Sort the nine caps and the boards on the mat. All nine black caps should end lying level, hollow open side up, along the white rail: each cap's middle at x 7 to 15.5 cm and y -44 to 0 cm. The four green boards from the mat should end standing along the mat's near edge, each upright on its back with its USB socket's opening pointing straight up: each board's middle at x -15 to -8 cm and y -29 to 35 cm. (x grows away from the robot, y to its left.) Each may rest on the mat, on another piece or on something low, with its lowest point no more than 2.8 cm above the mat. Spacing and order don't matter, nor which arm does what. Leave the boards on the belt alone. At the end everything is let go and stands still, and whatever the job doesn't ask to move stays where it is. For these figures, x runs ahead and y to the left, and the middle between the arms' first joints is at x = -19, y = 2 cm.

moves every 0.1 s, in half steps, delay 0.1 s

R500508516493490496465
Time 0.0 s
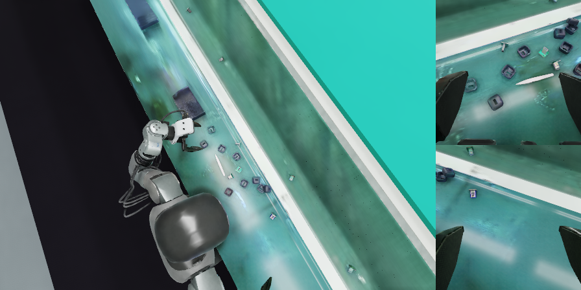C573 R550695197550559564577503436082e495692166 L485699316581559508511498401082e433697288

R500516532483480493465
R501532560469460485478
R502542579456448480495
R501548592451438477500e545462481
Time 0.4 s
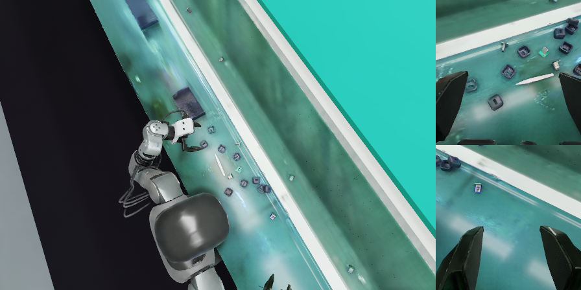C573 R549700205541565564587491452047e499690165 L485699316581559508511498401082e433697288

R499550596449436476500e566450484
R496552601453434478500
R495554603453434478500
R495558591452438480500
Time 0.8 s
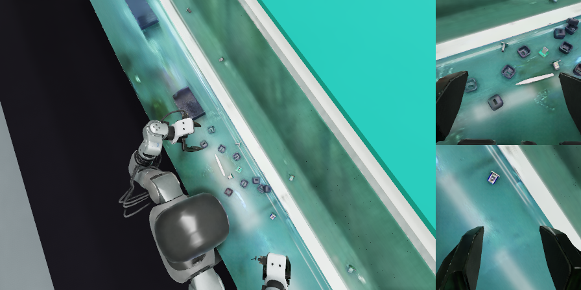C573 R550707223528578556595468496047e513682166 L485699316581559508511498401082e433697288

R494562581451444482500
R495568575450448483500
R495572571447446484500
R496576569444446482500
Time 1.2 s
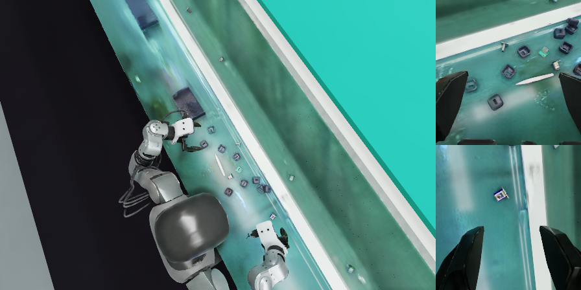C573 R551714240522587544583460538047e532675180 L485699316581559508511498401082e433697288

R498574570442442481500
R503566573444440478500
R512560573446440474500
R515556579447440472500
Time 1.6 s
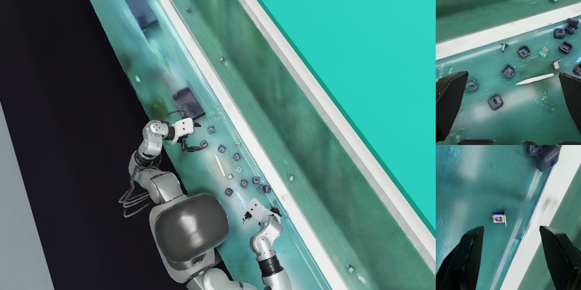C573 R549726254519596521557472577047e541674203 L485699316581559508511498401082e433697288

R519550584449438472500
R523540577454444472500
R524532571459450475500
R525520553471464479500
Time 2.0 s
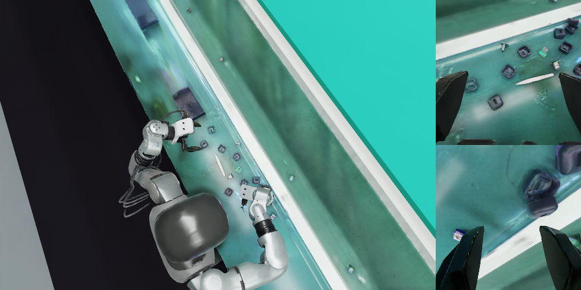C573 R549735268527596503522491597047e538674223 L485699316581559508511498401082e433697288

R525510541479472484500
R523496524490486490500
R515488518498492492500
R515484511501498494500
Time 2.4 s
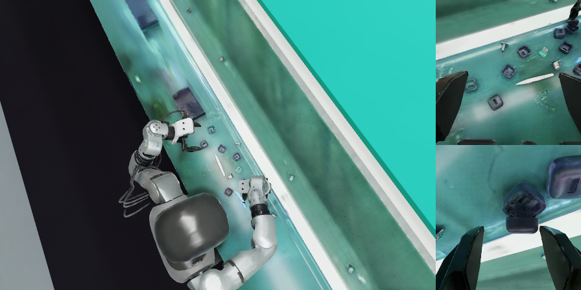C573 R551738272531595497511500599047e534675232 L485699316581559508511498401082e433697288

R509484512503498495500
R509484512503498495500
R508484511503498495500
R506488510
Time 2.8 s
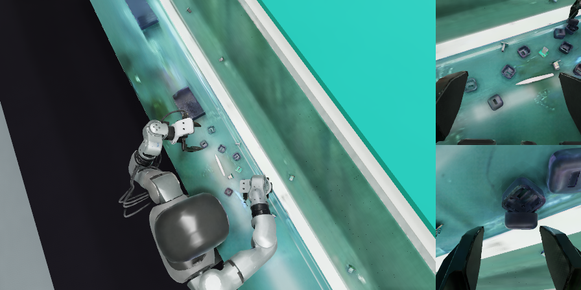C573 R552737273533594497510500600047e534675232 L485699316581559508511498401082e433697288

R503494506
R503496504
hold
hold
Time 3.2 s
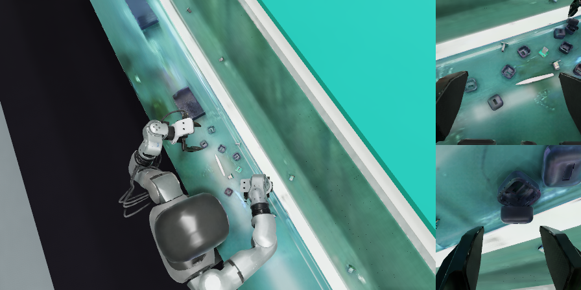C573 R552737274534594498510499600047e535674231 L485699316581559508511498401082e433697288

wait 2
R502494488501484498491
R506486473503468495491
R509480450503440490495
R503480437504418489500
R501490425503406486500
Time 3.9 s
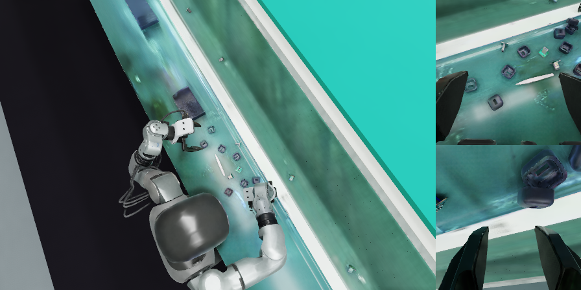C573 R558733265539592509484497599038e540669220 L485699316581559508511498401082e433697288

R493506423502400488500
R490520428501404489500
R491528431501410489500
R491528447499432493500
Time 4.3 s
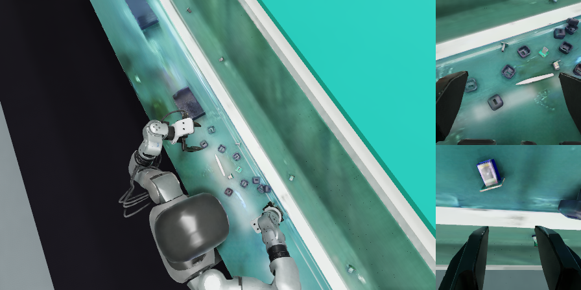C573 R559733253535588533435498576038e544663204 L485699316581559508511498401082e433697288

R490528456498450495500
R489520475497472501500
R493512484499488502500
R493508492
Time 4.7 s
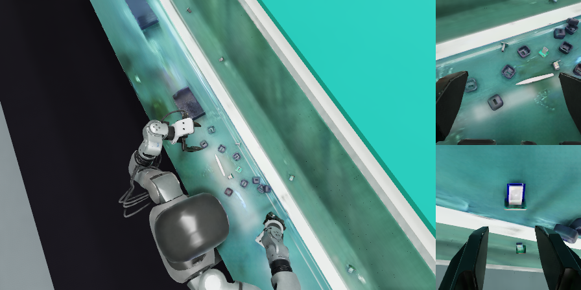C573 R559736249530587540420500560038e543662198 L485699316581559508511498401082e433697288

R497506494
R495506493
R495508493
R496506495
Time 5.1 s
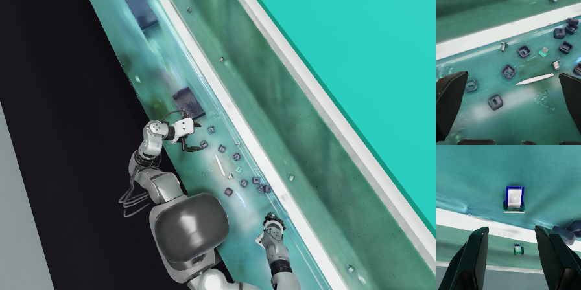C573 R559736248529587540420500560038e543662197 L485699316581559508511498401082e433697288

R497504496
hold
hold
R502512508
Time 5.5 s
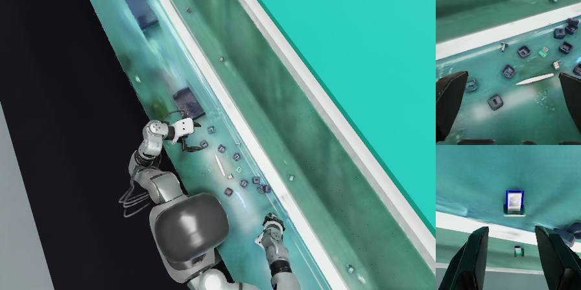C573 R558736248529587540420499560038e543663198 L485699316581559508511498401082e433697288

R508524518
R514536524498502499500
R520540525
R517530519
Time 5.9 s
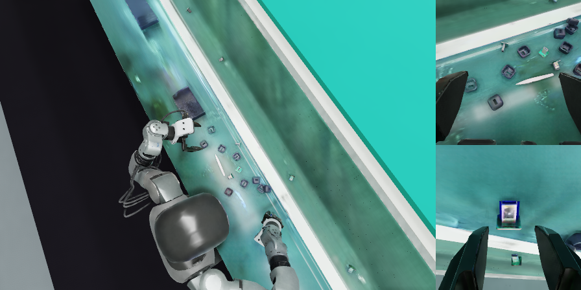C573 R558743251528588539420499559038e543666201 L485699316581559508511498401082e433697288

R515520511
R510506506
R505500507
R502500505501502498461
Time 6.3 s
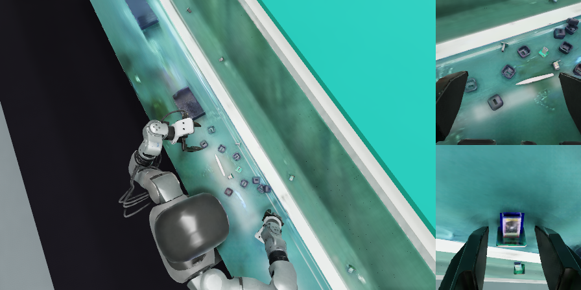C573 R560745251529588539421499561038e543669203 L485699316581559508511498401082e433697288

R502500505501502498461
R502484505500500500475
R501468503500500500479
R501452503500500500479
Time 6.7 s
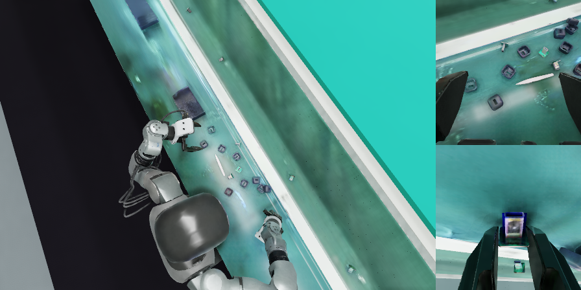C573 R561743252530587539420500560021e543668203 L485699316581559508511498401082e433697288

R496446503502502501479
R496464503
R496482503
R498494503
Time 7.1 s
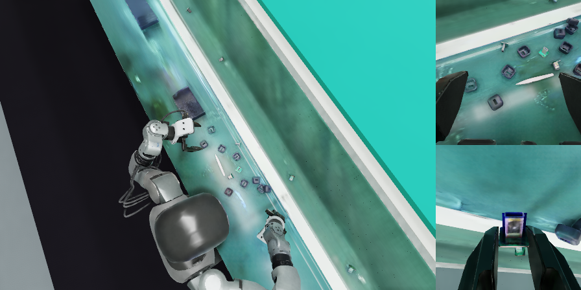C573 R560737252529587539421500561021e544663201 L485699316581559508511498401082e433697288

R501494503
R501494503
R503494504
R502496501
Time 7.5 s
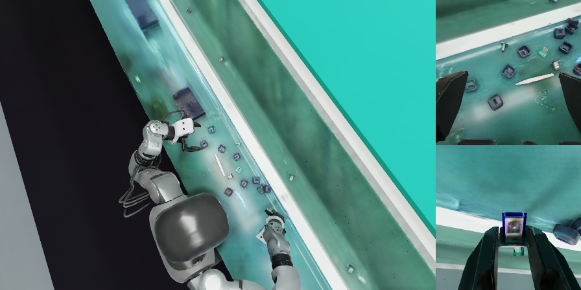C573 R560736252529587539421499561021e544663201 L485699316581559508511498401082e433697288

hold
hold
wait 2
R482500488491502509490
R463500472483504518490
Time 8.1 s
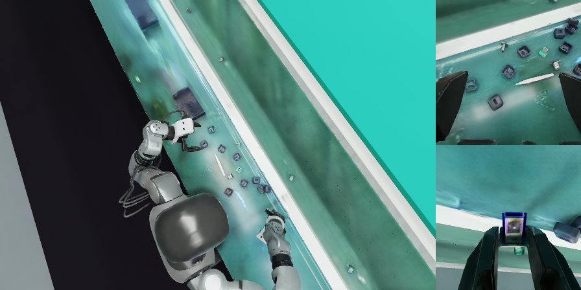C573 R560736252529588538421500561021e544662201 L485699316581559508511498401082e433697288

R432504450466508536490
R412506432457510549490
R398506425446512559490
R393506424443514565490
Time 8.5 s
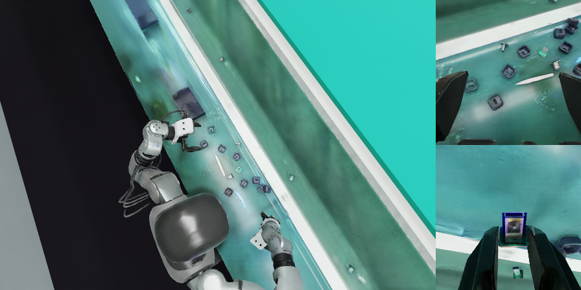C573 R548736242508598516425496566021e544660203 L485699316581559508511498401082e433697288

R400504426441516565490
R403502423439518564490
R405498424439518564490
R407496425440518563490
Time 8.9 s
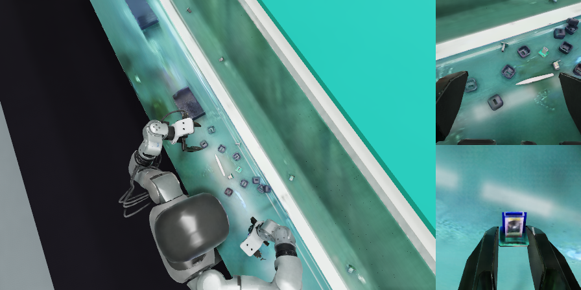C573 R531736231472594482433494574021e544662209 L485699316581559508511498401082e433697288

R405500424443518562490
R405502424444518558490
R425524437456516546490
R447544455465512533490
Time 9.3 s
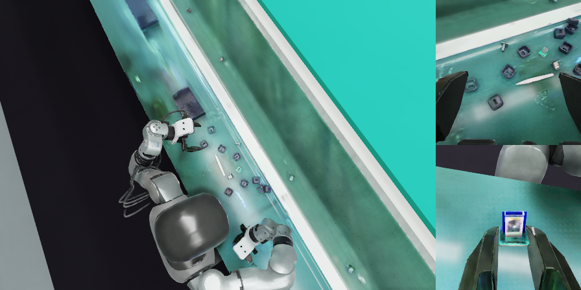C573 R515738219440569459442497581021e542671215 L485699316581559508511498401082e433697288

R478544474481506517490
R498530487491502504490
R508516491
R501512494
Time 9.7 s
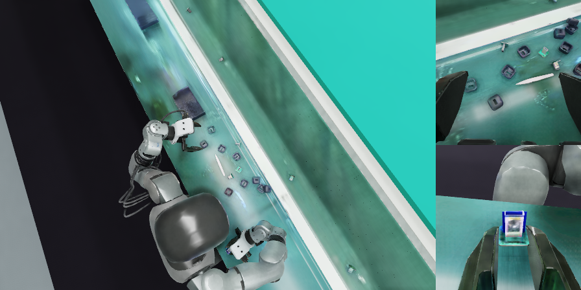C573 R512744216435562457444500583021e539681217 L485699316581559508511498401082e433697288

R499508493
R499508493
R498506492
R498506492
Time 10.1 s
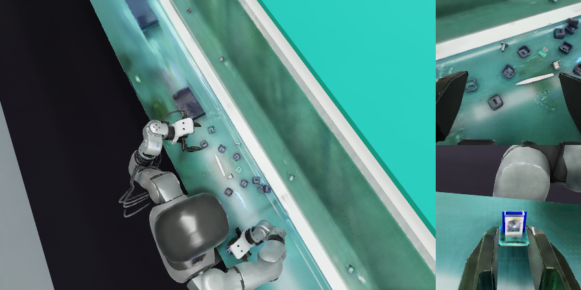C573 R512745216435562457444500583021e538682217 L485699316581559508511498401082e433697288

R499506490497498501528
R499506490497498501528e496512491
R499504490497498501523
R499502493497500501505
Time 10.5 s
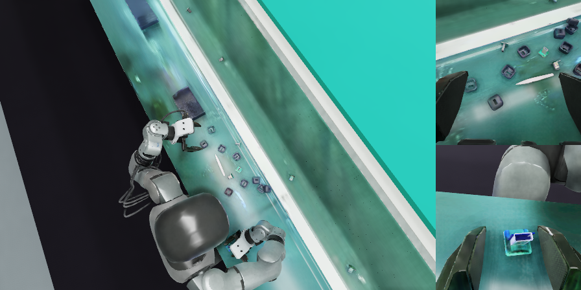C573 R511745216435562456444499583048e538683217 L485699316581559508511498401082e433697288

R501502494
R499502493
R498502492
R497500496
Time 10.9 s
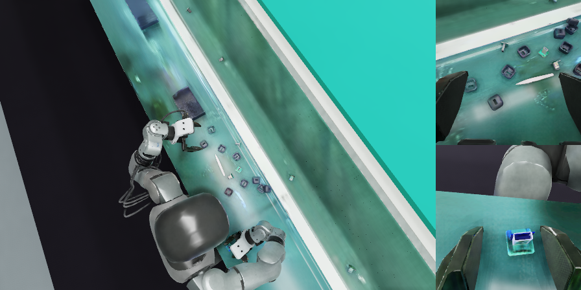C573 R512745216435562456444500583048e537684216 L485699316581559508511498401082e433697288

hold
hold
hold
hold
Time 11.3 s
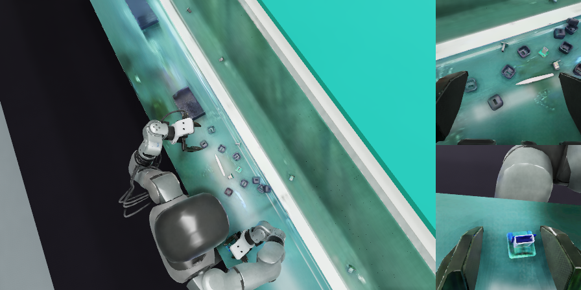C573 R512745215435561456444500583048e538683216 L485699316581559508511498401082e433697288

R501480498 L504520514499494502466
R502458497 L506538526499488506466
R504438484498522499500 L512574552499478511478
R505432471497544498500 L516598571498472515500
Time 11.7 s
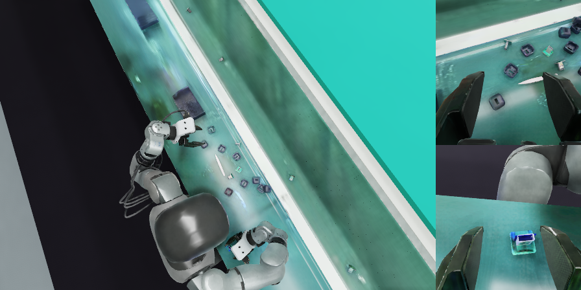C573 R513739215434562458447501584048e540677212 L487705319579561512517497402048e435699287

R510442462497554498500 L519618581497468517500e529526498
R508454461498550499500 L519624584498466520500
R509470468500538500500e495472431 L517616576496468519500
R510476474500528500500e492482445 L517606569497472517500
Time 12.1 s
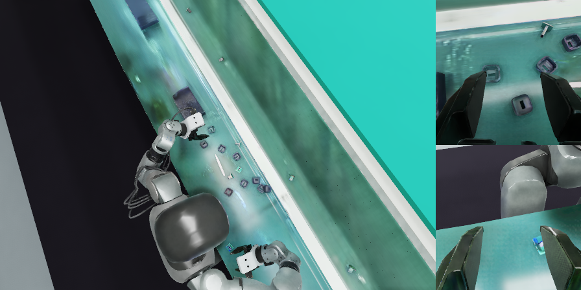C573 R516731207426563478476505597048e543667200 L490725333569568526538497407048e440703287

R504486489502512501500 L508580551498480515500
R501492498 L507560536500486512500
R498498503 L503530520502492505500
L504510509
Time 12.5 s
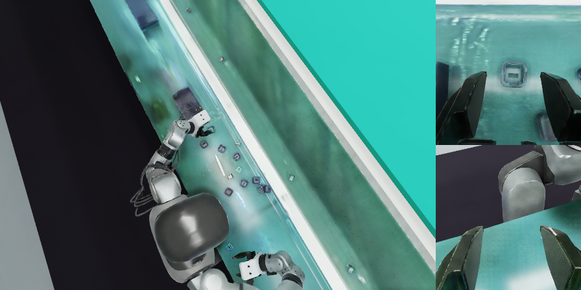C573 R517729205425563482481505598048e542665195 L491737340560573531547498412048e446706289

L503498504
L505494503
L505494503
L505494503
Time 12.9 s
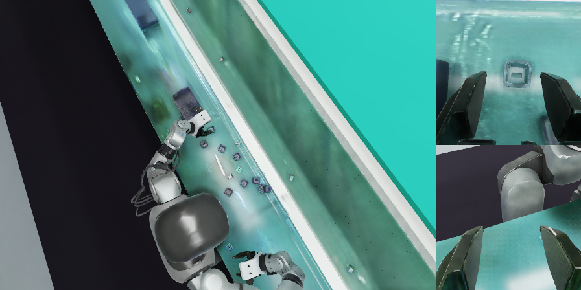C573 R517729205424563482481504598048e542665195 L491737340560574532548499412048e446706288

L503496502
L503496502
hold
hold
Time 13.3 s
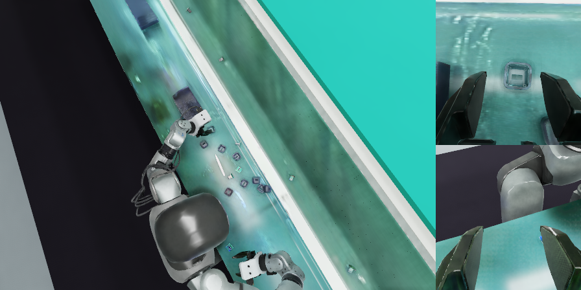C573 R517729205424563483481504598048e542665195 L492736340560573532548499412048e446706289

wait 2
L504514497500504500500
L507530495499508502500
L512546495499510502500
L513552498499510502500
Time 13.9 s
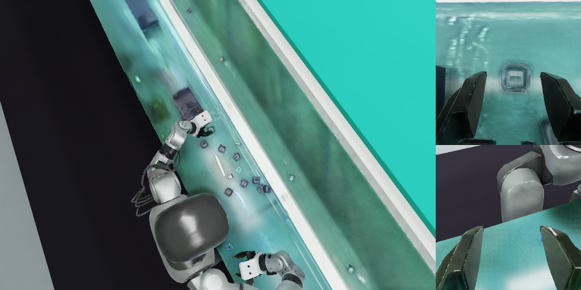C573 R517729205424563483481504598048e542665195 L493740340561573530544500410048e447707288

L510542499500506500500
L504530500
L503516499
L500508500
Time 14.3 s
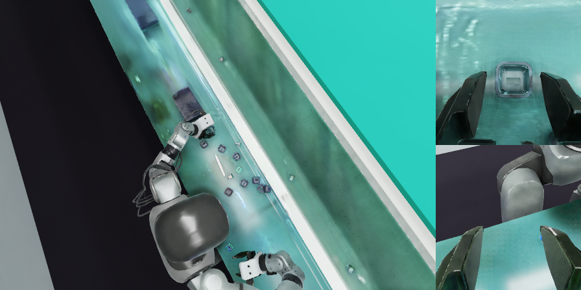C573 R517729205424563483481504598048e542665195 L494745340562573529542500409048e448707288

L499504497500500500460
L499504497500500500460
L499488497498500499467
L500470500498500499471
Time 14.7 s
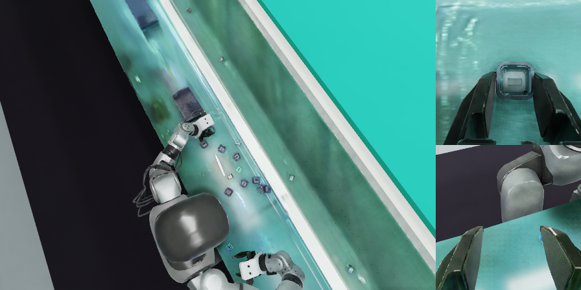C573 R517729205424563483481504598048e542665195 L494745340562573529542500409030e448707288

L498454499498500499471
L498446499500500500471
L498462499
L500480500
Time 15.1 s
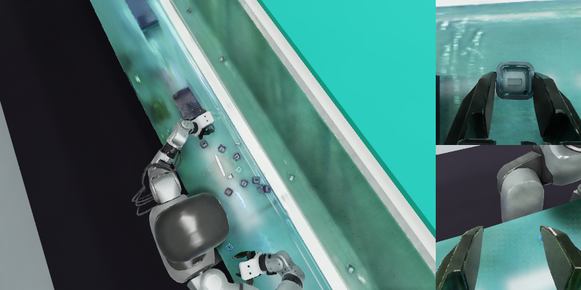C573 R517729205424563483481504598048e542665195 L494738340562573529541501409030e447706289

hold
hold
hold
L514498478498506499490
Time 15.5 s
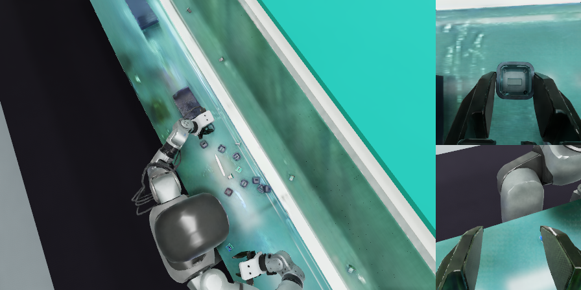C573 R517729205424563483481504598048e542665195 L494737340561574529542501409030e447706289

L527498456498512499490
L551500414500526500490
L565502388499538502490
L577500371501548503490
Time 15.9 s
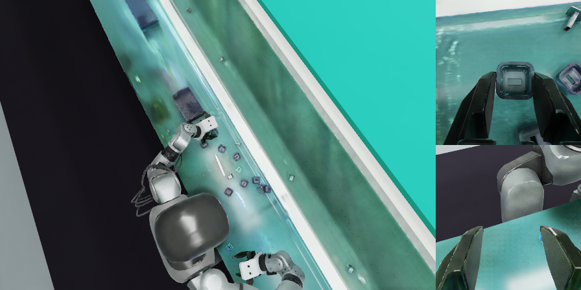C573 R517729205424563483481504598048e542665195 L501737328565573520530499404030e447707288

L579500368503554504490
L578502365500556504490
L578502365500558504490
L575504366500560504490
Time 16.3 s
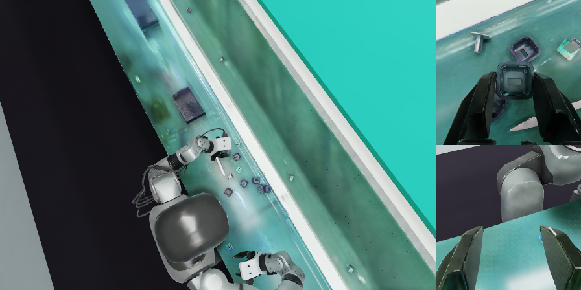C573 R517729205424563483481504598048e542665195 L515736307568574499497501400030e451708288

L572508364500562504490
L569508364500562504490
L566510365501562507490
L565512367501560507490
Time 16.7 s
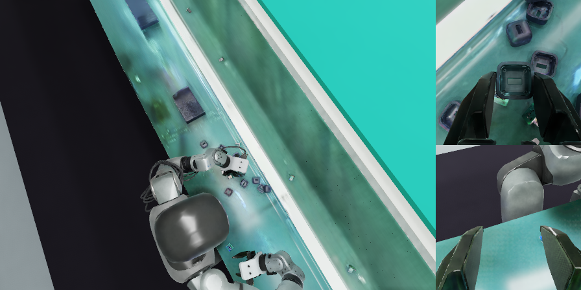C573 R517729205424563483481504598048e542665195 L529735286563574475461502408030e462708291

L564514364500560509490
L565514362500558509490
L567514363501556507490
L562520372502550505490
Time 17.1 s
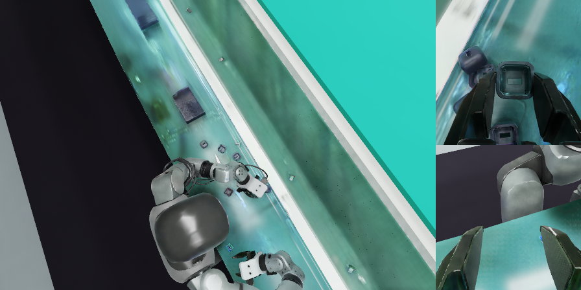C573 R517729205424563483481504598048e542665195 L542735263549575456432501427030e480706289

L558526384503544506490
L541540415503530504490
L527554444503520504490
L513550477502510501490
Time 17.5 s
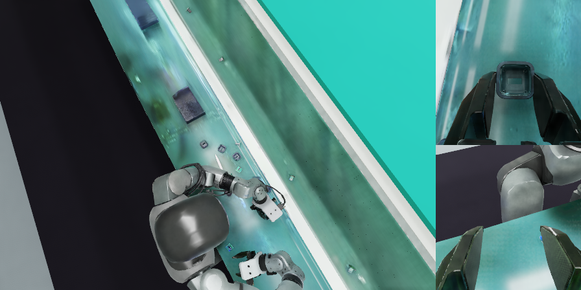C573 R517729205424563483481504598048e542665195 L550741248537577447419498441030e492703283

L510532487502506497490
L508514493502504497490
L505506491
L505502491501502498523
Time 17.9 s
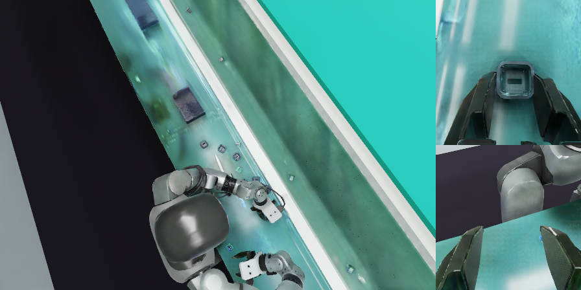C573 R517729205424563483481504598048e542665195 L551745247536577447418499443030e493704281

L501502494501502498523
L501500494501502498519
L501498494
L503498495
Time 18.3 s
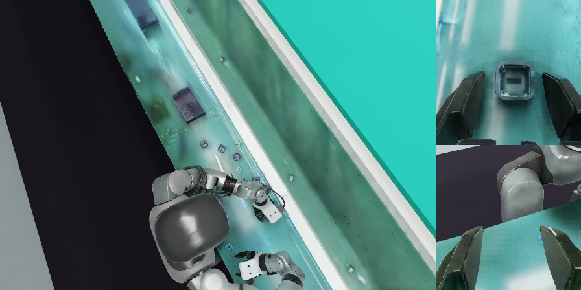C573 R517729205424563483481504598048e542665195 L551746247536577447418500443051e493704281

L503498495
hold
hold
hold
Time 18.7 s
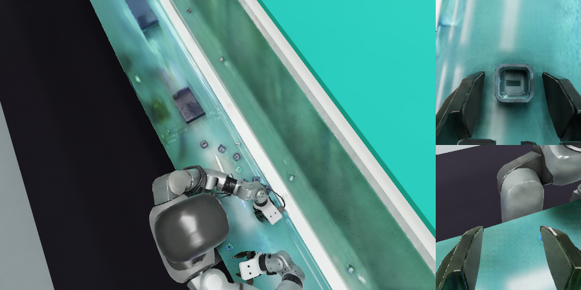C573 R517729205424563483481504598048e542665195 L551746247536577447418500443051e493703281

hold
L500474500503506499500
L499450502505510496500
L500438509519536486496
L498444515531560478500
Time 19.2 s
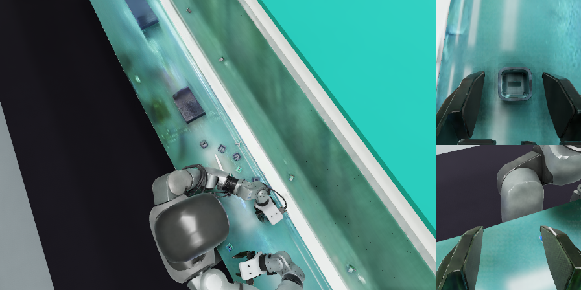C573 R517729205424563483481504598048e542665195 L552739247535578447414505450050e495701283

L498458524539578471500
L493472528540584470500
L495486538542586471500
L495492541542586471500
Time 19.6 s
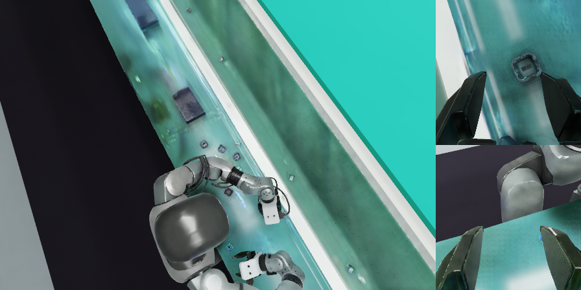C573 R517729205424563483481504598048e542665195 L553733253525585453404528499048e499693289

L497498542542586471500
L498502545542584471500
L498502545543584469500
L500504546543584469500
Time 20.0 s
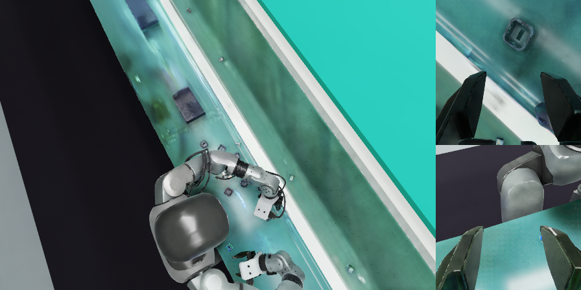C573 R517729205424563483481504598048e542665195 L554732260520591465424537553048e502686292

L499506547542584471500
L499508550542584471500
L498510552543582472500
L498512554543582472500
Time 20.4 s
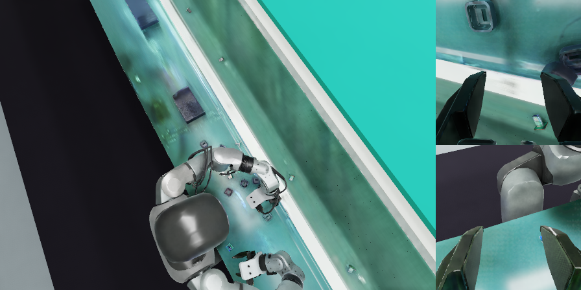C573 R517729205424563483481504598048e542665195 L555732266524594477469530590048e504680293

L499514555542576473500
L499514555539572476500
L502510545530554480500
L505506537522540485500
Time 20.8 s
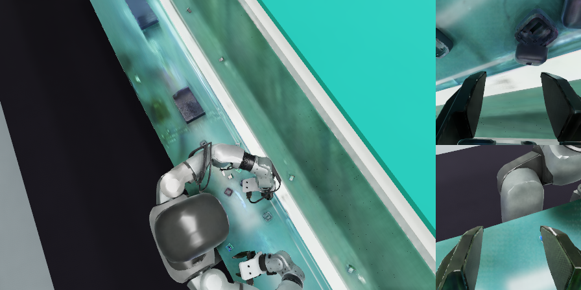C573 R517729205424563483481504598048e542665195 L555735274530594486514510599048e504677295

L504502521512520491500
L509496512506508494500
L508492507
L508492507
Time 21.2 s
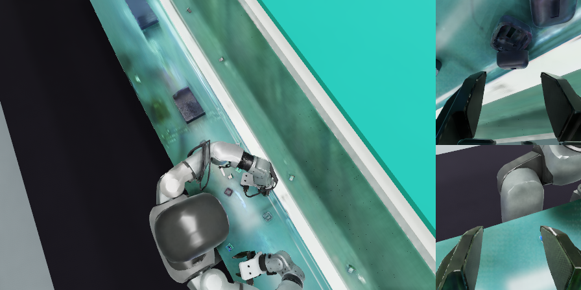C573 R517729205424563483481504598048e542665195 L554736275531594488525504597048e504676296

L509492505
L509492505
L507494504
L503496502
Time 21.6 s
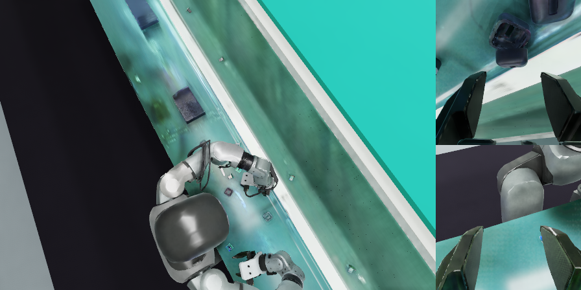C573 R517729205424563483481504598048e542665195 L555735275532594488525504597048e504676296

L503496502
hold
hold
hold
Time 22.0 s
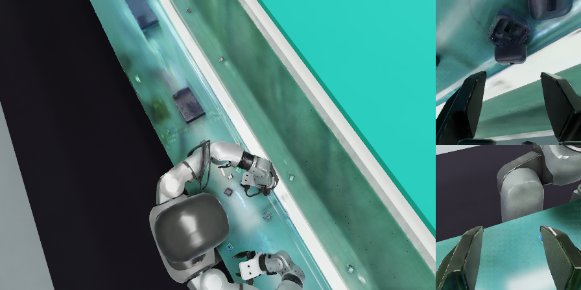C573 R517729205424563483481504598048e542665195 L555735276533594488524504597048e504676296

hold
L499512497503488499500
L500526496505476498500
L499538490503470499500
L500540491503470499500
L502530497503480499500
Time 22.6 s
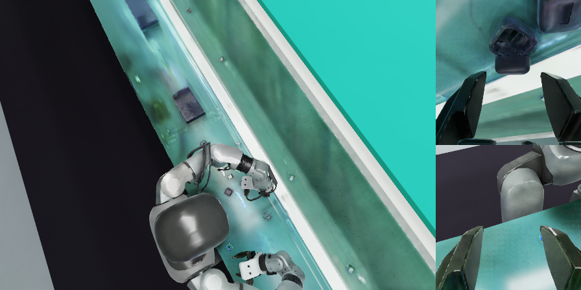C573 R517729205424563483481504598048e542665195 L555740275535594496510501600048e503680294

L503522499500490500500
L501512498
L497510498
L495508497501500503460
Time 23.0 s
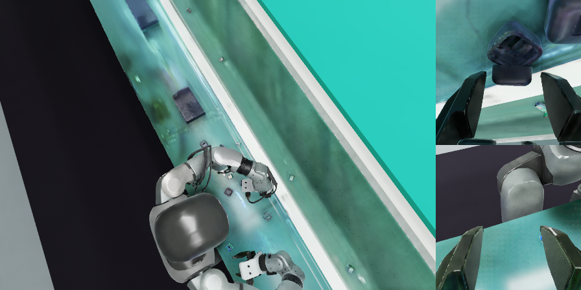C573 R517729205424563483481504598048e542665195 L556742276535594498504500600048e504682293

L495508497501502503460
L495490497499502502466
L495474497499502502471
L496456495499502502471
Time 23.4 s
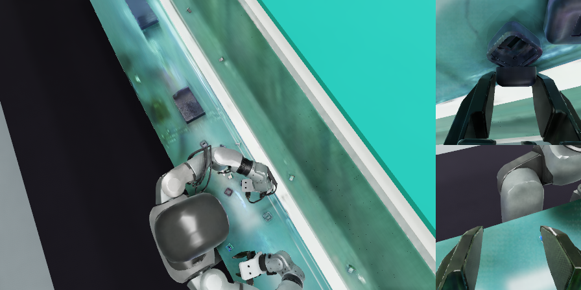C573 R517729205424563483481504598048e542665195 L556741277535594499504500600030e504681293

L498446492497502501471
L497464494
L495482493
L498496492
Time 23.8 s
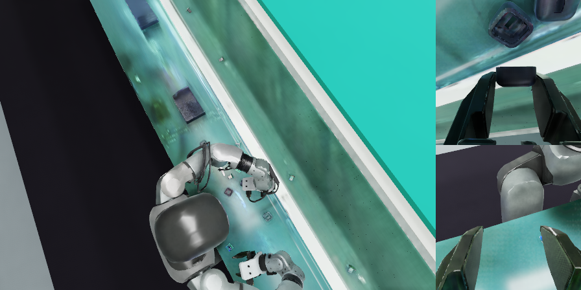C573 R517729205424563483481504598048e542665195 L556735276535594498505500600030e503679295

L498498495
L500498496
L500498496
L500498496
hold
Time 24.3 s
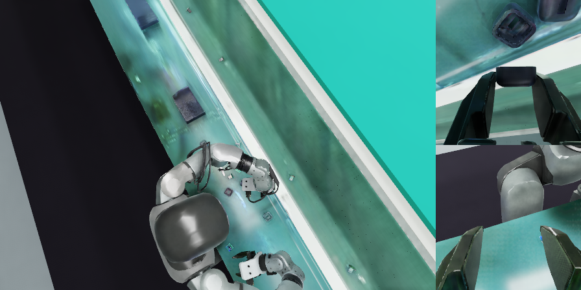C573 R517729205424563483481504598048e542665195 L556734276534594498505501600030e503679295

hold
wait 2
R509494509501514503500 L497494494486494497490
R516488520503530506500 L494490485471488495490
R531476538508558511500 L490480469441478490490
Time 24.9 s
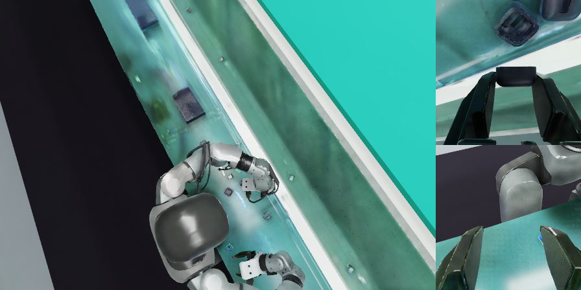C573 R517728207423562488487503599048e542666194 L555734276536593493502507600030e501680297

R542468551508576514500 L489472455423472487490
R551464561510588515500 L491460451410468484490
R555464565512590516500e481504448 L495452444406468480490
R558462564512592516500e477498439 L496448450406466480490
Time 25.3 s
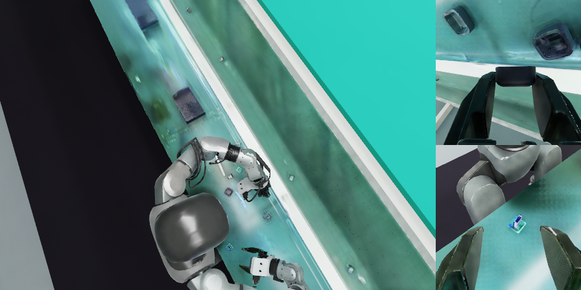C573 R524724215421555528533501594048e541665191 L551731269545579458486553584030e490686303

R563458572512594516500 L495448451406466480490
R562454578515588515500 L498444455406466480490
R559460570514590517500 L496446459408466481490
R558462569511592518500 L495446463408464481490
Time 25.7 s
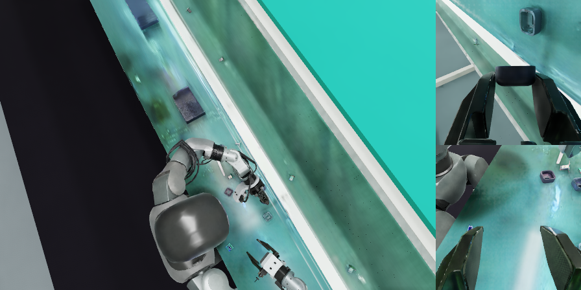C573 R534717226444546569578500563048e537662182 L549725262563543435479590538030e478695303

R554466567510592519500 L494446462408464481490
R544480566510584519500 L492450466414466482490
R533490564509576517500e484496480 L491456472419468485490
R519500552507558513500e490506485 L491466479438478488490
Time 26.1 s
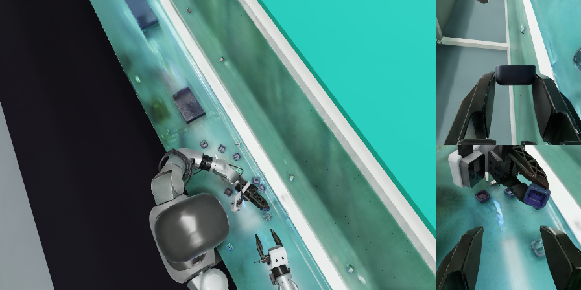C573 R542713238483538591599508515048e534659178 L547719255579501439486598483030e470704297

R512500541505542507500 L492476486455484491490
R504496530505518503500 L492492493477492496490
R498496515503506499500 L492500493488496500490
R498496508 L493502496
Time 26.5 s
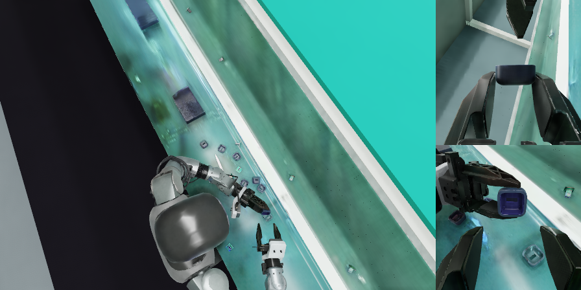C573 R544714242499537593599511497048e533659177 L547716253583486445492593465030e468708293

R497496505 L493504496
R500496504 L492502493
R500496504 L492502493
R498496503 L494500494
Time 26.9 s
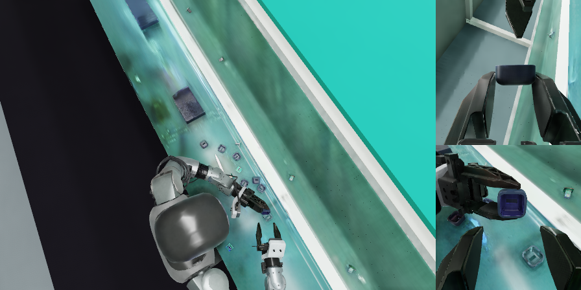C573 R544713243499536593599510497048e533659177 L547716253583487446492593464030e467708292

L496502495
L497502496
hold
hold
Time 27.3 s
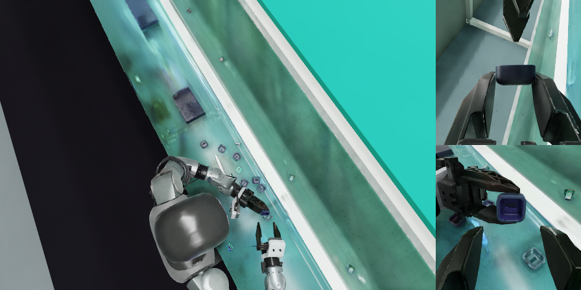C573 R543713243499536593599510498048e534660178 L546716253583486446491593464030e467708292

hold
R501504514
R500508530
R500512546
R502514549
R504510539
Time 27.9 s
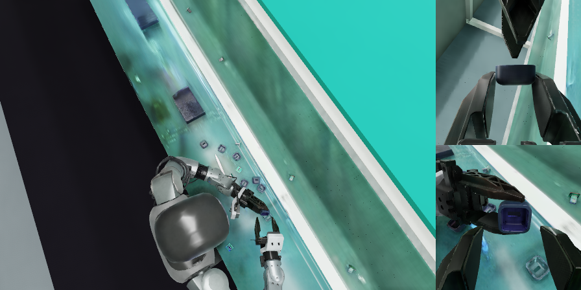C573 R542715250497536593599510499048e536661180 L546716253583486446491593464030e467708292

R510508524
R510502510
R506500506
R505500503500502500460
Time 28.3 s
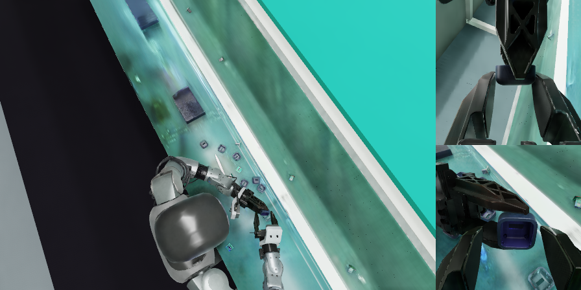C573 R542716252498536593600510499048e537663183 L546716253583486446491593464030e467708292

R505500503502502501460
R503500504502502501465
R503498504502502501470
R501498503502502501470
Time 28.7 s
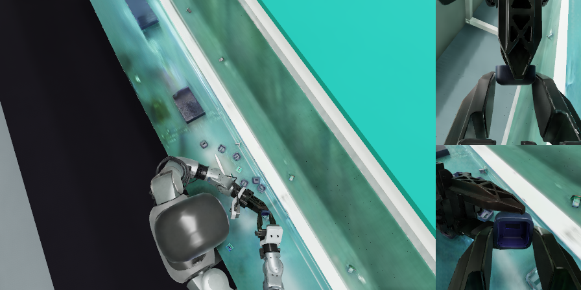C573 R543716252499536593600510498030e537663183 L546716253583487446491593464030e467708292

R501498503502500501470
hold
R507496479498500499490 L483502509500500500518
R513496457496500500490 L468504521500500500518
R533512429472494493490 L450506536502498508515
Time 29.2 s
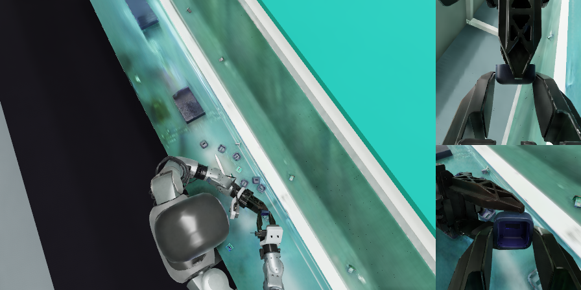C573 R544715250500536593600509497030e537661182 L543717254583487446491593464045e464707293

R542534416449484490490 L444500542502496513500
R555552409427482487490 L453492535501496514500
R552562407420482487490 L467486527499496511500
R553562406414482486490 L484488516
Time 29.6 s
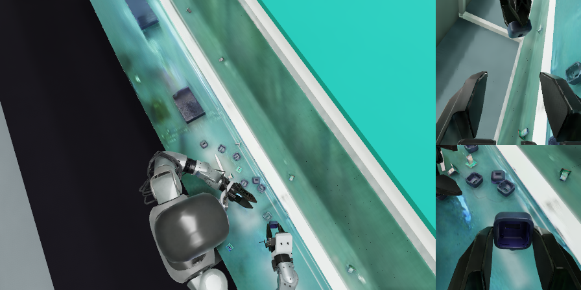C573 R552719238493563577600502507030e536655181 L534717260584494446484592465046e456704297

R554560404413482483490 L494496510
R555558405413482483490e517500530 L502500505
R559556402414482482490e522510538 L502504505
R563558416421482481490 L502502505
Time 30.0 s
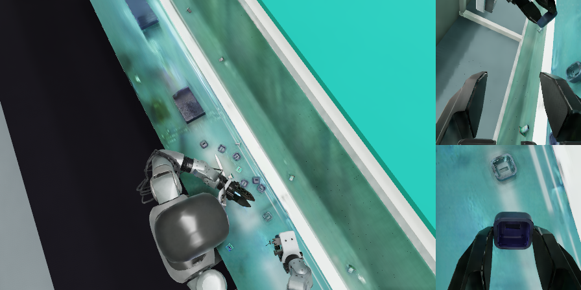C573 R559729224491593537598501520030e538654187 L533716260584494447484592464046e454703298

R562562429427482480490 L502504505
R547566444445490483490 L502502505
R533564454459496486490 L501502503
R525542468479500488490
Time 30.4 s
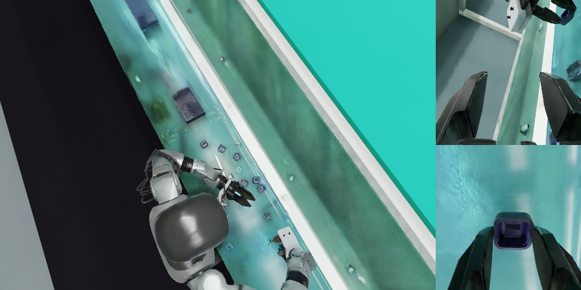C573 R564741217495600504595504531030e543659196 L534716261585494447483592464046e454703298

R523522479487500490490
R522508480493502492490
R518506485494502494490
R515504485497502494490
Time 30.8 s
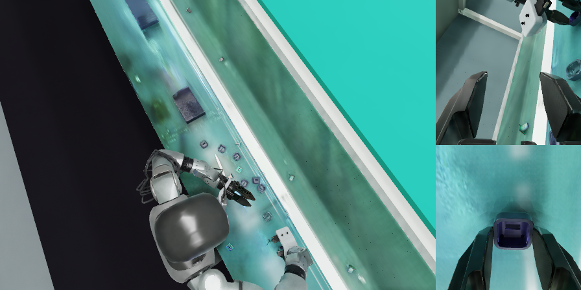C573 R565745216497600501595503530030e543662199 L534717261585495448483592464046e454703298

R513502489497500494490
R513504489497500494490
R513504489496500495490
R514504487496500495522
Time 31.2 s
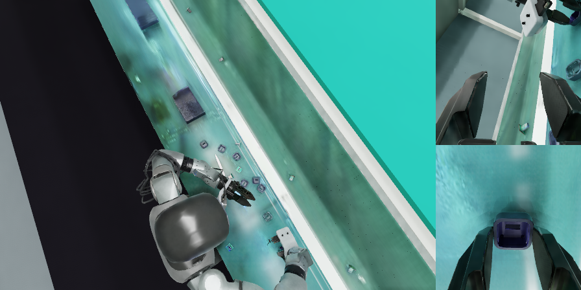C573 R565745216496600501595503530030e543663199 L534717261585495448483592464046e454703298

R513506489496500495522
R511504488497500494519
R513500489497500494500
R511500488496500495500
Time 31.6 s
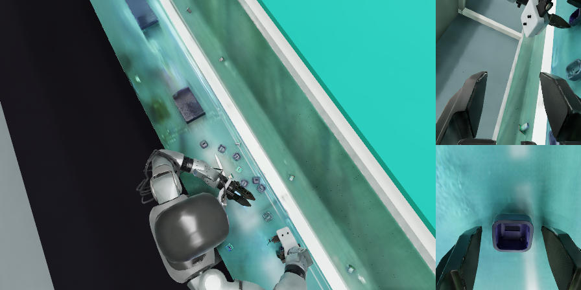C573 R566746216498600501595502531051e543663199 L534717261585495448483592464046e454703298

R507500488
R507500488
R504498493
R503498495
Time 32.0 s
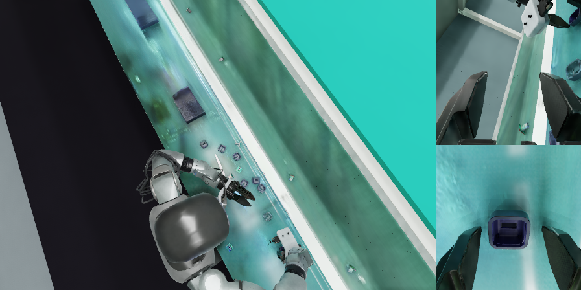C573 R567746215499600500595501531051e543663199 L534717261585495448483592464046e454703298

R502500497
hold
hold
hold
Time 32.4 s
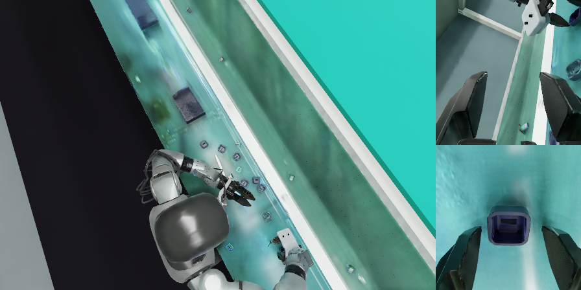C573 R567746214499600499595501530051e543663199 L534717261585495448483592464046e453702298

hold
R498472503 L488502521498496503500
R497444505502498501500 L478502540495492509500
R473432524506490506496 L460500576490486517500
R449438542509482509500 L451494596484482521500
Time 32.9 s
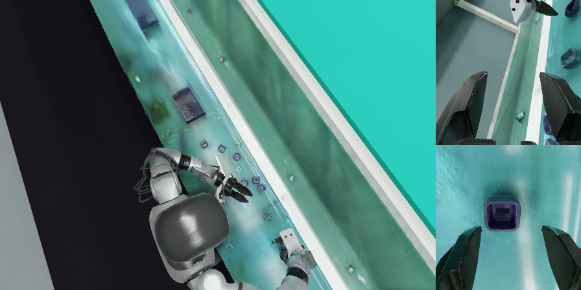C573 R568738215501600501595499531050e543658198 L530719268588501452478590462046e449698300

R418464573515472515500 L442492616482478524500
R398484596517466519500 L442488621478476522500
R385498615522462522500 L442492628479474525500
R382496624525458521500e507522532 L443492631479472525500
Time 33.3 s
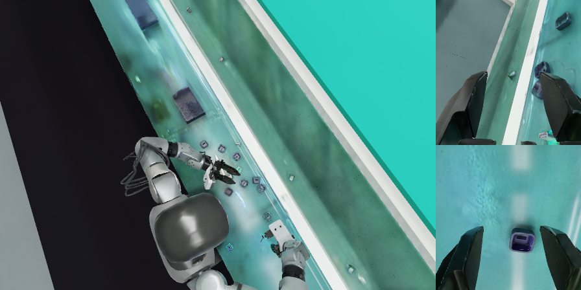C573 R553733229490599508587505548048e543654199 L517720288592513463469581450046e442685305

R382494624528458520500e510532535 L447492619483474522500
R385490628530456519500 L453492609485478519500
R388488630531456518500 L466494582489484512500
R386492626529458518500 L474496563492488509500
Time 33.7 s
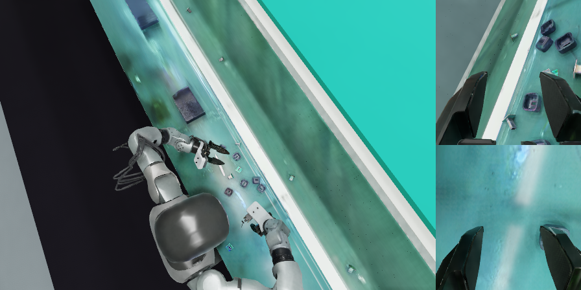C573 R534734249475595517572506569048e543660207 L508720306594522474466571439046e440677307

R393500617527464517500 L481500533494492506500
R405508608523472515500e483558566 L490500517498496503500
R428510584518480512500e483552550 L496500507
R453504568515486506500 L497500505
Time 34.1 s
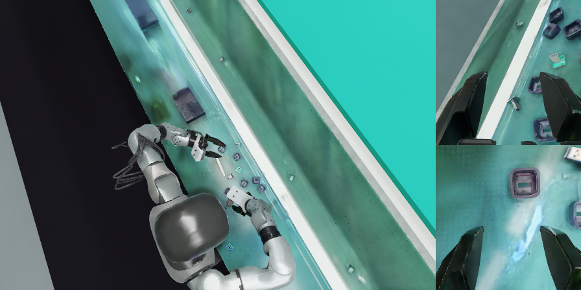C573 R516737266462590522557504582048e542667219 L506719310594524476466569436046e441676307

R479496538510494503500 L498500503
R484492521507496504500 L498500503
R491490511 L498502503
R491490511
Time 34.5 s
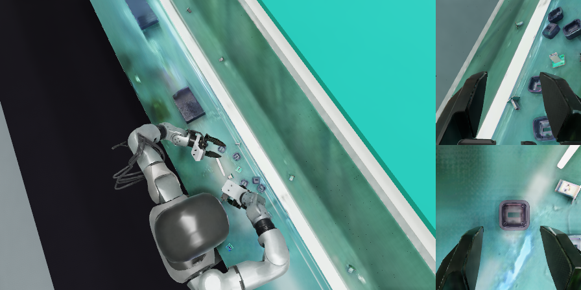C573 R515738270462589524556502583048e540670222 L506719310594524476466569436046e441676307

R492490509
R489490508
R490492506
R494496503
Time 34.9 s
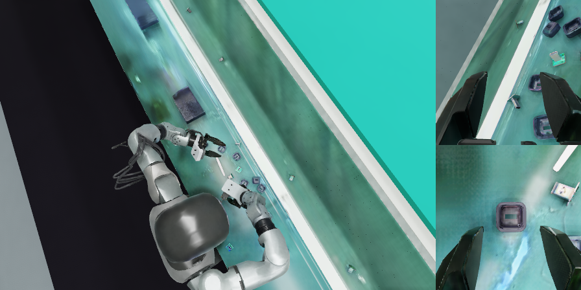C573 R515737271461589525555501583048e540670222 L506720310594524476466569436046e441676307

R496498503
R496498503
R497500501
hold
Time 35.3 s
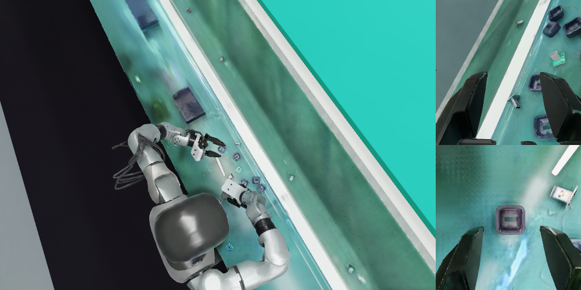C573 R514737271460588525555501583048e540671222 L506720310594524476466569436046e441676307

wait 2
R496514503
R494528503
R494540506499498497500
R500546504
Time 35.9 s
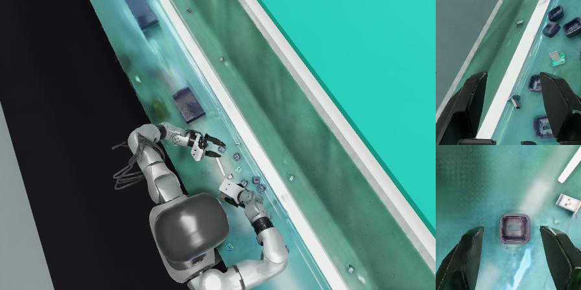C573 R512740271459588524554502584048e539673224 L506720310594524476466569436046e441676307

R503538504
R506528501
R507514499
R505508498
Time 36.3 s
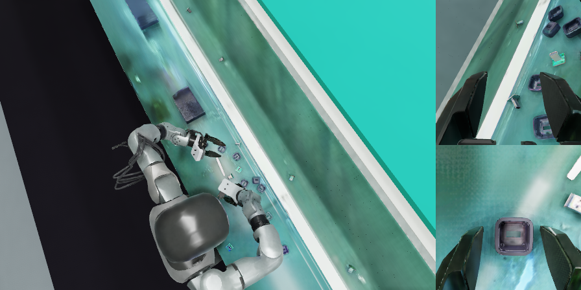C573 R512745272460588524553501585048e538676225 L506720310594524476466569436046e441676307

R504506497500500500460
R504506497500500500460
R504490497498500499466
R504474497498502499470
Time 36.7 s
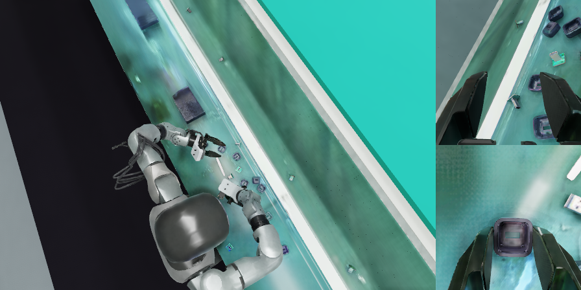C573 R512745272460588525553500585030e538675225 L506720310594524476466569436046e441676307

R502456497498502499470
R497446498499502502470
R497462498
R497482498e504498493
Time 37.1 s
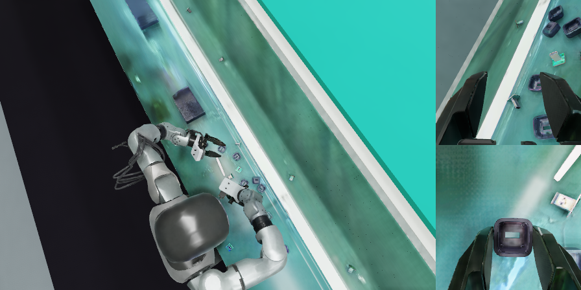C573 R513737272462589525553499585030e539672224 L506720310594524476466569436046e441676307

R497496498e501508494
R502496501
R503498502
hold
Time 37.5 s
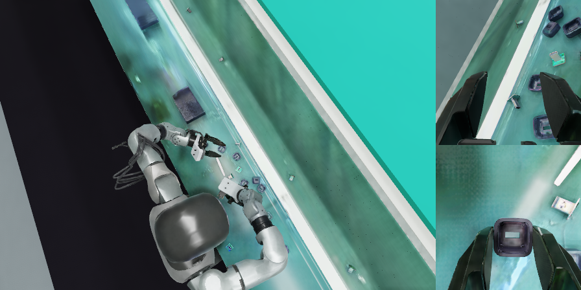C573 R512737272460589524554501584030e540671223 L506720310594524476466569436046e441676307

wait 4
R524500490500506500490
R547500481500512500490
R585498467502528501490
R607498457502538501490
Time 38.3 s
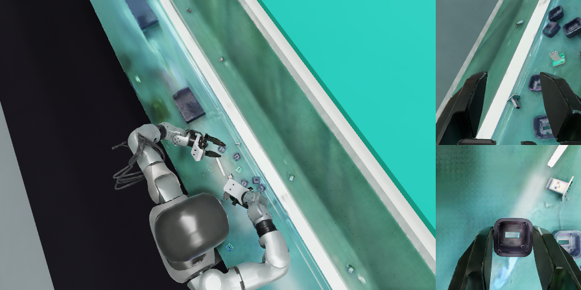C573 R520737269463589527560501580030e541671218 L506720310594524476466569436046e441676307

R619502452500544500490
R613504458502540501490
R587520471502530501490
R566536480502522501490e494536483
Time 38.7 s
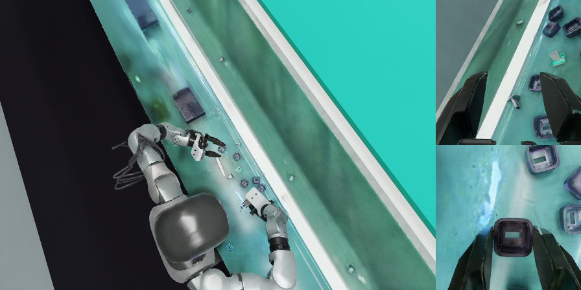C573 R540739260471589535578501562030e543671209 L506720310594524476466569436046e441676307

R534538492502510501490e492538498
R522532498
R510516506
R505510503
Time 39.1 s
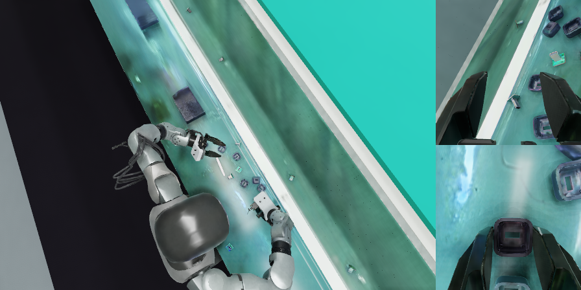C573 R543745259471588537581501559030e542676207 L506720310594524476466569436046e441676307

R502504501501500498523
R500502500500500500523
R500502500500500500519
hold
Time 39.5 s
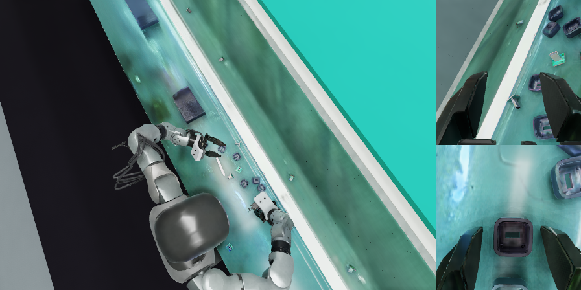C573 R543745259472588537581501559051e542676208 L506720310594524476466569436046e441676307

hold
hold
R499480502
R499456502
R488438514497488498495
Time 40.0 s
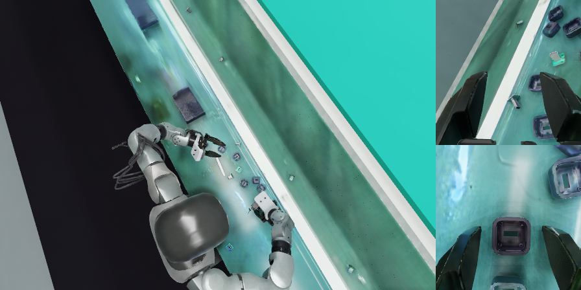C573 R544742259473589537581500559051e542674209 L506720310594524476466569436046e441676307

R474432529495478497495
R456454553491466492500
R444478572489460491500
R444506576488460489500
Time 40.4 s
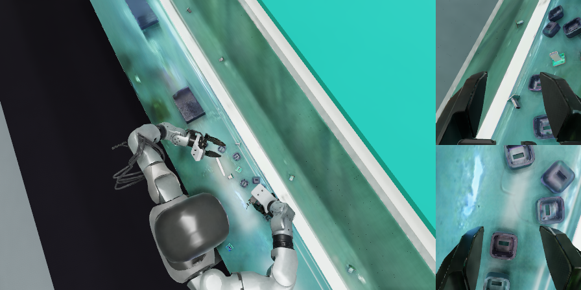C573 R536733269468591528567500574047e542670216 L506720310594524476466569436046e441676307

R462520568489466487500
R478520552492476489500e462526568
R491516541496484491500
R504506521498496495500
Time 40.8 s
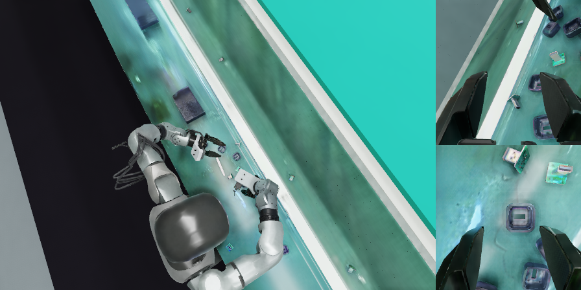C573 R529737279469593518553501585047e536673229 L506720310594524476466569436046e441676307

R506502510
R507500499
hold
hold
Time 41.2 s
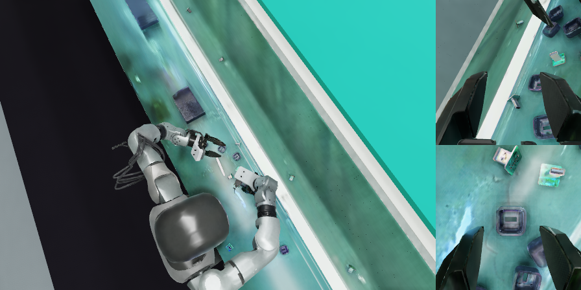C573 R530737280470594518553501585047e535674231 L506720310594524476466569436046e441676307

hold
R502512501
R499526502499498497500
R498540503
R499546502
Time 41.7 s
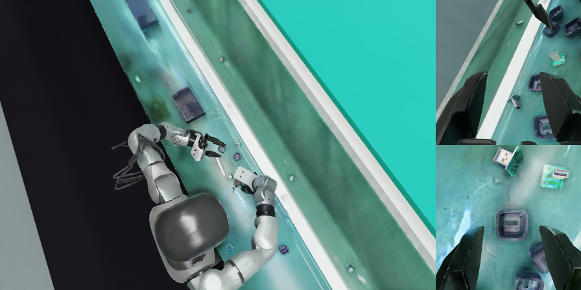C573 R529741280470594517552501585047e533676232 L506720310594524476466569436046e441676307

R502536501
R504524500
R504512500
R501508498
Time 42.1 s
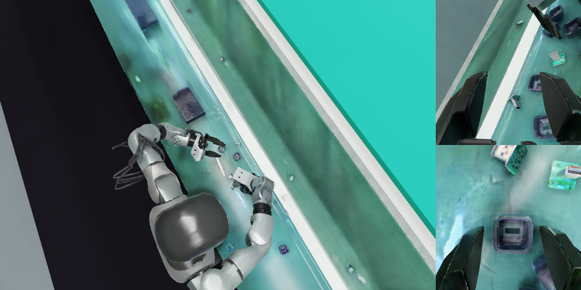C573 R529745281470594517552501585047e531679234 L506720310594524476466569436046e441676307

R501504498500498500460
R499504497500498500460
R501488498500498500466
R498472499498498499470
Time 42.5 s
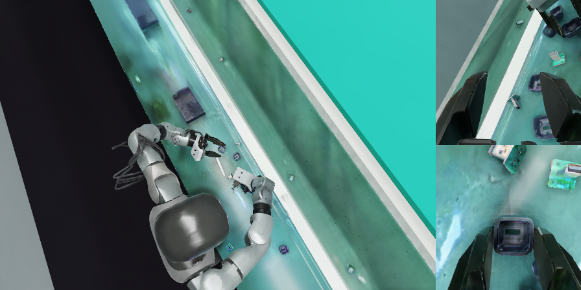C573 R529745281470594518552500585030e531679234 L506720310594524476466569436046e441676307

R498454499498500499470
R493446501499500502470
R493462501
R490482501
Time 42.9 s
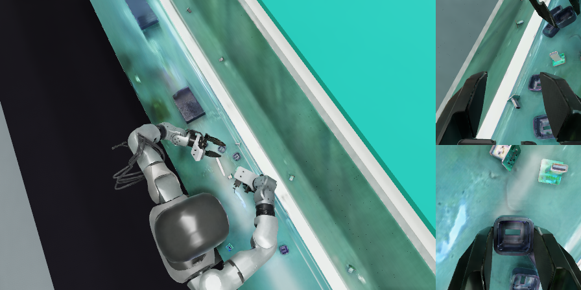C573 R530738281472595517552500586030e534675232 L506720310594524476466569436046e441676307

R495496502
R496496503
R497496501
R497496501
R499496502
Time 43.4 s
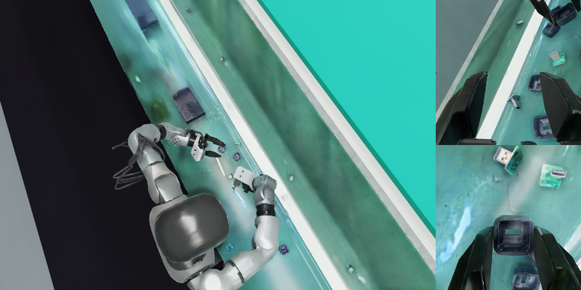C573 R529737280471594517552501586030e534674232 L506720310594524476466569436046e441676307

hold
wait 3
R518500480500508500490
R537500459500514500490
R565500424500530500490
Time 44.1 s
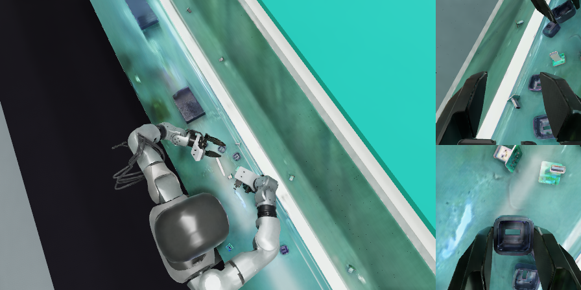C573 R534737277472594518556501583030e537673227 L506720310594524476466569436046e441676307

R577502403500540500490
R588502391502552501490
R585502394501554503490
R588500396501556503490e505506404
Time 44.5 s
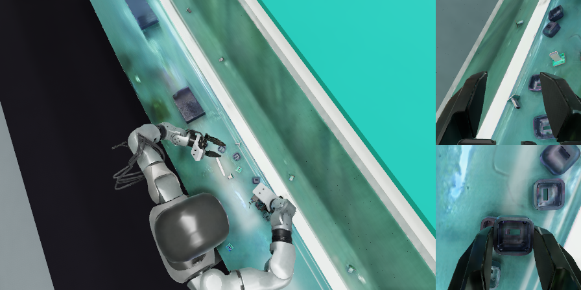C573 R550737258479595525578501563030e542671211 L506720310594524476466569436046e441676307

R591500395502556501490e497510416
R596498398503552499490
R602496399502550497490
R582520420501538498490
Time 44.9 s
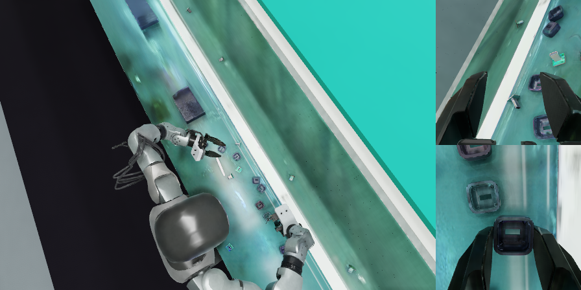C573 R565737240488594531594501534030e542673199 L506720310594524476466569436046e441676307

R560540437501528498490
R530544466500514500490
R516536479498506499490
R507524488
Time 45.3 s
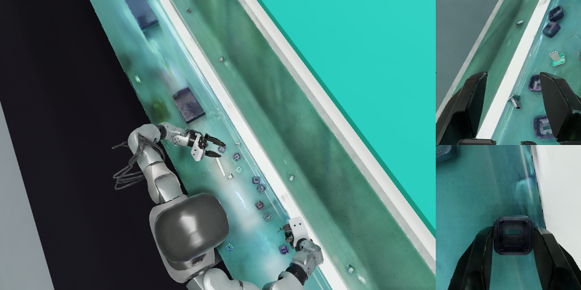C573 R572743233491594533597501523030e541676198 L506720310594524476466569436046e441676307

R503516490
R501510489498500499522
R498510492498500499522
R498508492498500499519
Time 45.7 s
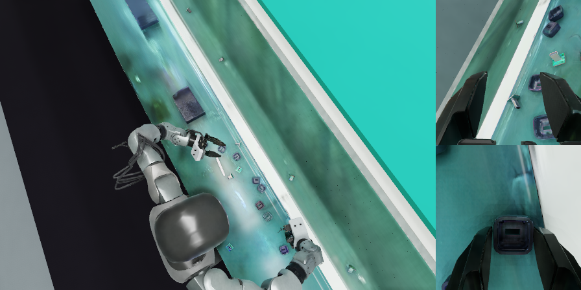C573 R573745233491594533597501523048e541678200 L506720310594524476466569436046e441676307

R498506492
R499506490
R500506491
R500504491
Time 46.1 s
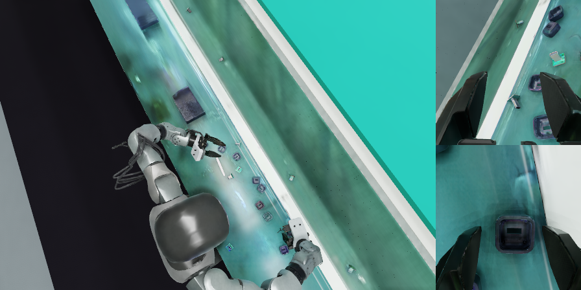C573 R572745233492594533597501523051e541678199 L506720310594524476466569436046e441676307

R501504494
R499502497
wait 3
R502476497 L499508506493498512500
R504450493 L498518512487494523500
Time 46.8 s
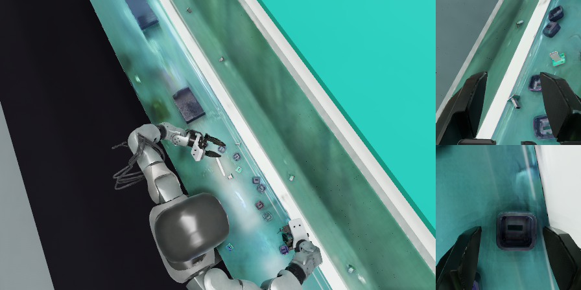C573 R573745232492594532598500522051e541676197 L506720310594526476465568436046e441675308

R522422469504514500500 L497536526474488543500
R532410451510524503500 L496548532466486557500
R545412436514532503500 L494556540457482568500
R549420438517530503500 L487560539456480571500
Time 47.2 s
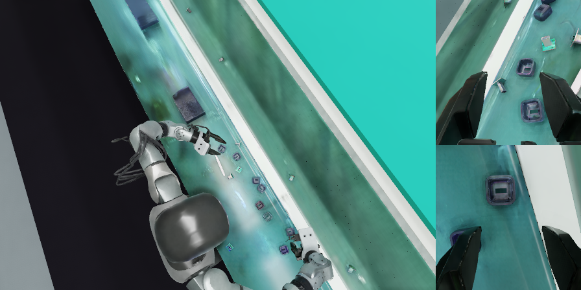C573 R579731222497594534599500510051e541670192 L506726315584548475452545424046e444672310

R543440451515522502500 L488558534457480568500
R536452460512516500500 L485552531462482564500
R520470481508508498500 L486542522473486549500
R509484496505504498500 L483534518479488538500
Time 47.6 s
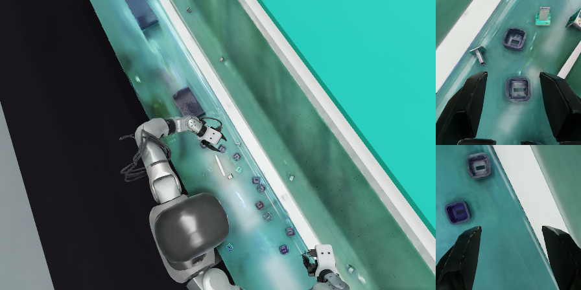C573 R585724214500592539600500499051e540667189 L505734319566568469450509414046e447673311

R503490502 L485520510488494521500
R502494505 L492510507494496510500
R502494505 L495504504
R502494505
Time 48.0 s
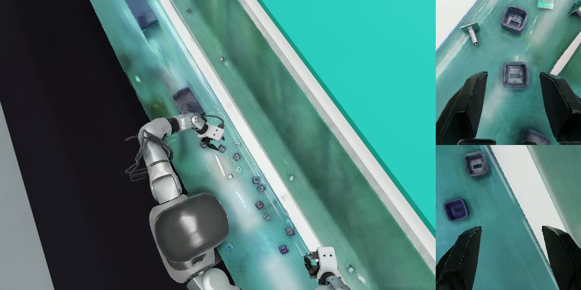C573 R585723214501592539600499499051e540667189 L503736320560572466452500412046e449675311

R502494505
R501496503
hold
hold
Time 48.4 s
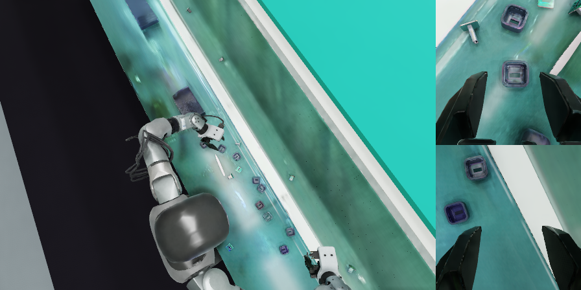C573 R585722214501591540600499499051e540667189 L503736320560572466452499412046e449676311

hold
L503514495502500501495
L506528490502500501495
L510542487
L509550489
L503540495
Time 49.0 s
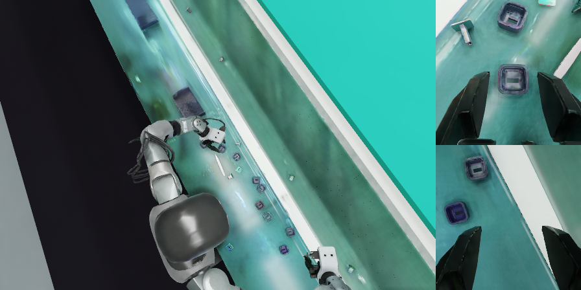C573 R585722214501591540600499499051e540667189 L505742318561572466452499412042e450679311

L498528499
L499512502
L501506498
L501502498501500498460
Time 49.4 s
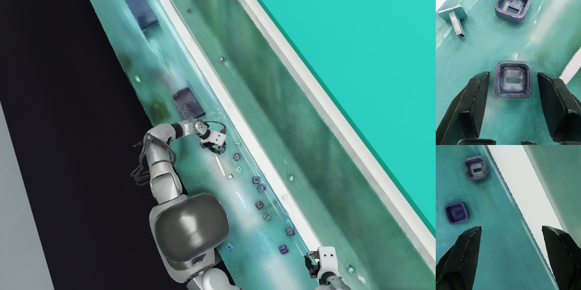C573 R585722214501591540600499499051e540667189 L505745318560573467452500412042e451683310

L502502497501500498460
L502486497498500499471
L501468498498502499471
L501452498498500499471
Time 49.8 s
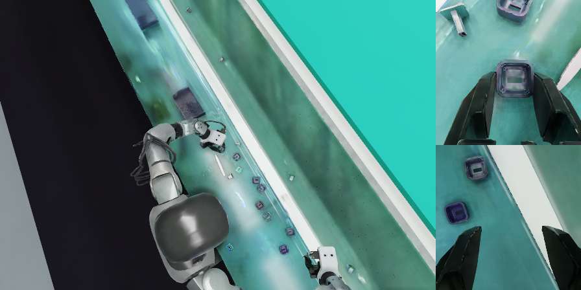C573 R585722214501591540600499499051e540667189 L505744319560574468453500412030e450681310

L504444497
L507460495
L509478496
L506492497
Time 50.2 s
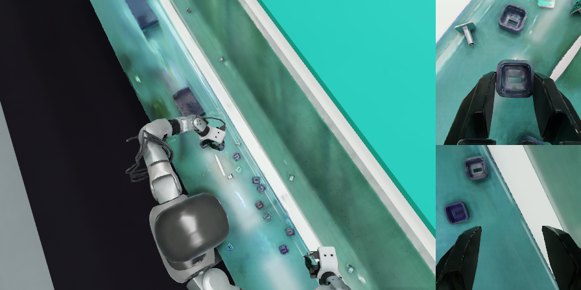C573 R585722214501591540600499499051e540667189 L505737318560573467452500412030e449675311

L503496499
hold
hold
hold
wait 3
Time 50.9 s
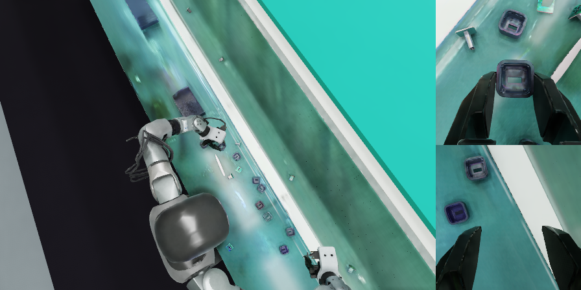C573 R585722214501591540600499499051e540667189 L505737318560573467453500412030e449675311

L515500477500504500490
L530498450
L556500408502512501490
L571500377502516501490
L582502358501520503490
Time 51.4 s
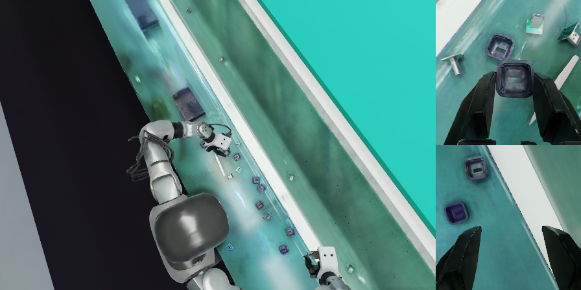C573 R585722214501591540600499499051e540667189 L515736306560572465449501414030e452678311

L576508352500522504490
L575510354502522505490
L573510357503524506490
L572510359506524506490
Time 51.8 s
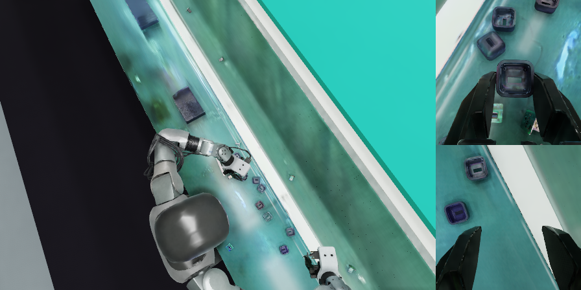C573 R585722214501591540600499499051e540667189 L531735279555570455438499422030e465689309

L573510362506524506490
L574512367506522506490
L578512369509520505490
L576514376508516502490
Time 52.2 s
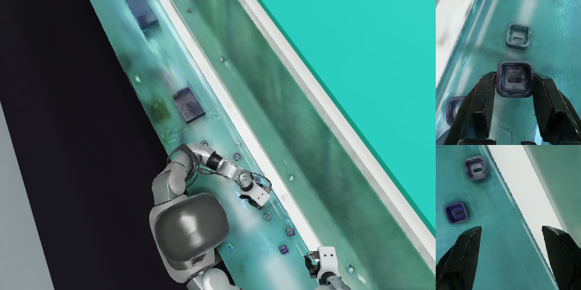C573 R585722214501591540600499499051e540667189 L545735254547571448427498431030e486697297

L576516380508516502490
L561536411506512501490
L547552437505510498490
L525552472506504497490
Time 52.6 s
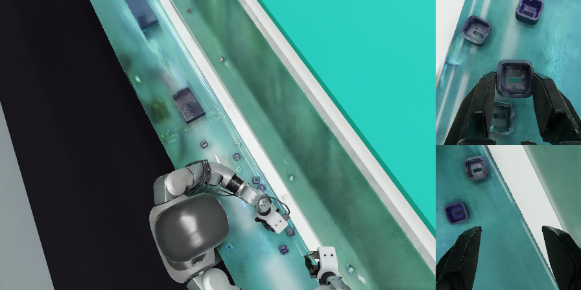C573 R585722214501591540600499499051e540667189 L556741237542573447423497436030e499697283

L515534485505506496490
L509512489503506495490
L503506486501506494490
L501502487503504495523
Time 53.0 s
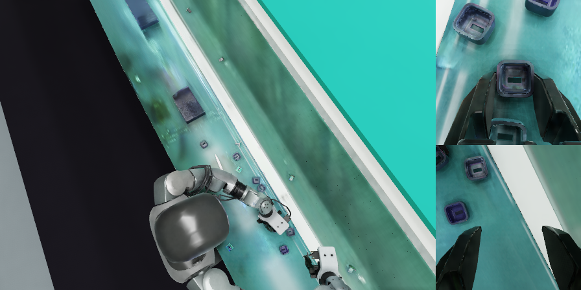C573 R585722214501591540600499499051e540667189 L558745237543573447423498436030e500697278

L498502487504504497523
L497502489503506499520
L499500490503506499500
L499498490504504497500
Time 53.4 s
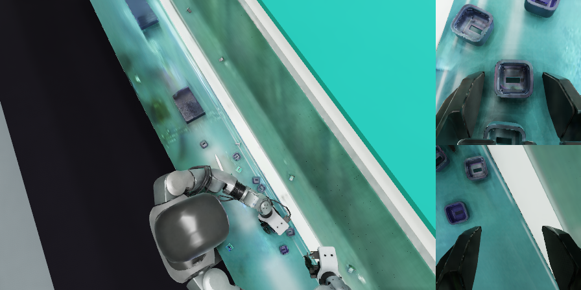C573 R585722214501591540600499499051e540667189 L558746236543573446423498436052e500698278

L499500490505504498500
L496498491
L498498495
L498498495
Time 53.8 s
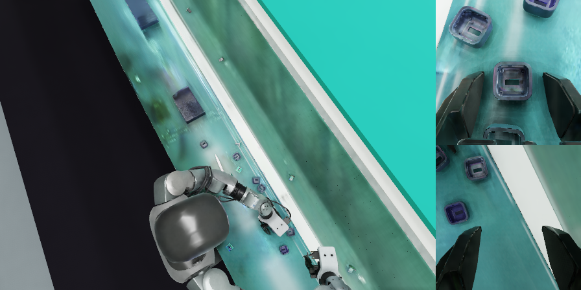C573 R585722214501591540600499499051e540667189 L558746236543574448422500437052e501697278

L500498496
hold
hold
hold
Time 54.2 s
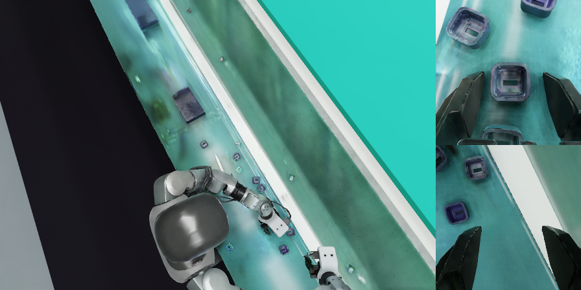C573 R585722214501591540600499499051e540667189 L557746235542574448422500437052e501697278

hold
L500474500
L501448503
L496426519502496501495
L493420537504492505495
L479444575510486510500
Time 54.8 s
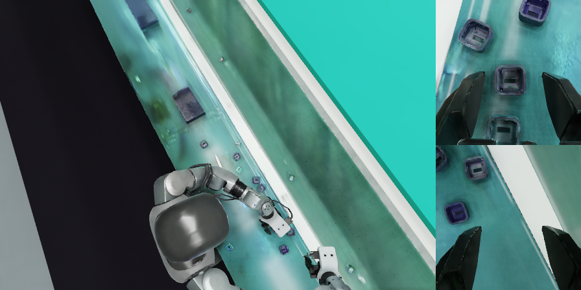C573 R585722214501591540600499499051e540667189 L556737238542576450423500436048e501695282

L472466603513484514500
L464486626515482515500
L461494636515480518500
L462504625515482515500
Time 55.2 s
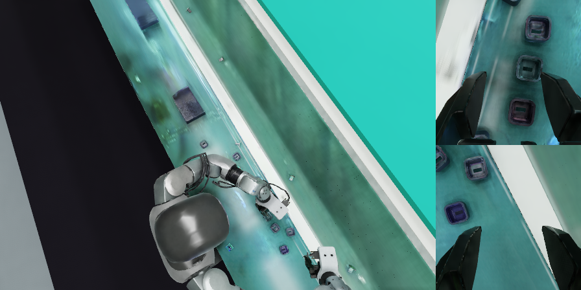C573 R585722214501591540600499499051e540667189 L550734260539585463430501428048e497692293

L467510612511484513500
L476514583507490508500
L487510564505492503500
L498504533
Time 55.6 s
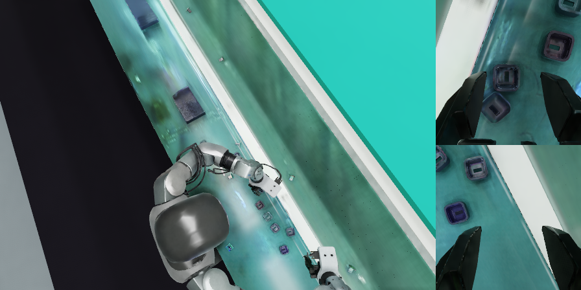C573 R585722214501591540600499499051e540667189 L545736275534589470435499424048e492690300

L503500520
L504498509
L504496509
L505496507
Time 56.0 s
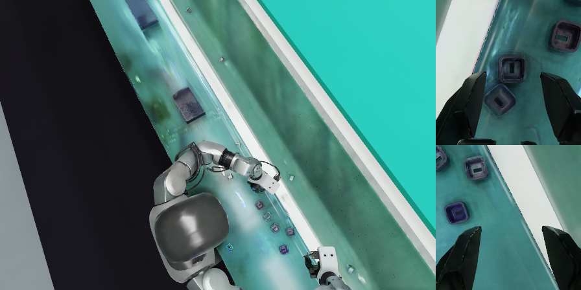C573 R585722214501591540600499499051e540667189 L544737276534589470436499423048e491690301

L505496507
L505496507
L504496505
hold
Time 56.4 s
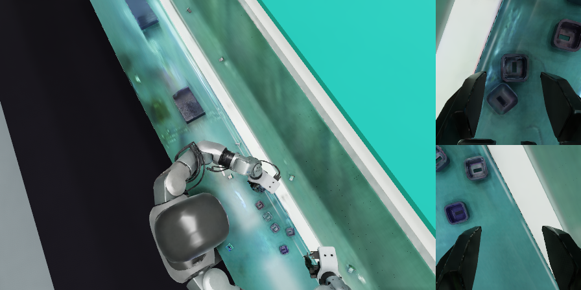C573 R585722214501591540600499499051e540667189 L545736277535589471436500423048e491690301

hold
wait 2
L500514496
L502528492
L502542488
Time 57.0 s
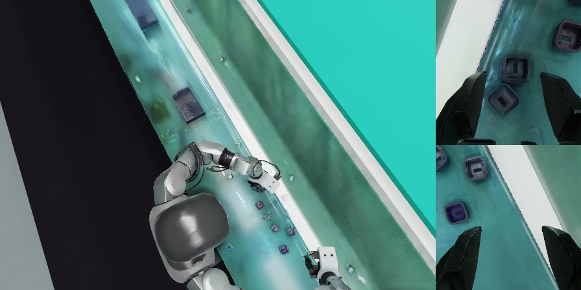C573 R585722214501591540600499499051e540667189 L545738277535589471437500423048e491691300

L505548487
L505538491
L503526495
L500514500
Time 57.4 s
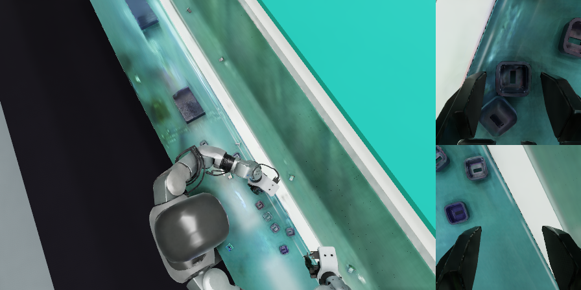C573 R585722214501591540600499499051e540667189 L546744276536589471437500423048e491694298

L497508496
L497504496502502501460
L497504496502502501460
L498488495502502501466
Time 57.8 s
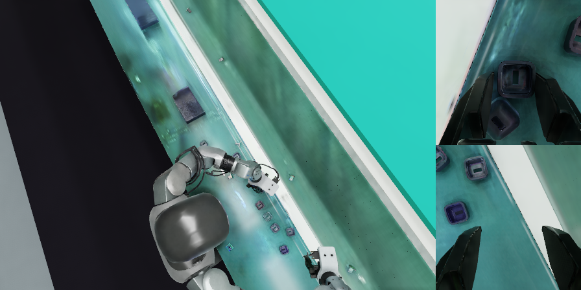C573 R585722214501591540600499499051e540667189 L546745276536589472437501423030e491694298

L498470495499502502471
L498452495499500502471
L499444497497500501471
L498462495
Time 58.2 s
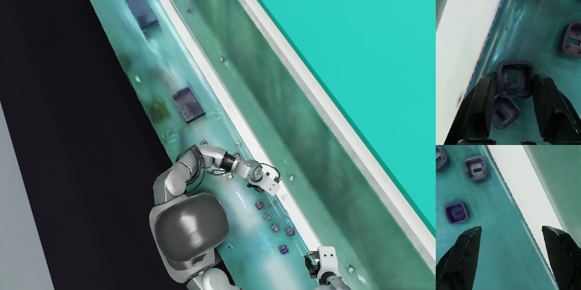C573 R585722214501591540600499499051e540667189 L546739276535589472437501423030e492692299

L497480496
L497494496
L499496497
hold
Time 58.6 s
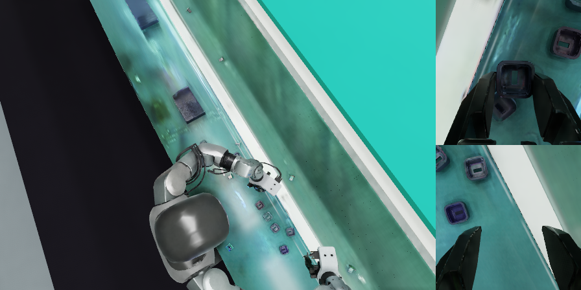C573 R585722214501591540600499499051e540667189 L546737276535589472436501423030e492691300

hold
hold
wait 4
L515500481500494500490
L531498460500490500490
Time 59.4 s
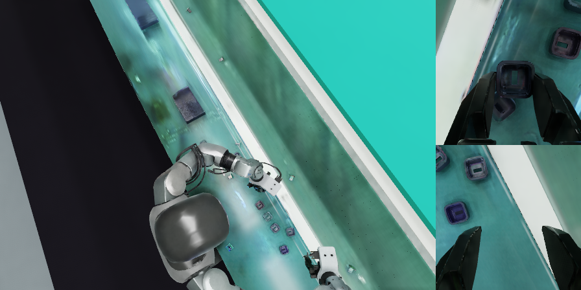C573 R585722214501591540600499499051e540667189 L546736275535589471437500423030e494691297

L550504439502480501490
L560510437503472502490
L550532448503476502490
L536550472505480503490
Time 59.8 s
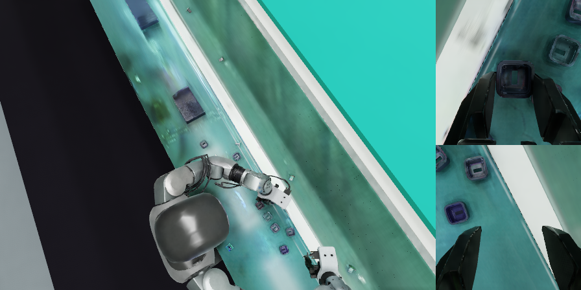C573 R585722214501591540600499499051e540667189 L555737260538589473445498416030e501693287

L518552496506490501490
L507542499
L503526504
L497518501
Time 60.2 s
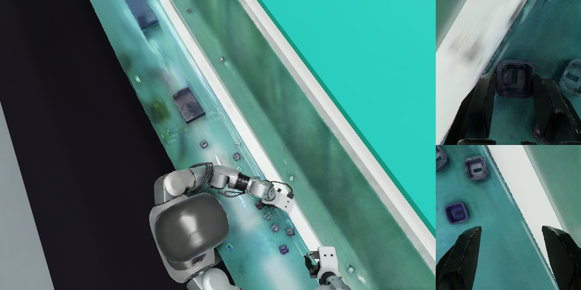C573 R585722214501591540600499499051e540667189 L558744261539589478450500413030e503694281

L497512496501502498523
L497510496500502500523
L498506495503502499520
L499504497
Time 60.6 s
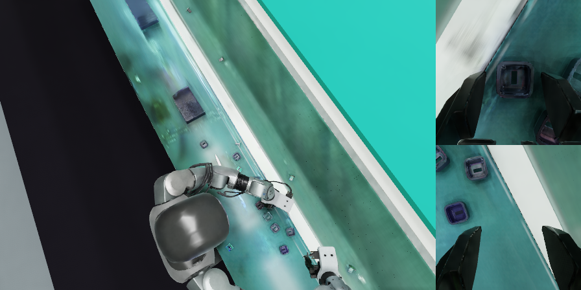C573 R585722214501591540600499499051e540667189 L558745260539589477450499413051e502694281

L498504499
L498504499
L498504499
hold
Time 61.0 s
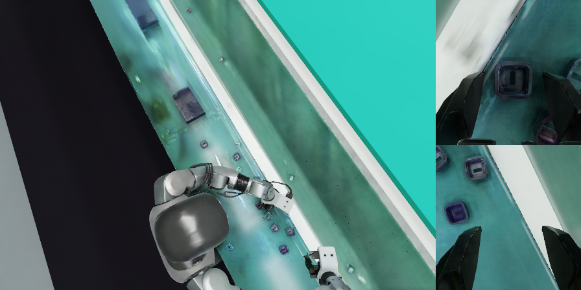C573 R585722214501591540600499499051e540667189 L558745260539589478450501414051e502694281

hold
hold
L497476501502504501500
L496450503503508502500
L483432514518532512495
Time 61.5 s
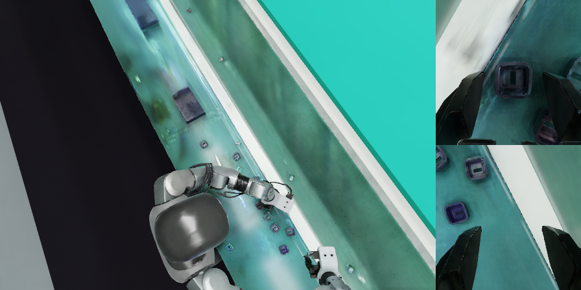C573 R585722214501591540600499499051e540667189 L558741261539589479448503415052e504691282

L468432528531554522495
L450462548542568531500
L438492557545572534500
L438512562545576534500
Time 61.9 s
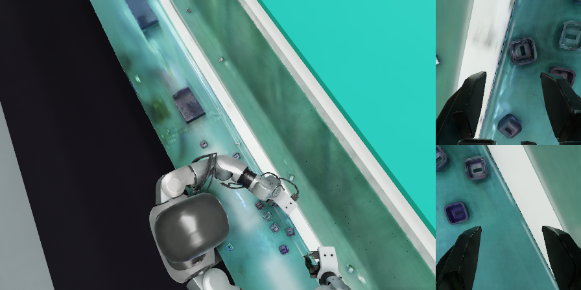C573 R585722214501591540600499499051e540667189 L553731269522597489421511440048e507680288

L443514565547578531500
L446520564543572529500
L450520564543564526500
L462518552530548519500
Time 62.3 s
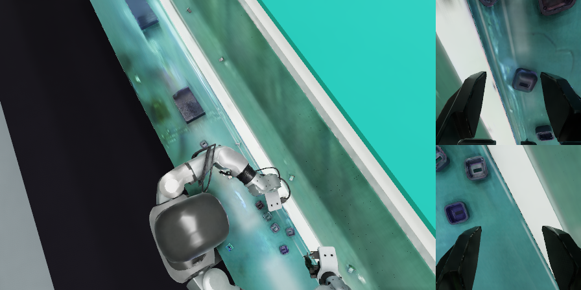C573 R585722214501591540600499499051e540667189 L545734280504599509402506482048e507674292

L472512542523534513500
L486506524510516506500
L498498512506506501500
L504494505
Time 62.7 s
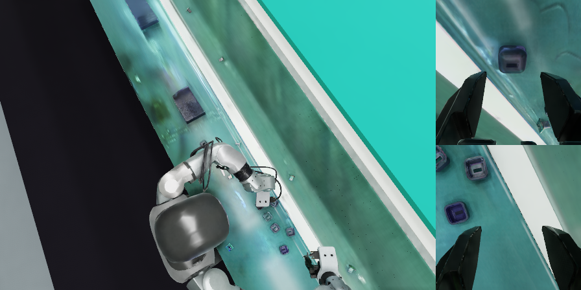C573 R585722214501591540600499499051e540667189 L541736284500598518400501499048e506673294

L504494505
L505494503
L505494503
L505494503
L503494502
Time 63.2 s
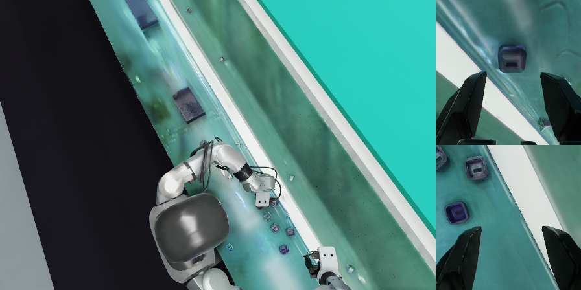C573 R585722214501591540600499499051e540667189 L541736284501598519400501499048e506673294

L503496502
hold
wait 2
L500514504
L499528506500498500500
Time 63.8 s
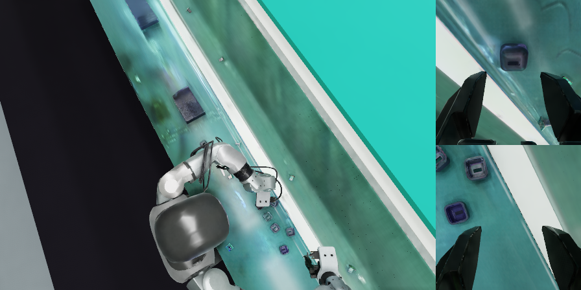C573 R585722214501591540600499499051e540667189 L541735285501598519400501498048e506674293

L498544508500496500500
L497550505
L499540506
L500526504
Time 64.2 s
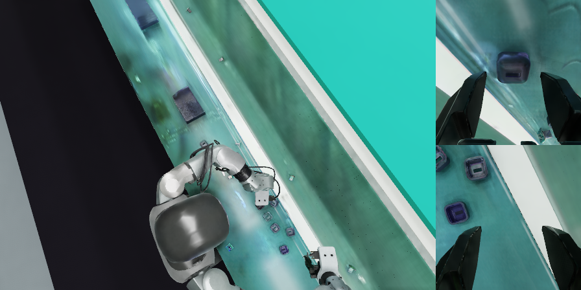C573 R585722214501591540600499499051e540667189 L541743286500598518400501496048e505677293

L499514502
L497510498
L497508498499500502460
L497508498499500502460
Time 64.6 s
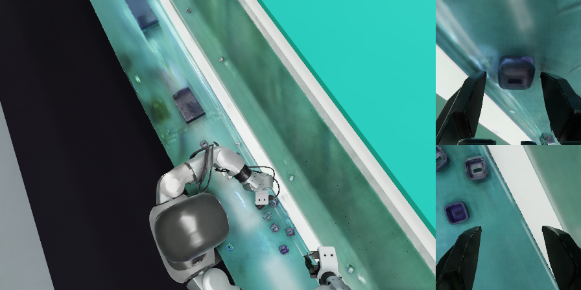C573 R585722214501591540600499499051e540667189 L541744286501598519400502496034e505679292

L497490498499500502466
L496472495499500502471
L497454496499500502471
L496448495499500502471
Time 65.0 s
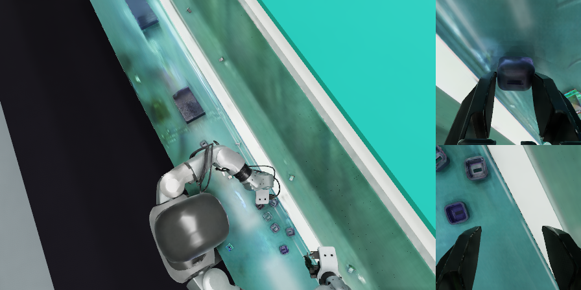C573 R585722214501591540600499499051e540667189 L542740287501598519400502495030e505677293

L496468495
L496486495
L496500495
L498500495
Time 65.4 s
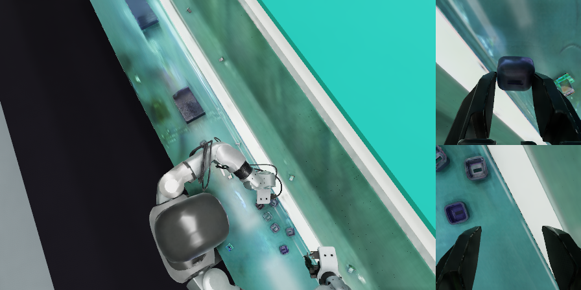C573 R585722214501591540600499499051e540667189 L541736287501598519400501495030e505674294

hold
hold
hold
hold
hold
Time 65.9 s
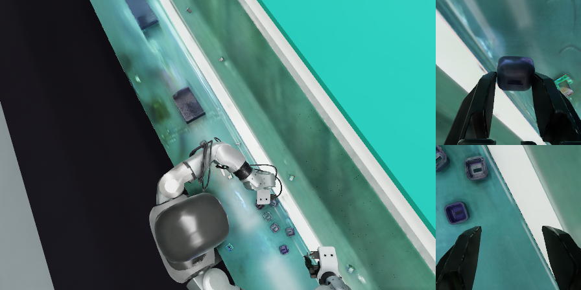C573 R585722214501591540600499499051e540667189 L541736286500598519400501495030e504674295

hold
R490500506507504508500 L502494488486498492490
R479498509511508518500 L505490475474496485490
R458496518523516533500 L507484451449494472490
R444494522531522547500 L510478430433492465490
R433490526538526555500 L515466419423490457490
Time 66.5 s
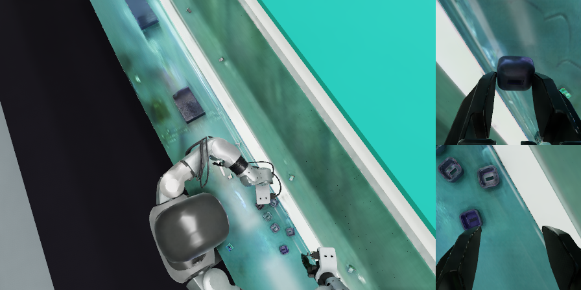C573 R579722216490586549598516492051e540668188 L541735282512599495401511488030e499677300

R431488533541528557500 L522458411419492452490
R429486533540528559500 L524452412418492450490
R429484536542526560500 L524448412416490449490
R430482534542528560500 L525444415416490449490
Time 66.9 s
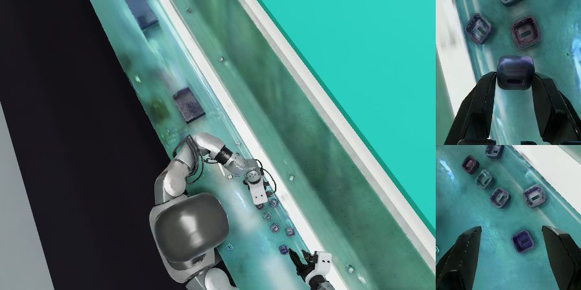C573 R567721221474567570584551483051e538671184 L543732267537580453408526471030e486686306

R430482534543528558500 L524442420416490449490
R433480538543528558500 L524442424419488448490
R439480544543528558500 L522444428418488450490
R454482545538526551500 L516448438423488453490
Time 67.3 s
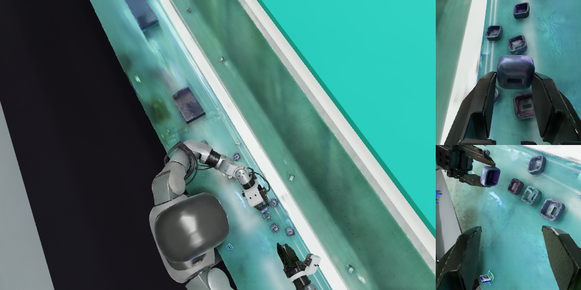C573 R554719226469538587558580486051e534675180 L546726252558536427419530450030e478698301

R465486547535522545500 L513456448432488457490
R479490541525516533500 L506468464450490467490
R489494533520512525500 L502478476463492477490
R496496516510508515500 L497490489482496488490
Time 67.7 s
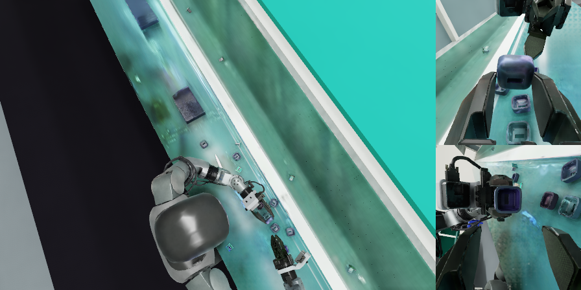C573 R550718233472517595538592495051e532679179 L549721244567498426428526435030e477707291

R499500506505504507500 L495496493491500495490
L491500495
L492500493
L492498493
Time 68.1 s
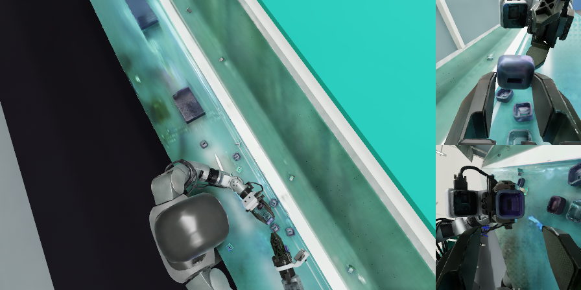C573 R550717234473514595536593496051e532680180 L549721244567495426430526434030e477708288

L492498493
L492498493
L495498493
L497498496
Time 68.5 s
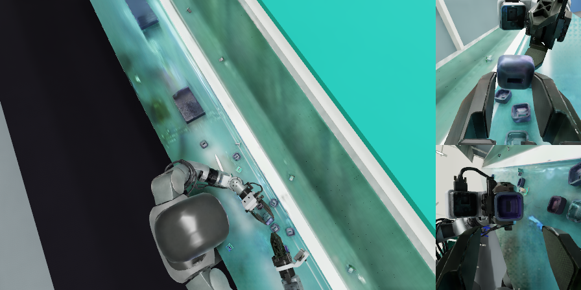C573 R549717234473514595536593496051e532680180 L548720243567494426429525434030e477708288

hold
hold
hold
hold
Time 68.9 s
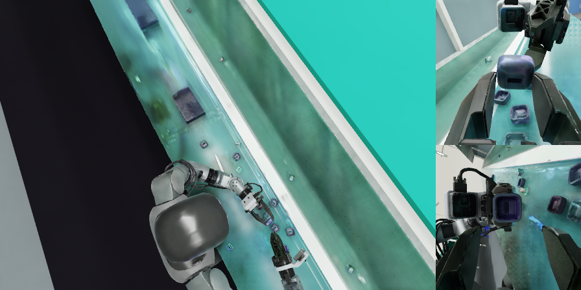C573 R549717234473514595535593496051e532680180 L548720243567493426429525434030e477708288

R496498516
R494498531
R490498547
R486500554502500501500
R489498544
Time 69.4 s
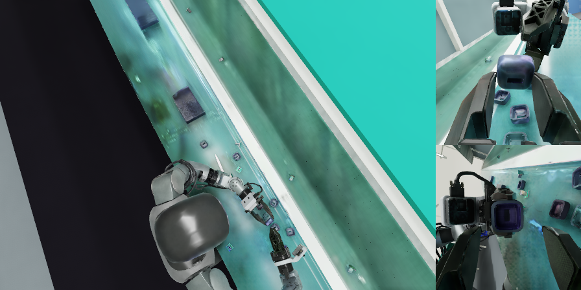C573 R548718240474514596535594496051e532681181 L548720243567493426429525434030e477708288

R492498530
R498498515
R500496509e496510500
R499496506501500498460e494510499
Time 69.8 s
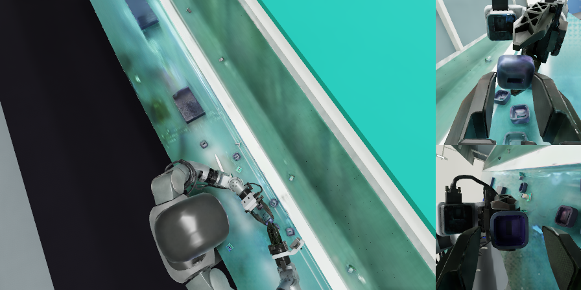C573 R548718244475513596534594497051e532682181 L548720243567494426429525434030e477708288

R500498504499498497460
R500498504499498497461
R498500503499498497470
R499500502499498497470
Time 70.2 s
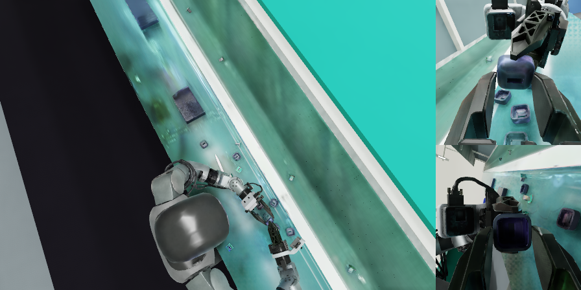C573 R548718244475513596534594496030e532683181 L548720243567493426429525434030e476708289

R499500502499498497470
R511502481497498496490 L483502518500500500518
R522502460496500495490 L468504537502498501518
R553516438474502481490 L462504547502494505515
R568532428454504467490 L471494543501492507500
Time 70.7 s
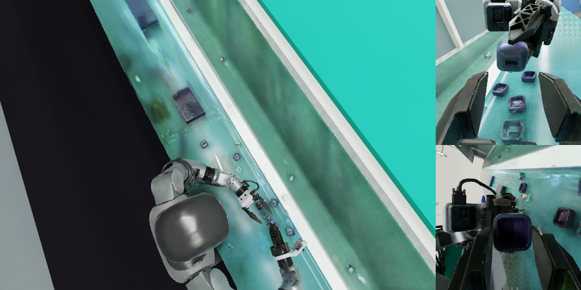C573 R551718240474518595539592493030e533681182 L543722248568496426429524434046e473708291

R576540430439504457490 L486492524500494504500
R575546432431504455490 L497494514
R576544435429504451490 L502496505
R574544434429504451490 L502498505
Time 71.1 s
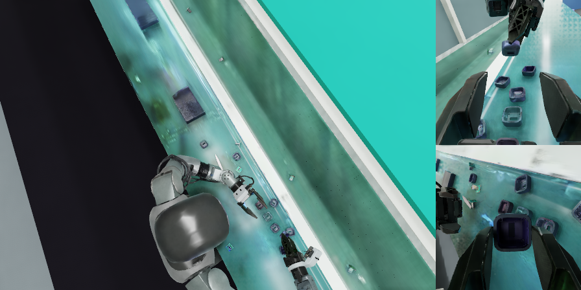C573 R565724230486557581563569463030e535674182 L541721250569497427430523432046e468707293

R572542433429504451490 L502500505
R571542434429504451490 L503502506
R566552436432504453490e502508508 L503502504
R561562440436504455490e502524513
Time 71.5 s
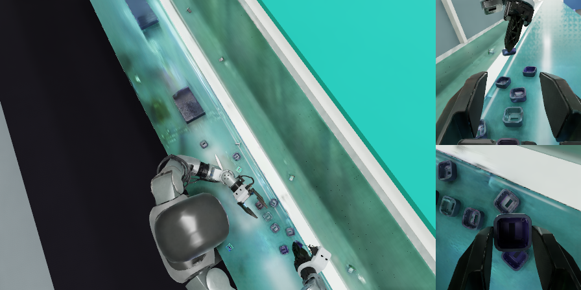C573 R576732220508585552577528443030e537672183 L542720251569497428430523432046e468707293

R548562460453504465490
R533558473467502473490
R516544479483502486490
R512528482491502492490
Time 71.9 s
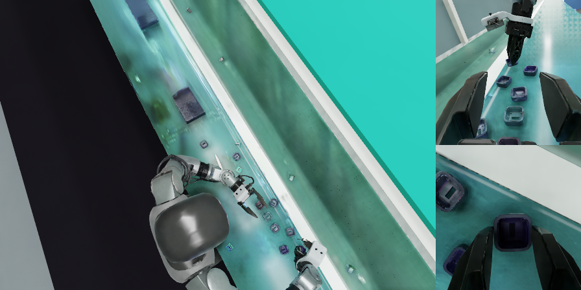C573 R581743217522592534580503440030e537676186 L542721251570497428431523432046e468707293

R508516486495504497490
R503514490
R501510489
R501508489
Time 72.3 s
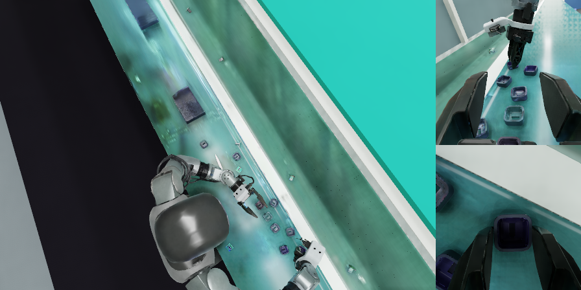C573 R582744216524591533579501439030e537678186 L542721251570497428431523432046e468707293

R501510489
R500510488
R500512488495502502522
R500512488495502502522
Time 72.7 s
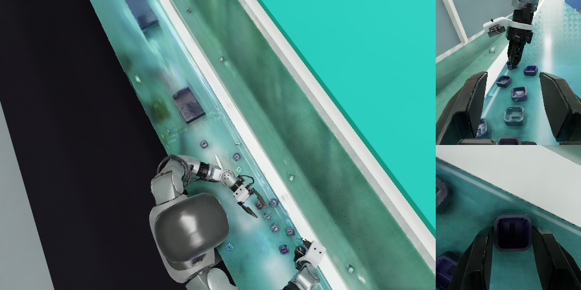C573 R582744216524591533579501439032e537678187 L542721251570497428431523432046e468707293

R498510487495502502519
R500504488
R499502490
R500502491
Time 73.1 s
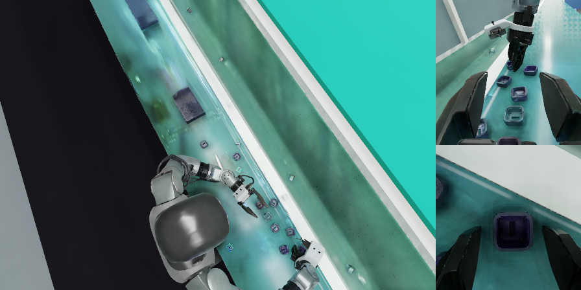C573 R582746216524592532579501439051e537679187 L542721251570497428431523432046e468707293

R499502493
R501500494
hold
hold
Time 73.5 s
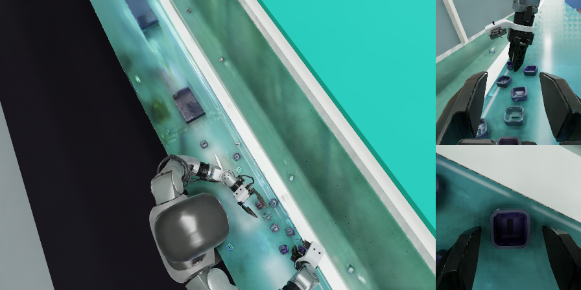C573 R582746215524592531579500439051e537679187 L542721251570497428431523432046e468707294

hold
hold
R500482500 L492506518504498509483
R500464500 L485514540510494519483
R500438504502496501500 L472522574517488535489
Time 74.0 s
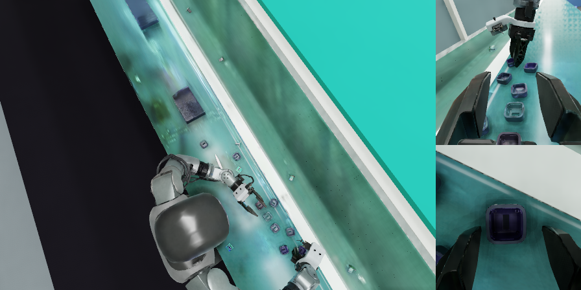C573 R582744212524593528579498438051e537677186 L540723254571503429430521431031e466705296

R501422514507492499500 L466526593521486544500
R499432513506492501500 L460532608524484552500
R497448514506494501500 L459532610523482554500
R497470517506496501500 L457534614523482557500
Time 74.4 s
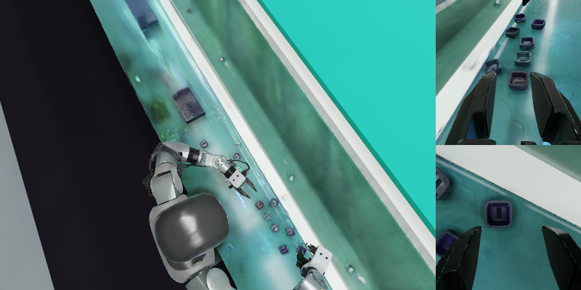C573 R583733212524593530580498441051e537671183 L532729273571535439432512427029e458695305

R499484513 L456536615526482556500
R499492513 L460534608524482552500
R500492512 L464530601522484547500
R500492512 L472522578517486535500
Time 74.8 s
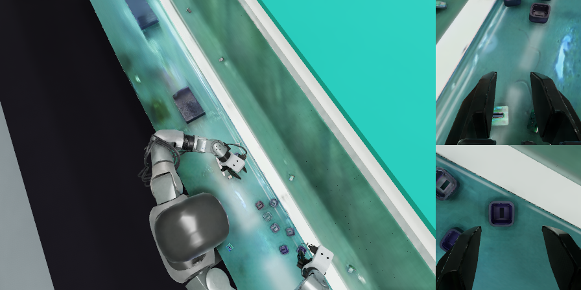C573 R583732213523592530581499441051e537670182 L525734291560564452436503423029e456686310

R500494512 L478518563513488526500
R502494508 L488508537508492514500
R502496505 L496502523503496506500
R501498503 L501498514
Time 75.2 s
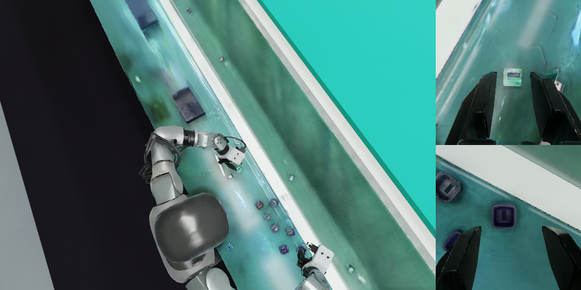C573 R583731214523592532581500441051e537670182 L521737297554572458439499420029e456684311

L502496513
L504496509
L502496508
L502496508
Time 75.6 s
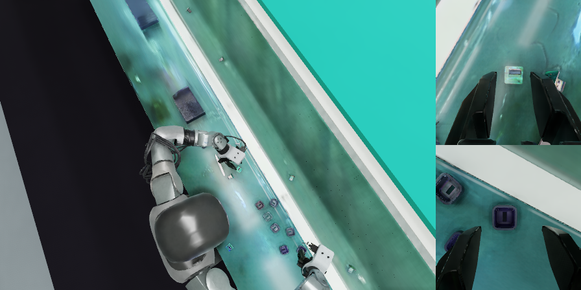C573 R583731214523592532581500441051e537670183 L522737298554573458440499420029e456683311

L501498507
L500498504
hold
hold
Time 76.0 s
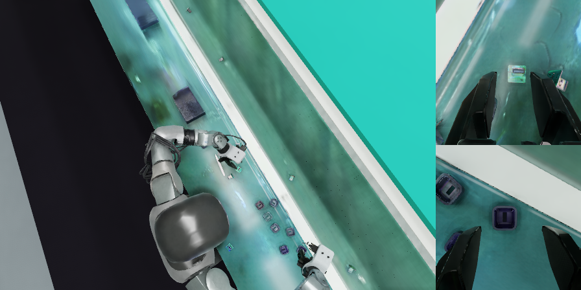C573 R583731214523592532581500441051e537670183 L522736299555573459440500420029e457684311

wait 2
L502512492
L505524482500502500500
L507538479
L508546482502504501500
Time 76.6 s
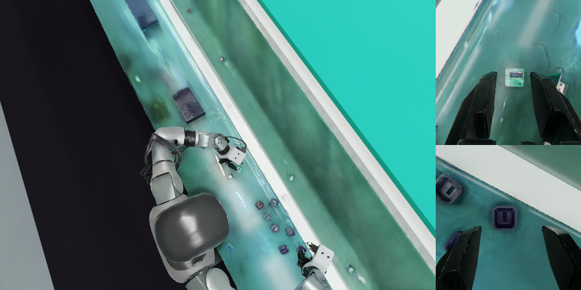C573 R583731214523592532581500441051e537670182 L523739296554572458439499420029e457686311

L506538490
L503526495
L501514498
L502506497
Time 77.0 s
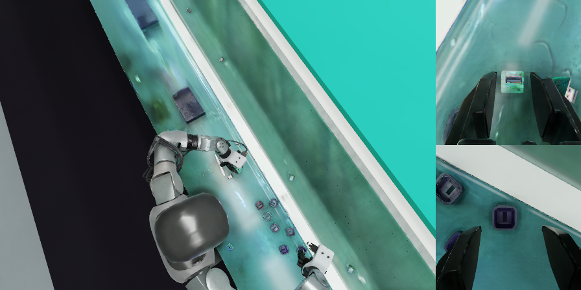C573 R583731214523592532581500441051e537670182 L523744295554573458439500421029e459689309

L500504496500502500471
L499504497500502500471
L499488497500500500484
L500472496500500500489
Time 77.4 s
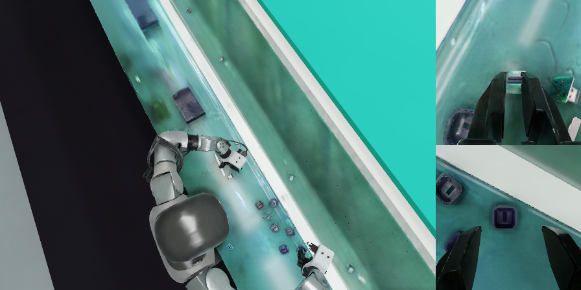C573 R583731214523592532581500441051e537670182 L523744295554573458439500421012e459688310

L501452494498500499489
L500446496498500499489
L502462497
L501482494
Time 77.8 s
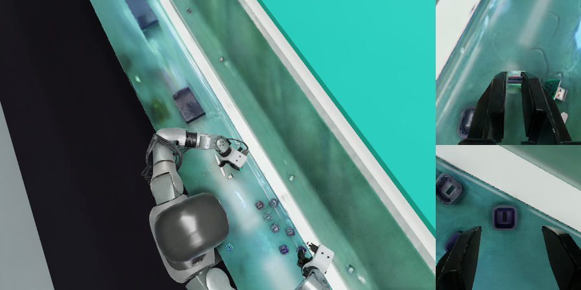C573 R583731214523592532581500441051e537670182 L523736295554573458438501421012e458685311

L502494497
L502496497
hold
hold
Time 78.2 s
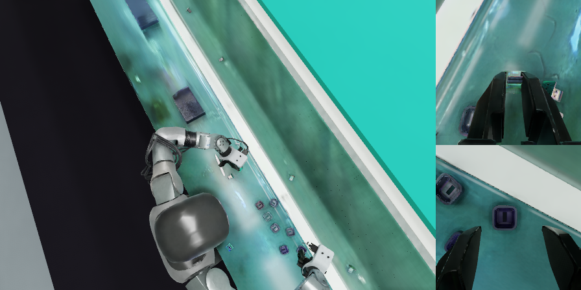C573 R583731214523592532581500441051e537670182 L523736295554573458438500421012e457684311

L479498484500508500490
L459500468502514501490
L425498442502530501490
L405496424503544499490
L390494413504556500490
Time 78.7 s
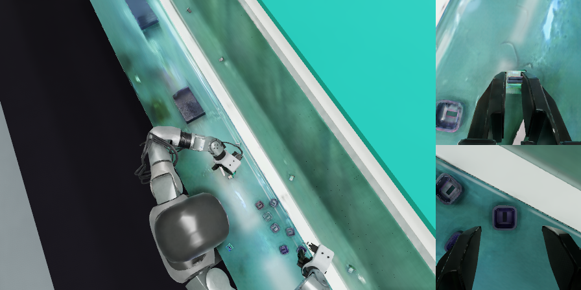C573 R583731214523592532581500441051e537670182 L511737288545575452428498430012e452680311

L391492407504560497490
L392496410504558497490
L392502410503554499490
L414520429500540500490
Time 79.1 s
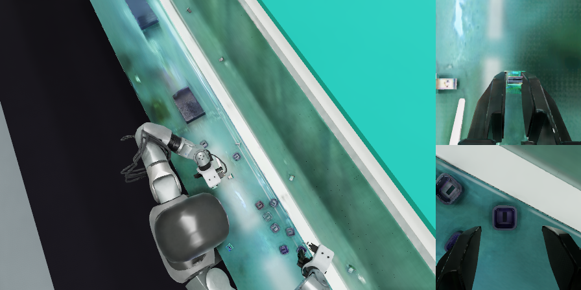C573 R583731214523592532581500441051e537670182 L493736274527577442410500457012e446674310

L434538445500528500490
L462542470500514500490
L473538487501506503490
L481526496
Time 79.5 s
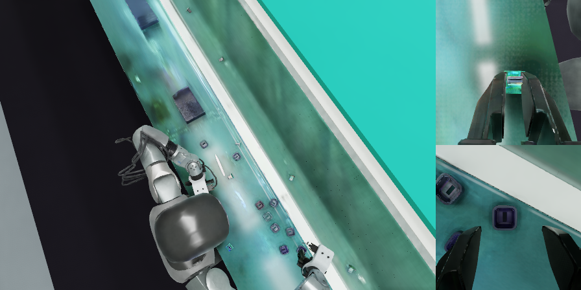C573 R583731214523592532581500441051e537670182 L487741268522577440405502468012e444676309

L485516494
L486510492
L486508492
L488508493498502503529
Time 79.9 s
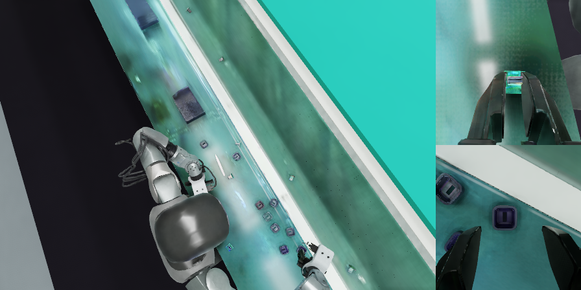C573 R583731214523592532581500441051e537670182 L486743268522577441405502468012e444678309

L488506493498502503529
L489504491497502505522
L488504493497502505505
L488504493
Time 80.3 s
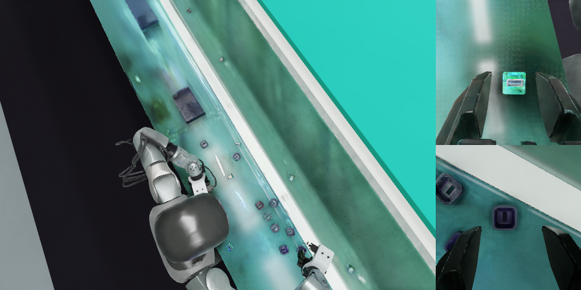C573 R583731214523592532581500441051e537670182 L486743268521577440405502469039e444678308

L490504494
L494502494
L497500496
hold
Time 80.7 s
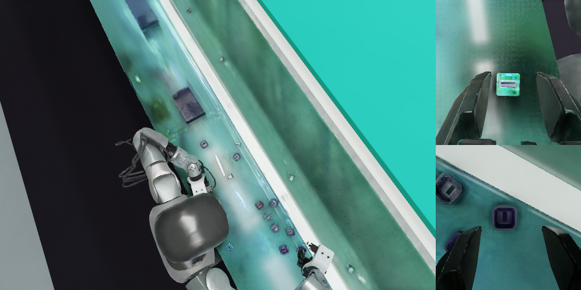C573 R583731214523592532581500441051e537670182 L485744267520577439405500469040e444677309

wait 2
L499476502
L498452503
L503434527504492500508
L510432544506488501508
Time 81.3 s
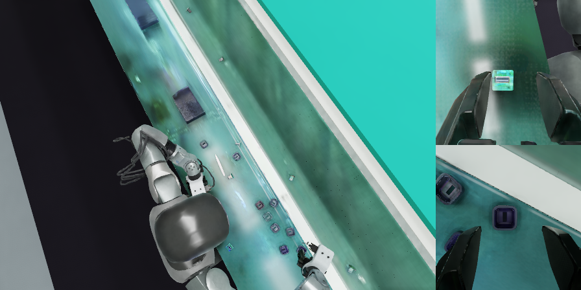C573 R583731214523592532581500441051e537670182 L483738270518579442405499469043e446669310

L513452583510480503500
L522470608512476502500
L521488638519468504500
L517494649522466506500
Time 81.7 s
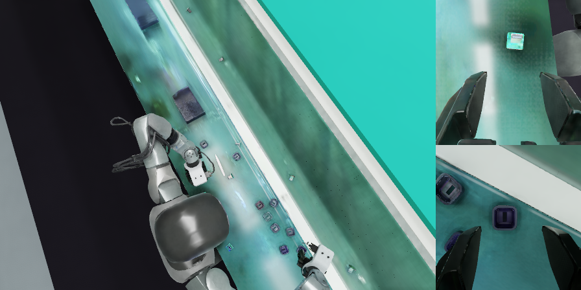C573 R583731214523592532581500441051e537670182 L483732287520585451409498458047e452654310

L509500656525466509500
L508504662526466510500
L506510650523472508500
L509514640522476506500
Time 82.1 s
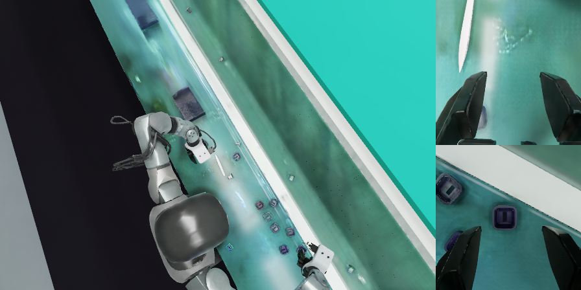C573 R583731214523592532581500441051e537670182 L483734310522591465419497442047e452655310

L506514611520484505500
L502510591518488505500
L497502558513494505500
L497498535508496502500
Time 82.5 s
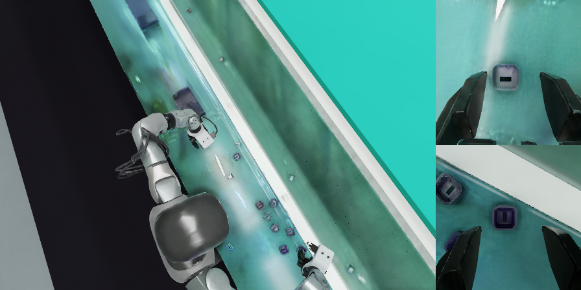C573 R583731214523592532581500441051e537670182 L484737324523593472423500436047e447665311

L498494520506498501500
L504494514
L505494512
L507494513
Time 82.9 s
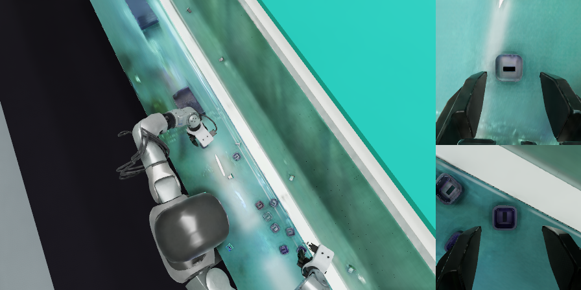C573 R583731214523592532581500441051e537670182 L484737325521594473423500436047e447666311

L505494512
L503496506
hold
hold
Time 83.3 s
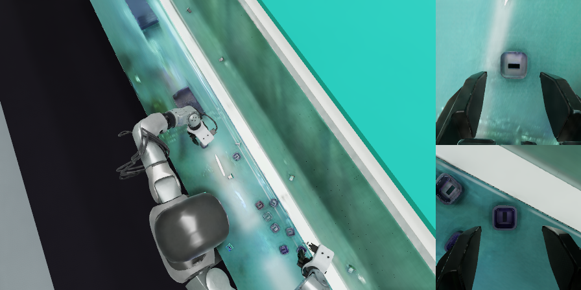C573 R583731214523592532581500441051e537670182 L484736326522594475423501436047e447666311

hold
hold
L501514498
L502528497500498500500
L501544494
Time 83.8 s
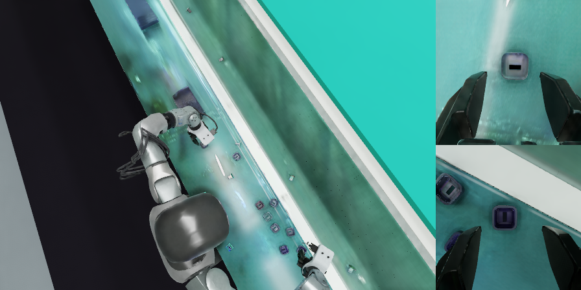C573 R583731214523592532581500441051e537670182 L485737325524594475424502435047e447668311

L493552496500496504500
L493542496
L491528500
L493514501
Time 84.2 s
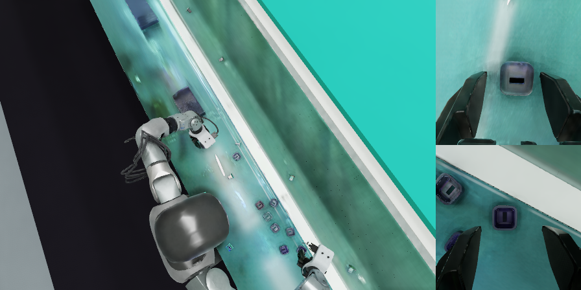C573 R583731214523592532581500441051e537670182 L485744325524594475425501434047e447674311

L496508500
L497506498502502501460
L497504498500502500460
L497488496499502502466
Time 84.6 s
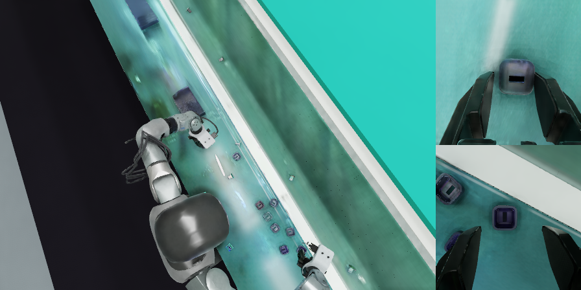C573 R583731214523592532581500441051e537670182 L485745325523594476425501434030e447674311

L497472496499502502471
L499454497500500500471
L506446497499500497471
L512462495
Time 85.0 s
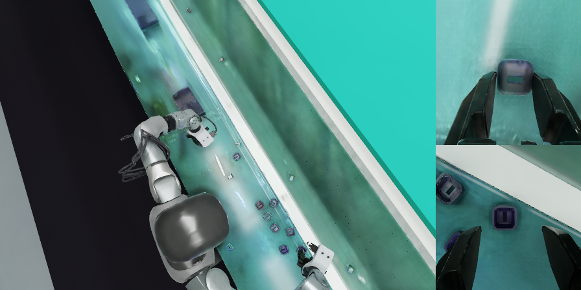C573 R583731214523592532581500441051e537670182 L482739326520595477425500434030e447670311

L515480494497500494490
L510496494
L504498497
hold
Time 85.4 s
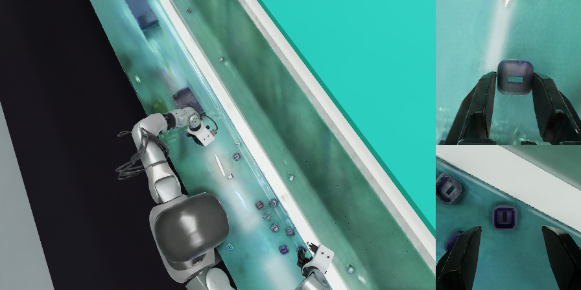C573 R583731214523592532581500441051e537670182 L484736325522594476425501434030e447666311

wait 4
R483496514509502512500 L510494483491500492490
R464492528517502523500 L520488468483500486490
R432484551532502545500 L541476438466500474490
R412478568544502557500 L558468418454500463490
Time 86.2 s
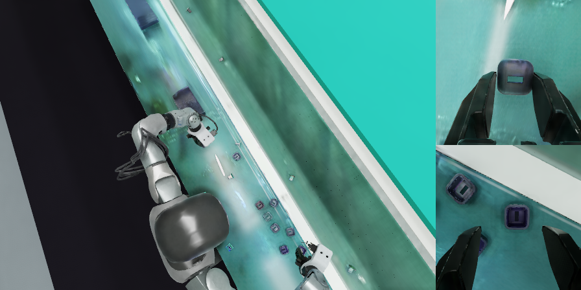C573 R577730218512591539580514441051e537670183 L487735320529590467425500434030e446668311

R400472577551504565500 L567460405447500456490
R395472581553504569500 L567456400445500455490
R394470583554504571500 L567454400443500454490
R394468583554504571500 L568452398443500454490
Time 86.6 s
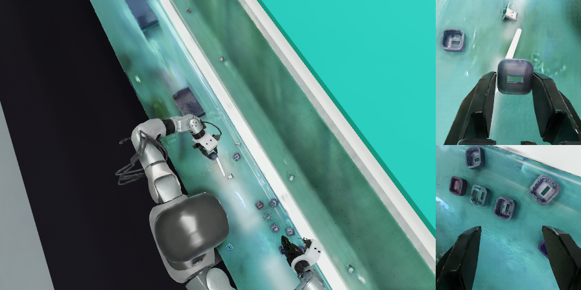C573 R560726230480574564563560450051e536673183 L499730303550564442426497433030e444676309

R395464581554504571500 L567454400442500456490
R397462582555504570500e482562508 L563454400444502457490
R400460581557506571500e475570511 L561456399444502457490
R402456581556506568500 L558456400446502458490
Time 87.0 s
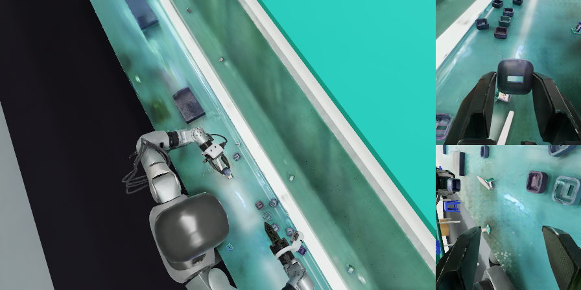C573 R541723244459538583528592472051e534682185 L511722286564524427426495433030e445690304

R415454578554504563500 L553460406449504460490
R422458578551502561500 L547464416455504466490
R448468565538502547500 L532476438468502475490
R465480547526502535500 L522484453478504483490
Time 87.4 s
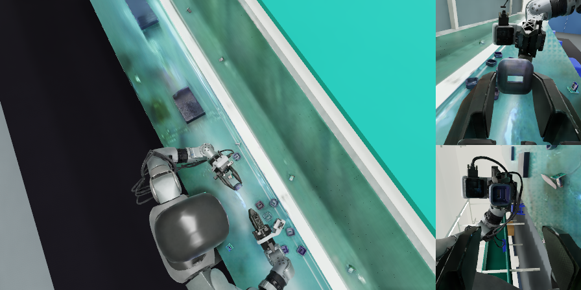C573 R528716257455497589494600500051e530692189 L521716271565488425424492435030e450702297

R482490524514502519500 L509492471490504490490
R490494510508500511500 L504496481496504495490
R494496503 L497500489
R492496502 L497498489
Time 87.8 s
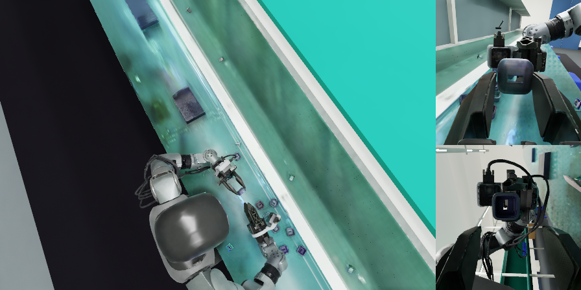C573 R526716260457490590487599505051e528695192 L523715269565483426424492435030e452705294

R491494504 L499498490
R491494504 L499498490
R494494503 L498498492
R495496502 L499496493
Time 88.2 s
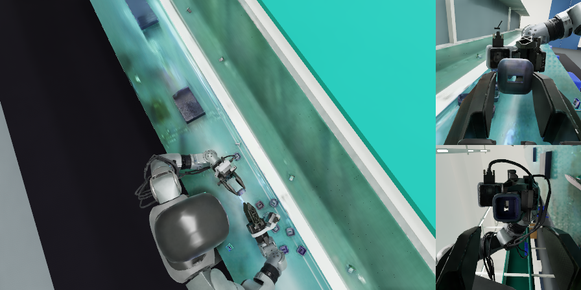C573 R526716260457489589486599505051e528695192 L522716268564483425423492436030e452705294

R496496503 L500496496
hold
hold
hold
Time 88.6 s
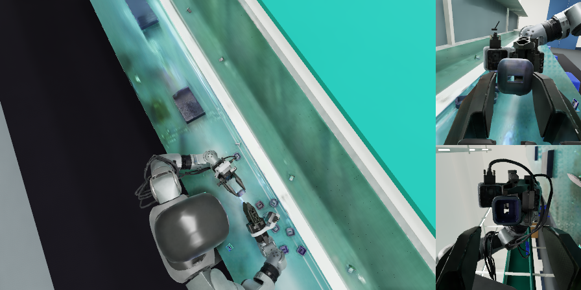C573 R526715260456488589485599506051e528696193 L522715268563482425423493437030e452705294

hold
R495494513
R489490528
R484486541
R484486546
R488490537e480522519
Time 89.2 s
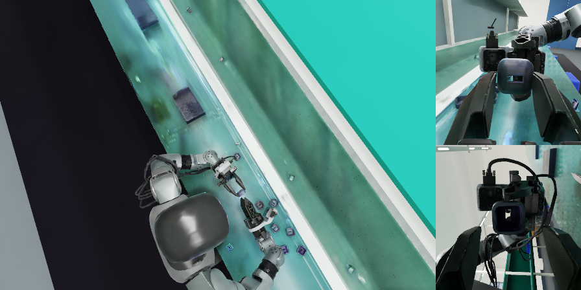C573 R522714266455488589485599505051e527697195 L522715268563482425423493437030e452705294

R494494524e480522516
R500500509
R504504500
R502502501499502497460
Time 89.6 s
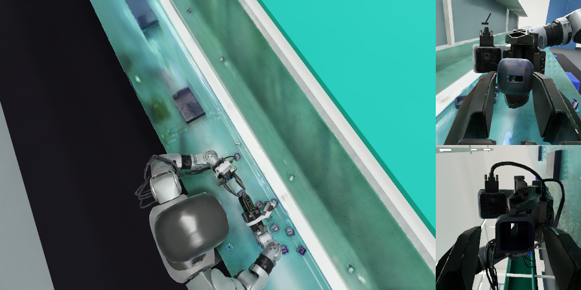C573 R522712269456488589485599506051e525700197 L522715268563482425423493437030e452705294

R500502500501500498460
R500504500501500498461
R500502500501500498470
R500502500500500500470
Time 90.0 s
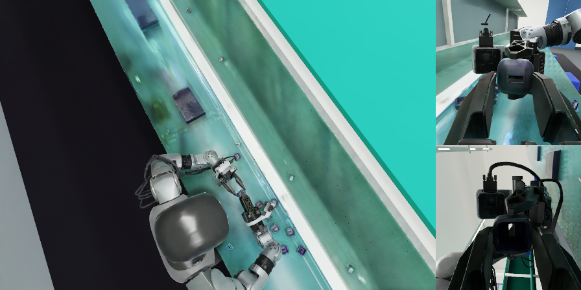C573 R521713269456488589486599507030e525700197 L522715268563482424423493437030e452705294

R500500500500500500470
hold
R513506477497500498490 L483508522499500502518
R528510454496500495490 L467512543501500503518
R558522420477502480490 L462518559506498506515
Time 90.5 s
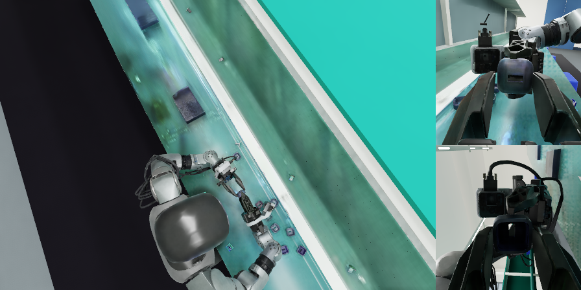C573 R524713266456488589487599507030e526698195 L520716270563483424423491437045e452705294

R572532405459500468490 L467512550511498504500
R578534397448498457490 L481508533508498502500
R578530402444496453490 L491502516
R577532403441496451490 L499498506
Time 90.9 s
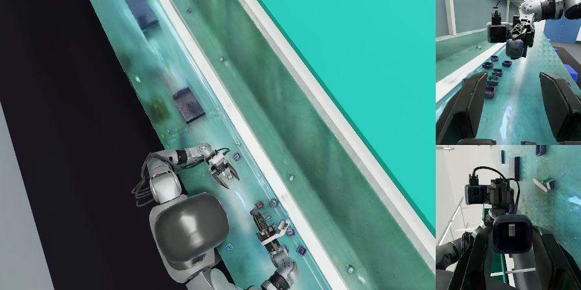C573 R537718250457523587510597479030e532688187 L516718276564488424423492437046e449703296

R575534402436496450490 L501496503
R576536401434498450490 L501498503
R577536399434500447490 L499498502
R578536397434500447490
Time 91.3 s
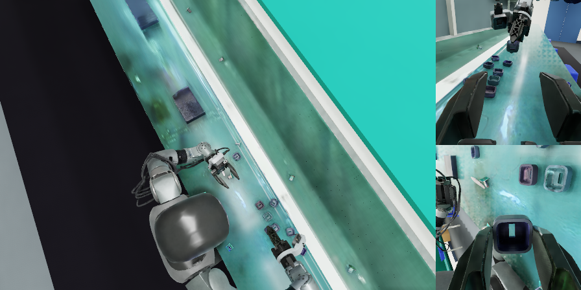C573 R549724233468564569538576447030e535678183 L516718276564487424423492436046e449702296

R581532396434498447490 Le501492510
R587530393436498446490 Le501492510
R590530388436500446490
R589542390440500448490
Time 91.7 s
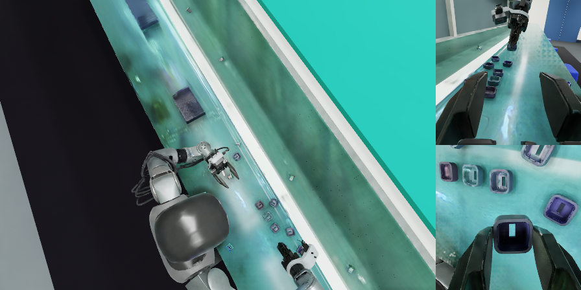C573 R562730217490591540557538428030e536674182 L516718276564487424423493437046e449702297

R584550398443500450490
R563560425457502462490
R542566450469502473490
R527548469482504483490
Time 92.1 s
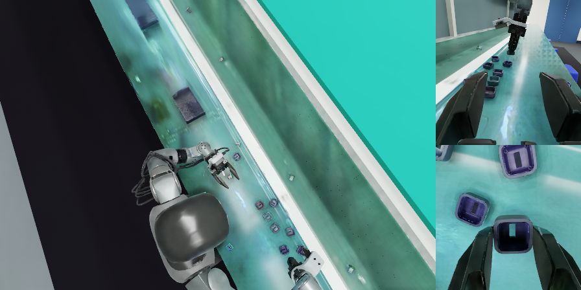C573 R571740206510598517564507424030e535675182 L515718276564487424423493437046e449702297

R521528475488504489490
R516512479493504492490
R512508484496504495490
R510504483496504495490
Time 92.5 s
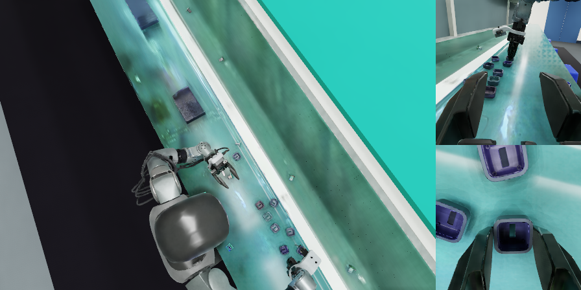C573 R572745205513598514564502423030e535678183 L516718276564487424423493437046e449702297

R510504483495502497490
R509502484495502497490
R509502484495502497490
R508502486496504495522
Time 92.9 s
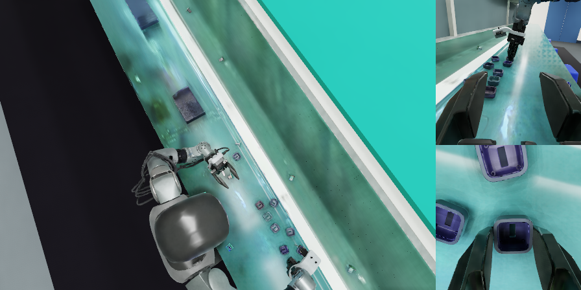C573 R572745205513598514564502423030e535679183 L516718276564487424423493437046e449701297

R509504484496504495522 Le502492508
R508502486495504497519 Le502492508
R510498487
R508498486
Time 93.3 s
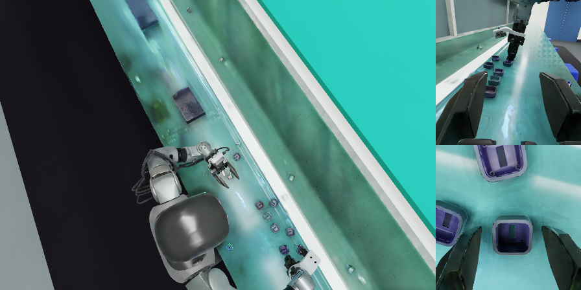C573 R573746205514598514564502423051e535679183 L516718276564487424423493437046e450701298

R507498483
R505498487
R504498489
R504498493
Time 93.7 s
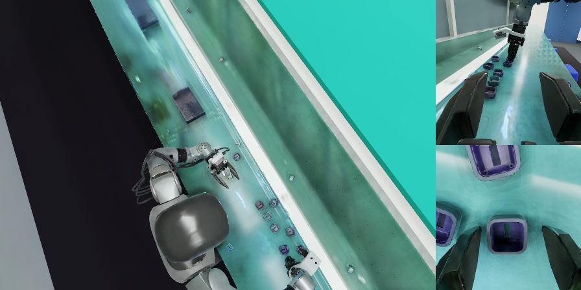C573 R573746204514598512563500423051e535679184 L516718276564487424423493436046e450701298

R502498497
hold
hold
hold
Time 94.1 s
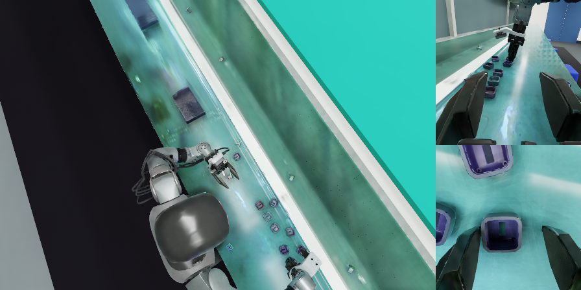C573 R573745203515598511563499422051e535679183 L516718276564487424423493437046e450700298

hold
R501482503 L504506521505492507492
R500464500 L508514539509484512492
R502440501503498499500 L514528574516468525495
R501426507505494498500 L519538598521458532500
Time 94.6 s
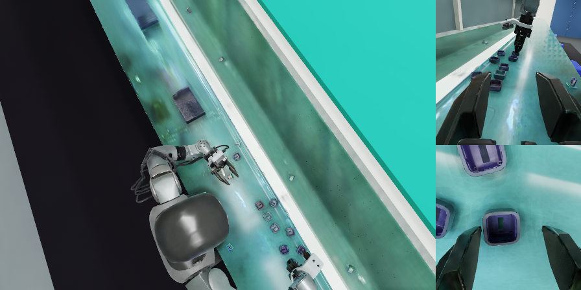C573 R574740202516598510563498422051e535676182 L516720282571495430429491430039e449698300

R500434509504494500500 L520546616527450538500
R498450512504494500500 L522548620527448538500
R497476510 L521550622529448539500
R497490505 L520550624528448541500
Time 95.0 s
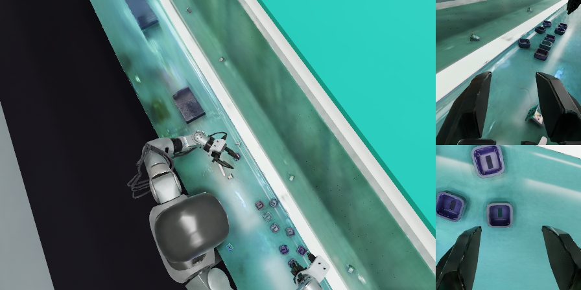C573 R575731202517598511565498424051e535671180 L519728302586523455456490411039e447693304

R499496506 L518544615525452537500
R500498504 L514540606523454533500e513496510
R500498504 L510532581518466526500e511502504
R500498504 L506522563514474519500
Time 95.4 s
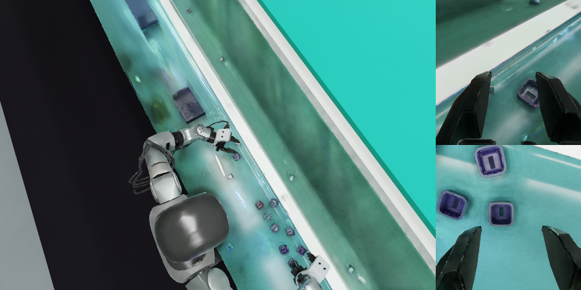C573 R574731202517598512565498424051e535671180 L522735319587545483482496402039e449690306

L503510536508486511500
L501504519504494505500
L501498510
L502496508
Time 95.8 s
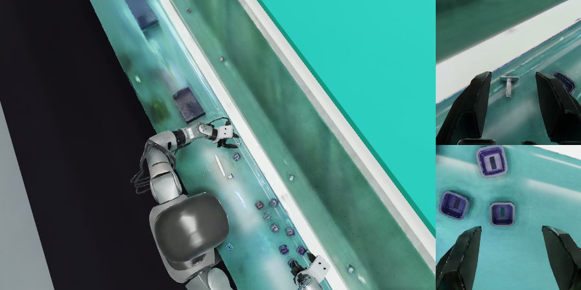C573 R574731203516598512565499424051e535671180 L522737323586550489488498401039e450691306

L502496505
L502496505
L502496505
L503498504
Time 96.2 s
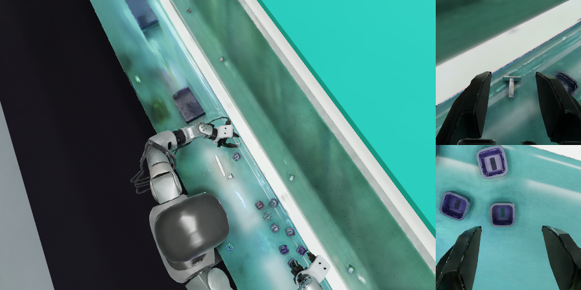C573 R574730203516598512565499424051e535671180 L522737324586550489488499401039e450691306

hold
hold
hold
hold
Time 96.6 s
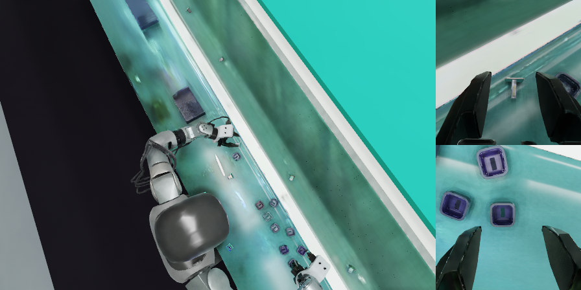C573 R574730203516598512565499424051e535671180 L523736324586550489488499401039e451691306

L506514497
L512526495497500501500
L517542494
L515550494498504503500
L509542496
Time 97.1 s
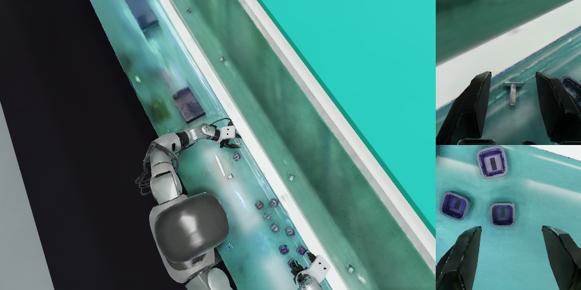C573 R574730203516598513565499424051e535671180 L526741323587549488488497401039e454695305

L501532498
L497518498
L500508496
L500504496500502500461
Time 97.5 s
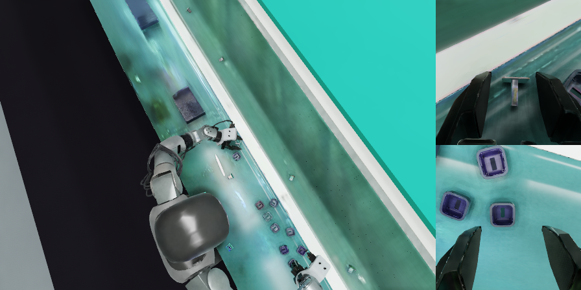C573 R574730203516598513565499424051e535671180 L526745323586550488487498401039e457697304

L502502497500502500461
L502486497500502500476
L502470497500500500480
L503452495498500499480
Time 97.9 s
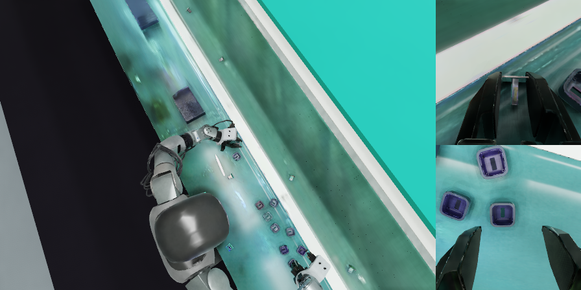C573 R574730203516598513565499424051e535671180 L526744323585551487486498401020e456696305

L504442497499500497480
L505458496
L505478496
L504494497
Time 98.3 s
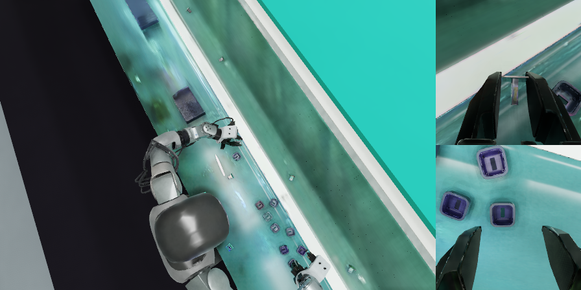C573 R574730203516598513565499424051e535671180 L526737322585550487486498401020e453692307

hold
hold
L478498499500498512490
L456500493503500523490
L423498487508502543490
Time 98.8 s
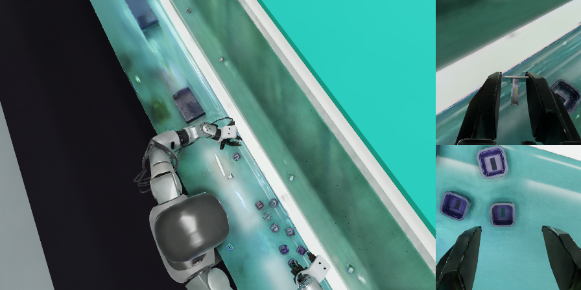C573 R574730203516598513565499424051e535671180 L522737323582556488487499401020e451687308

L409498479510502556490
L398496477512504569490
L400498474510504572490
L398500477513502576490
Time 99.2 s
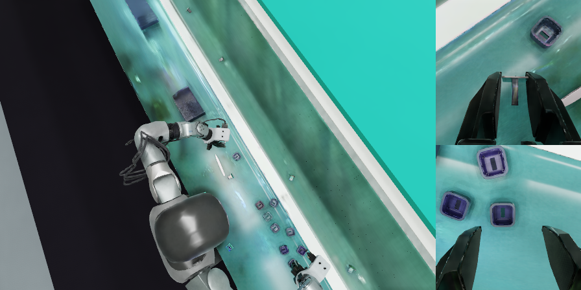C573 R574730203516598513565499424051e535671180 L504736321554584493484502401020e446672310

L395502478513500579490e518456505
L390506480514500581490e517498507
L383506483515500584490
L366508485515500588490
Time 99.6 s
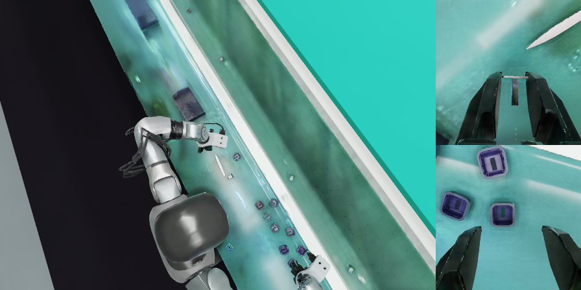C573 R574730203516598513565499424051e535671180 L490734316514599500482502402020e450667312

L354510487516500594490
L355510490517500588490
L357512484513500583490
L376534481506498567490
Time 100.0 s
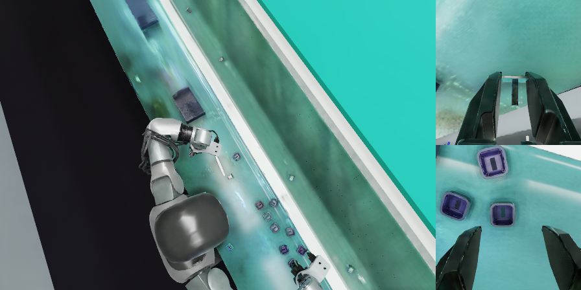C573 R574730203516598513565499424051e535671180 L472734315470595512478505403020e457673314

L401552481502496554490
L441546487501498531490
L469528501503498515490
L486514504502498505490e512494502
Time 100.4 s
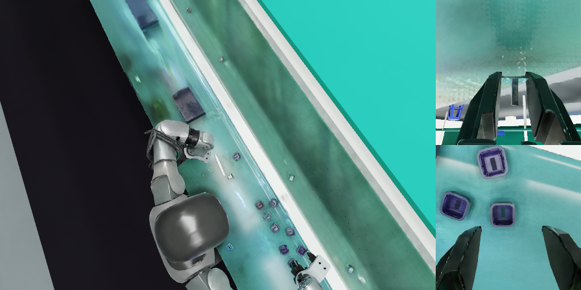C573 R574730203516598513565499424051e535671180 L460741312450586512479501402020e461676314

L494512503e514490503
L489510503
L481510496499498506490
L488506500
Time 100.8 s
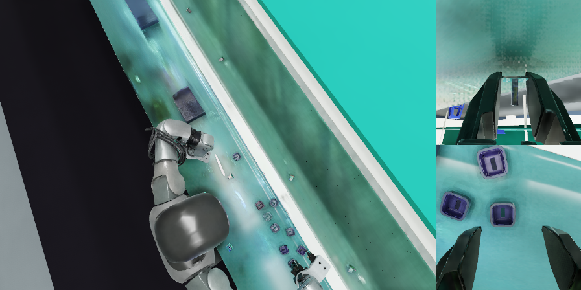C573 R574730203516598513565499424051e535671180 L460743312450586512478501402020e462675314

L492506502
L493506501501500503530
L495504502503500504530e512492502
L495502502501500503524e512492502
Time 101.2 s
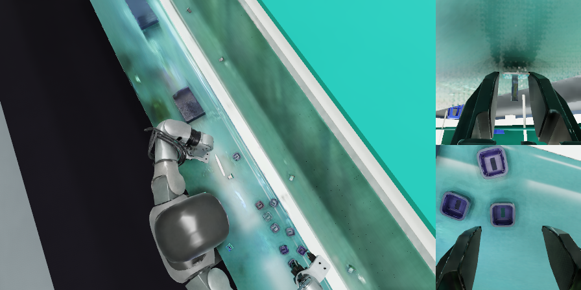C573 R574730203516598513565499424051e535671180 L461743313451586513478502402044e463675314

L489502499500498504505
L482502499499498506500
L497500505
L503500504
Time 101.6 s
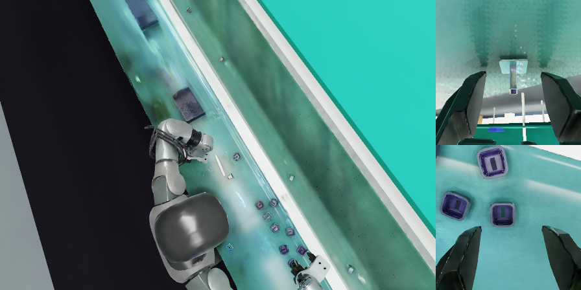C573 R574730203516598513565499424051e535671180 L460744312449585512479501402048e464674315

hold
hold
hold
hold
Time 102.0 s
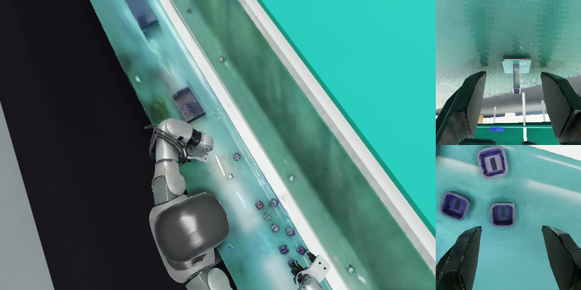C573 R574730203516598513565499424051e535671180 L459744313449585512478501402048e463673315

L503474499499502497500
L503448499
L524430498490510485500
L546430491481518473500
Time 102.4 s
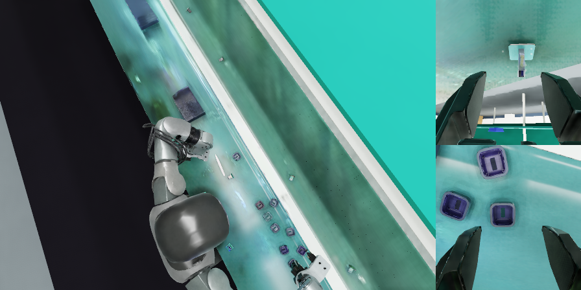C573 R574730203516598513565499424051e535671180 L461737313452587511479501402048e461669315

L582452498473530458500
L607476498471536449500
L625494499468540443500
L625498499467540440500
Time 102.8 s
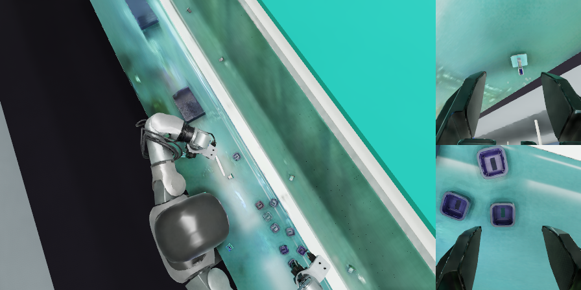C573 R574730203516598513565499424051e535671180 L476731312478598500462492408048e457662314

L625498499465540439500
L625498501464540437500
L626498500464538437500
L629500499464538437500
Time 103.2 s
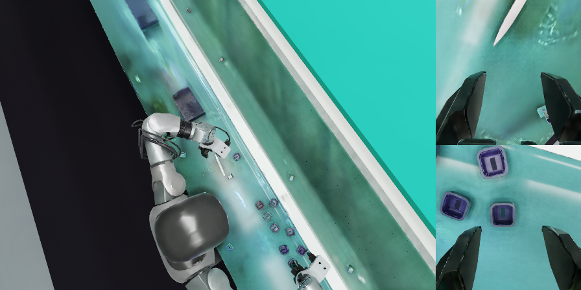C573 R574730203516598513565499424051e535671180 L496732312511597478439490421048e458663314

L624506500469534444500
L614508504475528450500
L589506509485518462500
L568502513491512472500
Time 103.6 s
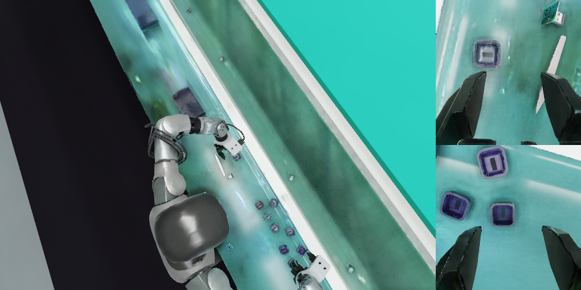C573 R574730203516598513565499424051e535671180 L516736310532585457424496435048e464671315

L538498514497504485500
L519494511499502490500
L507492508
L507492504
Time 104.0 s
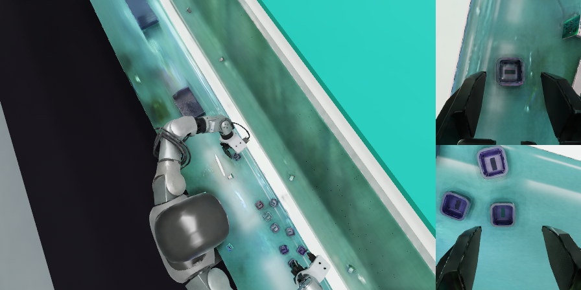C573 R574730203516598513565499424051e535671180 L519737311535582455422499437048e468675314

L507492504
L507492504
L505494503
L503496499
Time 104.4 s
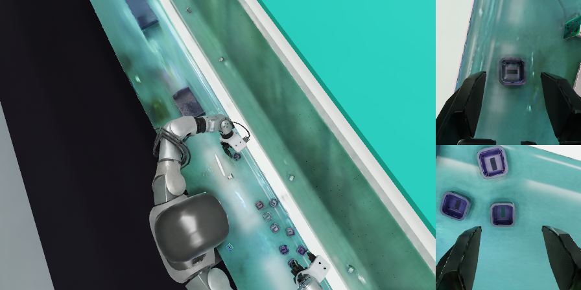C573 R574730203516598513565499424051e535671180 L520736312536581455422500437048e468675314

hold
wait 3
L502514497
L502528492500498500500
L504544489
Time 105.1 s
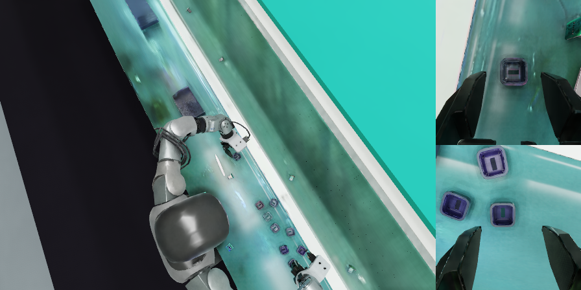C573 R574730203516598513565499424051e535671180 L521738311537581454423500437048e469677314

L503550490502498501500
L504540493
L501526498
L500514500
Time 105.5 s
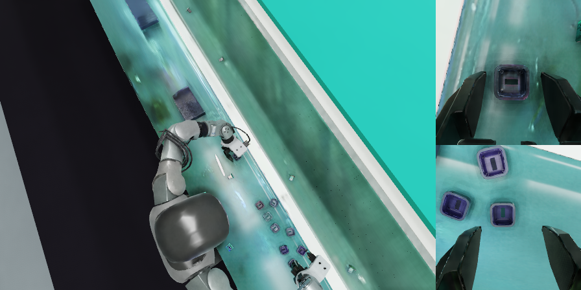C573 R574730203516598513565499424051e535671180 L521744309538581455424500435048e470680313

L498508499
L498506499502502501460
L497506498502502501460
L497490496500502500464
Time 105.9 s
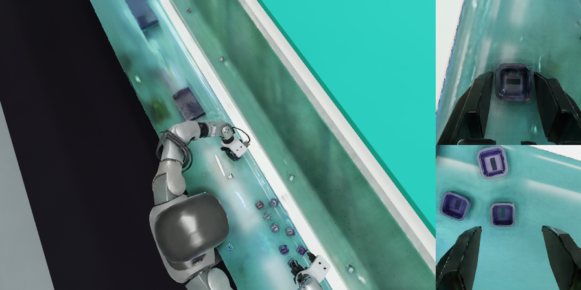C573 R574730203516598513565499424051e535671180 L521745310538581456424500435030e470680313

L497472496499502502471
L499454497499500502471
L502446497499500502471
L501464494
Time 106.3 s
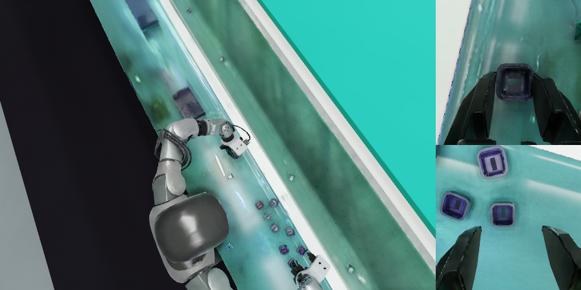C573 R574730203516598513565499424051e535671180 L521739311537582457424501435030e469677314

L501482494
L501496494
L503496499
L503496499
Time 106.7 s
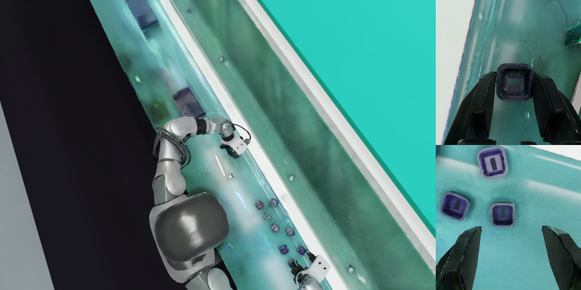C573 R574730203516598513565499424051e535671180 L521737310537582456424500435030e468675314

L503496499
hold
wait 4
L516500479500498500490
L530500459500496500490
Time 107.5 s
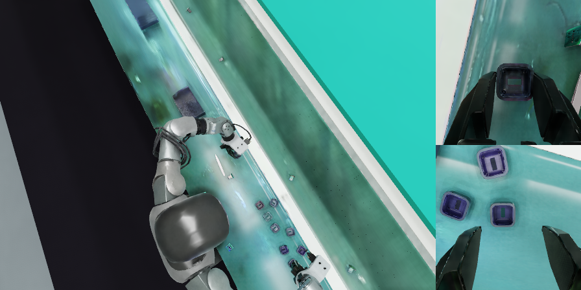C573 R574730203516598513565499424051e535671180 L522736309537582456424500435030e469675314

L554502420500492500490
L569504392499488502490
L579504375499484502490
L581504376501482503490
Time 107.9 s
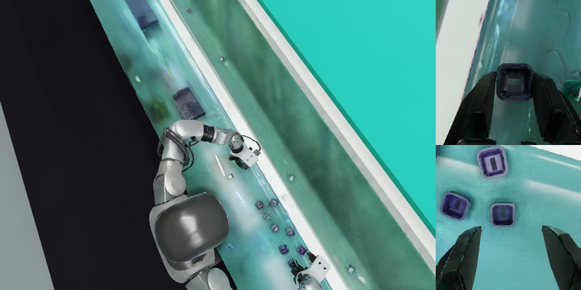C573 R574730203516598513565499424051e535671180 L534736292541581458428501431030e477678312

L583502377501480503490e584552456
L584502378501478503490e591556436
L588498384502476501490
L591498395503474502490
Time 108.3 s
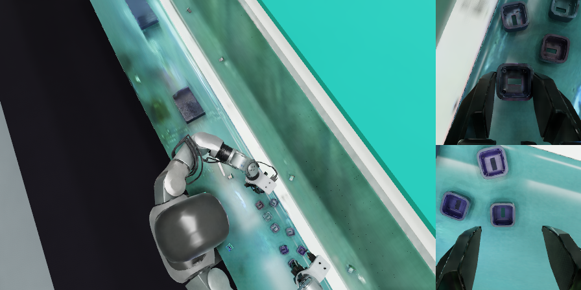C573 R574730203516598513565499424051e535671180 L549737268544581462436499424030e492685302

L586502399503478502490
L578508406503482502490
L557528438504486500490
L543546464505488498490
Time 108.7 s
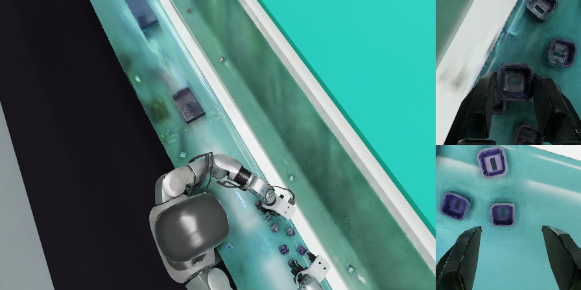C573 R574730203516598513565499424051e535671180 L562737249546582466443498418030e505687286

L525546489505494498490
L512536495
L504520500
L501514498
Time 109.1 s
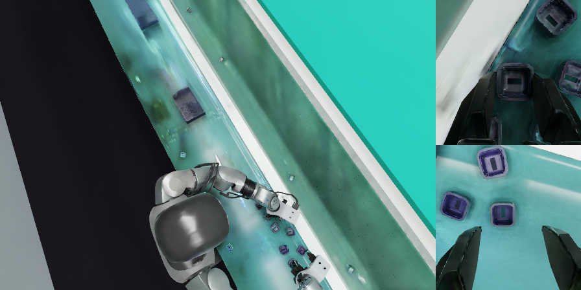C573 R574730203516598513565499424051e535671180 L565744249548583470448499415030e507688278

L500506491502506497518
L500504491502504497518
L499502490502504497516
L501502494
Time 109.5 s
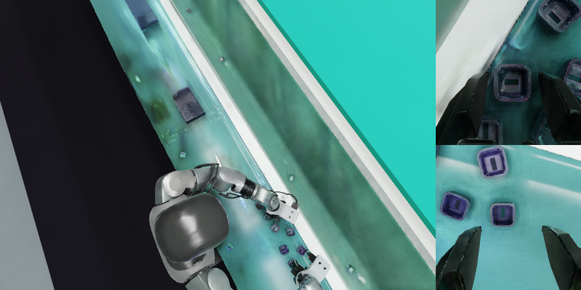C573 R574730203516598513565499424051e535671180 L565745248548582469447499415046e507689278

L499500493
L501500494
L500500496
hold
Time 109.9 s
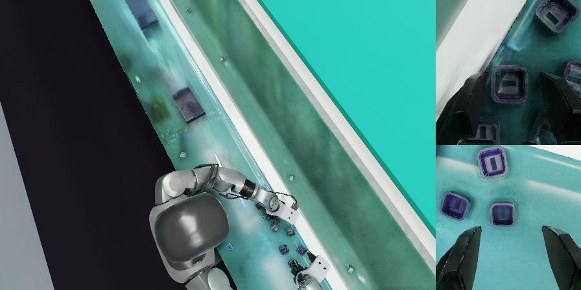C573 R574730203516598513565499424051e535671180 L565745248548582469447500416047e507689277

hold
hold
L498474499502504501500
L497450501502506501500
L478432511506530501491
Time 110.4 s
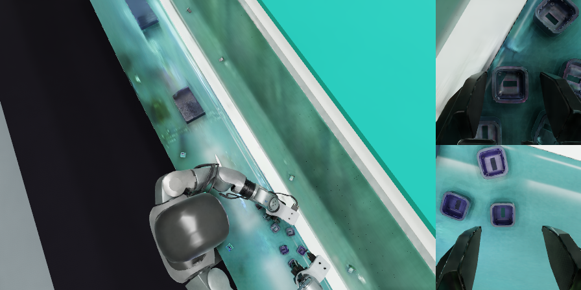C573 R574730203516598513565499424051e535671180 L565742249548582470445503417047e507687280

L459430520511552501491
L435454535517572503495
L419480537519580504500
L419496542520584502500
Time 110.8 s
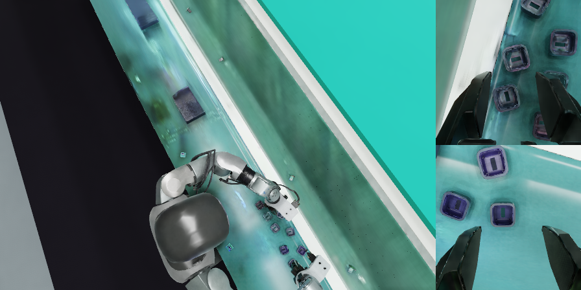C573 R574730203516598513565499424051e535671180 L557733257537586464420509440039e505680291

L422498541521588500500
L425498543521588500500
L428500547522588498500e468486537
L430498548522588498500e469492531
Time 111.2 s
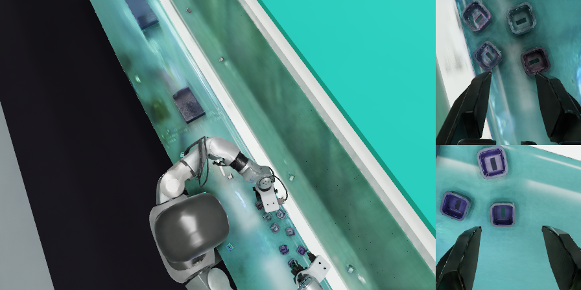C573 R574730203516598513565499424051e535671180 L545733266516590461401513488039e499675301

L433496550522588498500
L434496552522586498500
L432498556522584498500
L432502560523584497500
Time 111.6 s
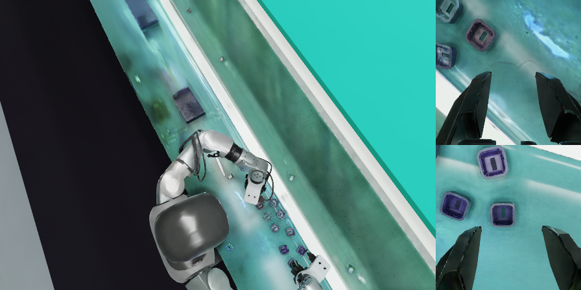C573 R574730203516598513565499424051e535671180 L534733275498595468409512541039e495673306

L430504564522584498500
L432510560521576500500
L435514560519566499500e470504517
L450514548514548499500e472508514
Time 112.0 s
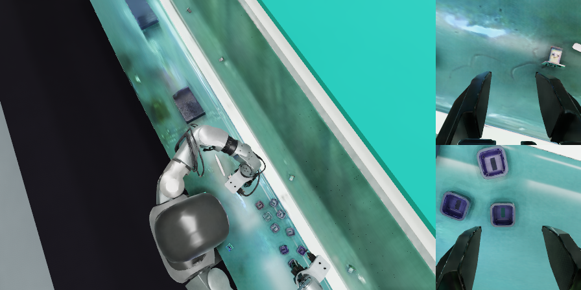C573 R574730203516598513565499424051e535671180 L523734285488598484437505577039e491671309

L464510535508536498500
L488502518505518496500
L495500509501506498500
hold
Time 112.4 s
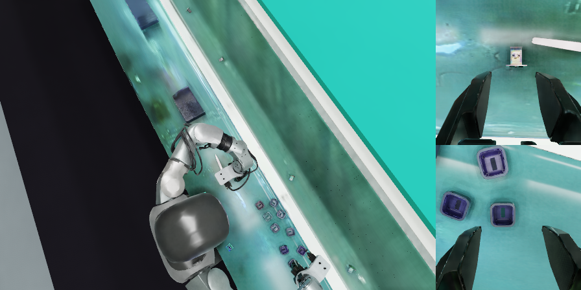C573 R574730203516598513565499424051e535671180 L518736289487599490451502587039e488672310

hold
hold
hold
hold
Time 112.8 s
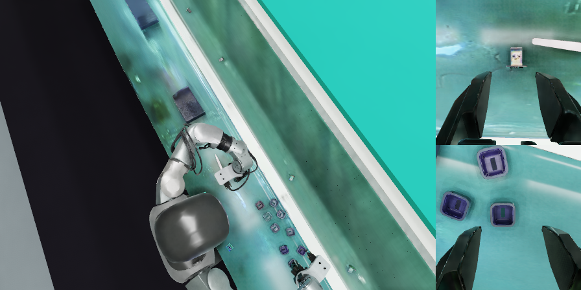C573 R574730203516598513565499424051e535671180 L518736289487599490451502587039e488672310

hold
hold
hold
hold
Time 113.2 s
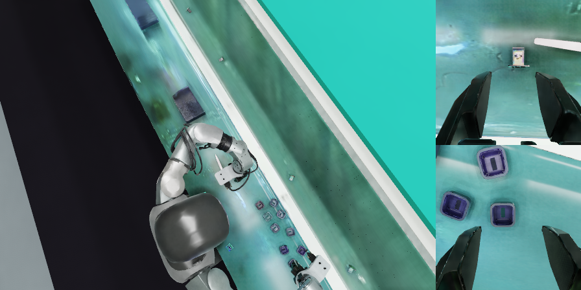C573 R574730203516598513565499424051e535671180 L518736289487599489451503587039e488673310

L500514504
L498526508502496501500
L499538511
L500544509504498500500
L499536506
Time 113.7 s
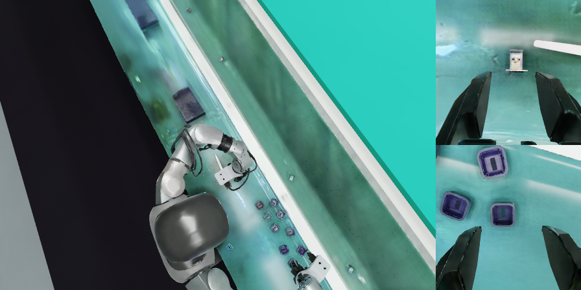C573 R574730203516598513565499424051e535671180 L518741290486598489448502586039e488675310

L499526506
L500512504
L499506502
L499504502500502500461
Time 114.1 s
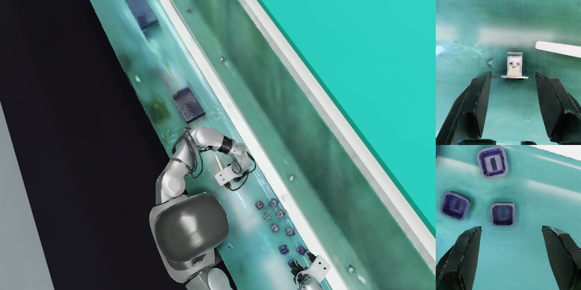C573 R574730203516598513565499424051e535671180 L518744290487599490448502585039e488676309

L499504502500502500461
L497488501502502501475
L497470501502502501480
L498454499500500500480
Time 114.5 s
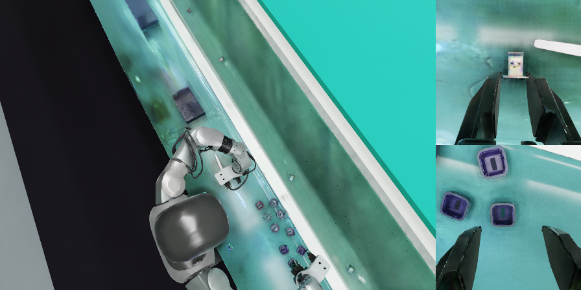C573 R574730203516598513565499424051e535671180 L518742291487599491448501585021e488675309

L500446496498500499480
L501462494
L501482494
L502494497
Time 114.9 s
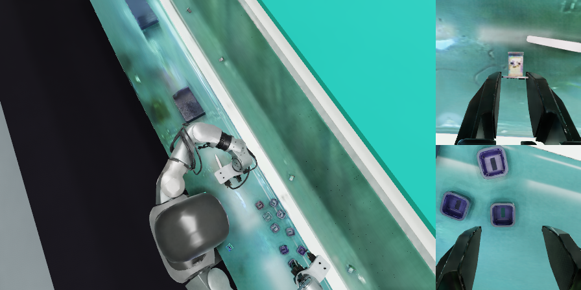C573 R574730203516598513565499424051e535671180 L518736291486599490448501585021e487672311

L503496499
L503496499
L503496499
L503498499
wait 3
R493496505505500503472 L509496484488492500490
R485490510510500506472 L516494468477482501490
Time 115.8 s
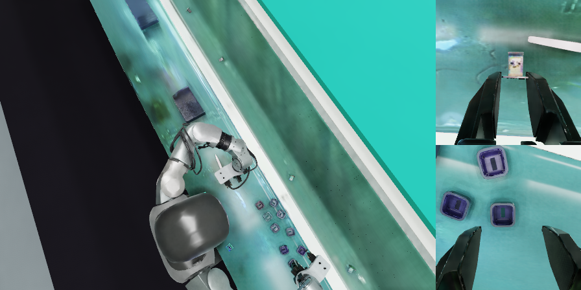C573 R574730203516598513565499424040e535671179 L518735290487598489448503585021e487672310

R468482521519498511483 L531490437458464502490
R457474528523498513500 L537488418443452503490
R444466539531498515500 L546484406435444502490
R439458548536498518500 L551480405431442500490
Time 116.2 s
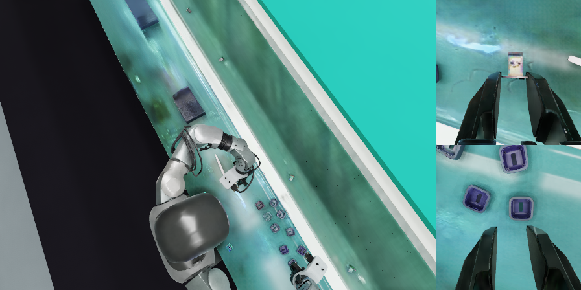C573 R567727207509596525565514425024e532669176 L523734278492590458429524566021e487676309

R435454551540498518500 L554478404431440500490
R435452555540496518500 L554476404431440500490
R435452555541496516500 L555474405431440500490e483560486
R437448556543496517500e472476475 L554474404431442500490e480568478
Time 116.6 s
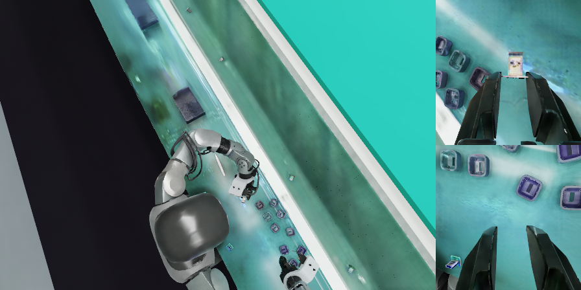C573 R556721214497589545562537431024e528667171 L530733262512566426412541523021e486684307

R442456555540498515500 L559470407432442499490
R447462558538498514500 L561468411433442497490
R458480554533498511500 L553472417436446499490
R471492548526498510500 L546476425442450502490
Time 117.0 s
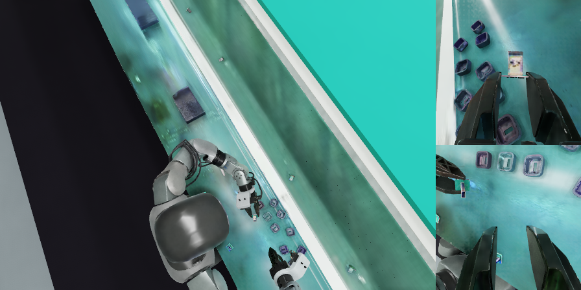C573 R546716222489578562558556440024e525666168 L539729244540532414412541475021e484695302

R484502537521498507500 L536482447458462502490
R488510525514500508500e500540504 L526488462469472501490
R494510510507500504500e499530502 L512496482484484500490e490524476
R499506502 L503500490493494501490e492516486
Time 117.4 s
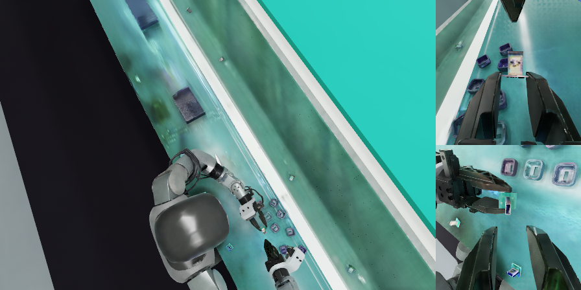C573 R543717228485570570556564448024e524669168 L544727236556515418419532450021e483701296

R503500495
L496500495
L495502493
L493502492
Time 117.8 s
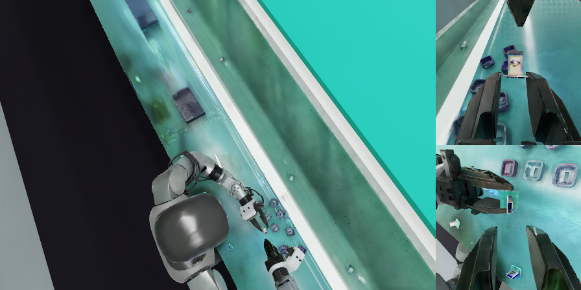C573 R544717227486571569557563447024e524671168 L544727237557515419420532450021e482703295

L494500494
L496500495
L497500496
hold
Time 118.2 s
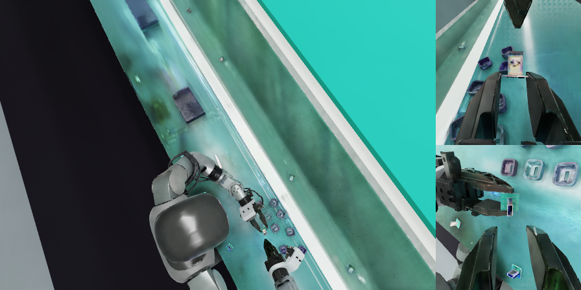C573 R544717227486571569556563447024e524671168 L544727236556514419420532450021e482703295

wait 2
R500510512
R501520523
R497530535
R494538536
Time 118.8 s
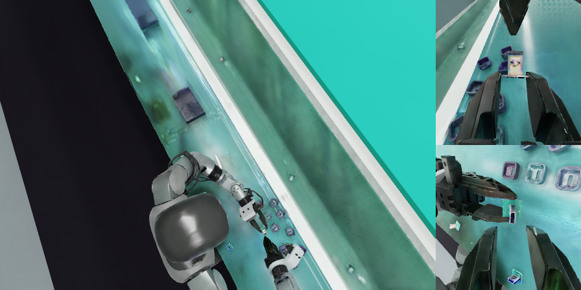C573 R544719231486571569557563447024e525674170 L544727236556514418419532450021e482703295

R495530529
R496522519e501536514
R499512506e498524508
R501506503
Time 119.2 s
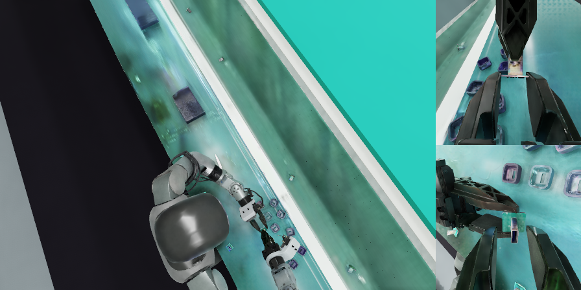C573 R543723235485570570556564447024e526679172 L544727236556514418419532450021e482703295

R505502498499500497476
R502504501501500498476
R501502503501500498489
hold
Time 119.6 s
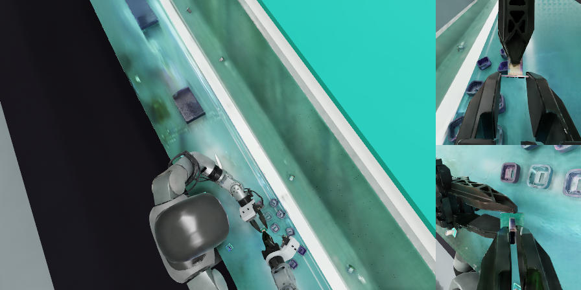C573 R543723234486571569556564447004e526680173 L544727236556515418419532450021e482703295

hold
hold
R498490483 L485494523500500500518
R495482463 L472490546500498500518
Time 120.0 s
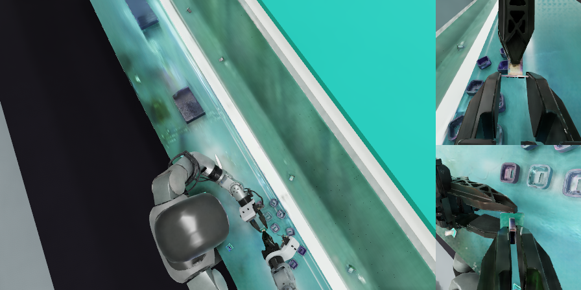C573 R542723234485570570556564448004e525679171 L543727236556514418419533451023e481702296

R480494429482492492496 L474488559503498504515
R463506419468482487496 L484476546
R449522412453472478496 L495480525
R444528411445468476496e474462476 L500486512
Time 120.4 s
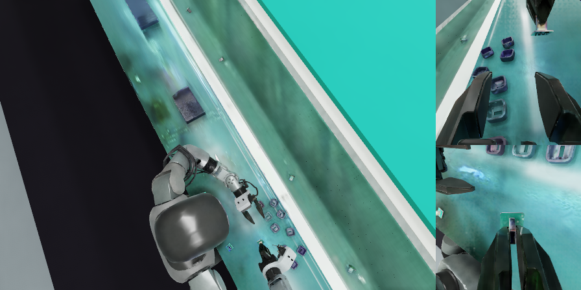C573 R537724220486582556563551442004e521672166 L539726246556517419419532451038e477700301

R443532409439466473496e478466483 L502492501
R445532405439466473496 L503494502
R447538406440468476496 L503494504
R446546412444470478496 L503494504
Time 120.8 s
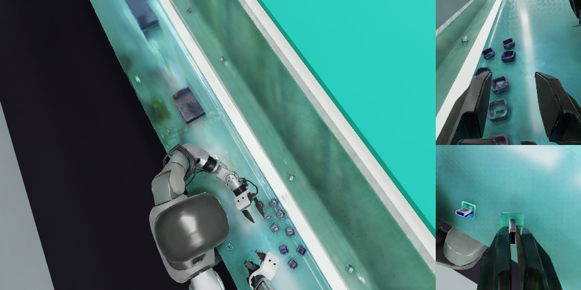C573 R528730204493597521581518444004e517668163 L539725245556516419419531451038e476699301

R456558434456478485496 L503496502
R462568449467486493496
R475556470480492498496
R483540472486496501496
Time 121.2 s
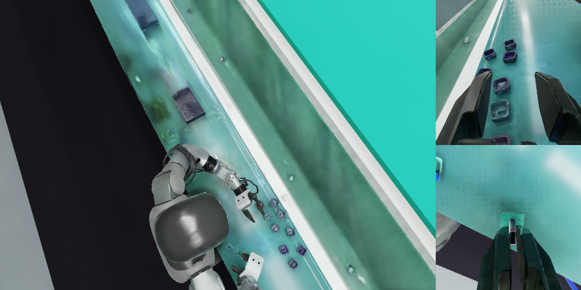C573 R523739197500600503587501450004e516671163 L539725246556516419419532450038e476699301

R488522480491498504496e503500502
R490516485494500503496e506494501
R490512490495500504496
R488512489497500505496
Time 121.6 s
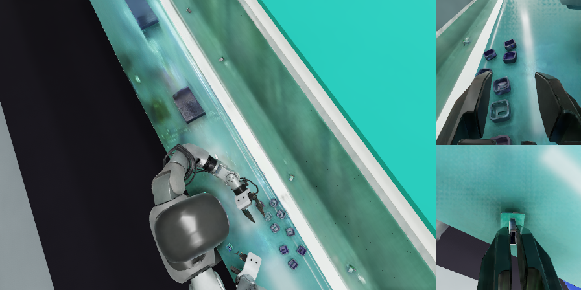C573 R523742196501600501587500451004e517673164 L539725246556516419419532450038e476699301

R491508488
R490508490
R491506488495500504529
R491506488495500504529
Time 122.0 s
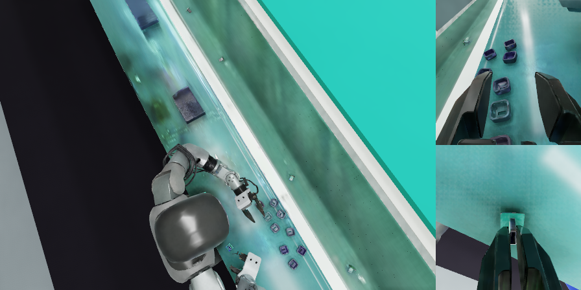C573 R523743196501600501587499451011e517673164 L539725246556516419419532450038e476699301

R490506490495500504521
R487506490495500504500
R491504492
R494502494
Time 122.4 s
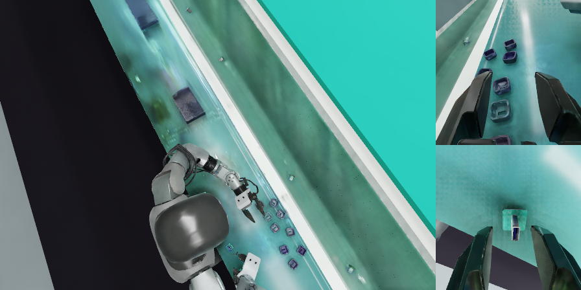C573 R522743195500600500587500451032e517673164 L539725246556516419419532450038e476699301

R497502496
hold
hold
hold
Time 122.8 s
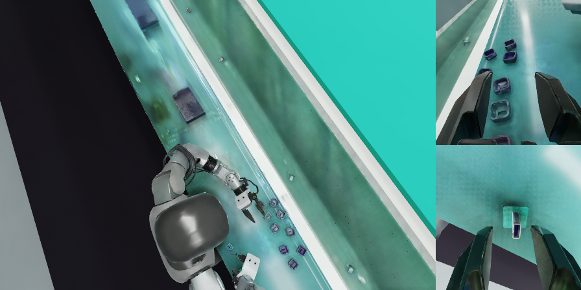C573 R522743195499600499587500451032e517672164 L539725246556516419419532450038e476699301

hold
R502480501
R503460499
R514438496504494500500
R524430495510488499500
R531442497511488497500
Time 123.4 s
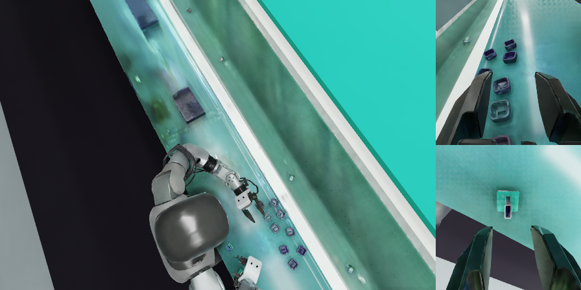C573 R522735191497600497588502452032e517664163 L539725246556516419419532450038e476699301

R543456510514486492500
R540474522515492490500
R533484514509494489500
R519492511504496493500
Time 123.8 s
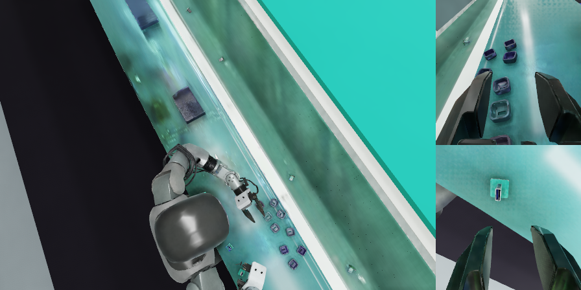C573 R527730191499600502590502456032e516655164 L539725246556516419419532450038e476699301

R507496504
R503498502
hold
hold
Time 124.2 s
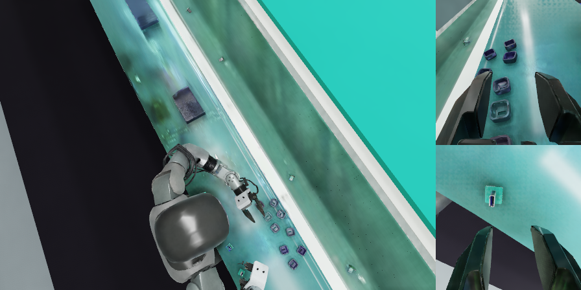C573 R527730191500600502590501457032e516655164 L539725246556516419419532450038e476699301

hold
hold
hold
hold
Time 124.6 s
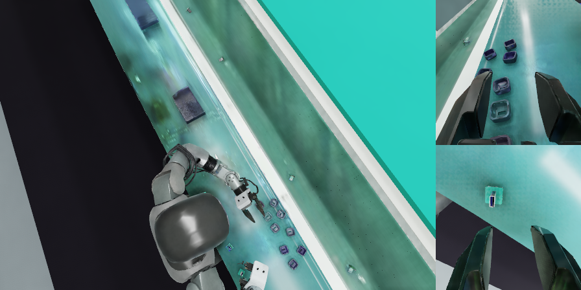C573 R527730192500600503590501457032e516655164 L539725246556516419419532450038e476699301

hold
hold
hold
hold
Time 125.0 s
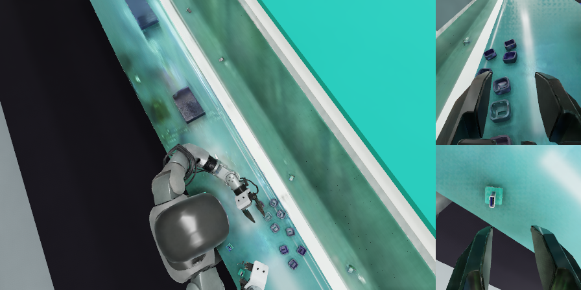C573 R527730192500600503590501457032e516655164 L539725246556516419419532450038e476699301

hold
hold
hold
hold
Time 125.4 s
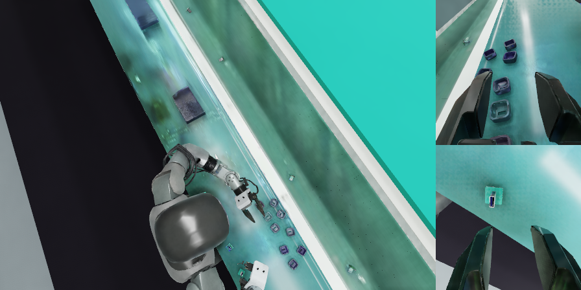C573 R527730192500600503590501457032e516655164 L539725246556516419419532450038e476699301

done
